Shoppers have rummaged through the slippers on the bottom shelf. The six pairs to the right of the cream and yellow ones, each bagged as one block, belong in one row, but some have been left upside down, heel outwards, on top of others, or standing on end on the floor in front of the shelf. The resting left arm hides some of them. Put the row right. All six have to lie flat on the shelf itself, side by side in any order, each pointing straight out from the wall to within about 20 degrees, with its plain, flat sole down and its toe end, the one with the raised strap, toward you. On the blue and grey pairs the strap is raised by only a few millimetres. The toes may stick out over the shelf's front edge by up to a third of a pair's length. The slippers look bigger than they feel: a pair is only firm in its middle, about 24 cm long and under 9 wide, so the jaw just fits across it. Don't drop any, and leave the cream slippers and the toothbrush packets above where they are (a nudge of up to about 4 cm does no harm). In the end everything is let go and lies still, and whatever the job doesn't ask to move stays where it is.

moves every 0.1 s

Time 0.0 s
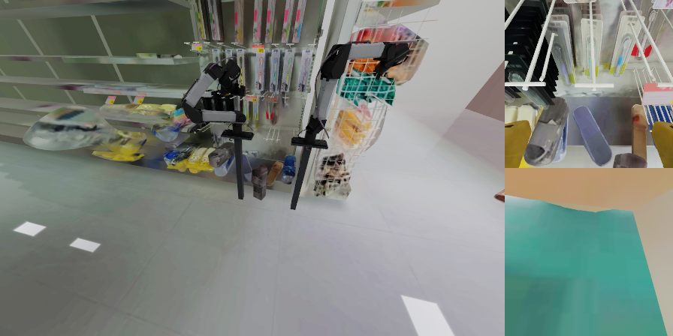C537 R672538515518557580597501478094 L475559524525551582596499471094

R494497486495506499500
R488495473491513499500
R481492458485520498500 L509494499498507504500
R480489448482525496500 L517488497496514509500
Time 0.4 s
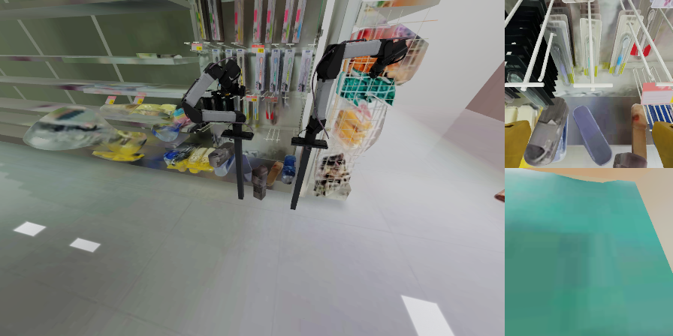C537 R668537508527564572594498467094 L476559524527553581595501468094

R469490427475537495500 L538482492494528518500
R458493409469547495500 L553479486492540525500
R445492407469550494500 L571487475491551533500
R440490412472549492500 L581494465490558538500
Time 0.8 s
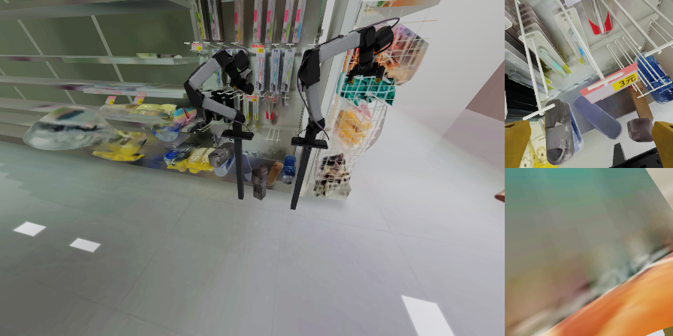C537 R653534487550576541578482440094 L490555520538567564576518437094

R431497434483540492500 L581507453494555540500
R425501452492532492500 L574515446496551540500
R423509482502508495500 L565526437500550542500
R427513501510490496500 L558532433503547543500
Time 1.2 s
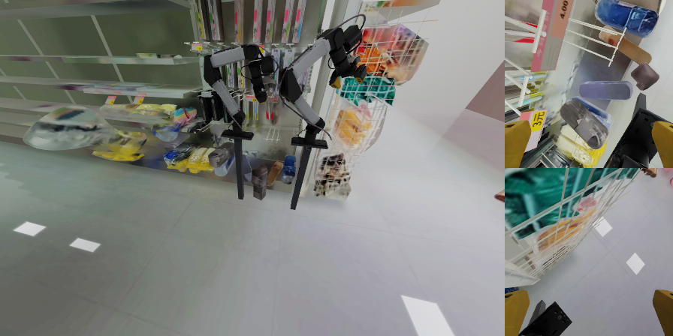C537 R626534472564575516556468423094 L514562503528587540513538408094

R437522521510470504500 L547543429508545544500
R457518523508469506500 L529529452505530528500
R459521525508463511500 L524534451507530527500
R456529520502461514500 L524541445512533529500
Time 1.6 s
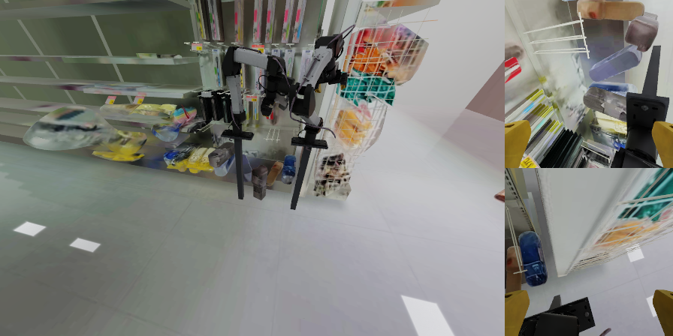C537 R605543481542577548588478458094 L526577483502589545454540421094

R446536520497452517500 L525561434520540537500
R438544518484445519500 L517573439524539537500
R432550515474440519500 L515574444524538534500
R432554503466442512500 L513577454524537529500
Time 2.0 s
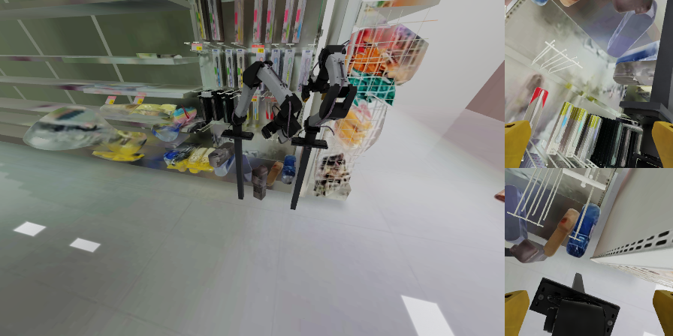C537 R584559488494591542596494526094 L529602464489571570413527459094

R435556493463448505500 L513580460523537526500
R446555484466460497500 L513575469521535521500
R455555479467467491500 L514569475518533518500
R465559479472477484500 L514556482514528514500
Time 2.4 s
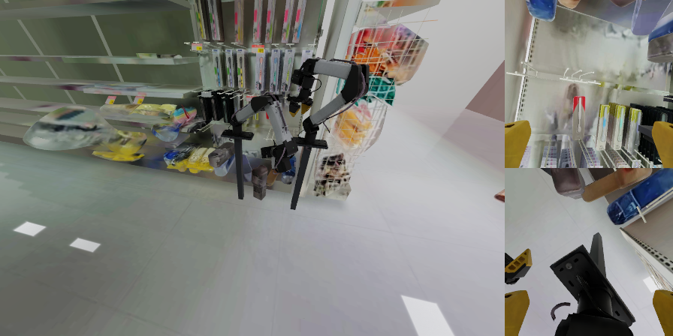C537 R565580484489599497570510570094 L531627456501550587400509496094

R472562482477485478500 L513548485512524511500
R481563485484494476500 L511532489508518507500
R487562489490501475500 L509522492505513504500
R493566494498508475500 L507511494502508502500
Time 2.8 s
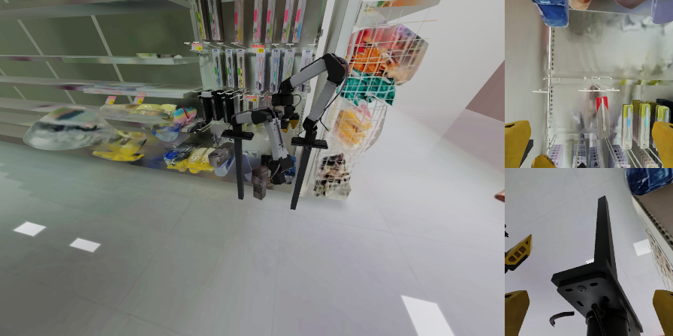C537 R556604480516596476564509577094 L533637454512543590401501513094

R496570498503512475500 L506506495501505501500
R501578503510518475500 L504505496500504501500
R503584507515522476500 L503505496500503501500
R498590515522528482500 L502505497501503501500
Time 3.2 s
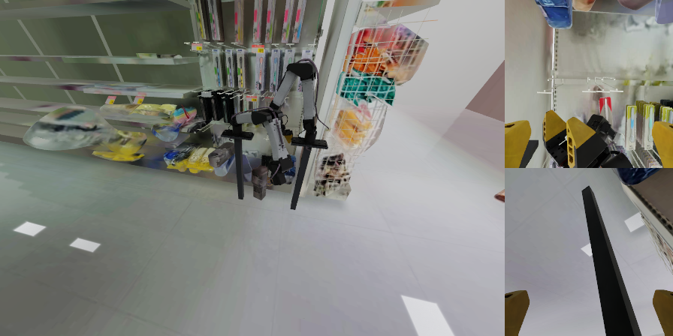C537 R553633481532592478575489565094 L534637453513543589401501515094

R493594522527531486500 L502504497
R489595531533537493500 L501503498
R486596539537540497500 L501502499
R484594547540545503500
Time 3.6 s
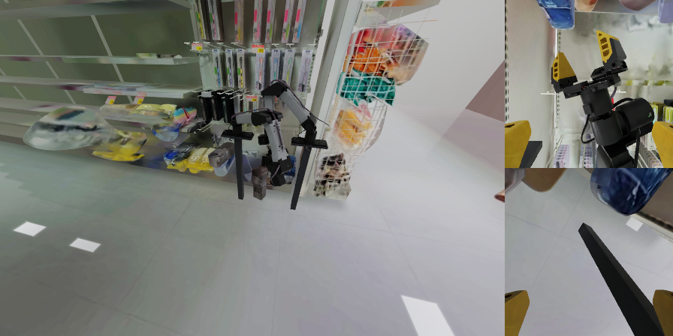C537 R548668490530595495592472529094 L534638453515542589401500517094

R484593553542549508500
R484587555541548512500
R487582556538547515500
R492571548532538513500
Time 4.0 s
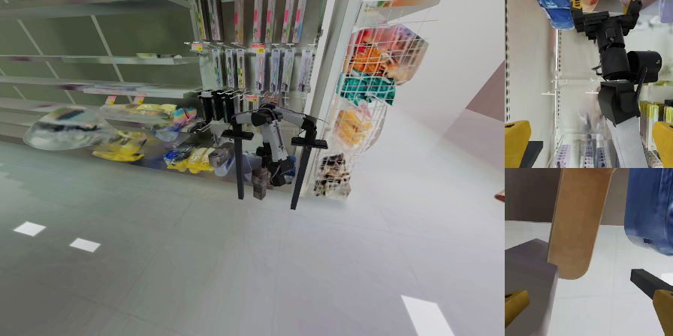C537 R541699505517596521597488477094 L535638453515542589401500517094

R497561542526530511500
R504545531517518505500
R508534524511510501500
R508521515506505499500
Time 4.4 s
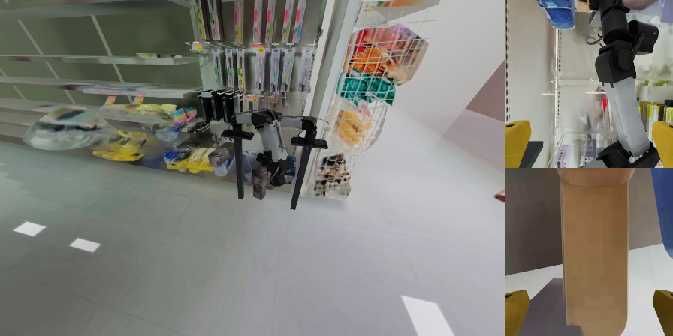C537 R541713513514593533591500459094 L535638453515542589401500517094

R506514509504502499500
R506509507503501498500
R505507507503501498500
R505506507503500498500
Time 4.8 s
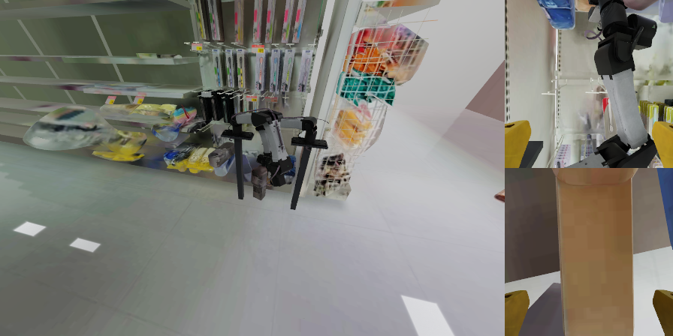C537 R541717514514593533590502457094 L535638453515542589401500517094

R506505506503500498500
R507504505503500498500
R506503505503500498500
R504502506503500498500
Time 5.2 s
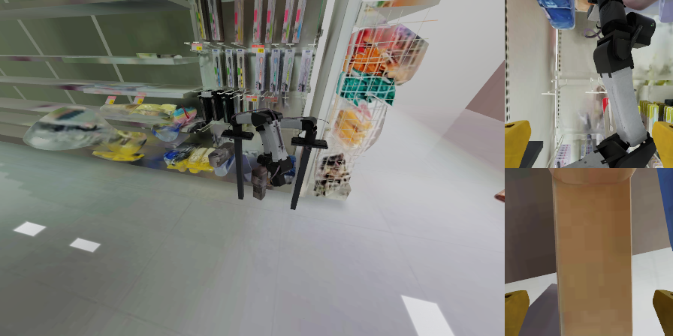C537 R542718514515593533590501457094 L535638453515542589401500517094

R504501506503500498500
R504501506503500498500
R505501506503500498500
R504501505
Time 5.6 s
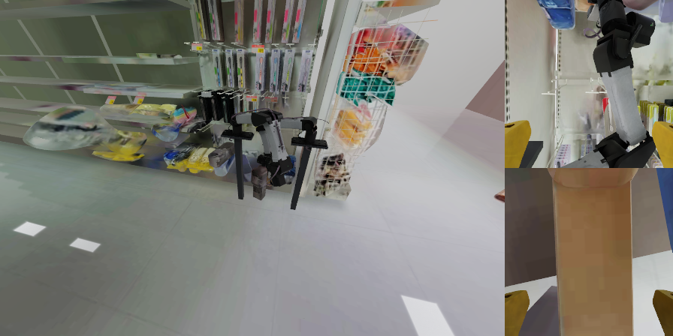C537 R542718515515593534590501457094 L535638453515542589401500517094

R503500503
R501500502
hold
hold
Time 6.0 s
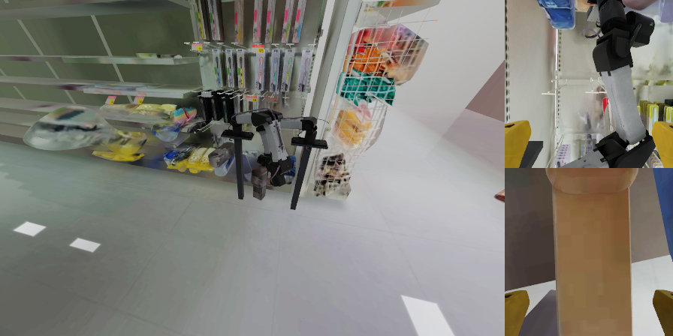C537 R543718515516592536590501457094 L535638453515542589401500517094

hold
hold
R500505501
R501509503499499500500
R503512504
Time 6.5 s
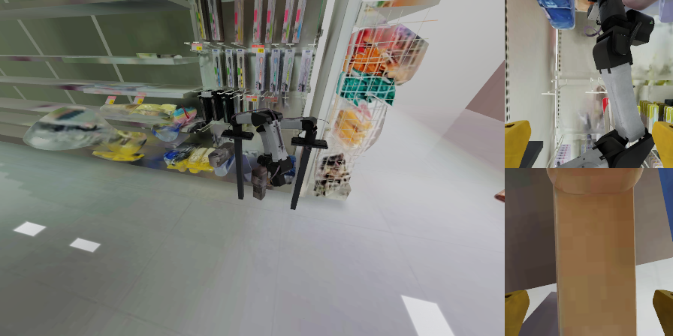C537 R543720516516592536590501457094 L535638453515542589401500517094

R504512504499498499500
R503514504
R503515505
R504517506
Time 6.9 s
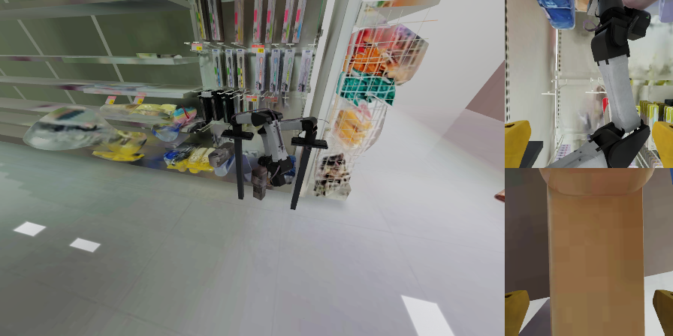C537 R544724518516592537591501458094 L535638453515542589401500517094

R505518506
R505517505498499500500
R504514504497498500500
R502510502497498500500
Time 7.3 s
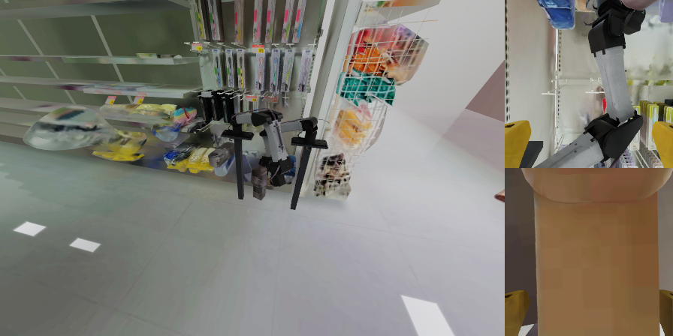C537 R546730522515591537591502458094 L535638453515542589401500517094

R500507499497498500500
R499505497497498501500
R499503496497499501500
R500503495496500500460
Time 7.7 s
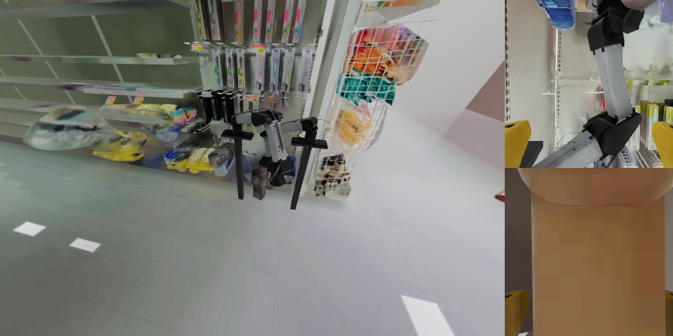C537 R546731522515591537591501459094 L535638453515542589401500517094

R499502496497500501460
R498502497497500501460
R497501498498500502460
R497501498498500502460
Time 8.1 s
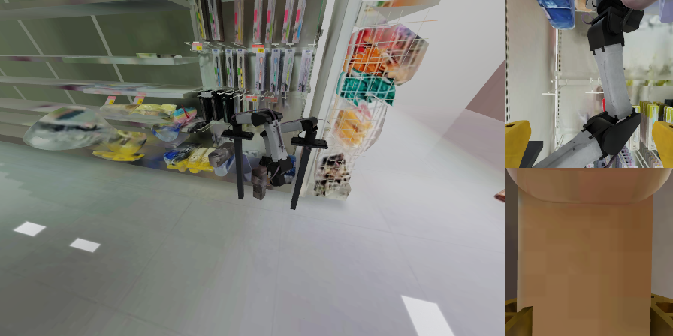C537 R546731522516592537591500459059 L535638453515542589401500517094

R497501497498500502460
R497501497498500502460
R497501498498500502460
R497501498
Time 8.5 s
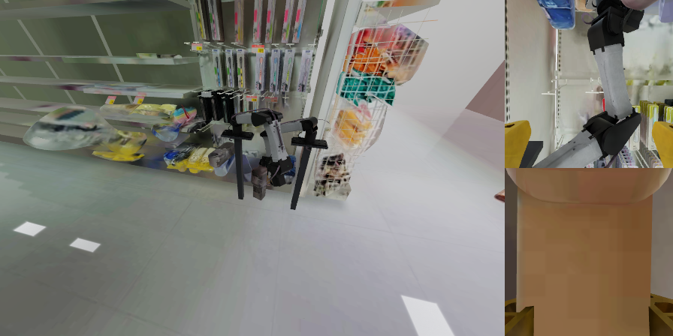C537 R546731522516592537591500459058 L535638453515542589401500517094

R497501498
R497501498
R497501497
R497501497
R497501498
R497501497
R497501497
R492487503499500504490 L501503513500499501500
R487473509501500505490 L502506526501498501500
R491462505501496502490 L503509534
R495454505504492497490 L508508535
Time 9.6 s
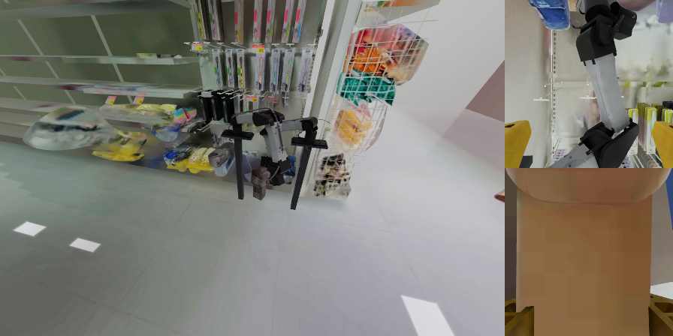C537 R549728518515593533591500460058 L533642458513541590401499515094

R497446501503483489490 L511505528
R499441497501476483490 L510502522500503500500
R497436492498467479490 L510499513499504500500
R496435491496462477490 L510496507499504499500
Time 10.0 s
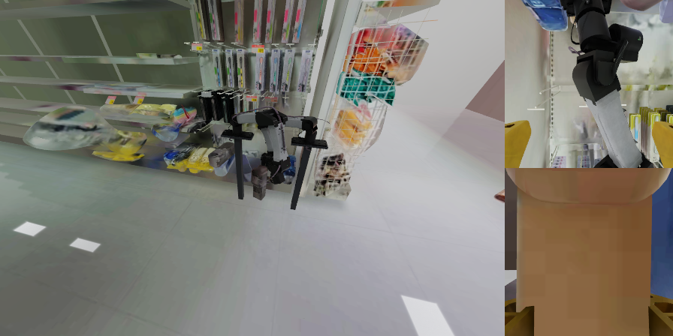C537 R551711513521592531597483484058 L535646466513541590401498515094

R494435490492458477490 L510494504498503499500
R493437490490457478490 L509493505
R493438490487456480490 L507492506
R493438489485455482490 L507491504
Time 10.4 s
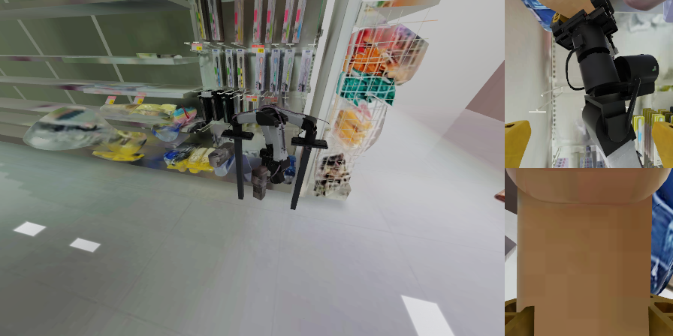C537 R551695507530592527590464523058 L535647468514541590401498517094

R494438488483455483490 L508491502
R494439487481454485490 L508490500
R493441487480454488490 L508490500
R493443487479454490490 L507490500
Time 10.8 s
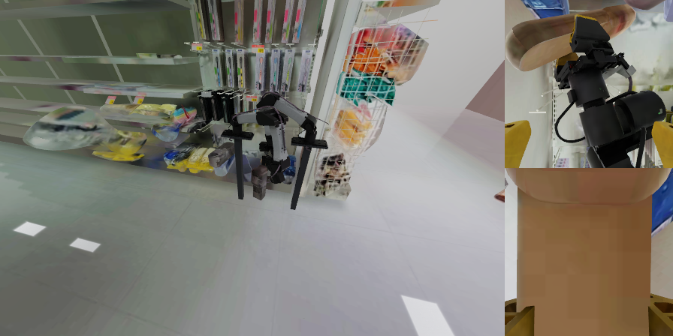C537 R551675501536591521559460571057 L536647468515541590402497517094

R493447488480455492490 L507490500
R493451488481457493490 L506492499
R491453489481455495490 L504496500
R490452489481452496490
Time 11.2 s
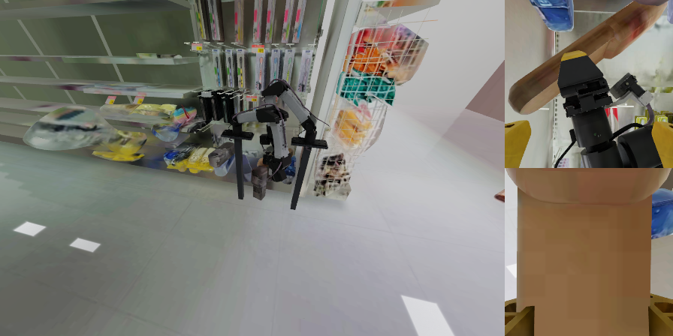C537 R551660496536592517520475595057 L537645468516543589402499518094

R488453491482449497490
R486456493483447499490
R484460497485446499490
R486462498486445498490
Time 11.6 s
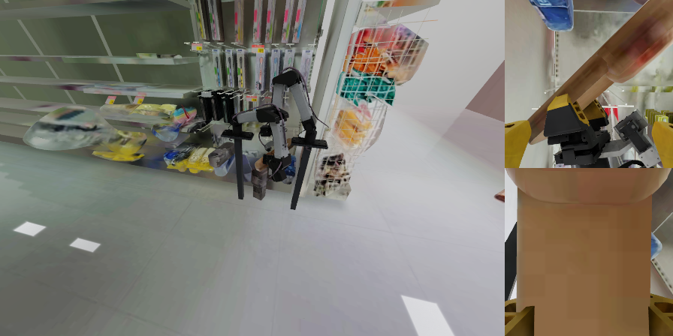C537 R548647494530594518472490595057 L537645468516543589402499518094

R488465502488446498490
R490468505490447498490
R491472506493449497490
R493475506494452496490
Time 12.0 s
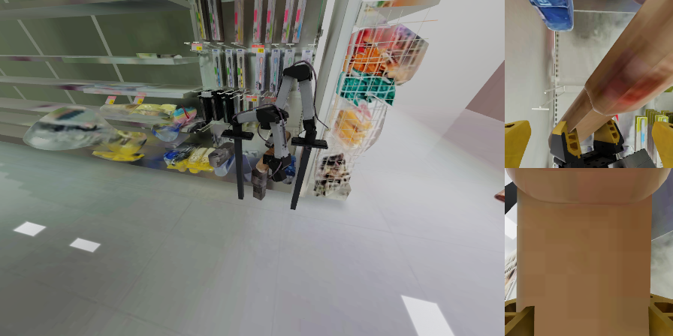C537 R544638494522595523432497574057 L537645468516543589402499518094

R495478506496456495490
R496480506498460496490
R497482506499465496490
R499483506500470496490
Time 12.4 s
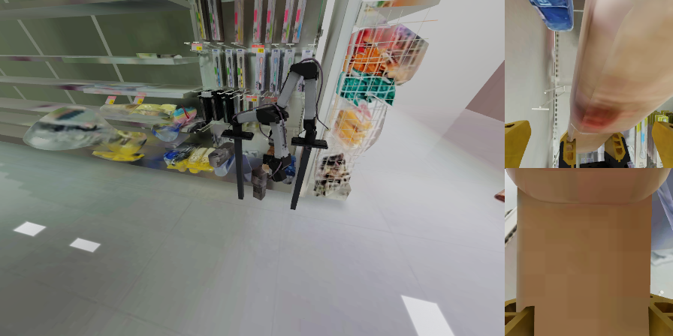C537 R543632495514595528408503538057 L538645468516543589402499518094

R500486506501475496490
R501488505501480497490
R502491503501487498490
R502493502501492499490
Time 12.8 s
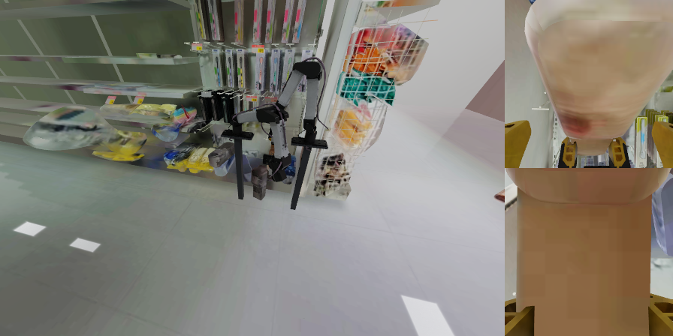C537 R542630496512595530402505521057 L538645468516543589402499518094

R503494501501496499490
R503494501
R502494500
R501494501
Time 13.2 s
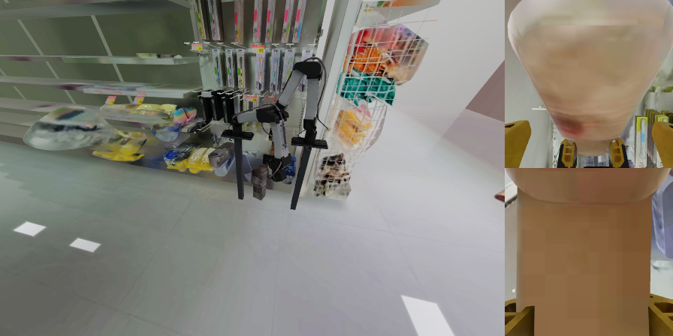C537 R543630496512595530402506518057 L538645468516543589402499518094

R501495501
R502498500
hold
hold
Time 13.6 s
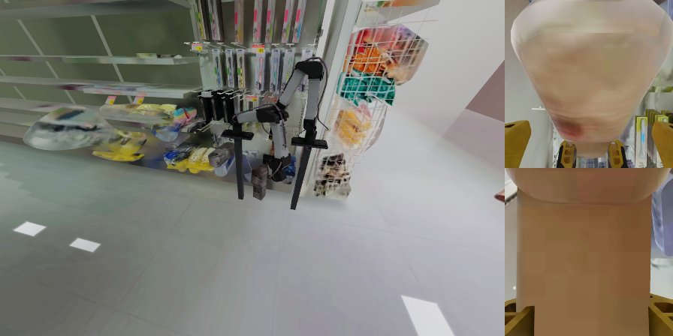C537 R543629497511594531402506518057 L538645468516543589402499518094

hold
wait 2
L501501504
L502502508501500501500
L503502511
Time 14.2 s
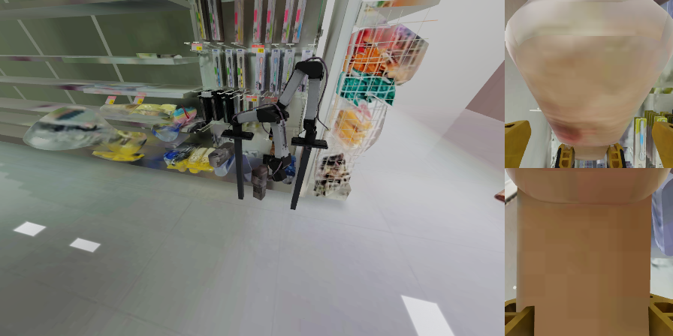C537 R543629497511594531402506518057 L538646470515543589401500517094

L504503512502501503500
L504504513502502502500
L504505515502502502500
L503506518502502502500
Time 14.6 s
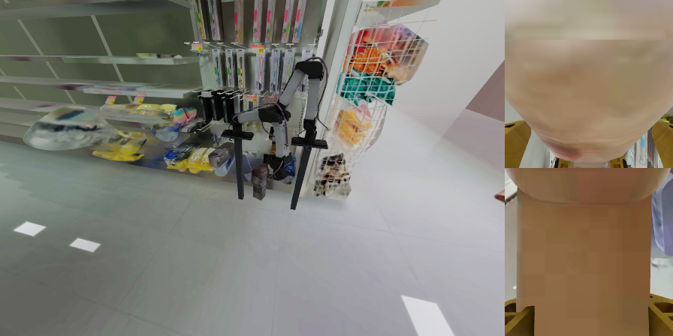C537 R543629497511594531402506518057 L539647473514543589401499516094

L504506519502502502500
L504505518502502503500
L505504516502503502500
L504502511502503502500
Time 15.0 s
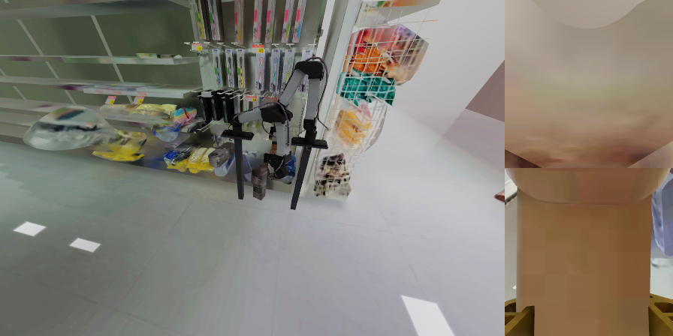C537 R543629497511594531402506518057 L540650480514543589401499516094

L503500507502503502500
L502499503501502502500
L502499501
L502498501501502501460
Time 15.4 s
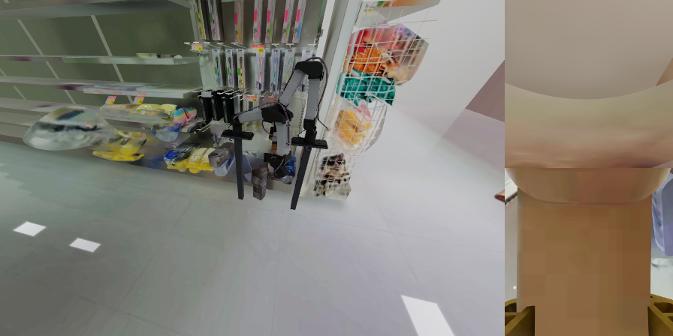C537 R543629497511594531402506518057 L540650481514543589401498517094

L502498500501502501460
L501498500501501501460
L501499500501501501460
L501499500501501500460
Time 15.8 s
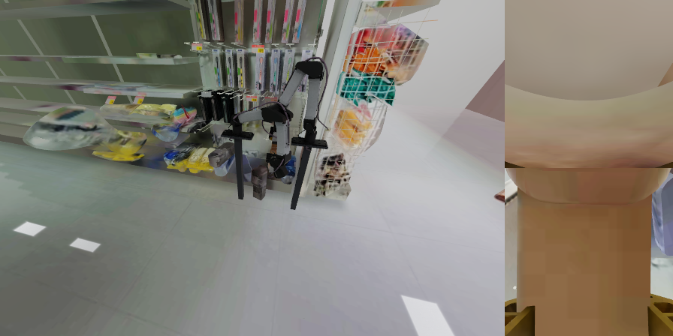C537 R543629497511594531402506518057 L540650481515543589402498517061

L501499500501501500460
hold
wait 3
R500500500500499500538
R500500500500499500538
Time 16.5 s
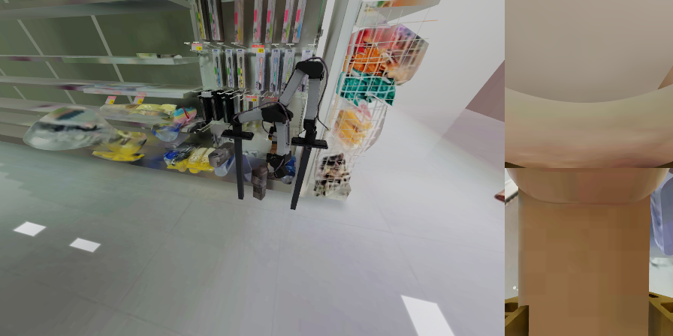C537 R543628497511594532402505518078 L540651481514543589402497517060

R500500500500499500529
hold
hold
hold
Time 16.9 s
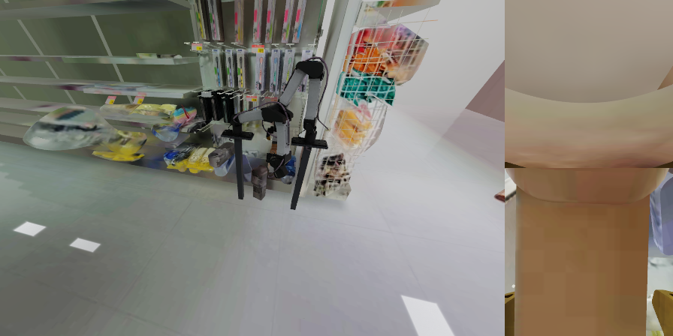C537 R543628497511594532402505518093 L540650481515542589402497518060

hold
R494489497500500501500
R488477494501500503500
R483464493502500505500
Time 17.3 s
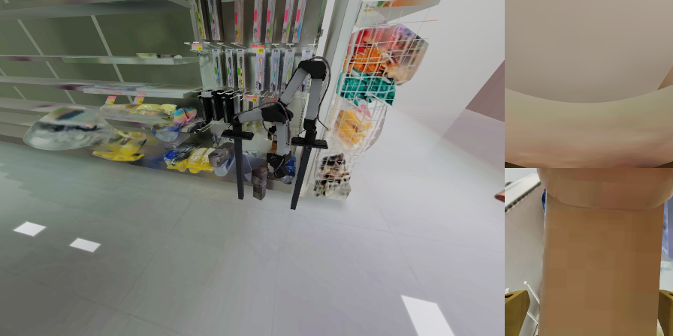C537 R545627495514594530402509517093 L540650481515542589402497518060

R478457494503501507500
R473455499502502509500 L497506491499506505490
R467455504501503512500 L494512483497513509490
R457450515502503517500 L491520477496519515490
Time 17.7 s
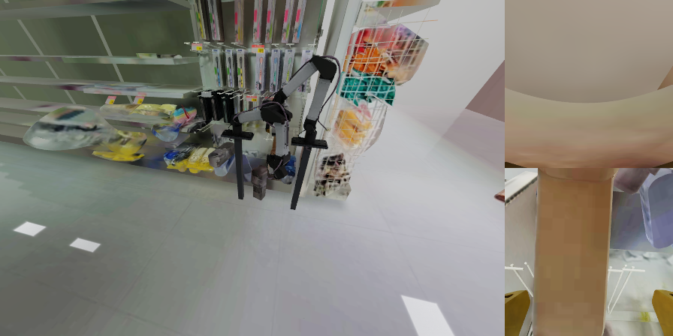C537 R539611495508594532401503517093 L541653477521545587403497525060

R453447521501503520500 L486522479498522522490
R448443524501502522500 L486521485499521524490
R448441525501500523500 L486521490499519523490
R446443521500497523500 L488519497499514521490
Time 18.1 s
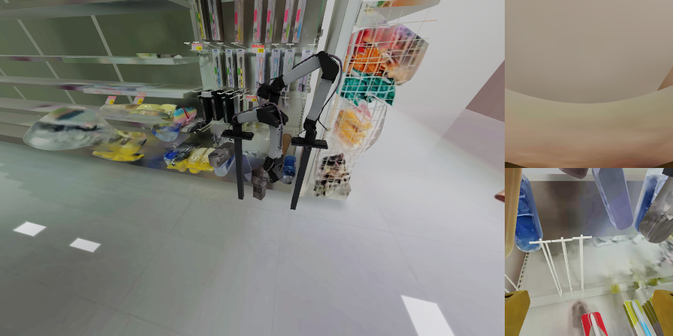C537 R524594503489593536404481518093 L539661472530553579412484545060

R446446518499496522500 L490519501497511519490
R448447513499495522500 L492521509494506517490
R450449510499496522500 L491522515492502516490
R456454507498496520500 L493523523490497515490
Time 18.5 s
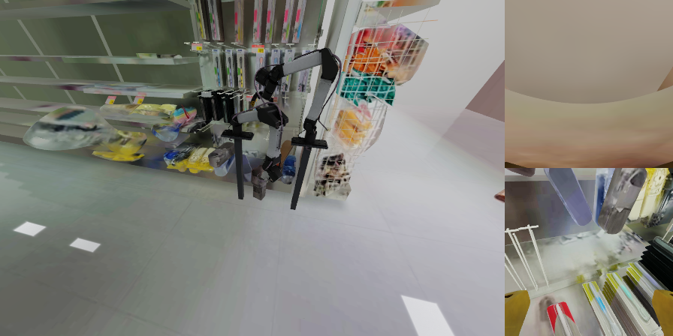C537 R510576507468587537409460514093 L537669473527564572417478551060

R459455506498496519500 L493523527488494513490
R465461506498496516500 L492524531486490510490
R469466505499497515500 L490524534485488509490
R476476504498497511500 L482528543484484508490
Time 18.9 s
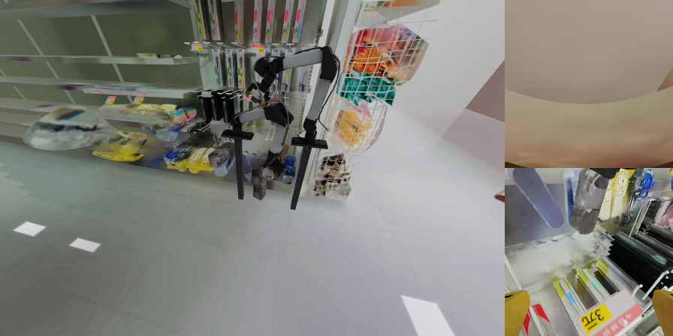C537 R501565509454581537416447511093 L537678482515576563411482543060

R482484502498498508500 L474533550483481508490
R485488502498498506500 L476533550483479506490
R485488502498499506500 L478532547482479504490
R486487503499499506500 L494532541482482499490
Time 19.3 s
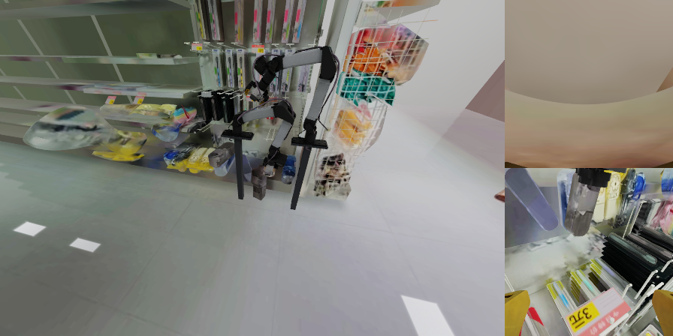C537 R500563509452580536417445510093 L535687498502587549402491519060

R486488503499499506500 L509534536483484495490
R488489503499499505500 L513540531487491496490
R489490502499499505500 L516546527489496496490
R490491502499499504500 L517555522492505499490
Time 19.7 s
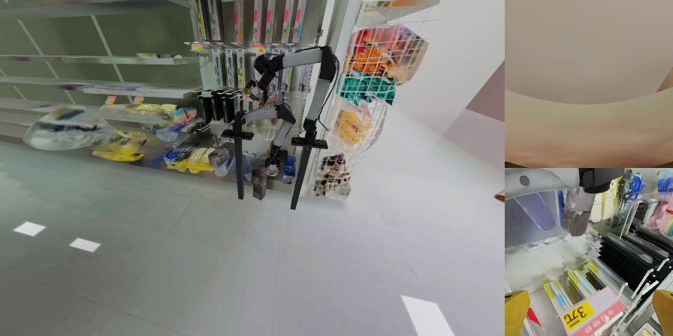C537 R499562509450579536418444510093 L541700510502592539400500504060

R490492502499499504500 L516562521495511502490
R490492502499499504500 L510563517499516505490
R492494502499500503500 L506561515501518506490
R495497501 L503553511501517506490
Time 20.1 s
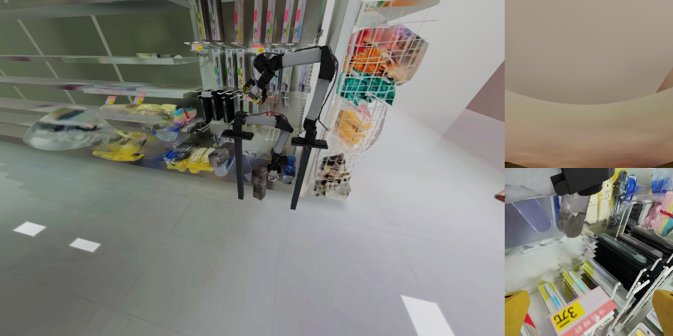C537 R497561509448578535419442509093 L546720516503592538401497515060

R498498501 L502546510502514505490
L502537509501510503490
L503532509500507500490
L501522507500504500490
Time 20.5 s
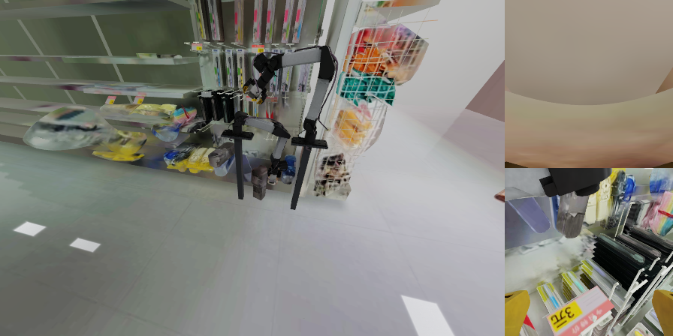C537 R496560509448578535420441510093 L548732519505592539403495523060

L499515504
L499510501
L499508501
L498508500
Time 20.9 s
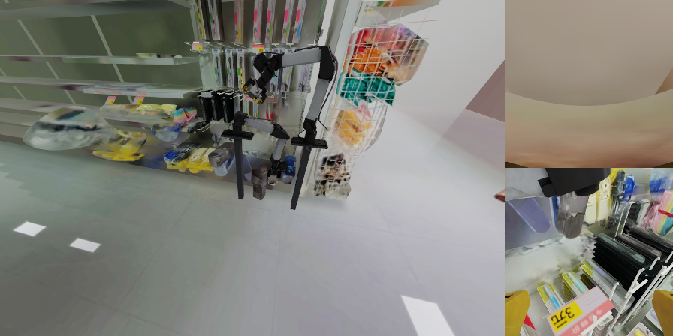C537 R496560509448578535420441510093 L549734519504592539403494524060

L496508500
L495507500
L495506500
L496505500
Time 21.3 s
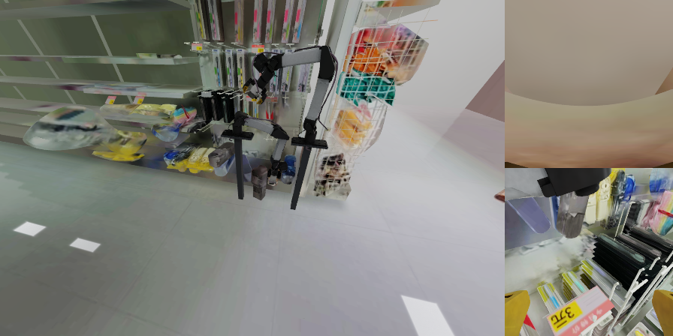C537 R496560509448578535420441510093 L549735519504592539403494524060

L496505500
L497505500
L497504500
L499503500
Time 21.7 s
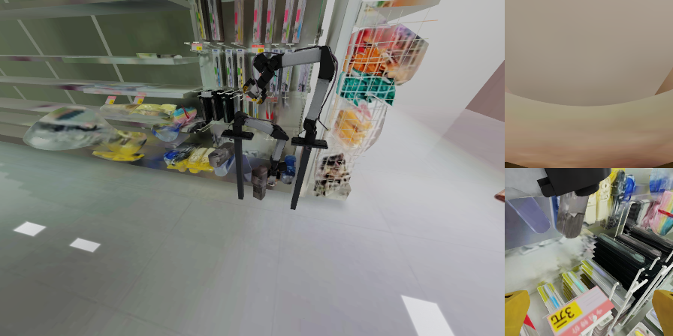C537 R496560509448578535420441510093 L547736519504592539403493525060

hold
hold
hold
hold
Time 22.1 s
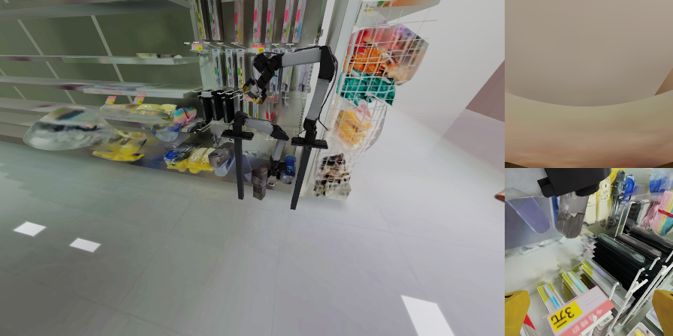C537 R496560509448578535420441510093 L548736520504592539404494526060

L500501499499500499520
L500501499499500500520
L499501498498500500517
L495502497
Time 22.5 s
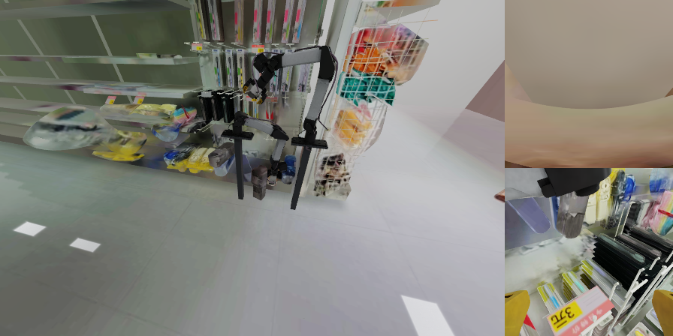C537 R496560509448578535420441510093 L549736520506591540403495525079

L495502497
L495502496
L506485491499501499500
L516469486499501496500
L517455482499501496500
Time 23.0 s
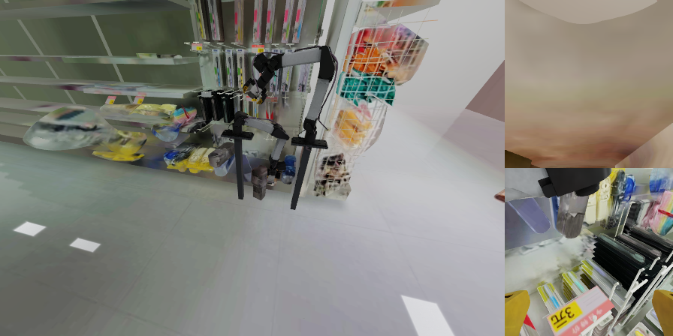C537 R496560509448578535420441510093 L544734519503592539404492526079

L522448478500501494500
L515444480498496493514
L502445483495492494514
L486448486494488496507
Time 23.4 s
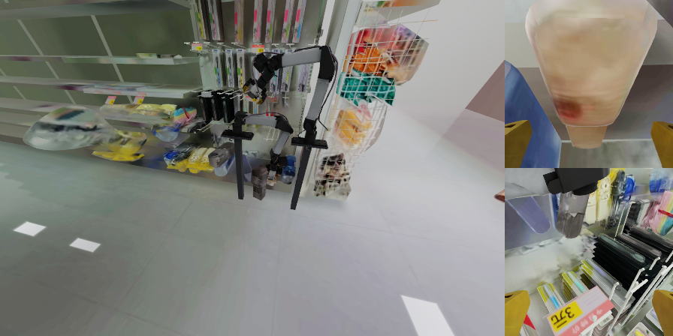C537 R496560509448578535420441510093 L545718514504592538403494525092

L479451486494486496500
L478456482496488496500
L479460478497489496500
L478464473500494496500
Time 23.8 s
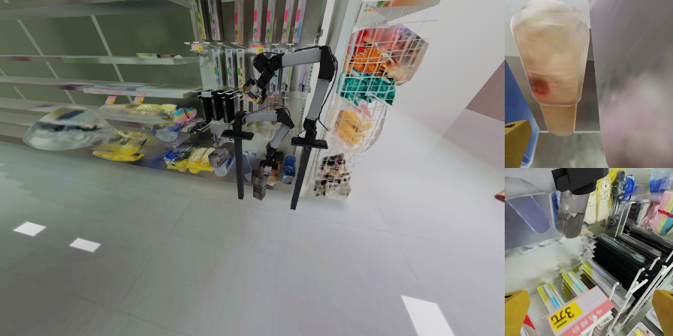C537 R496560509448578535420441510093 L531703509498594535401492515093

L477466470502497497500
L476471466504502497500
L476475465505505496500
L472481470507508496500
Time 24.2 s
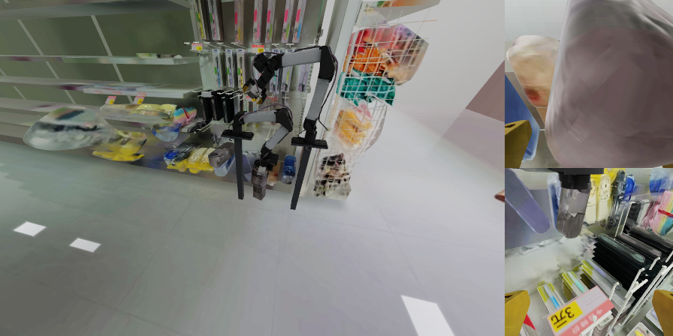C537 R496560509448578535420441510093 L519696498498593538403488523093

L469486475508510496500
L470489480508513495500
L467492485508515495500
L470494490507515494500
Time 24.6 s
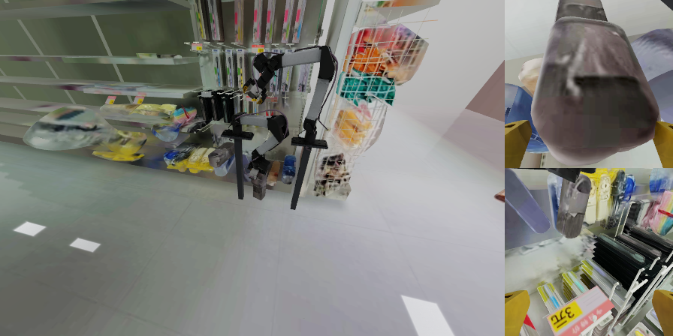C537 R496560509448578535420441510093 L509694489508590543411488543093

L477495490505515492500
L489505489502514491500
L496515490500514491500
L503521502500507493500
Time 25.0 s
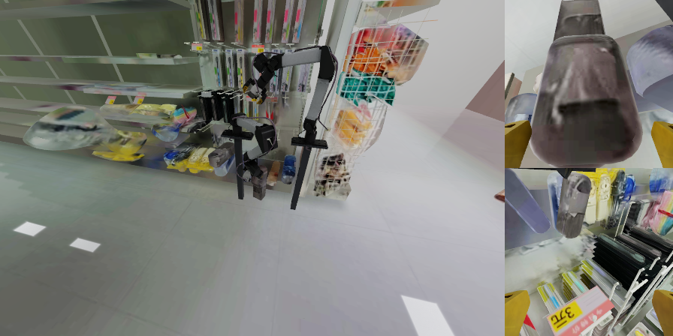C537 R496560509448578535420441510093 L505697486521588542420492559093

L510524508500502495500
L512515508501500496500
L510508505502502498500
L510503499501504497500
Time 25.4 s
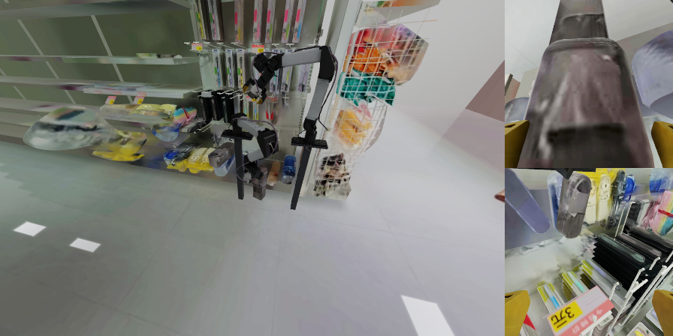C537 R496560509448578535420441510093 L506703489523588542419493559093

L510503497500503497500
L508503499500502497500
L507503500
L506502500
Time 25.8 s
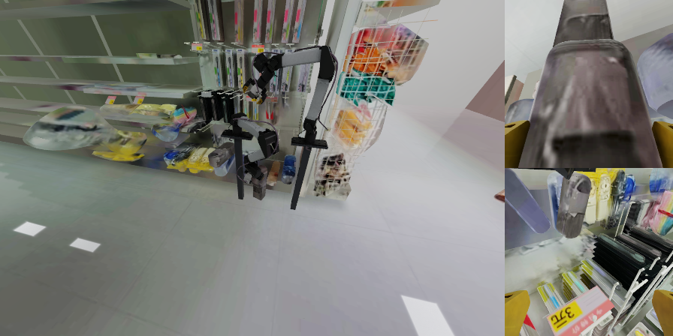C537 R496560509448578535420441510093 L507704489524588541420494560093

L506500499
L506500498
L506499498
L506499498
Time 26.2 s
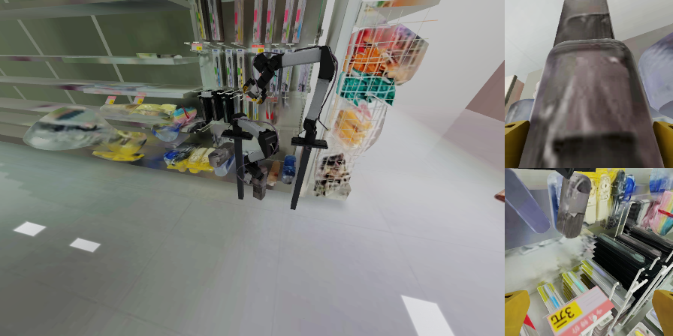C537 R496560509448578535420441510093 L507704489524588541420494560093

L504499499
L503499499
L502500499
hold
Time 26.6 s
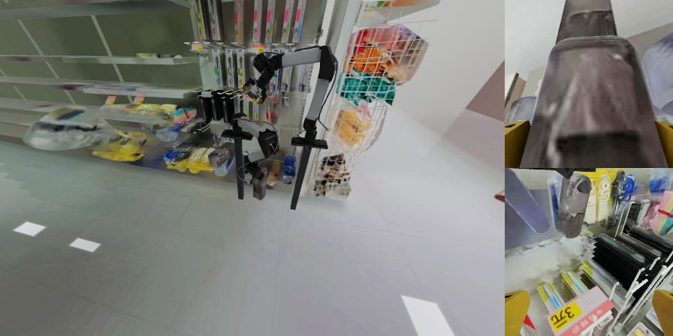C537 R496560509448578535420441510093 L508704488526587541420495560093

hold
hold
hold
L501503501500501501500
L502506502500502501500
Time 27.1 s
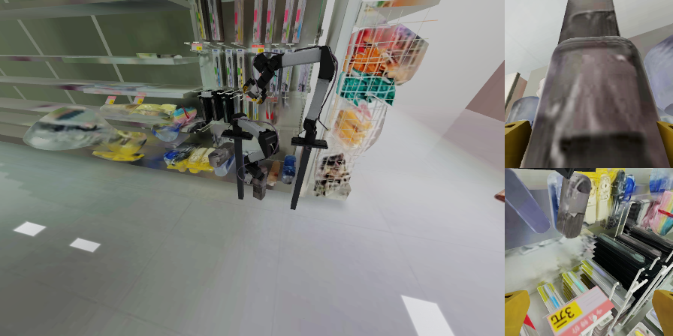C537 R496560509448578535420441510093 L509704488526587541421496561093

L501509504501504501500
L499509506502505502500
L501512507502504502500
L504515508502502502500
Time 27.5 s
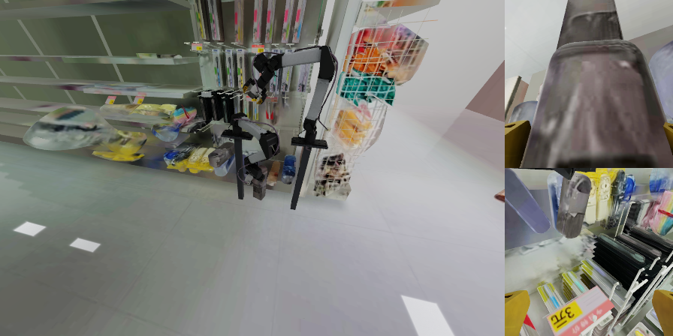C537 R496560509448578535420441510093 L510707489527588540422496563093

L505518509
L506519511501503501500
L505518511500504501500
L505517511500504502500
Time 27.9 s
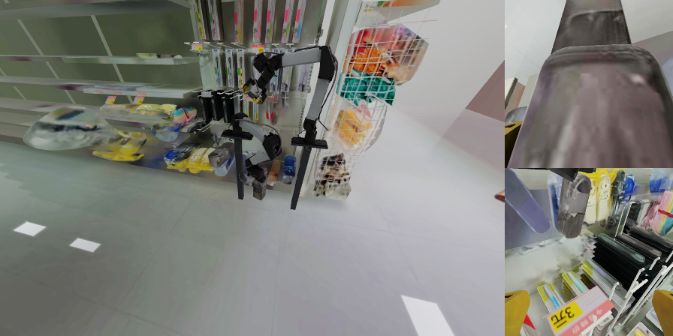C537 R496560509448578535420441510093 L513715492528588539421498562093

L504514508501504502500
L502513506501504502500
L501509504500504502500
L500506503500503502500
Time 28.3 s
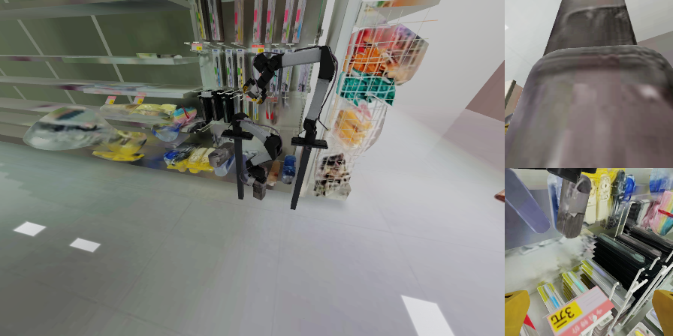C537 R496560509448578535420441510093 L514718494529588539422498563093

L499504501500503502500
L498503500500502502500
L498502499499501502460
L498501499499501502460
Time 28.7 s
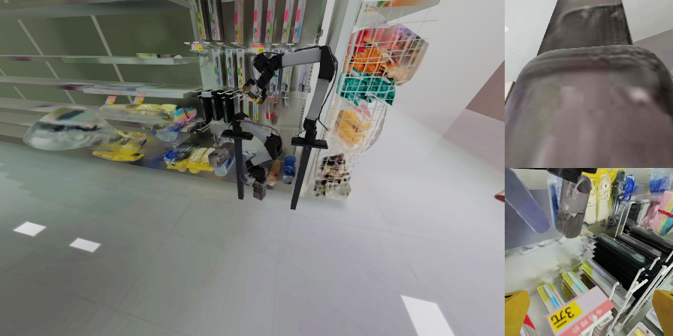C537 R496560509448578535420441510093 L514719495529588539423497564079

L499501499499501502460
L498501499499501502460
L498501499499501502460
L498501499499500501460
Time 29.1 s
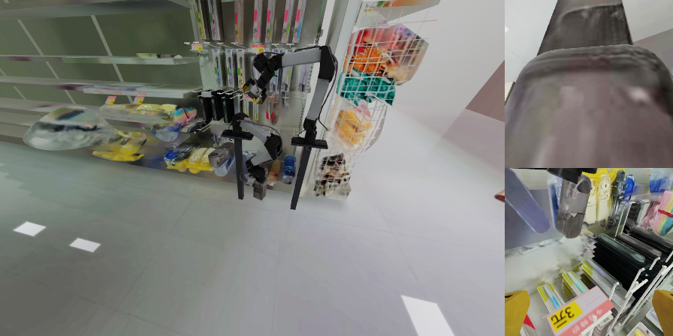C537 R496560509448578535420441510093 L514719495529588539424497565075

L498501499499500501460
L498501499
L498501499
L498501499
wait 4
L504486489499501499490
L509471479498501498490
L504459479497494499490
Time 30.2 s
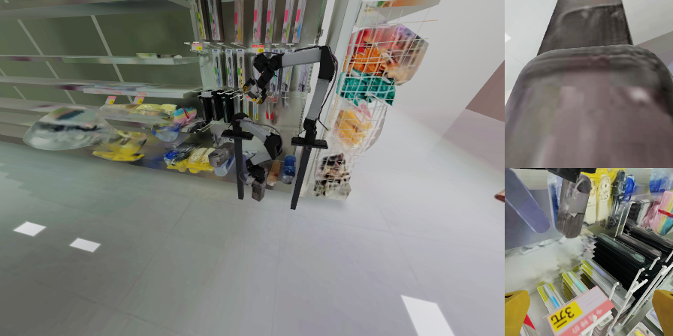C537 R496560509448578535420441510093 L513715491526590536425495566075

L505454485499486496490
L500451498500471495490
L493447509500460495490
L492445515501451492490
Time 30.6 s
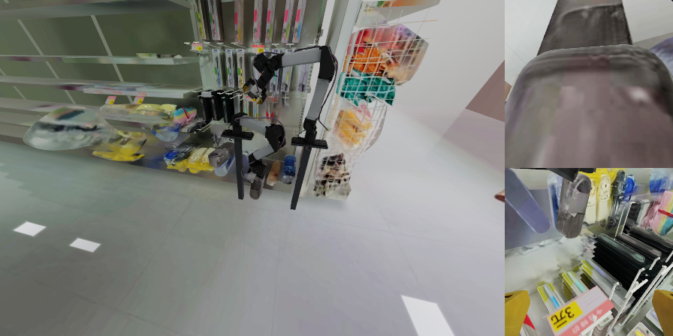C537 R496560509448578535420441510093 L510703489514591539414491551075

L494447516501447488490
L497452516502445484490
L497456517504445482490
L497461521507446480490
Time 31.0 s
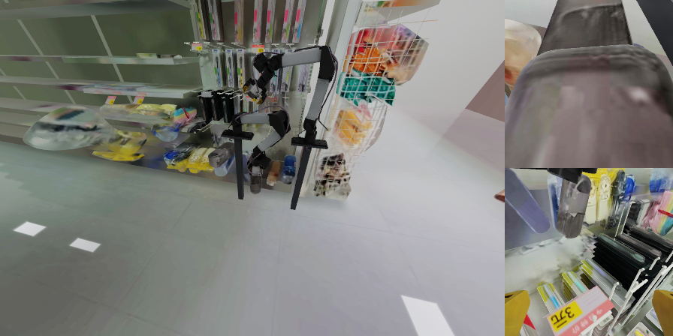C537 R496560509448578535420441510093 L505689493497590543400497499075

L498464524510447478490
L501469526511450475490
L503473527513452473490
L507478527514455472490
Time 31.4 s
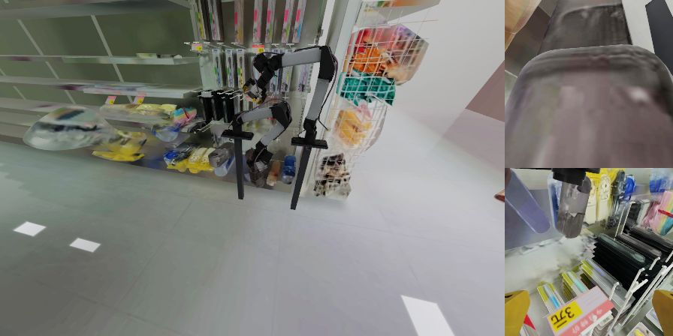C537 R496560509448578535420441510093 L504682498489590543419517444075

L511481528515457471490
L504487532518459472490
L497492536520460474490
L502497535520459471490
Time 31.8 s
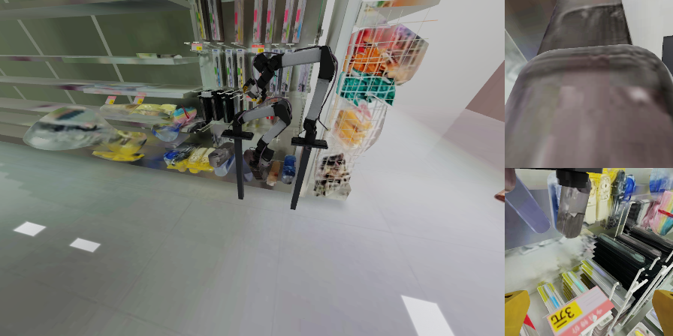C537 R496560509448578535420441510093 L506681502490589545451535420075

L507499535519458470490
L516502532518458466490
L522503532518458463490
L519505532518458463490
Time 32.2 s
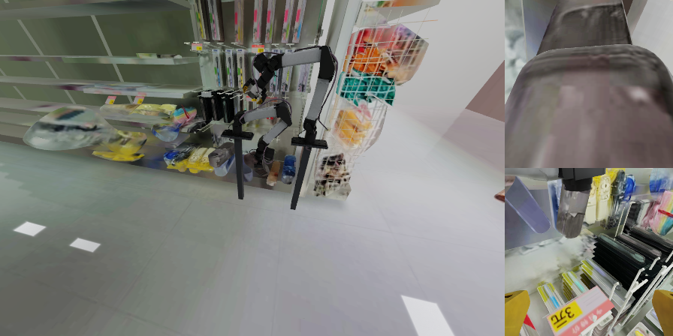C537 R496560509448578535420441510093 L509686509495587549508549413075

L514506534518458464490
L513508534517458464490
L514509534517458463490
L515510533516460464490
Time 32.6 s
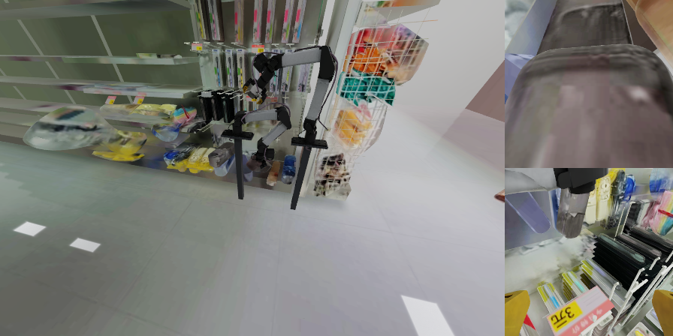C537 R496560509448578535420441510093 L514692514502585552554543427075

L515510531515462464490
L514511529514467466490
L513512527514470468490
L512513525513475473490
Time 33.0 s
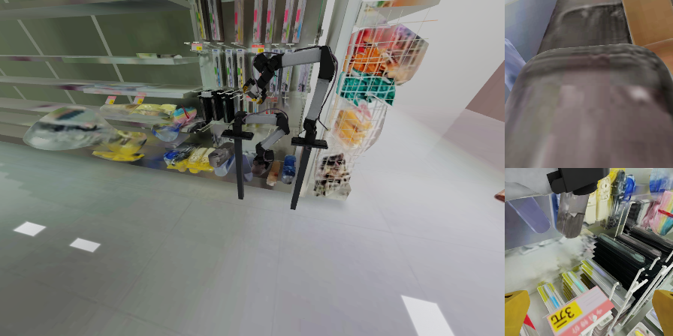C537 R496560509448578535420441510093 L522701520514580558588517455075

L511514523513479476490
L510514523512485482490
L507513523512490487490
L505515519507493492490
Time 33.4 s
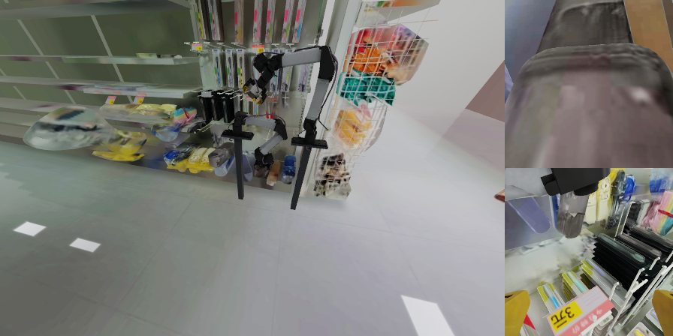C537 R496560509448578535420441510093 L526708525521572566595502467075

L503517514503496496490
L500519507497497500490
L496522500493498503490
L496524494490499503490
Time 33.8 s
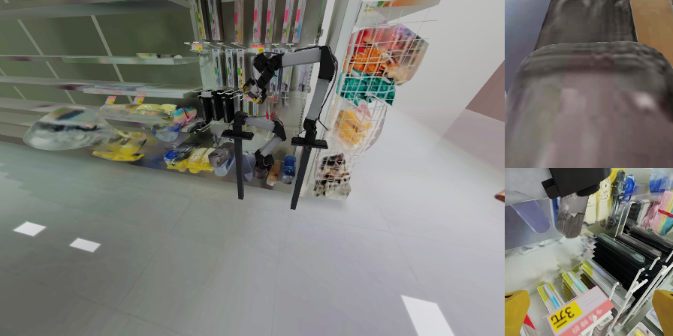C537 R496560509448578535420441510093 L527713528519572567596501471075

L495527489487499502490
L494528486485500502490
L495529485483500502490
L496525486485500501490
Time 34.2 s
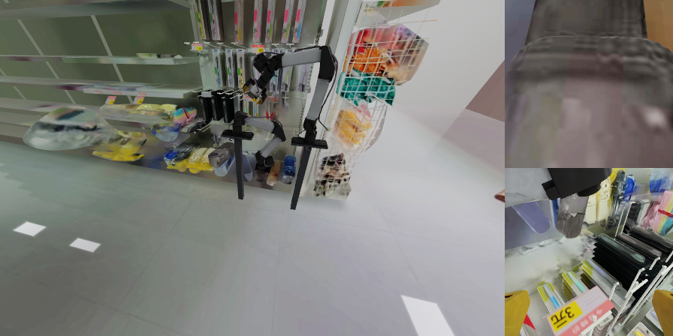C537 R496560509448578535420441510093 L527719527517577561596501472074

L496521487486500501490
L495517488488500501490
L494515489489500501490
L494514489491500502490
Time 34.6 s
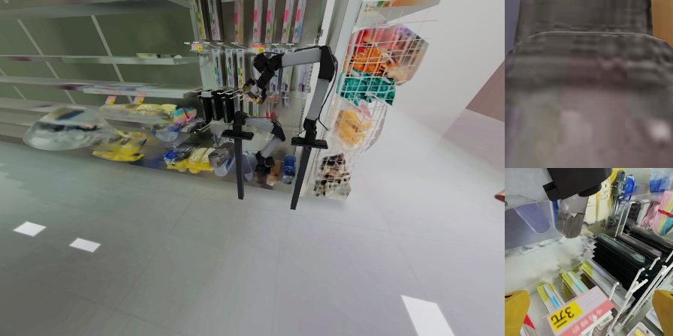C537 R496560509448578535420441510093 L527722525517581556596499472073

L493512490492501502490
L493510491493501502490
L492508492494501502490
L492508492494501502490
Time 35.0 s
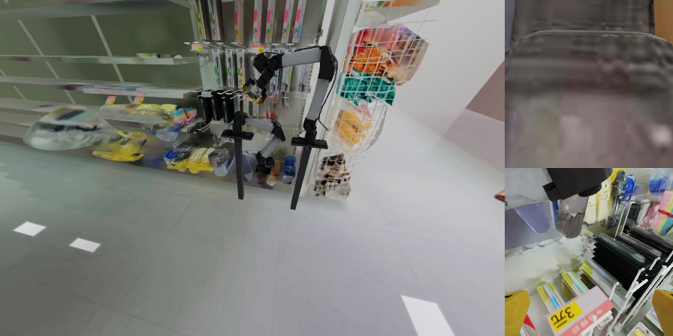C537 R496560509448578535420441510093 L527724525517582555596499472073

L492507492494501502490
L492507492494501502490
L493506493495501502490
L493505494496500502490
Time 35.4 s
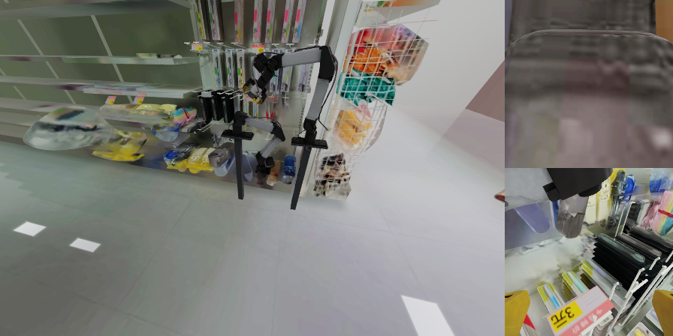C537 R496560509448578535420441510093 L527724524517583553596499472073

L493505494496500502490
L497502497498500501490
L500500499500500500490
L500500499500500500521
L500500499500500500521
L500500499500500500518
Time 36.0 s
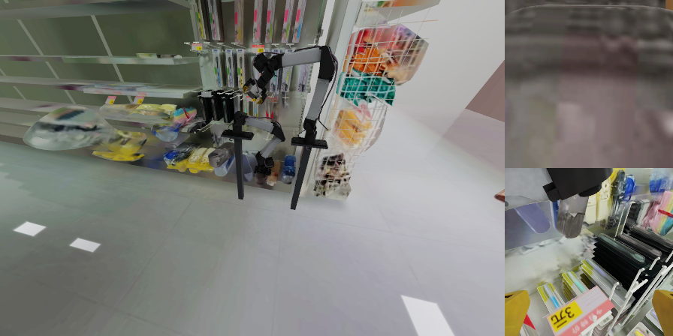C537 R496560509448578535420441510093 L526726522516586549596498471092

L502495506505499499500
L504493509507498499500
L504493510507498499500
R504498485496503505500 L500496507504498500500
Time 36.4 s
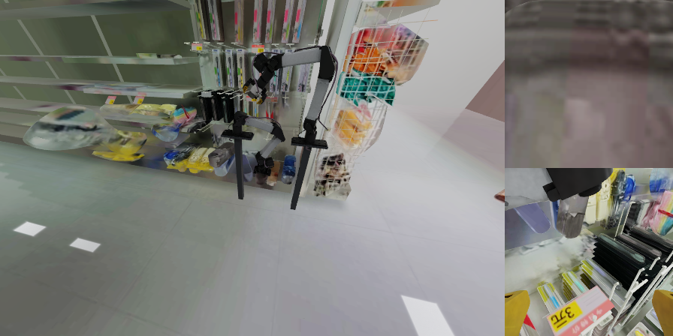C537 R496560509448578535420441511093 L525726522516586549596499471093

R508496470493506509500 L497499503501499500500
R512503459485513513500 L498500501
R509509453480517516500
R510519448472523517500 L509481497503500498500
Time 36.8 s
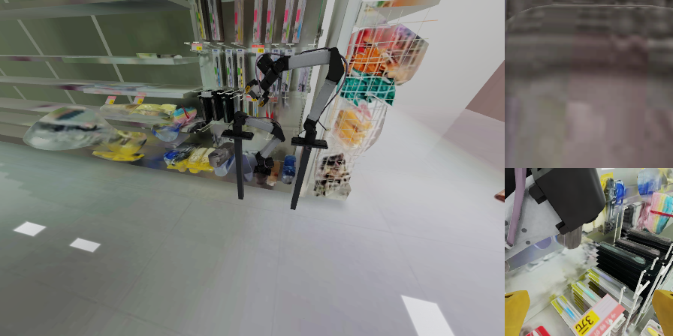C537 R499561498441575531429434526093 L525726522515585550596499471093

R513526443465526518500 L520462493505501496500
R516526440460527519500 L517453487505500496500
R518525440457528519500 L515454485504499494500
R518524441455526517500 L500461488502495496500
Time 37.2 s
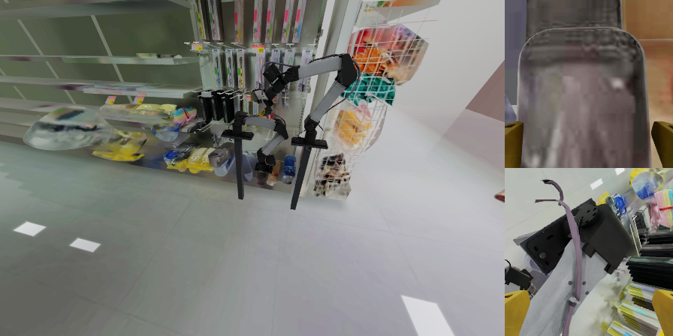C537 R504567480432571519452438562093 L527714517518584551595499468093

R518525443454525515500 L486465493500492498500
R518523448455522512500 L474468506498488500500
R518522453457519510500 L467470516496486502500
R516520459460516508500 L457473524495484503500
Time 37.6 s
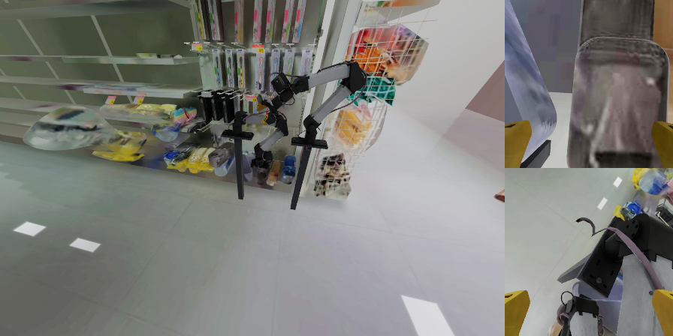C537 R509573465424565505474463589093 L516704519510585551598500481093

R515519462463513506500 L451476525494484505500
R514518467467510503500 L448483520494487506500
R513516471471508501500 L449487516494489506500
R511513477476506501500 L454493514495490505500
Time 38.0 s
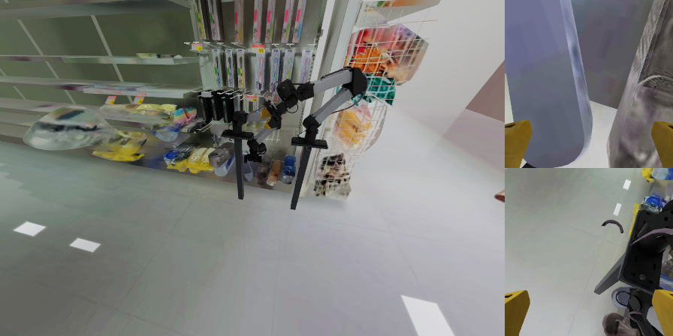C537 R512577458421561495484487598093 L502699527498587549600501502093

R509511480480504501500 L451497510495491505500
R506508486486502500500 L459499510498493503500
R504507490491501499500 L467499512500495501500
R503506492494500499500 L476506513501498500500
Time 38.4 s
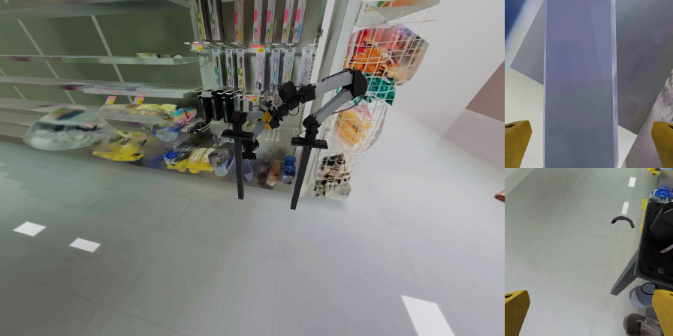C537 R514578455420559490488501599093 L487698536490586550598500521093

R503505492496499499500 L480513514501499500500
R503505493497498500500 L490521517
R503505494497498500500 L498524522501504499500
R503505495 L503519518501506499500
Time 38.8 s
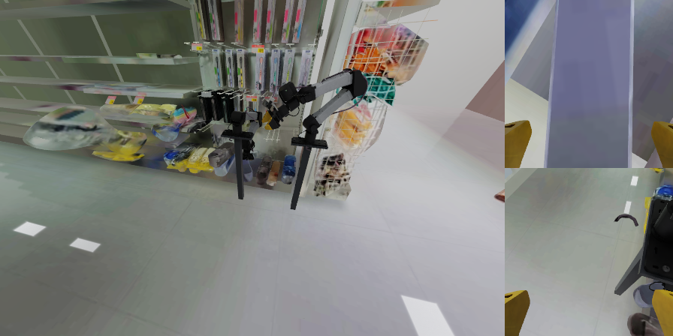C537 R514579454420559488488503599093 L483704542489584552597498524093

R502502496 L501513508499505500500
R501501497 L500509500497505501500
R500500499 L499508498497503501500
L499507499498502500500
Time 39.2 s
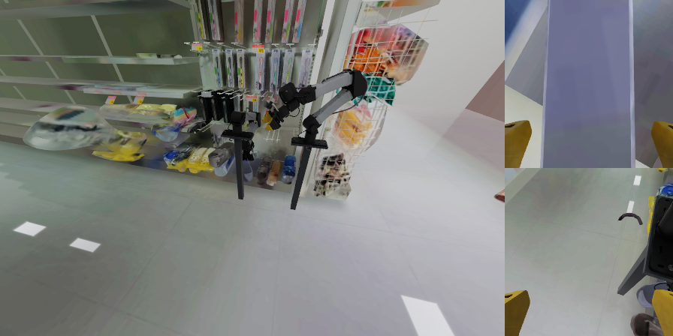C537 R515580453420559487487505599093 L483706544489585552598499521093

L499507499
L499505500
L500504499
L500503499
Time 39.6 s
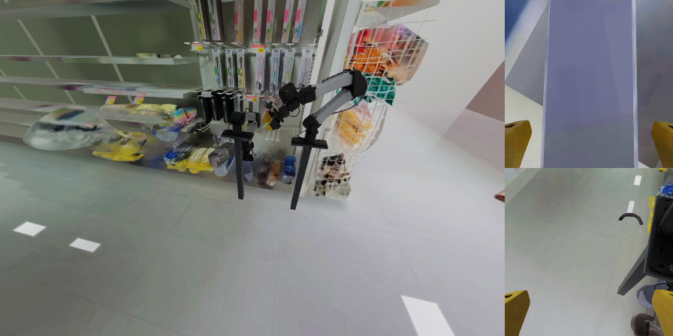C537 R515580453420559487487505599093 L483707544490585552598499521093

L501503499
L501503499
L501503500
L500502499
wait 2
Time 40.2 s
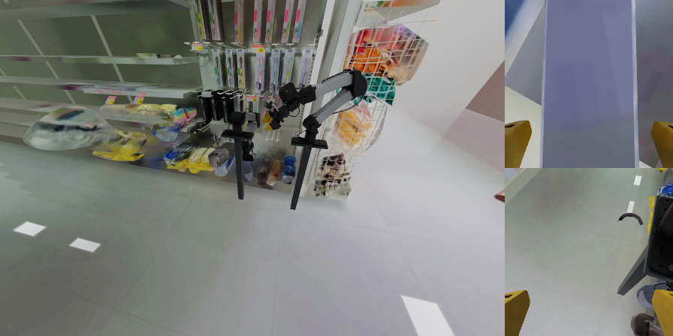C537 R515580453420559487487505599093 L483708543490585551598499520093

hold
hold
hold
L499504502
L497508503499501501500
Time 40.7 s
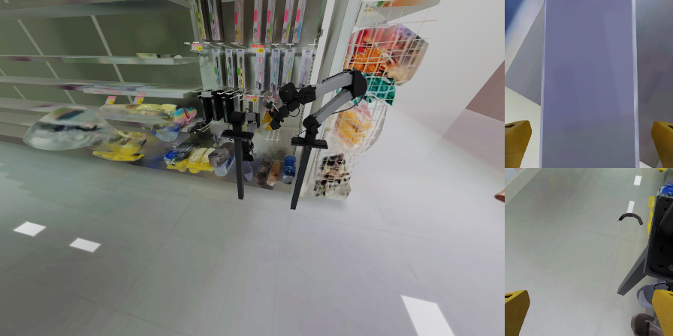C537 R515580453420559487487505599093 L483708544490586551598499520093

L497511504
L497511504
L498514507
L497517509
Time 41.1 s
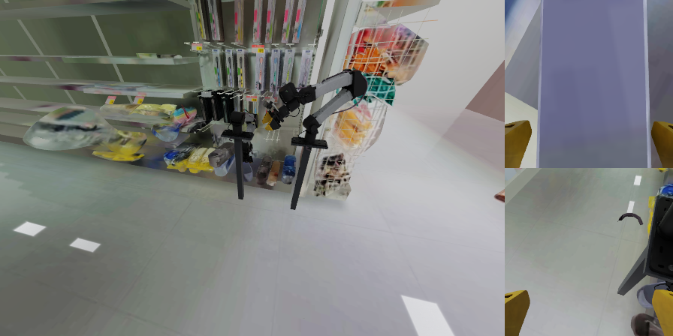C537 R515580453420559487487505599093 L481712545490586550598500520093

L498520512
L498521513
L499521513
L499520512
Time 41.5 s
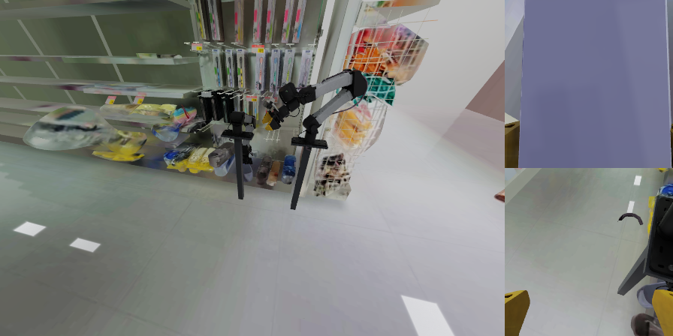C537 R515580453420559487487505599093 L480721550489586550598500520093

L499516510
L499513508
L500509505
L500506503
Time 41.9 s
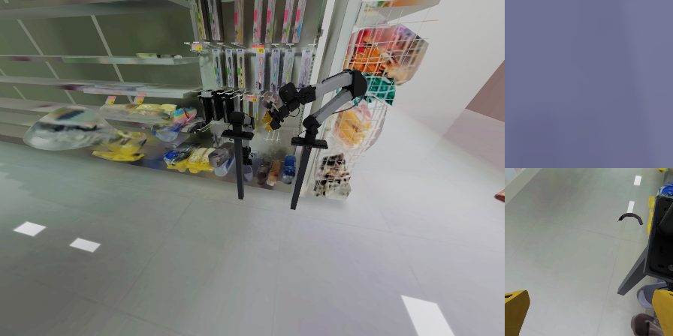C537 R515580453420559487487505599093 L480725552490586550598500520093

L500503501
hold
L501501500500501499460
L501500500500501499460
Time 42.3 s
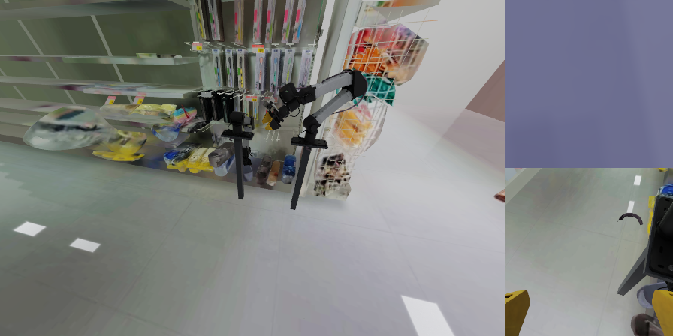C537 R515580453420559487487505599093 L480726553490586550598500519081

L501500499500501499460
L500500500500500500460
L500500499500500500460
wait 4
R496510501502500499500 L502485506502500499490
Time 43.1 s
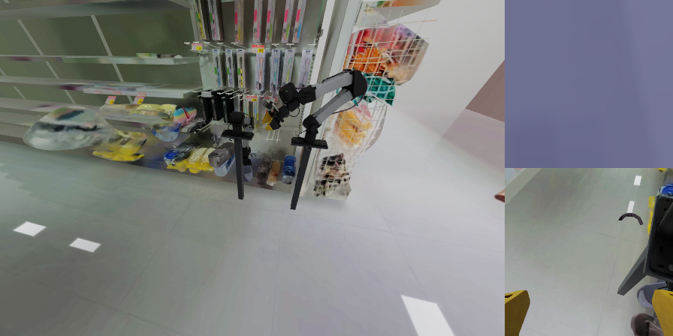C537 R514579453420558487487505599093 L480725552491586550598500519080

R491520502504499498500 L503469513504500499490
R488523502505499502500 L507462501504497498490
R488522502505498505500 L512460500505493497490
R487517504505498508500 L516466494504489496490
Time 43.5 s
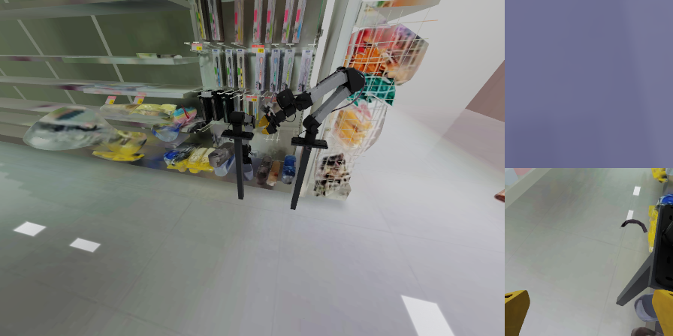C537 R509584453416553486485501599093 L482718546493587548598497519080

R485516505506499508500 L515471486502486497490
R482515505505500505500 L513473484502486499490
R480514505505500502500 L512473484502487500490
R479513504504501500500 L512471483502490502490
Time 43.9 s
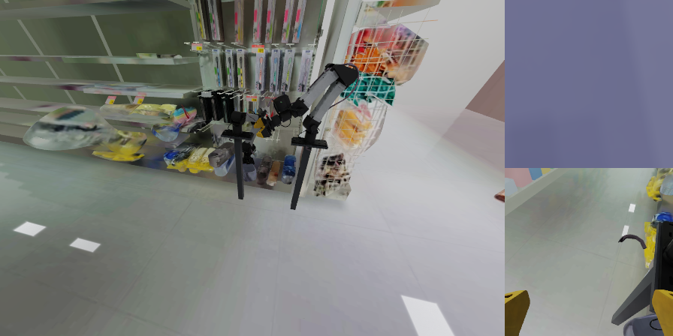C537 R503587453412546487484497599093 L486713537492590543597497523080

R479509502502500500500 L513470481502492503490
R481508501 L514470482504494504490
R481504500 L515470484506496504490
R483498500 L515471487508498503490
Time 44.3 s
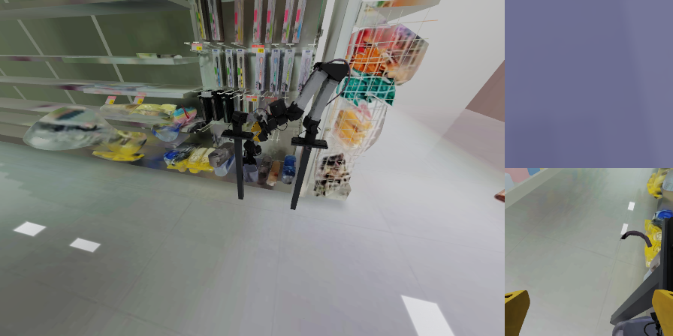C537 R499593453413547488484496599093 L490708525489592538598504519080

R486494500 L516472489508499503490
R486489500500500503500 L515472491509500503490
R486488499500500504500 L516472492510502502490
R488491499500500503500 L517472494510502501490
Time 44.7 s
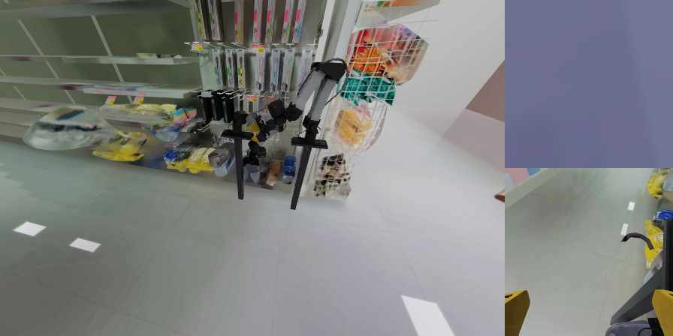C537 R497594453413547488484496599093 L496702518488591540599509510080

R489492499 L516472495510502501490
R490491498 L516469497509500501490
R491491499 L516468497509500500490
R491491499 L517465496508499500490
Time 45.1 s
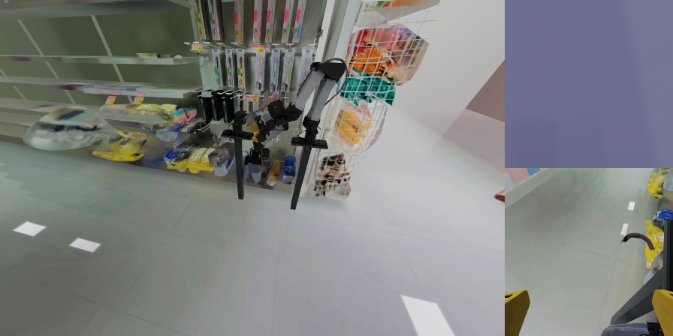C537 R497594453413547488484496599093 L500697514486590542599513505080

R491491499 L517463495507498499490
R491491499 L517456496505495499490
R493493500 L517451495504493498490
R496497500 L515447498501491497490
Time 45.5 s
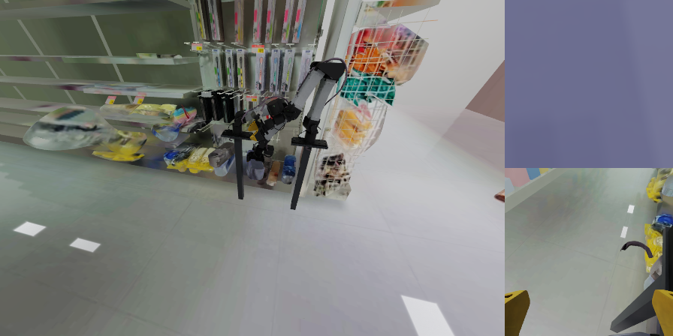C537 R495592453412545488484495599093 L504686511482589542598517507080

L514446500500490496490
L510448503498492497490
L507451505498493497490
L504454508497497496490
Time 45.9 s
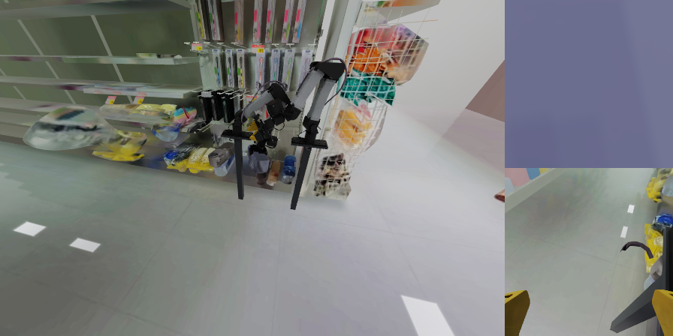C537 R495592453412545488484495599093 L509668510480591536598515515080

L502455510496500495490
L497458513496502495490
L493461515497504496490
L493474511499504498490
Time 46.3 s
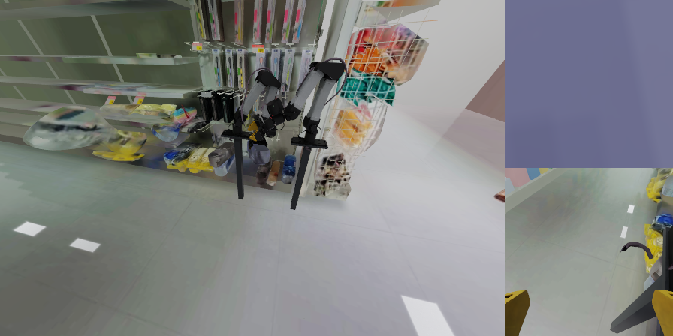C537 R495592453412545488484495599093 L509657513485594530598510517080

L496485506500505500490
L498493503501504500490
L499493503
L499493504503501499490
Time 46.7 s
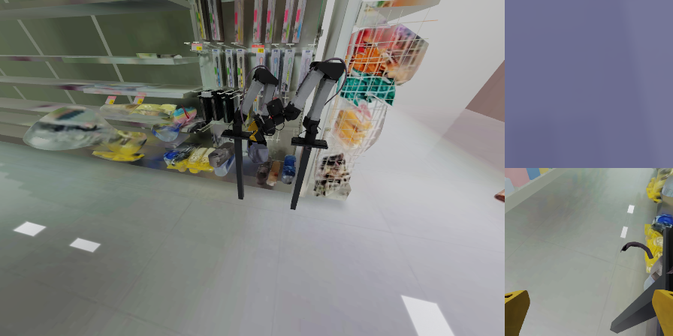C537 R495592453412545488484495599093 L507655513486595528599511513080

L501493505504500499490
L500495505503500500490
L499497504503500500490
L499498504
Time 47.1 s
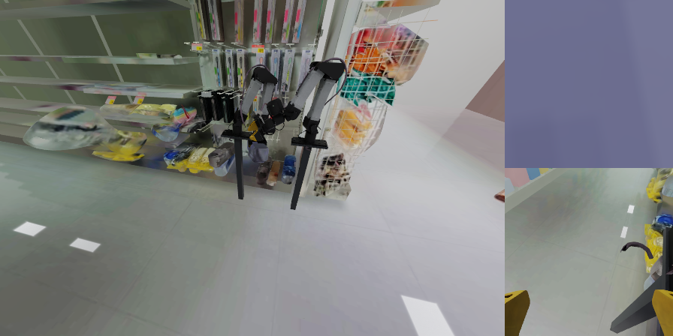C537 R495592453412545488484495599093 L508654514487595529599510513080

L499498503
L500499502
hold
hold
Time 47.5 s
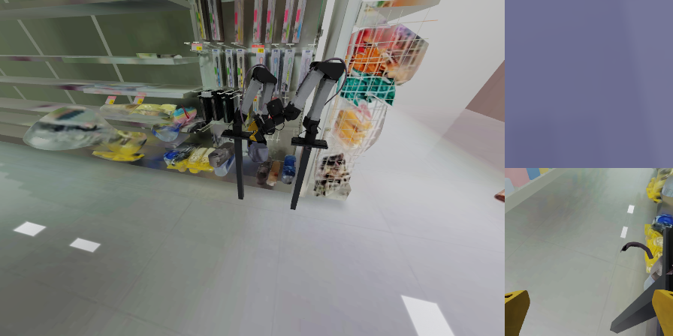C537 R494592453412545488484495599093 L507653514487594531599510513080

hold
L492491506500498498490
L483482513500497496490
L473478521503492494490
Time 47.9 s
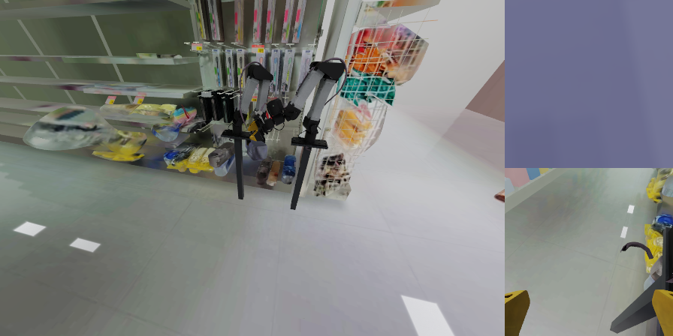C537 R494592453412545488484495599093 L503649518488594531598506519080

L467480525506490494490
L460485525507486496490
L459487525508483498490
L458491523506481499490
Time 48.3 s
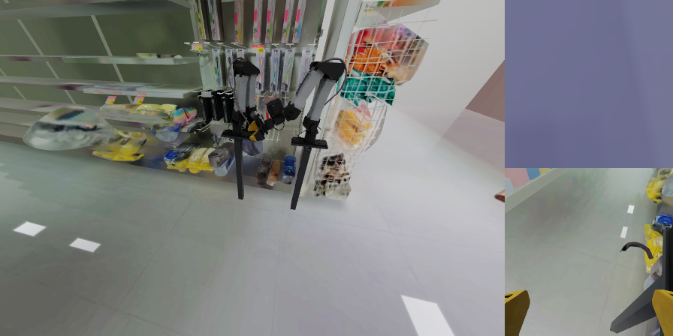C537 R494592453412545488484495599093 L489644526486593535591498542080

L458493521506481500490
L459495518505482500490
L460496515503482500490
L460499510501483501490
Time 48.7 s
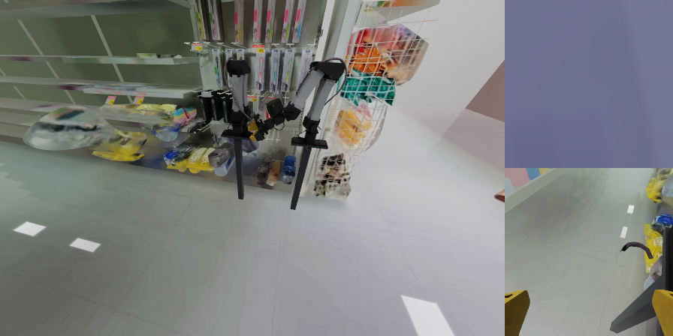C537 R494592453412545488484495599093 L473642532476590535574494567080

L460502506499485501490
L459502508499487500490
L457503510499488500490
L457501513500492500490
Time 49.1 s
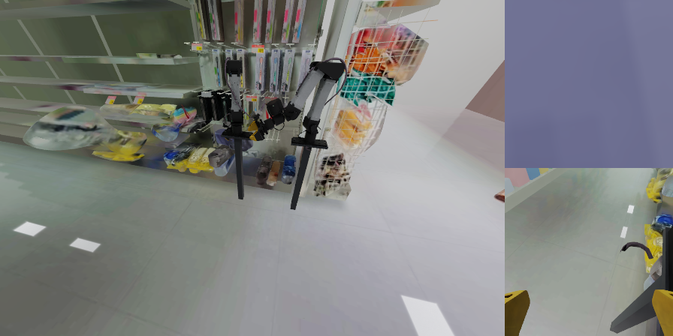C537 R494592453412545488484495599093 L456642532466590528555495583080

L457499517502496501490
L458500514501500501490
L461501510499503501490
L465503506497507501490
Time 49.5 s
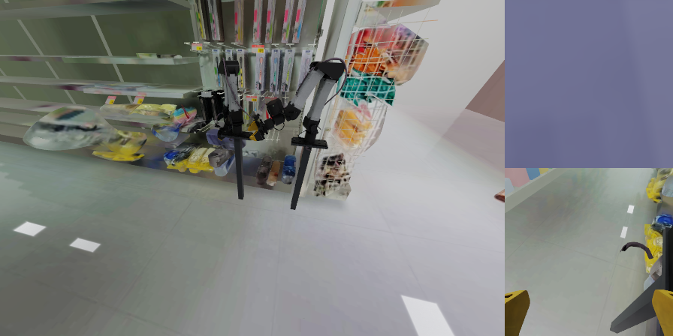C537 R494592453412545488484495599093 L441642531461589523546498589080

L468503505496509501490
L469507499493513499490
L469510493490515498490
L471514484487518495490
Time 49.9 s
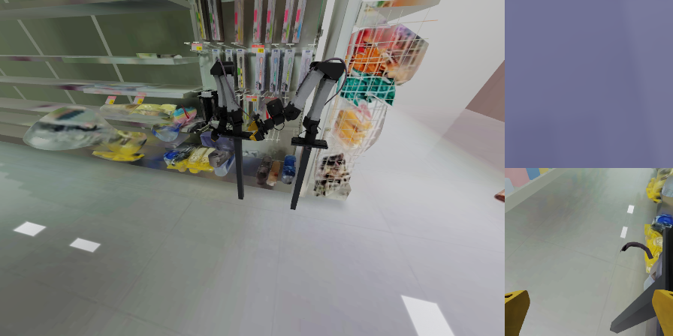C537 R494592453412545488484495599093 L431643527461590516548505587080

L474516478486521493490
L477517474487522491490
L480518472487523489490
L488518468489521486490
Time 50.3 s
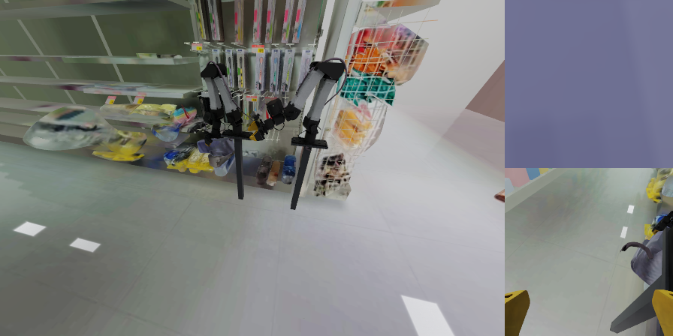C537 R494592453412545488484495599093 L425650510473596500560516578080

L493518465490518483490
L501517460492513480490
L506516457493509478490
L514512456495503476490
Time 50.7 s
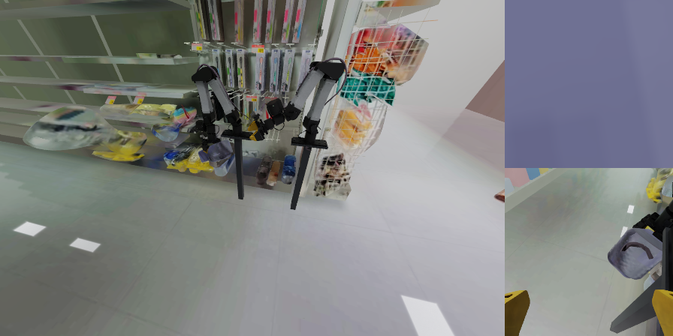C537 R494592453412545488484495599093 L428654493498599489567510573080

L519509455496498475490
L530502453496489472490
L537497450495483470490
L544488453494477469490
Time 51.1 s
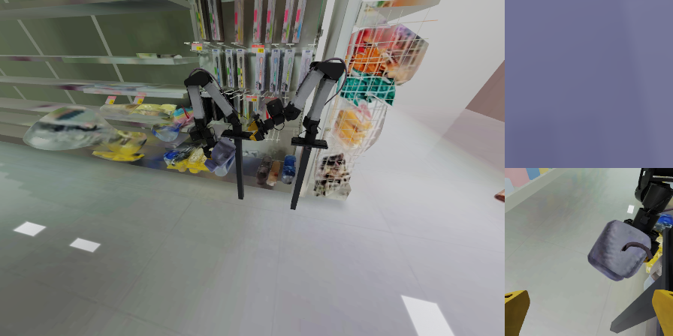C537 R494592453412545488484495599093 L443652476536592485553493584080

L547483455492474469490
L548476461491473469490
L549472464490473469490
L547469469490476471490
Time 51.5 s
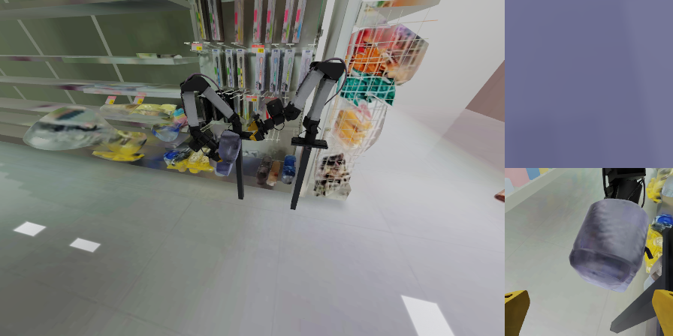C537 R494592453412545488484495599093 L461641463570571497521484597080

L544469473490478472490
L539470477492483474490
L534472480493486476490
L529475484495489479490
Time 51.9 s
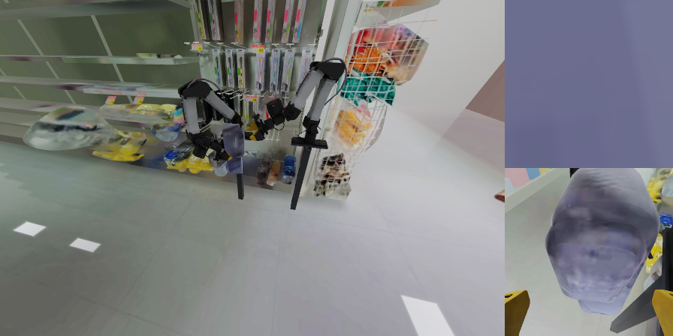C537 R494592453412545488484495599093 L475629457587548510496487599080

L525478487496491482490
L520483490498493485490
L516486492499495487490
L509493496499497491490
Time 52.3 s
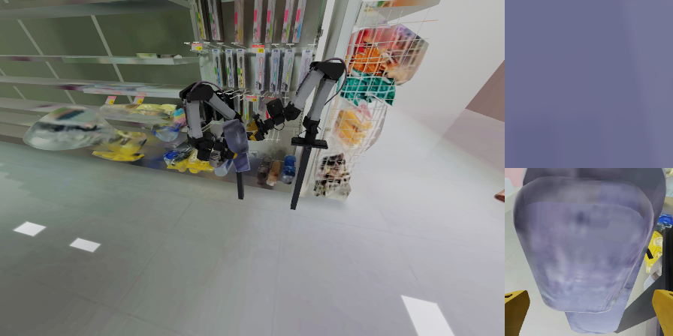C537 R494592453412545488484495599093 L482622453592536516487490599080

L504497499499498495490
L501500501500499497490
L500500502501499497490
L500500503502498497490
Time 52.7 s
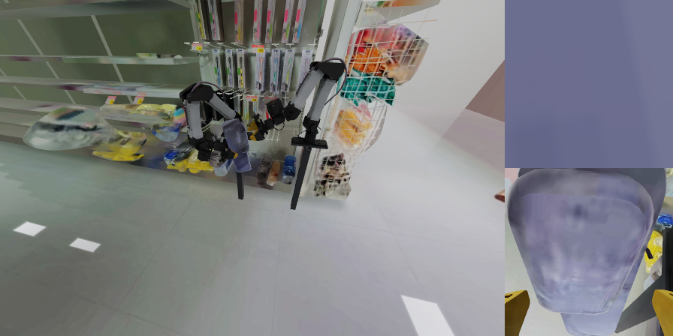C537 R494592453412545488484495599093 L482621453593534515487492599080

L500500503502498497490
L500501503
L500501503
L500501503
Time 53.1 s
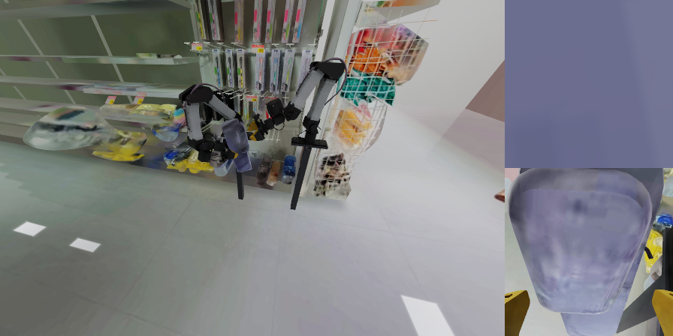C537 R494592453412545488484495599093 L482621453593532516487491599080

L500500503
L500500502
hold
hold
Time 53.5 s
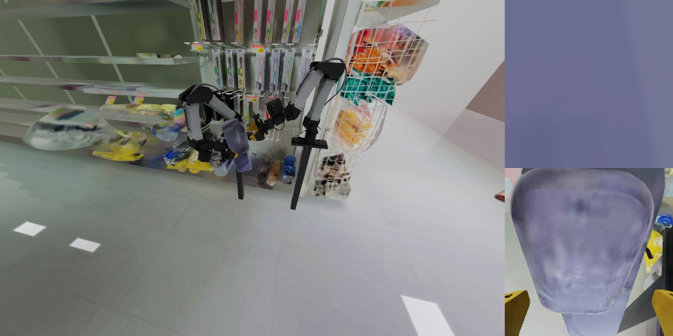C537 R494592453412545488484495599093 L482621453593532516486491599080

hold
R497501500
R494502500
R492502500501499500500
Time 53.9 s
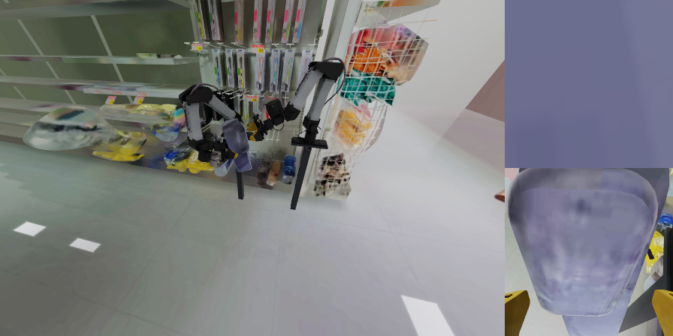C537 R493592453412545488484495599093 L482621453593532517485491599080

R491501500
R488503498
R486505498
R484508497
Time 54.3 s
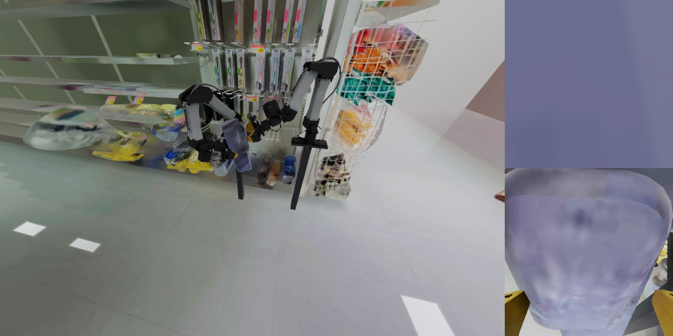C537 R489593452412545488484494599093 L482621453593532517485491599080

R483509497
R482509497500498500500
R484508497
R487507497
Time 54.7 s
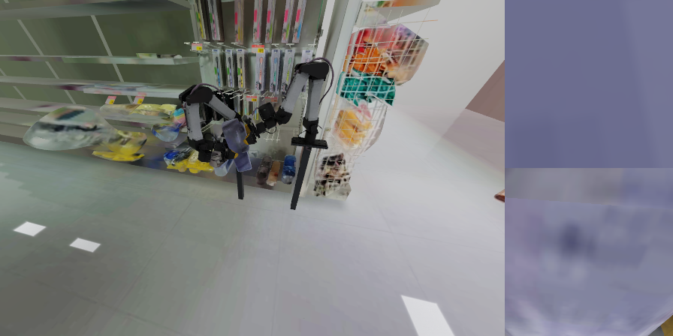C537 R483596452412545488484494598093 L482621453593532517485491598080

R489506498
R492504498499498500500
R495503498
R498502498
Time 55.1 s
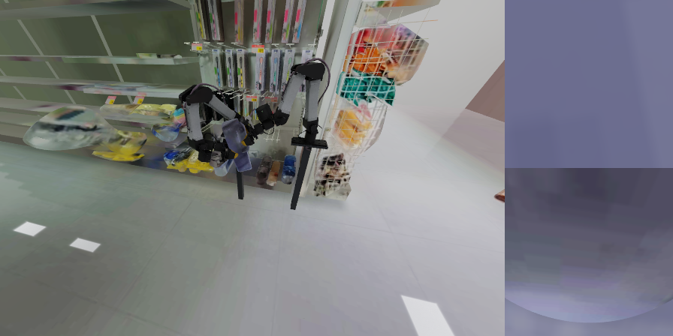C537 R481598451412545488484494598093 L482621453593532517485491598080

hold
R500501499499498500460
R500500499499498500460
R501501497499498500460
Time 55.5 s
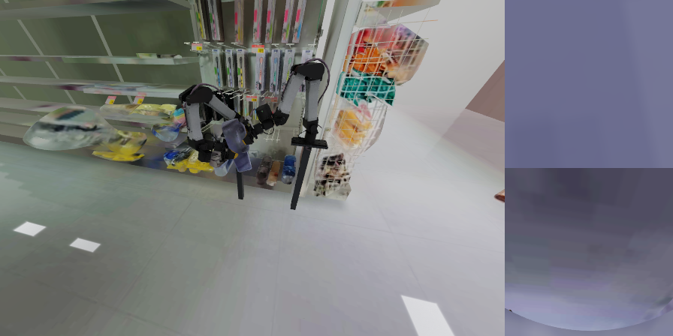C537 R480598452411545489484493599077 L482621453593532516486491599080

R501501496499498500460
R501501497499498500460
R501501497499498500460
R501501497499498500460
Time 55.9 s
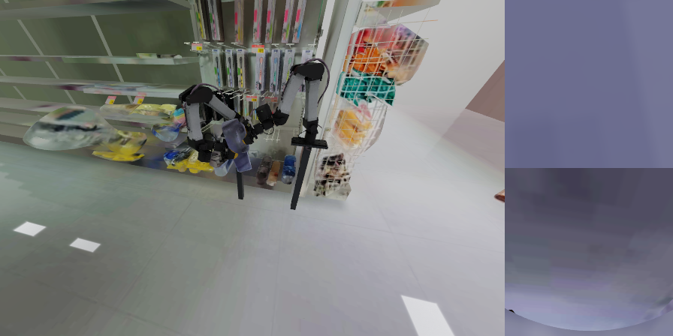C537 R480598452411545488484494598076 L482621453593532517486491599080

R501501497
R501500497
R501500497
R501500498
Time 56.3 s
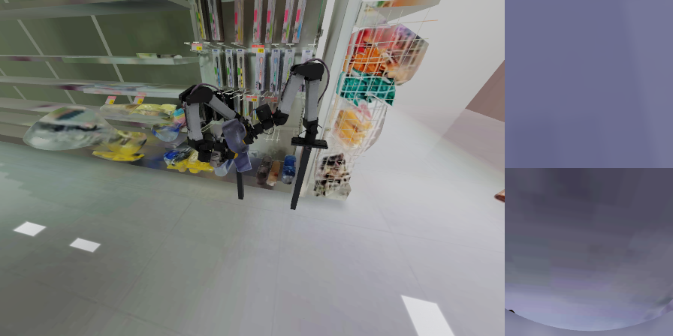C537 R480598452411545488483494598076 L482622453593532517485491599080

hold
L500500501500500500514
L500500500500500500514
L500500500500500500512
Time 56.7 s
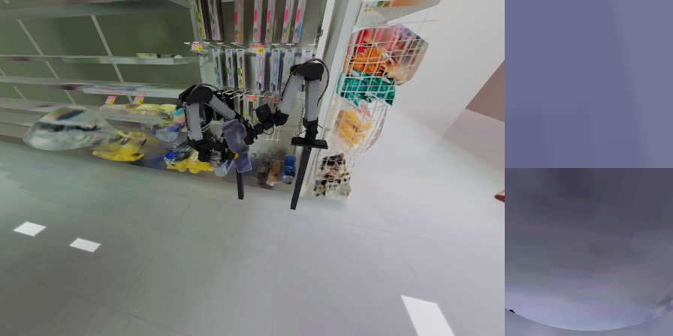C537 R480598451412545486482495598076 L482621453593531517485491598092

L499502500
R500499502 L499502500
R500499502 L499502500
R500499502 L486498499
R500499502 L473495499500501501500
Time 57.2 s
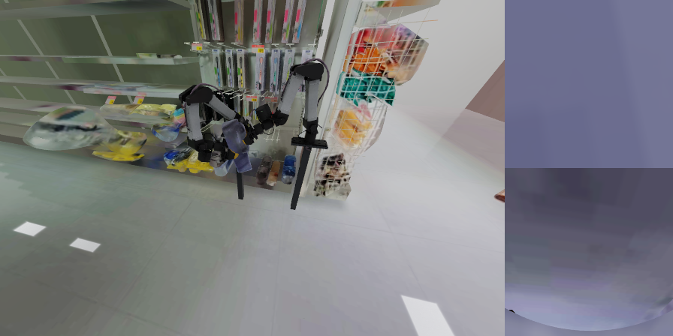C537 R480598451412545486482495598076 L482621453594531517485490598093

R500499502 L460491497
L451492496498499503500
R501501500501500499490 L443497503501498507500
R501502498502499499490 L438503510505499510500
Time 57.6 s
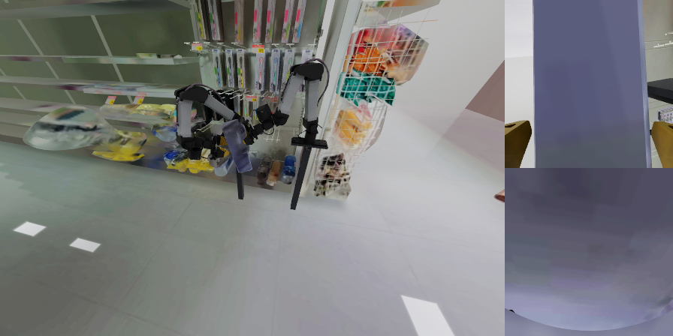C537 R481599451412546486482495598076 L466616451594531514489487599093

R510518491509493496490 L435519529515502517500
R518533484516487493490 L436532544525505523500
R525550481525480490490 L447542559535509526500
R526556484531476490490 L456545567541512527500
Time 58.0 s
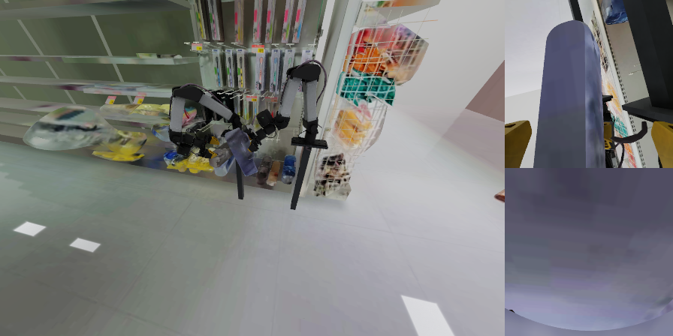C537 R485608447418554483471486595076 L450625461588546512502471596093

R527560494536474490490 L462544569545516528500
R529564502540472490490 L467542570547519527500
R533568518541473487490 L469540569547523528500
R536569532541475485490 L470538568546525528500
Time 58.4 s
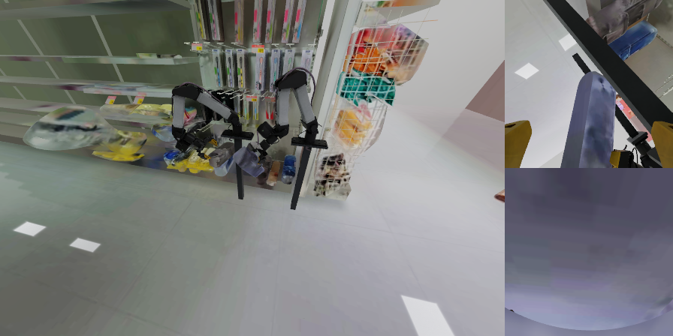C537 R497633446434573485440461570076 L436643482571568518540440570093

R530563544539479486490 L473534567545528528500
R523558553537483487490 L474531566543529529500
R523555561535486486490 L477528566542531529500
R523553566534488486490 L479525566540533528500
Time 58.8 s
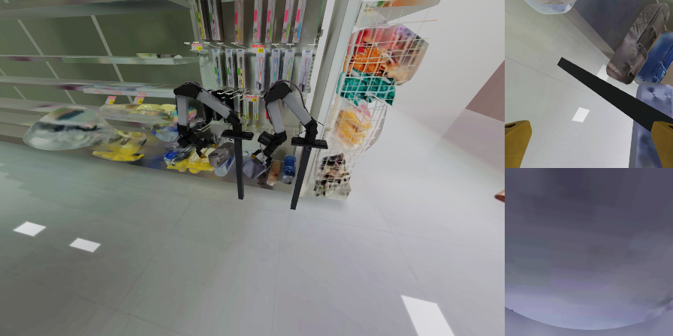C537 R507654459449586500423455545076 L426656500553580527576441527093

R523550572532491485490 L482522566538534528500
R524550576531493483490 L484521565537535528500
R518546580529496484490 L488519564535534527500
R512544583528497485490 L491519563532533526500
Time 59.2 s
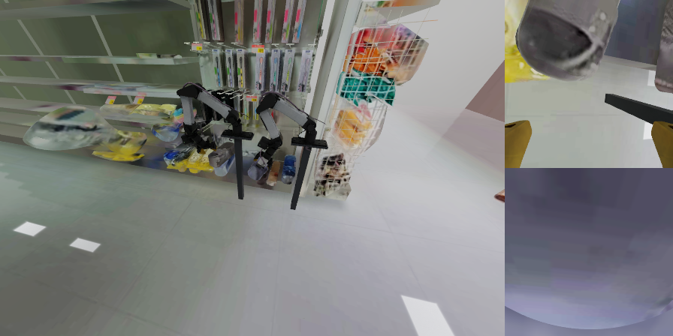C537 R512671481462590520416457532076 L418666518537585537593468480093

R502539583526498488490 L497520559528529522500
R497537582524499488490 L501521556524526519500
R490532575519499490490 L507522546518518512500
R485529569516500492490 L510522538513511506500
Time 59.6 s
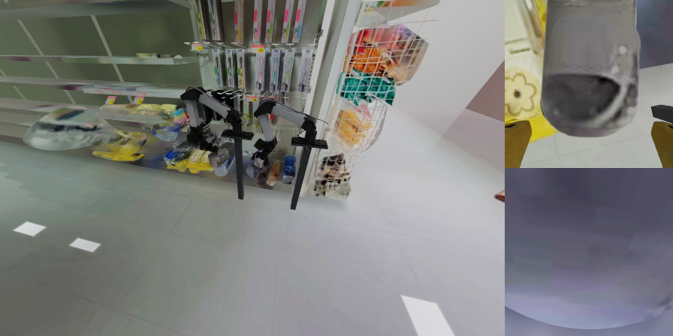C537 R507684505467587536413457525076 L417675533530584545588493453093

R483529558511499493490 L509517528508506501500
R483531549508499493490 L505512522506503501500
R487535541503499489490 L496506519506501502500
R490538536500498486490 L494504517506500502500
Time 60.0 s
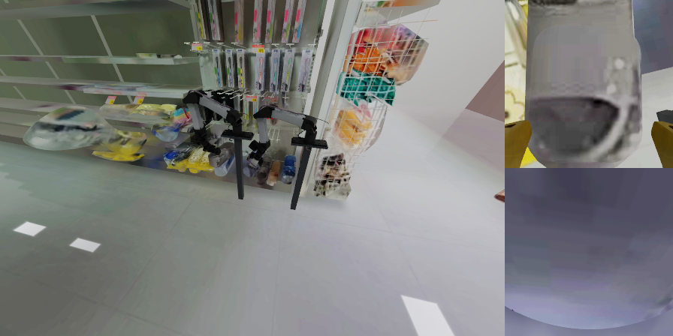C537 R500695519473588538410463523076 L421680537532583546586495449093

R491536530497497484490 L495502515505500501500
R491532526496496483490 L496502515505500501500
R490527517495495482490 L494500515505500501500
R490523511495493481490 L494499514505500501500
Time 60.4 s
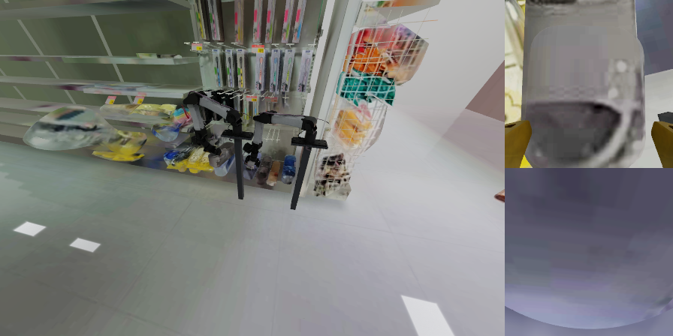C537 R496707524490596527404484522076 L422682537532583546586495450093

R492519506497493483490 L494498513504501501500
R494517504499492485490 L494497512504501501500
R498519506501494488490 L494498512504501501500
R502521509502495490490 L493498512505500501500
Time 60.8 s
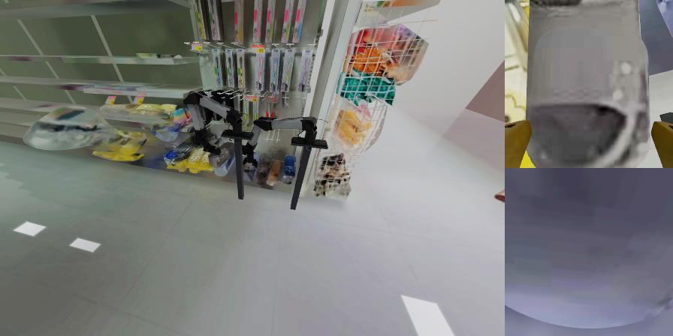C537 R493713525502598520401498516076 L421682539531583547586496449093

R507521512504498493490 L496498509504500500500
R510519514504499495490 L499498506
R510514510503500496490 L499499503
R510512504502500496490
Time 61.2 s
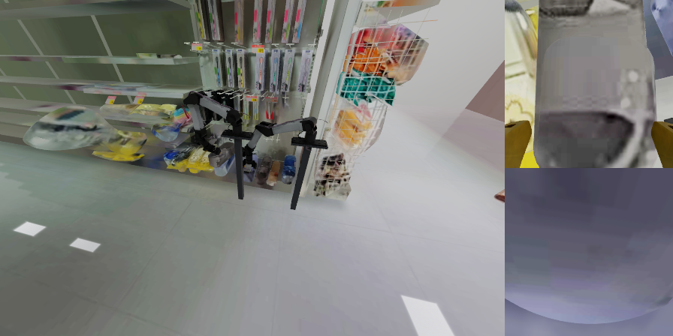C537 R492717528503597524401499515076 L420681541532581549586497449093

R512510501501500496490
R513510500500500496490
R513510499499500496490
R513510499499500496490
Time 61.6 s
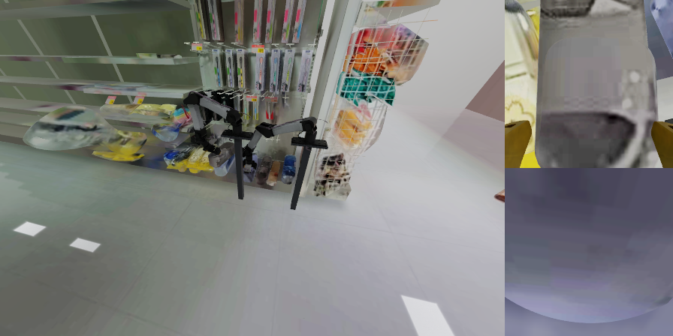C537 R492718528503597525401499515076 L420681541532581550586498449093

R513509498499500496490
R513509497499500496490
R513508497499500496490
R513508497499500496490
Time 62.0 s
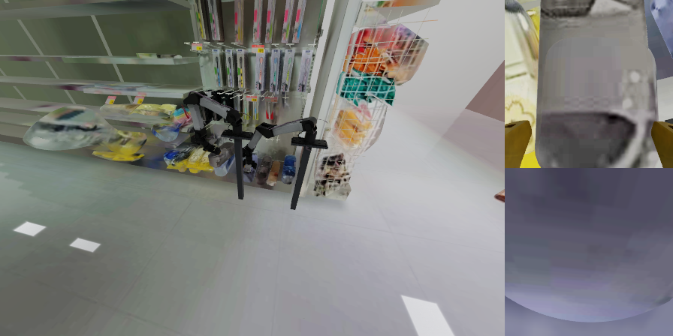C537 R492718528503597525401500515076 L420681541532581550586498449093

R513508497499500497490
R512508497499500497490
R512508497499500497490
R512507497
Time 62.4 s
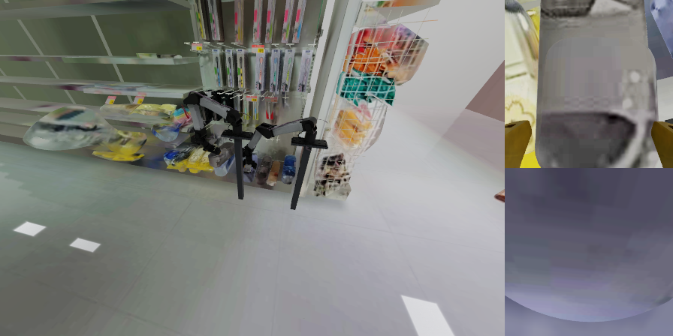C537 R492718528504597525401500514076 L420681541532581550586498449093

R511507497
R512507496
R506504498499500499490 L502502503
R501500500500500500490 L503505505
R501500500500500500519 L505506507501499499500
R501500500500500500519 L506507508
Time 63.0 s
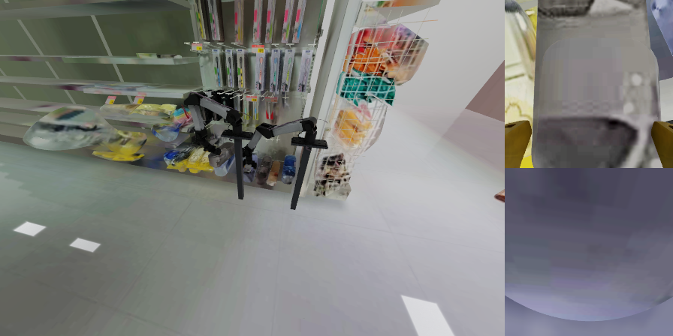C537 R492718529504597525401500514078 L420682541531581550586498449093

R502500499500500499516 L507511510
R499498500 L507514513
R486481505502500503500 L509518516
R476466508503500505500 L510519517
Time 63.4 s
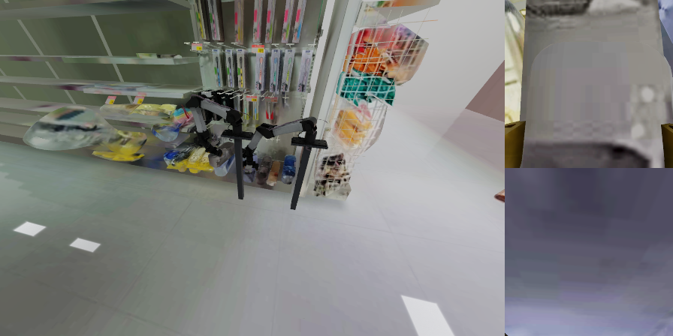C537 R495720527506597523401503514093 L423688545531581550586498449093

R477456502503499504500 L510519517500498499500
R470447501504499506500 L509518516
R475440503501501505500 L508515513499498498500
R482438502499502504500 L506512510
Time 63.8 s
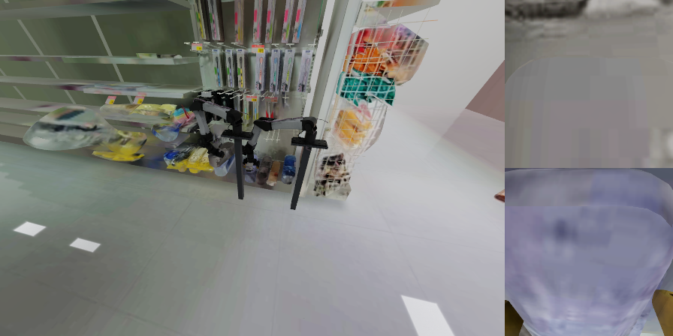C537 R497710525508597522401505514093 L425695550531581550586498449093

R489446505495504500500 L503507508
R493454509492506496500 L502505506
R502472502490506492500 L501503504
R508485499491506491500 L501501502
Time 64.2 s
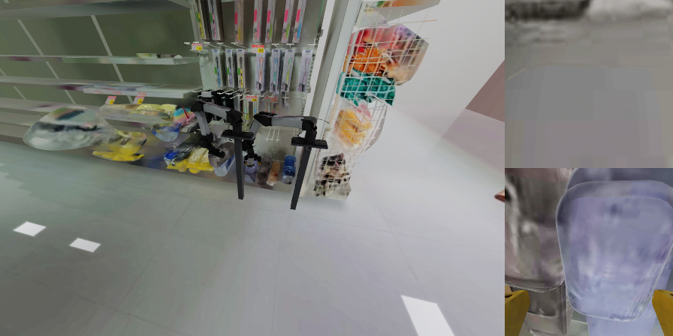C537 R502701523521597511403519515093 L426696551531581550587497450093

R503487498493505494500 L501500501500499501460
R504488495493504494500 L500500501500499501460
R502488496494504496500 L501500501500500501460
R497489499496504498500 L502500500500500501460
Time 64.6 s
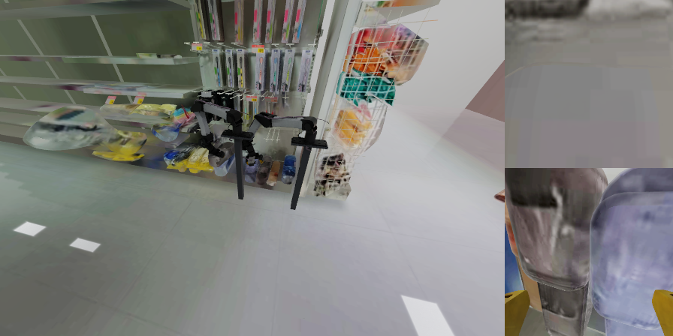C537 R507698521532595501406532515093 L426697552531581550587497451082

R494492501498503500500 L502500500500500501460
R493495501499503501500 L502500500499500500460
R492496501500502502500
R492495502501502503500
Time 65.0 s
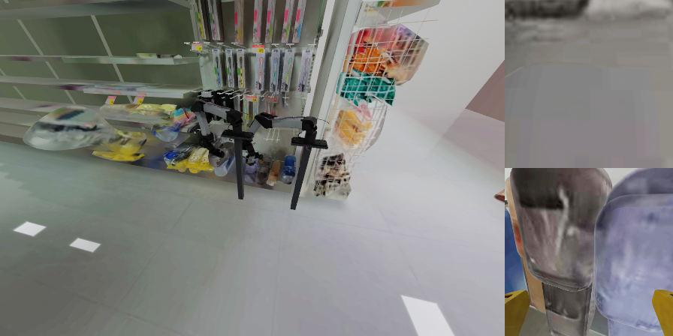C537 R507697521535594499407534514093 L426697552530581550587498452081

R491495503501502503500
R492494502501502503500
R492494502501502502500
R493494503
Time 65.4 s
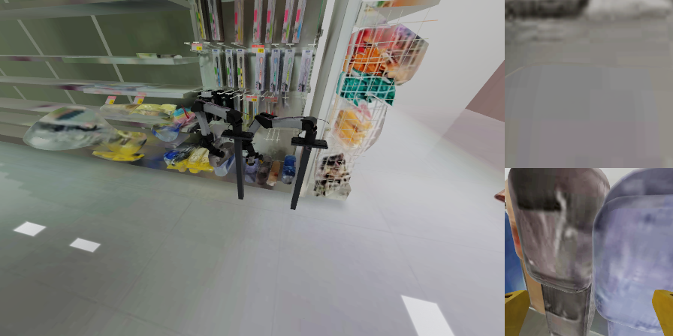C537 R507697521534594498407534516093 L426697552530581550587498452081

R493494503
R493494503
R494494503
R494494503
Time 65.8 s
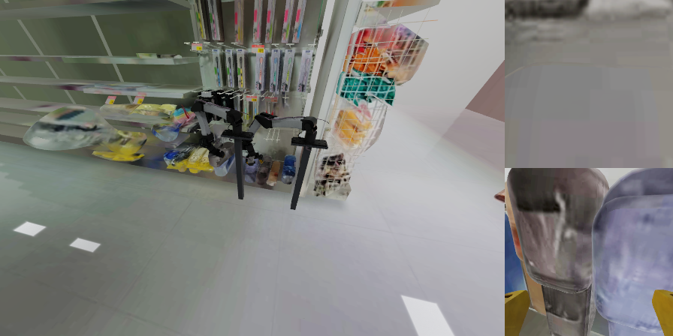C537 R507697521534594498407534517093 L426697552530581550587498451081

R494494503
R494495503
R495496503
R497497502
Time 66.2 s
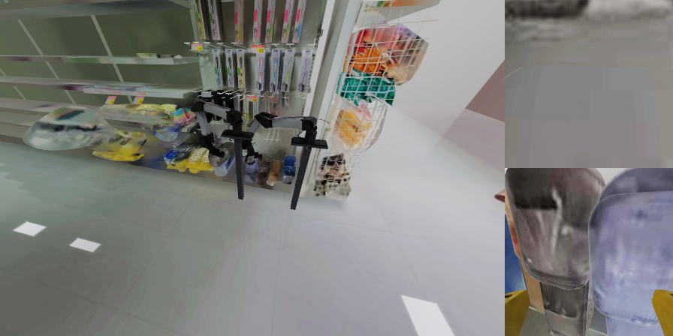C537 R506696521533594498407533517093 L426697552530581550587498451081

R499498501
hold
hold
hold
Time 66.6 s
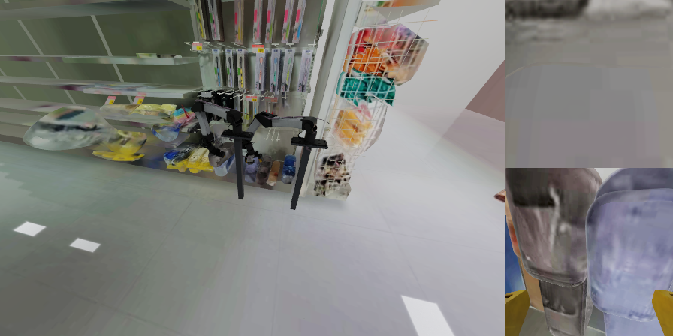C537 R505696522532595499407532517093 L426697552530581550587498451081

R502502499
R502501499
R502501499
R502502499
R502501499
R502501499
R502501499
R502501499 L491484497501500502490
R502501499 L485469494502500503490
R501501499 L490466493503498501490
R501501499 L495467497508495497490
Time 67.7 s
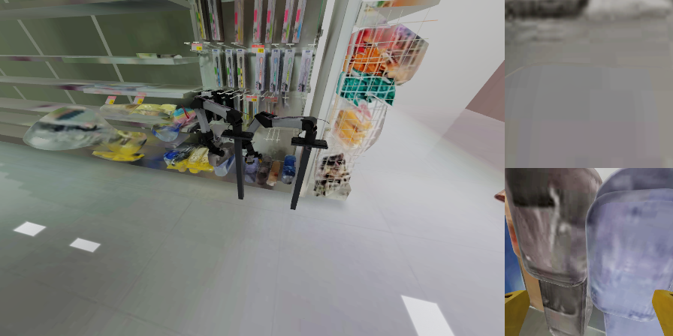C537 R505696522532595499407532517093 L426692547529584545587496452081

R501501499 L510472500511491490490
R502501499 L522474502513488485490
R502501499 L545482499512484477490
R502501499 L561488496511480470490
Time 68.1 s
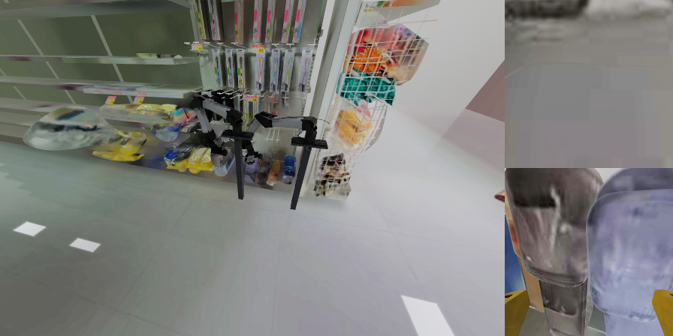C537 R505696522532595499407532517093 L435689543532581549591488460081

L560494499509481471490
L559498500507484473490
L545504501505487481490
L534509504505490488490
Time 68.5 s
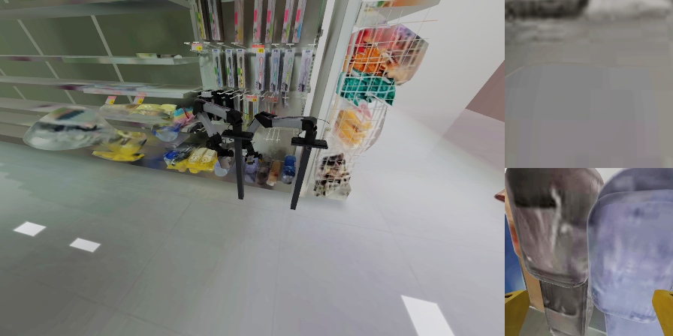C537 R505696522532595499407532517093 L448691541537577552593475472081

L525520507505494496490
L523529509504497501490
L525535509502501506490
L523538509502503510490
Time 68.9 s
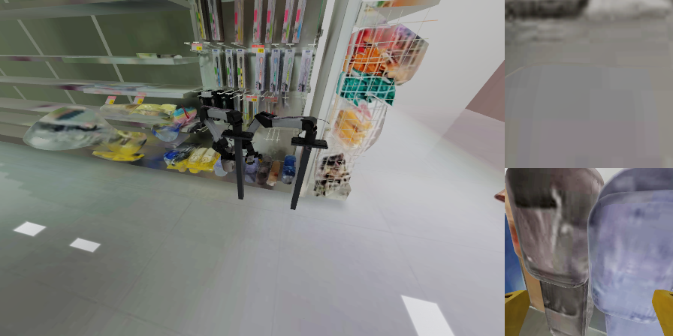C537 R505696522533595499407532517093 L454704543526580553595488471081

L523537508502504510490
L524536507502504508490
L519533508503501503490
L512530511503499500490
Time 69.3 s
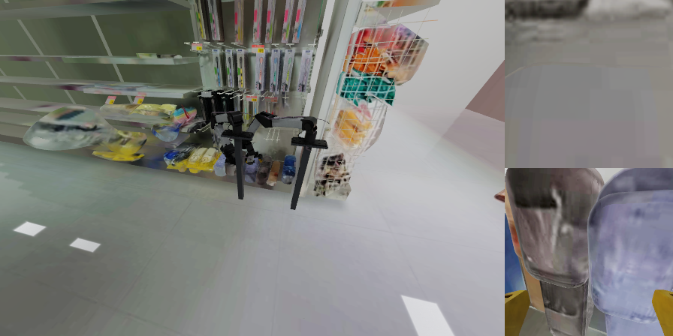C537 R505696522533595499407532517093 L460715544519584551594500465081

L505520511504498497490
L502510510505498496490
L502506506504499496490
L504506502503499496490
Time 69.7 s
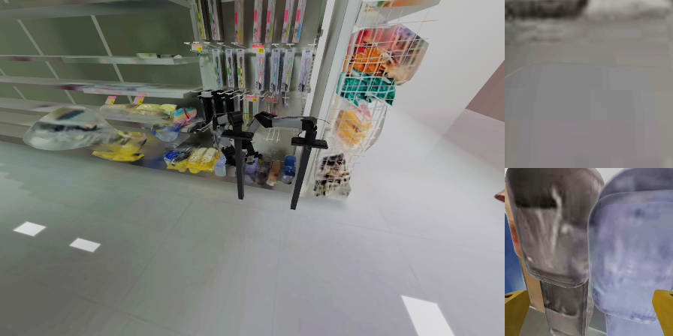C537 R505696522533595499407532517093 L460720546518583553594501466081

L505506500502499496490
L505507499502499497490
L504506499502499497490
L504505498
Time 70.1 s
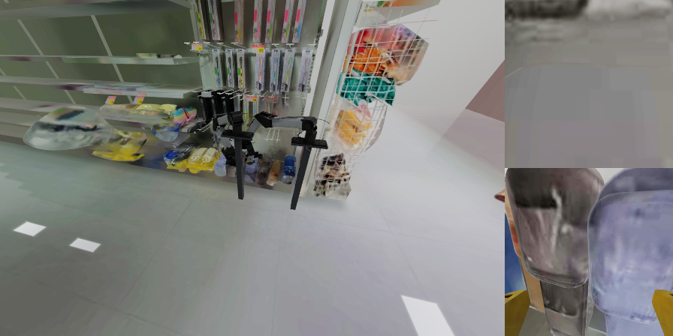C537 R505696522533595499407532517093 L460721547519582554594500467081

L503504498
L503503498
L503503498
L503503498
L503503497
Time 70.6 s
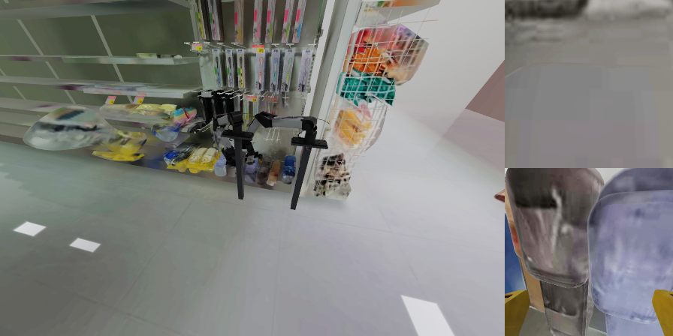C537 R505696522533595499407532517093 L461722547519582555594500467081

L503502498
L503501498
L503501498
L503501498500501499514
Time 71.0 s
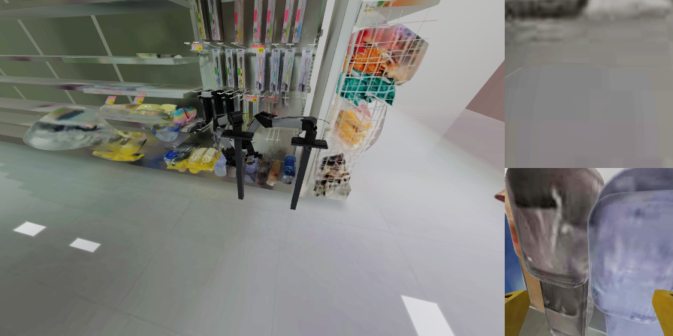C537 R505696522533595499407532517093 L461722547519581555594500467081

L503501498500501499513
L503501498500501499511
hold
hold
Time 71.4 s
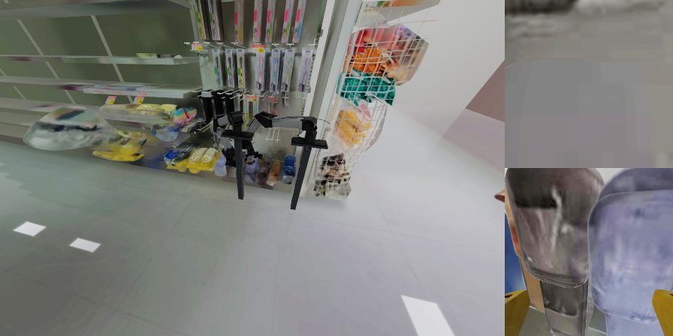C537 R505696522533595499407532517093 L461723546520582554594499467093

hold
L492484503502500501500
L484469504505500502500
L484462496504500502500
L485462493504501502500
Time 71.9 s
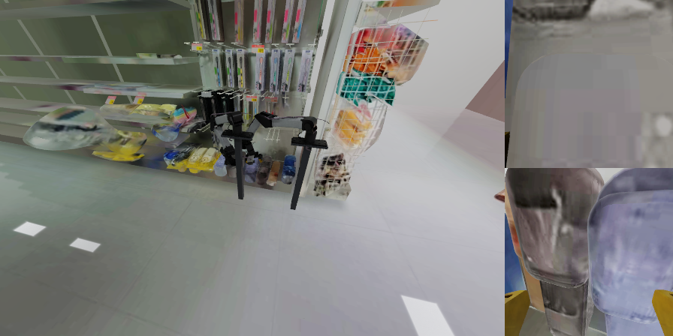C537 R505696522533595499407532517093 L459716543519581555595498469093

L493464483502502501500
L497464475501502500500
L497471475500502500500
L494478478
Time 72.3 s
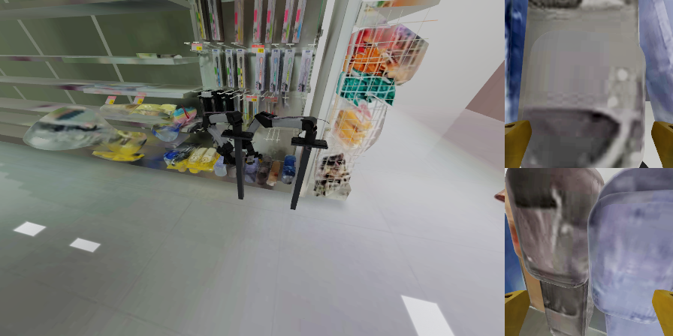C537 R505696522533595499407532517093 L460707533521582553596494471093

L493485485502504503500
L494487488503504503500
L493490493503505504500
L491491496504505504500
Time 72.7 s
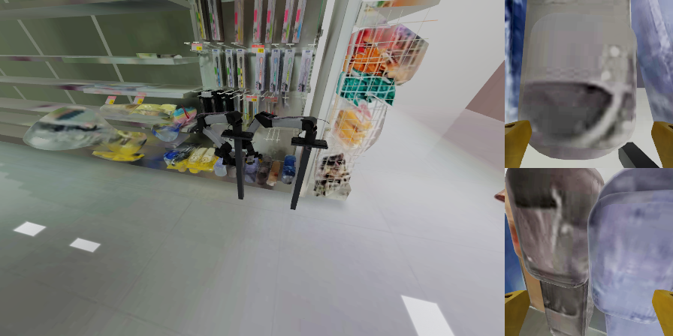C537 R505696522533595499407532517093 L459706528521582553595495470093

L491492501503504504500
L491492503503503504500
L492492504502502503500
L493493504
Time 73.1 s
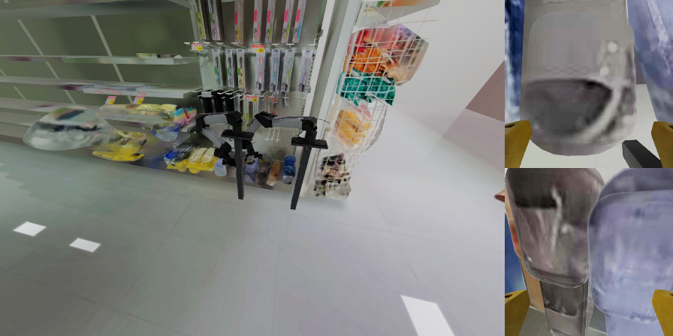C537 R505696522533595499407532517093 L459706527521582553594497466093

L493493504
L493493504
L495494503
L498496501
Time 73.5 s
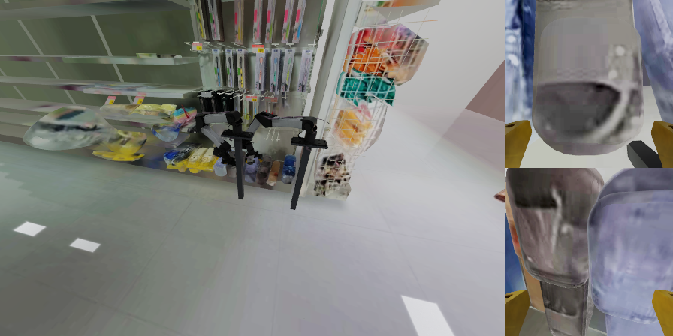C537 R505696522533595499407532517093 L457704529520582554594499466093

L500498500
hold
hold
hold
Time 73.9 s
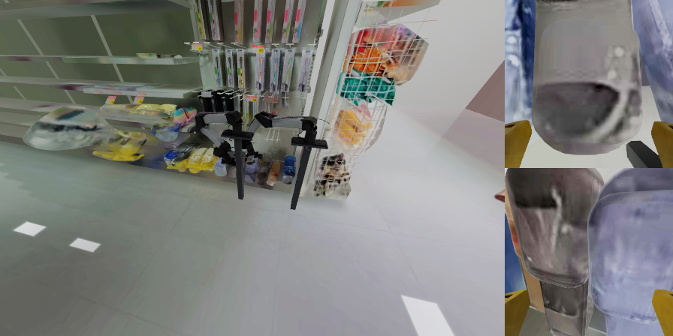C537 R505696522533595499407532517093 L457704529521582554594499466093

hold
hold
hold
hold
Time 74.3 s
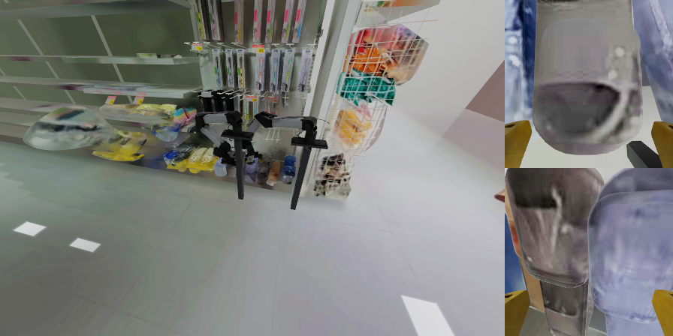C537 R505696522533595499407532517093 L457704529520581554594499466093

hold
hold
hold
hold
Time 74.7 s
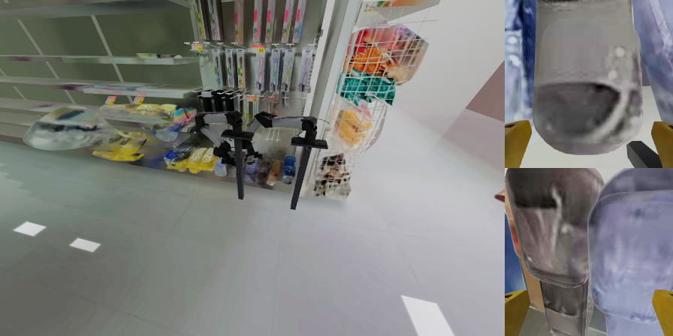C537 R505696522533595499407532517093 L457704529520581554594499466093

hold
hold
hold
hold
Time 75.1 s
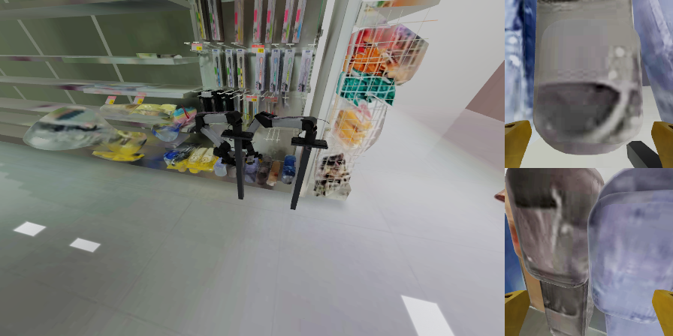C537 R505696522533595499407532517093 L457704529520581554594499466093

done
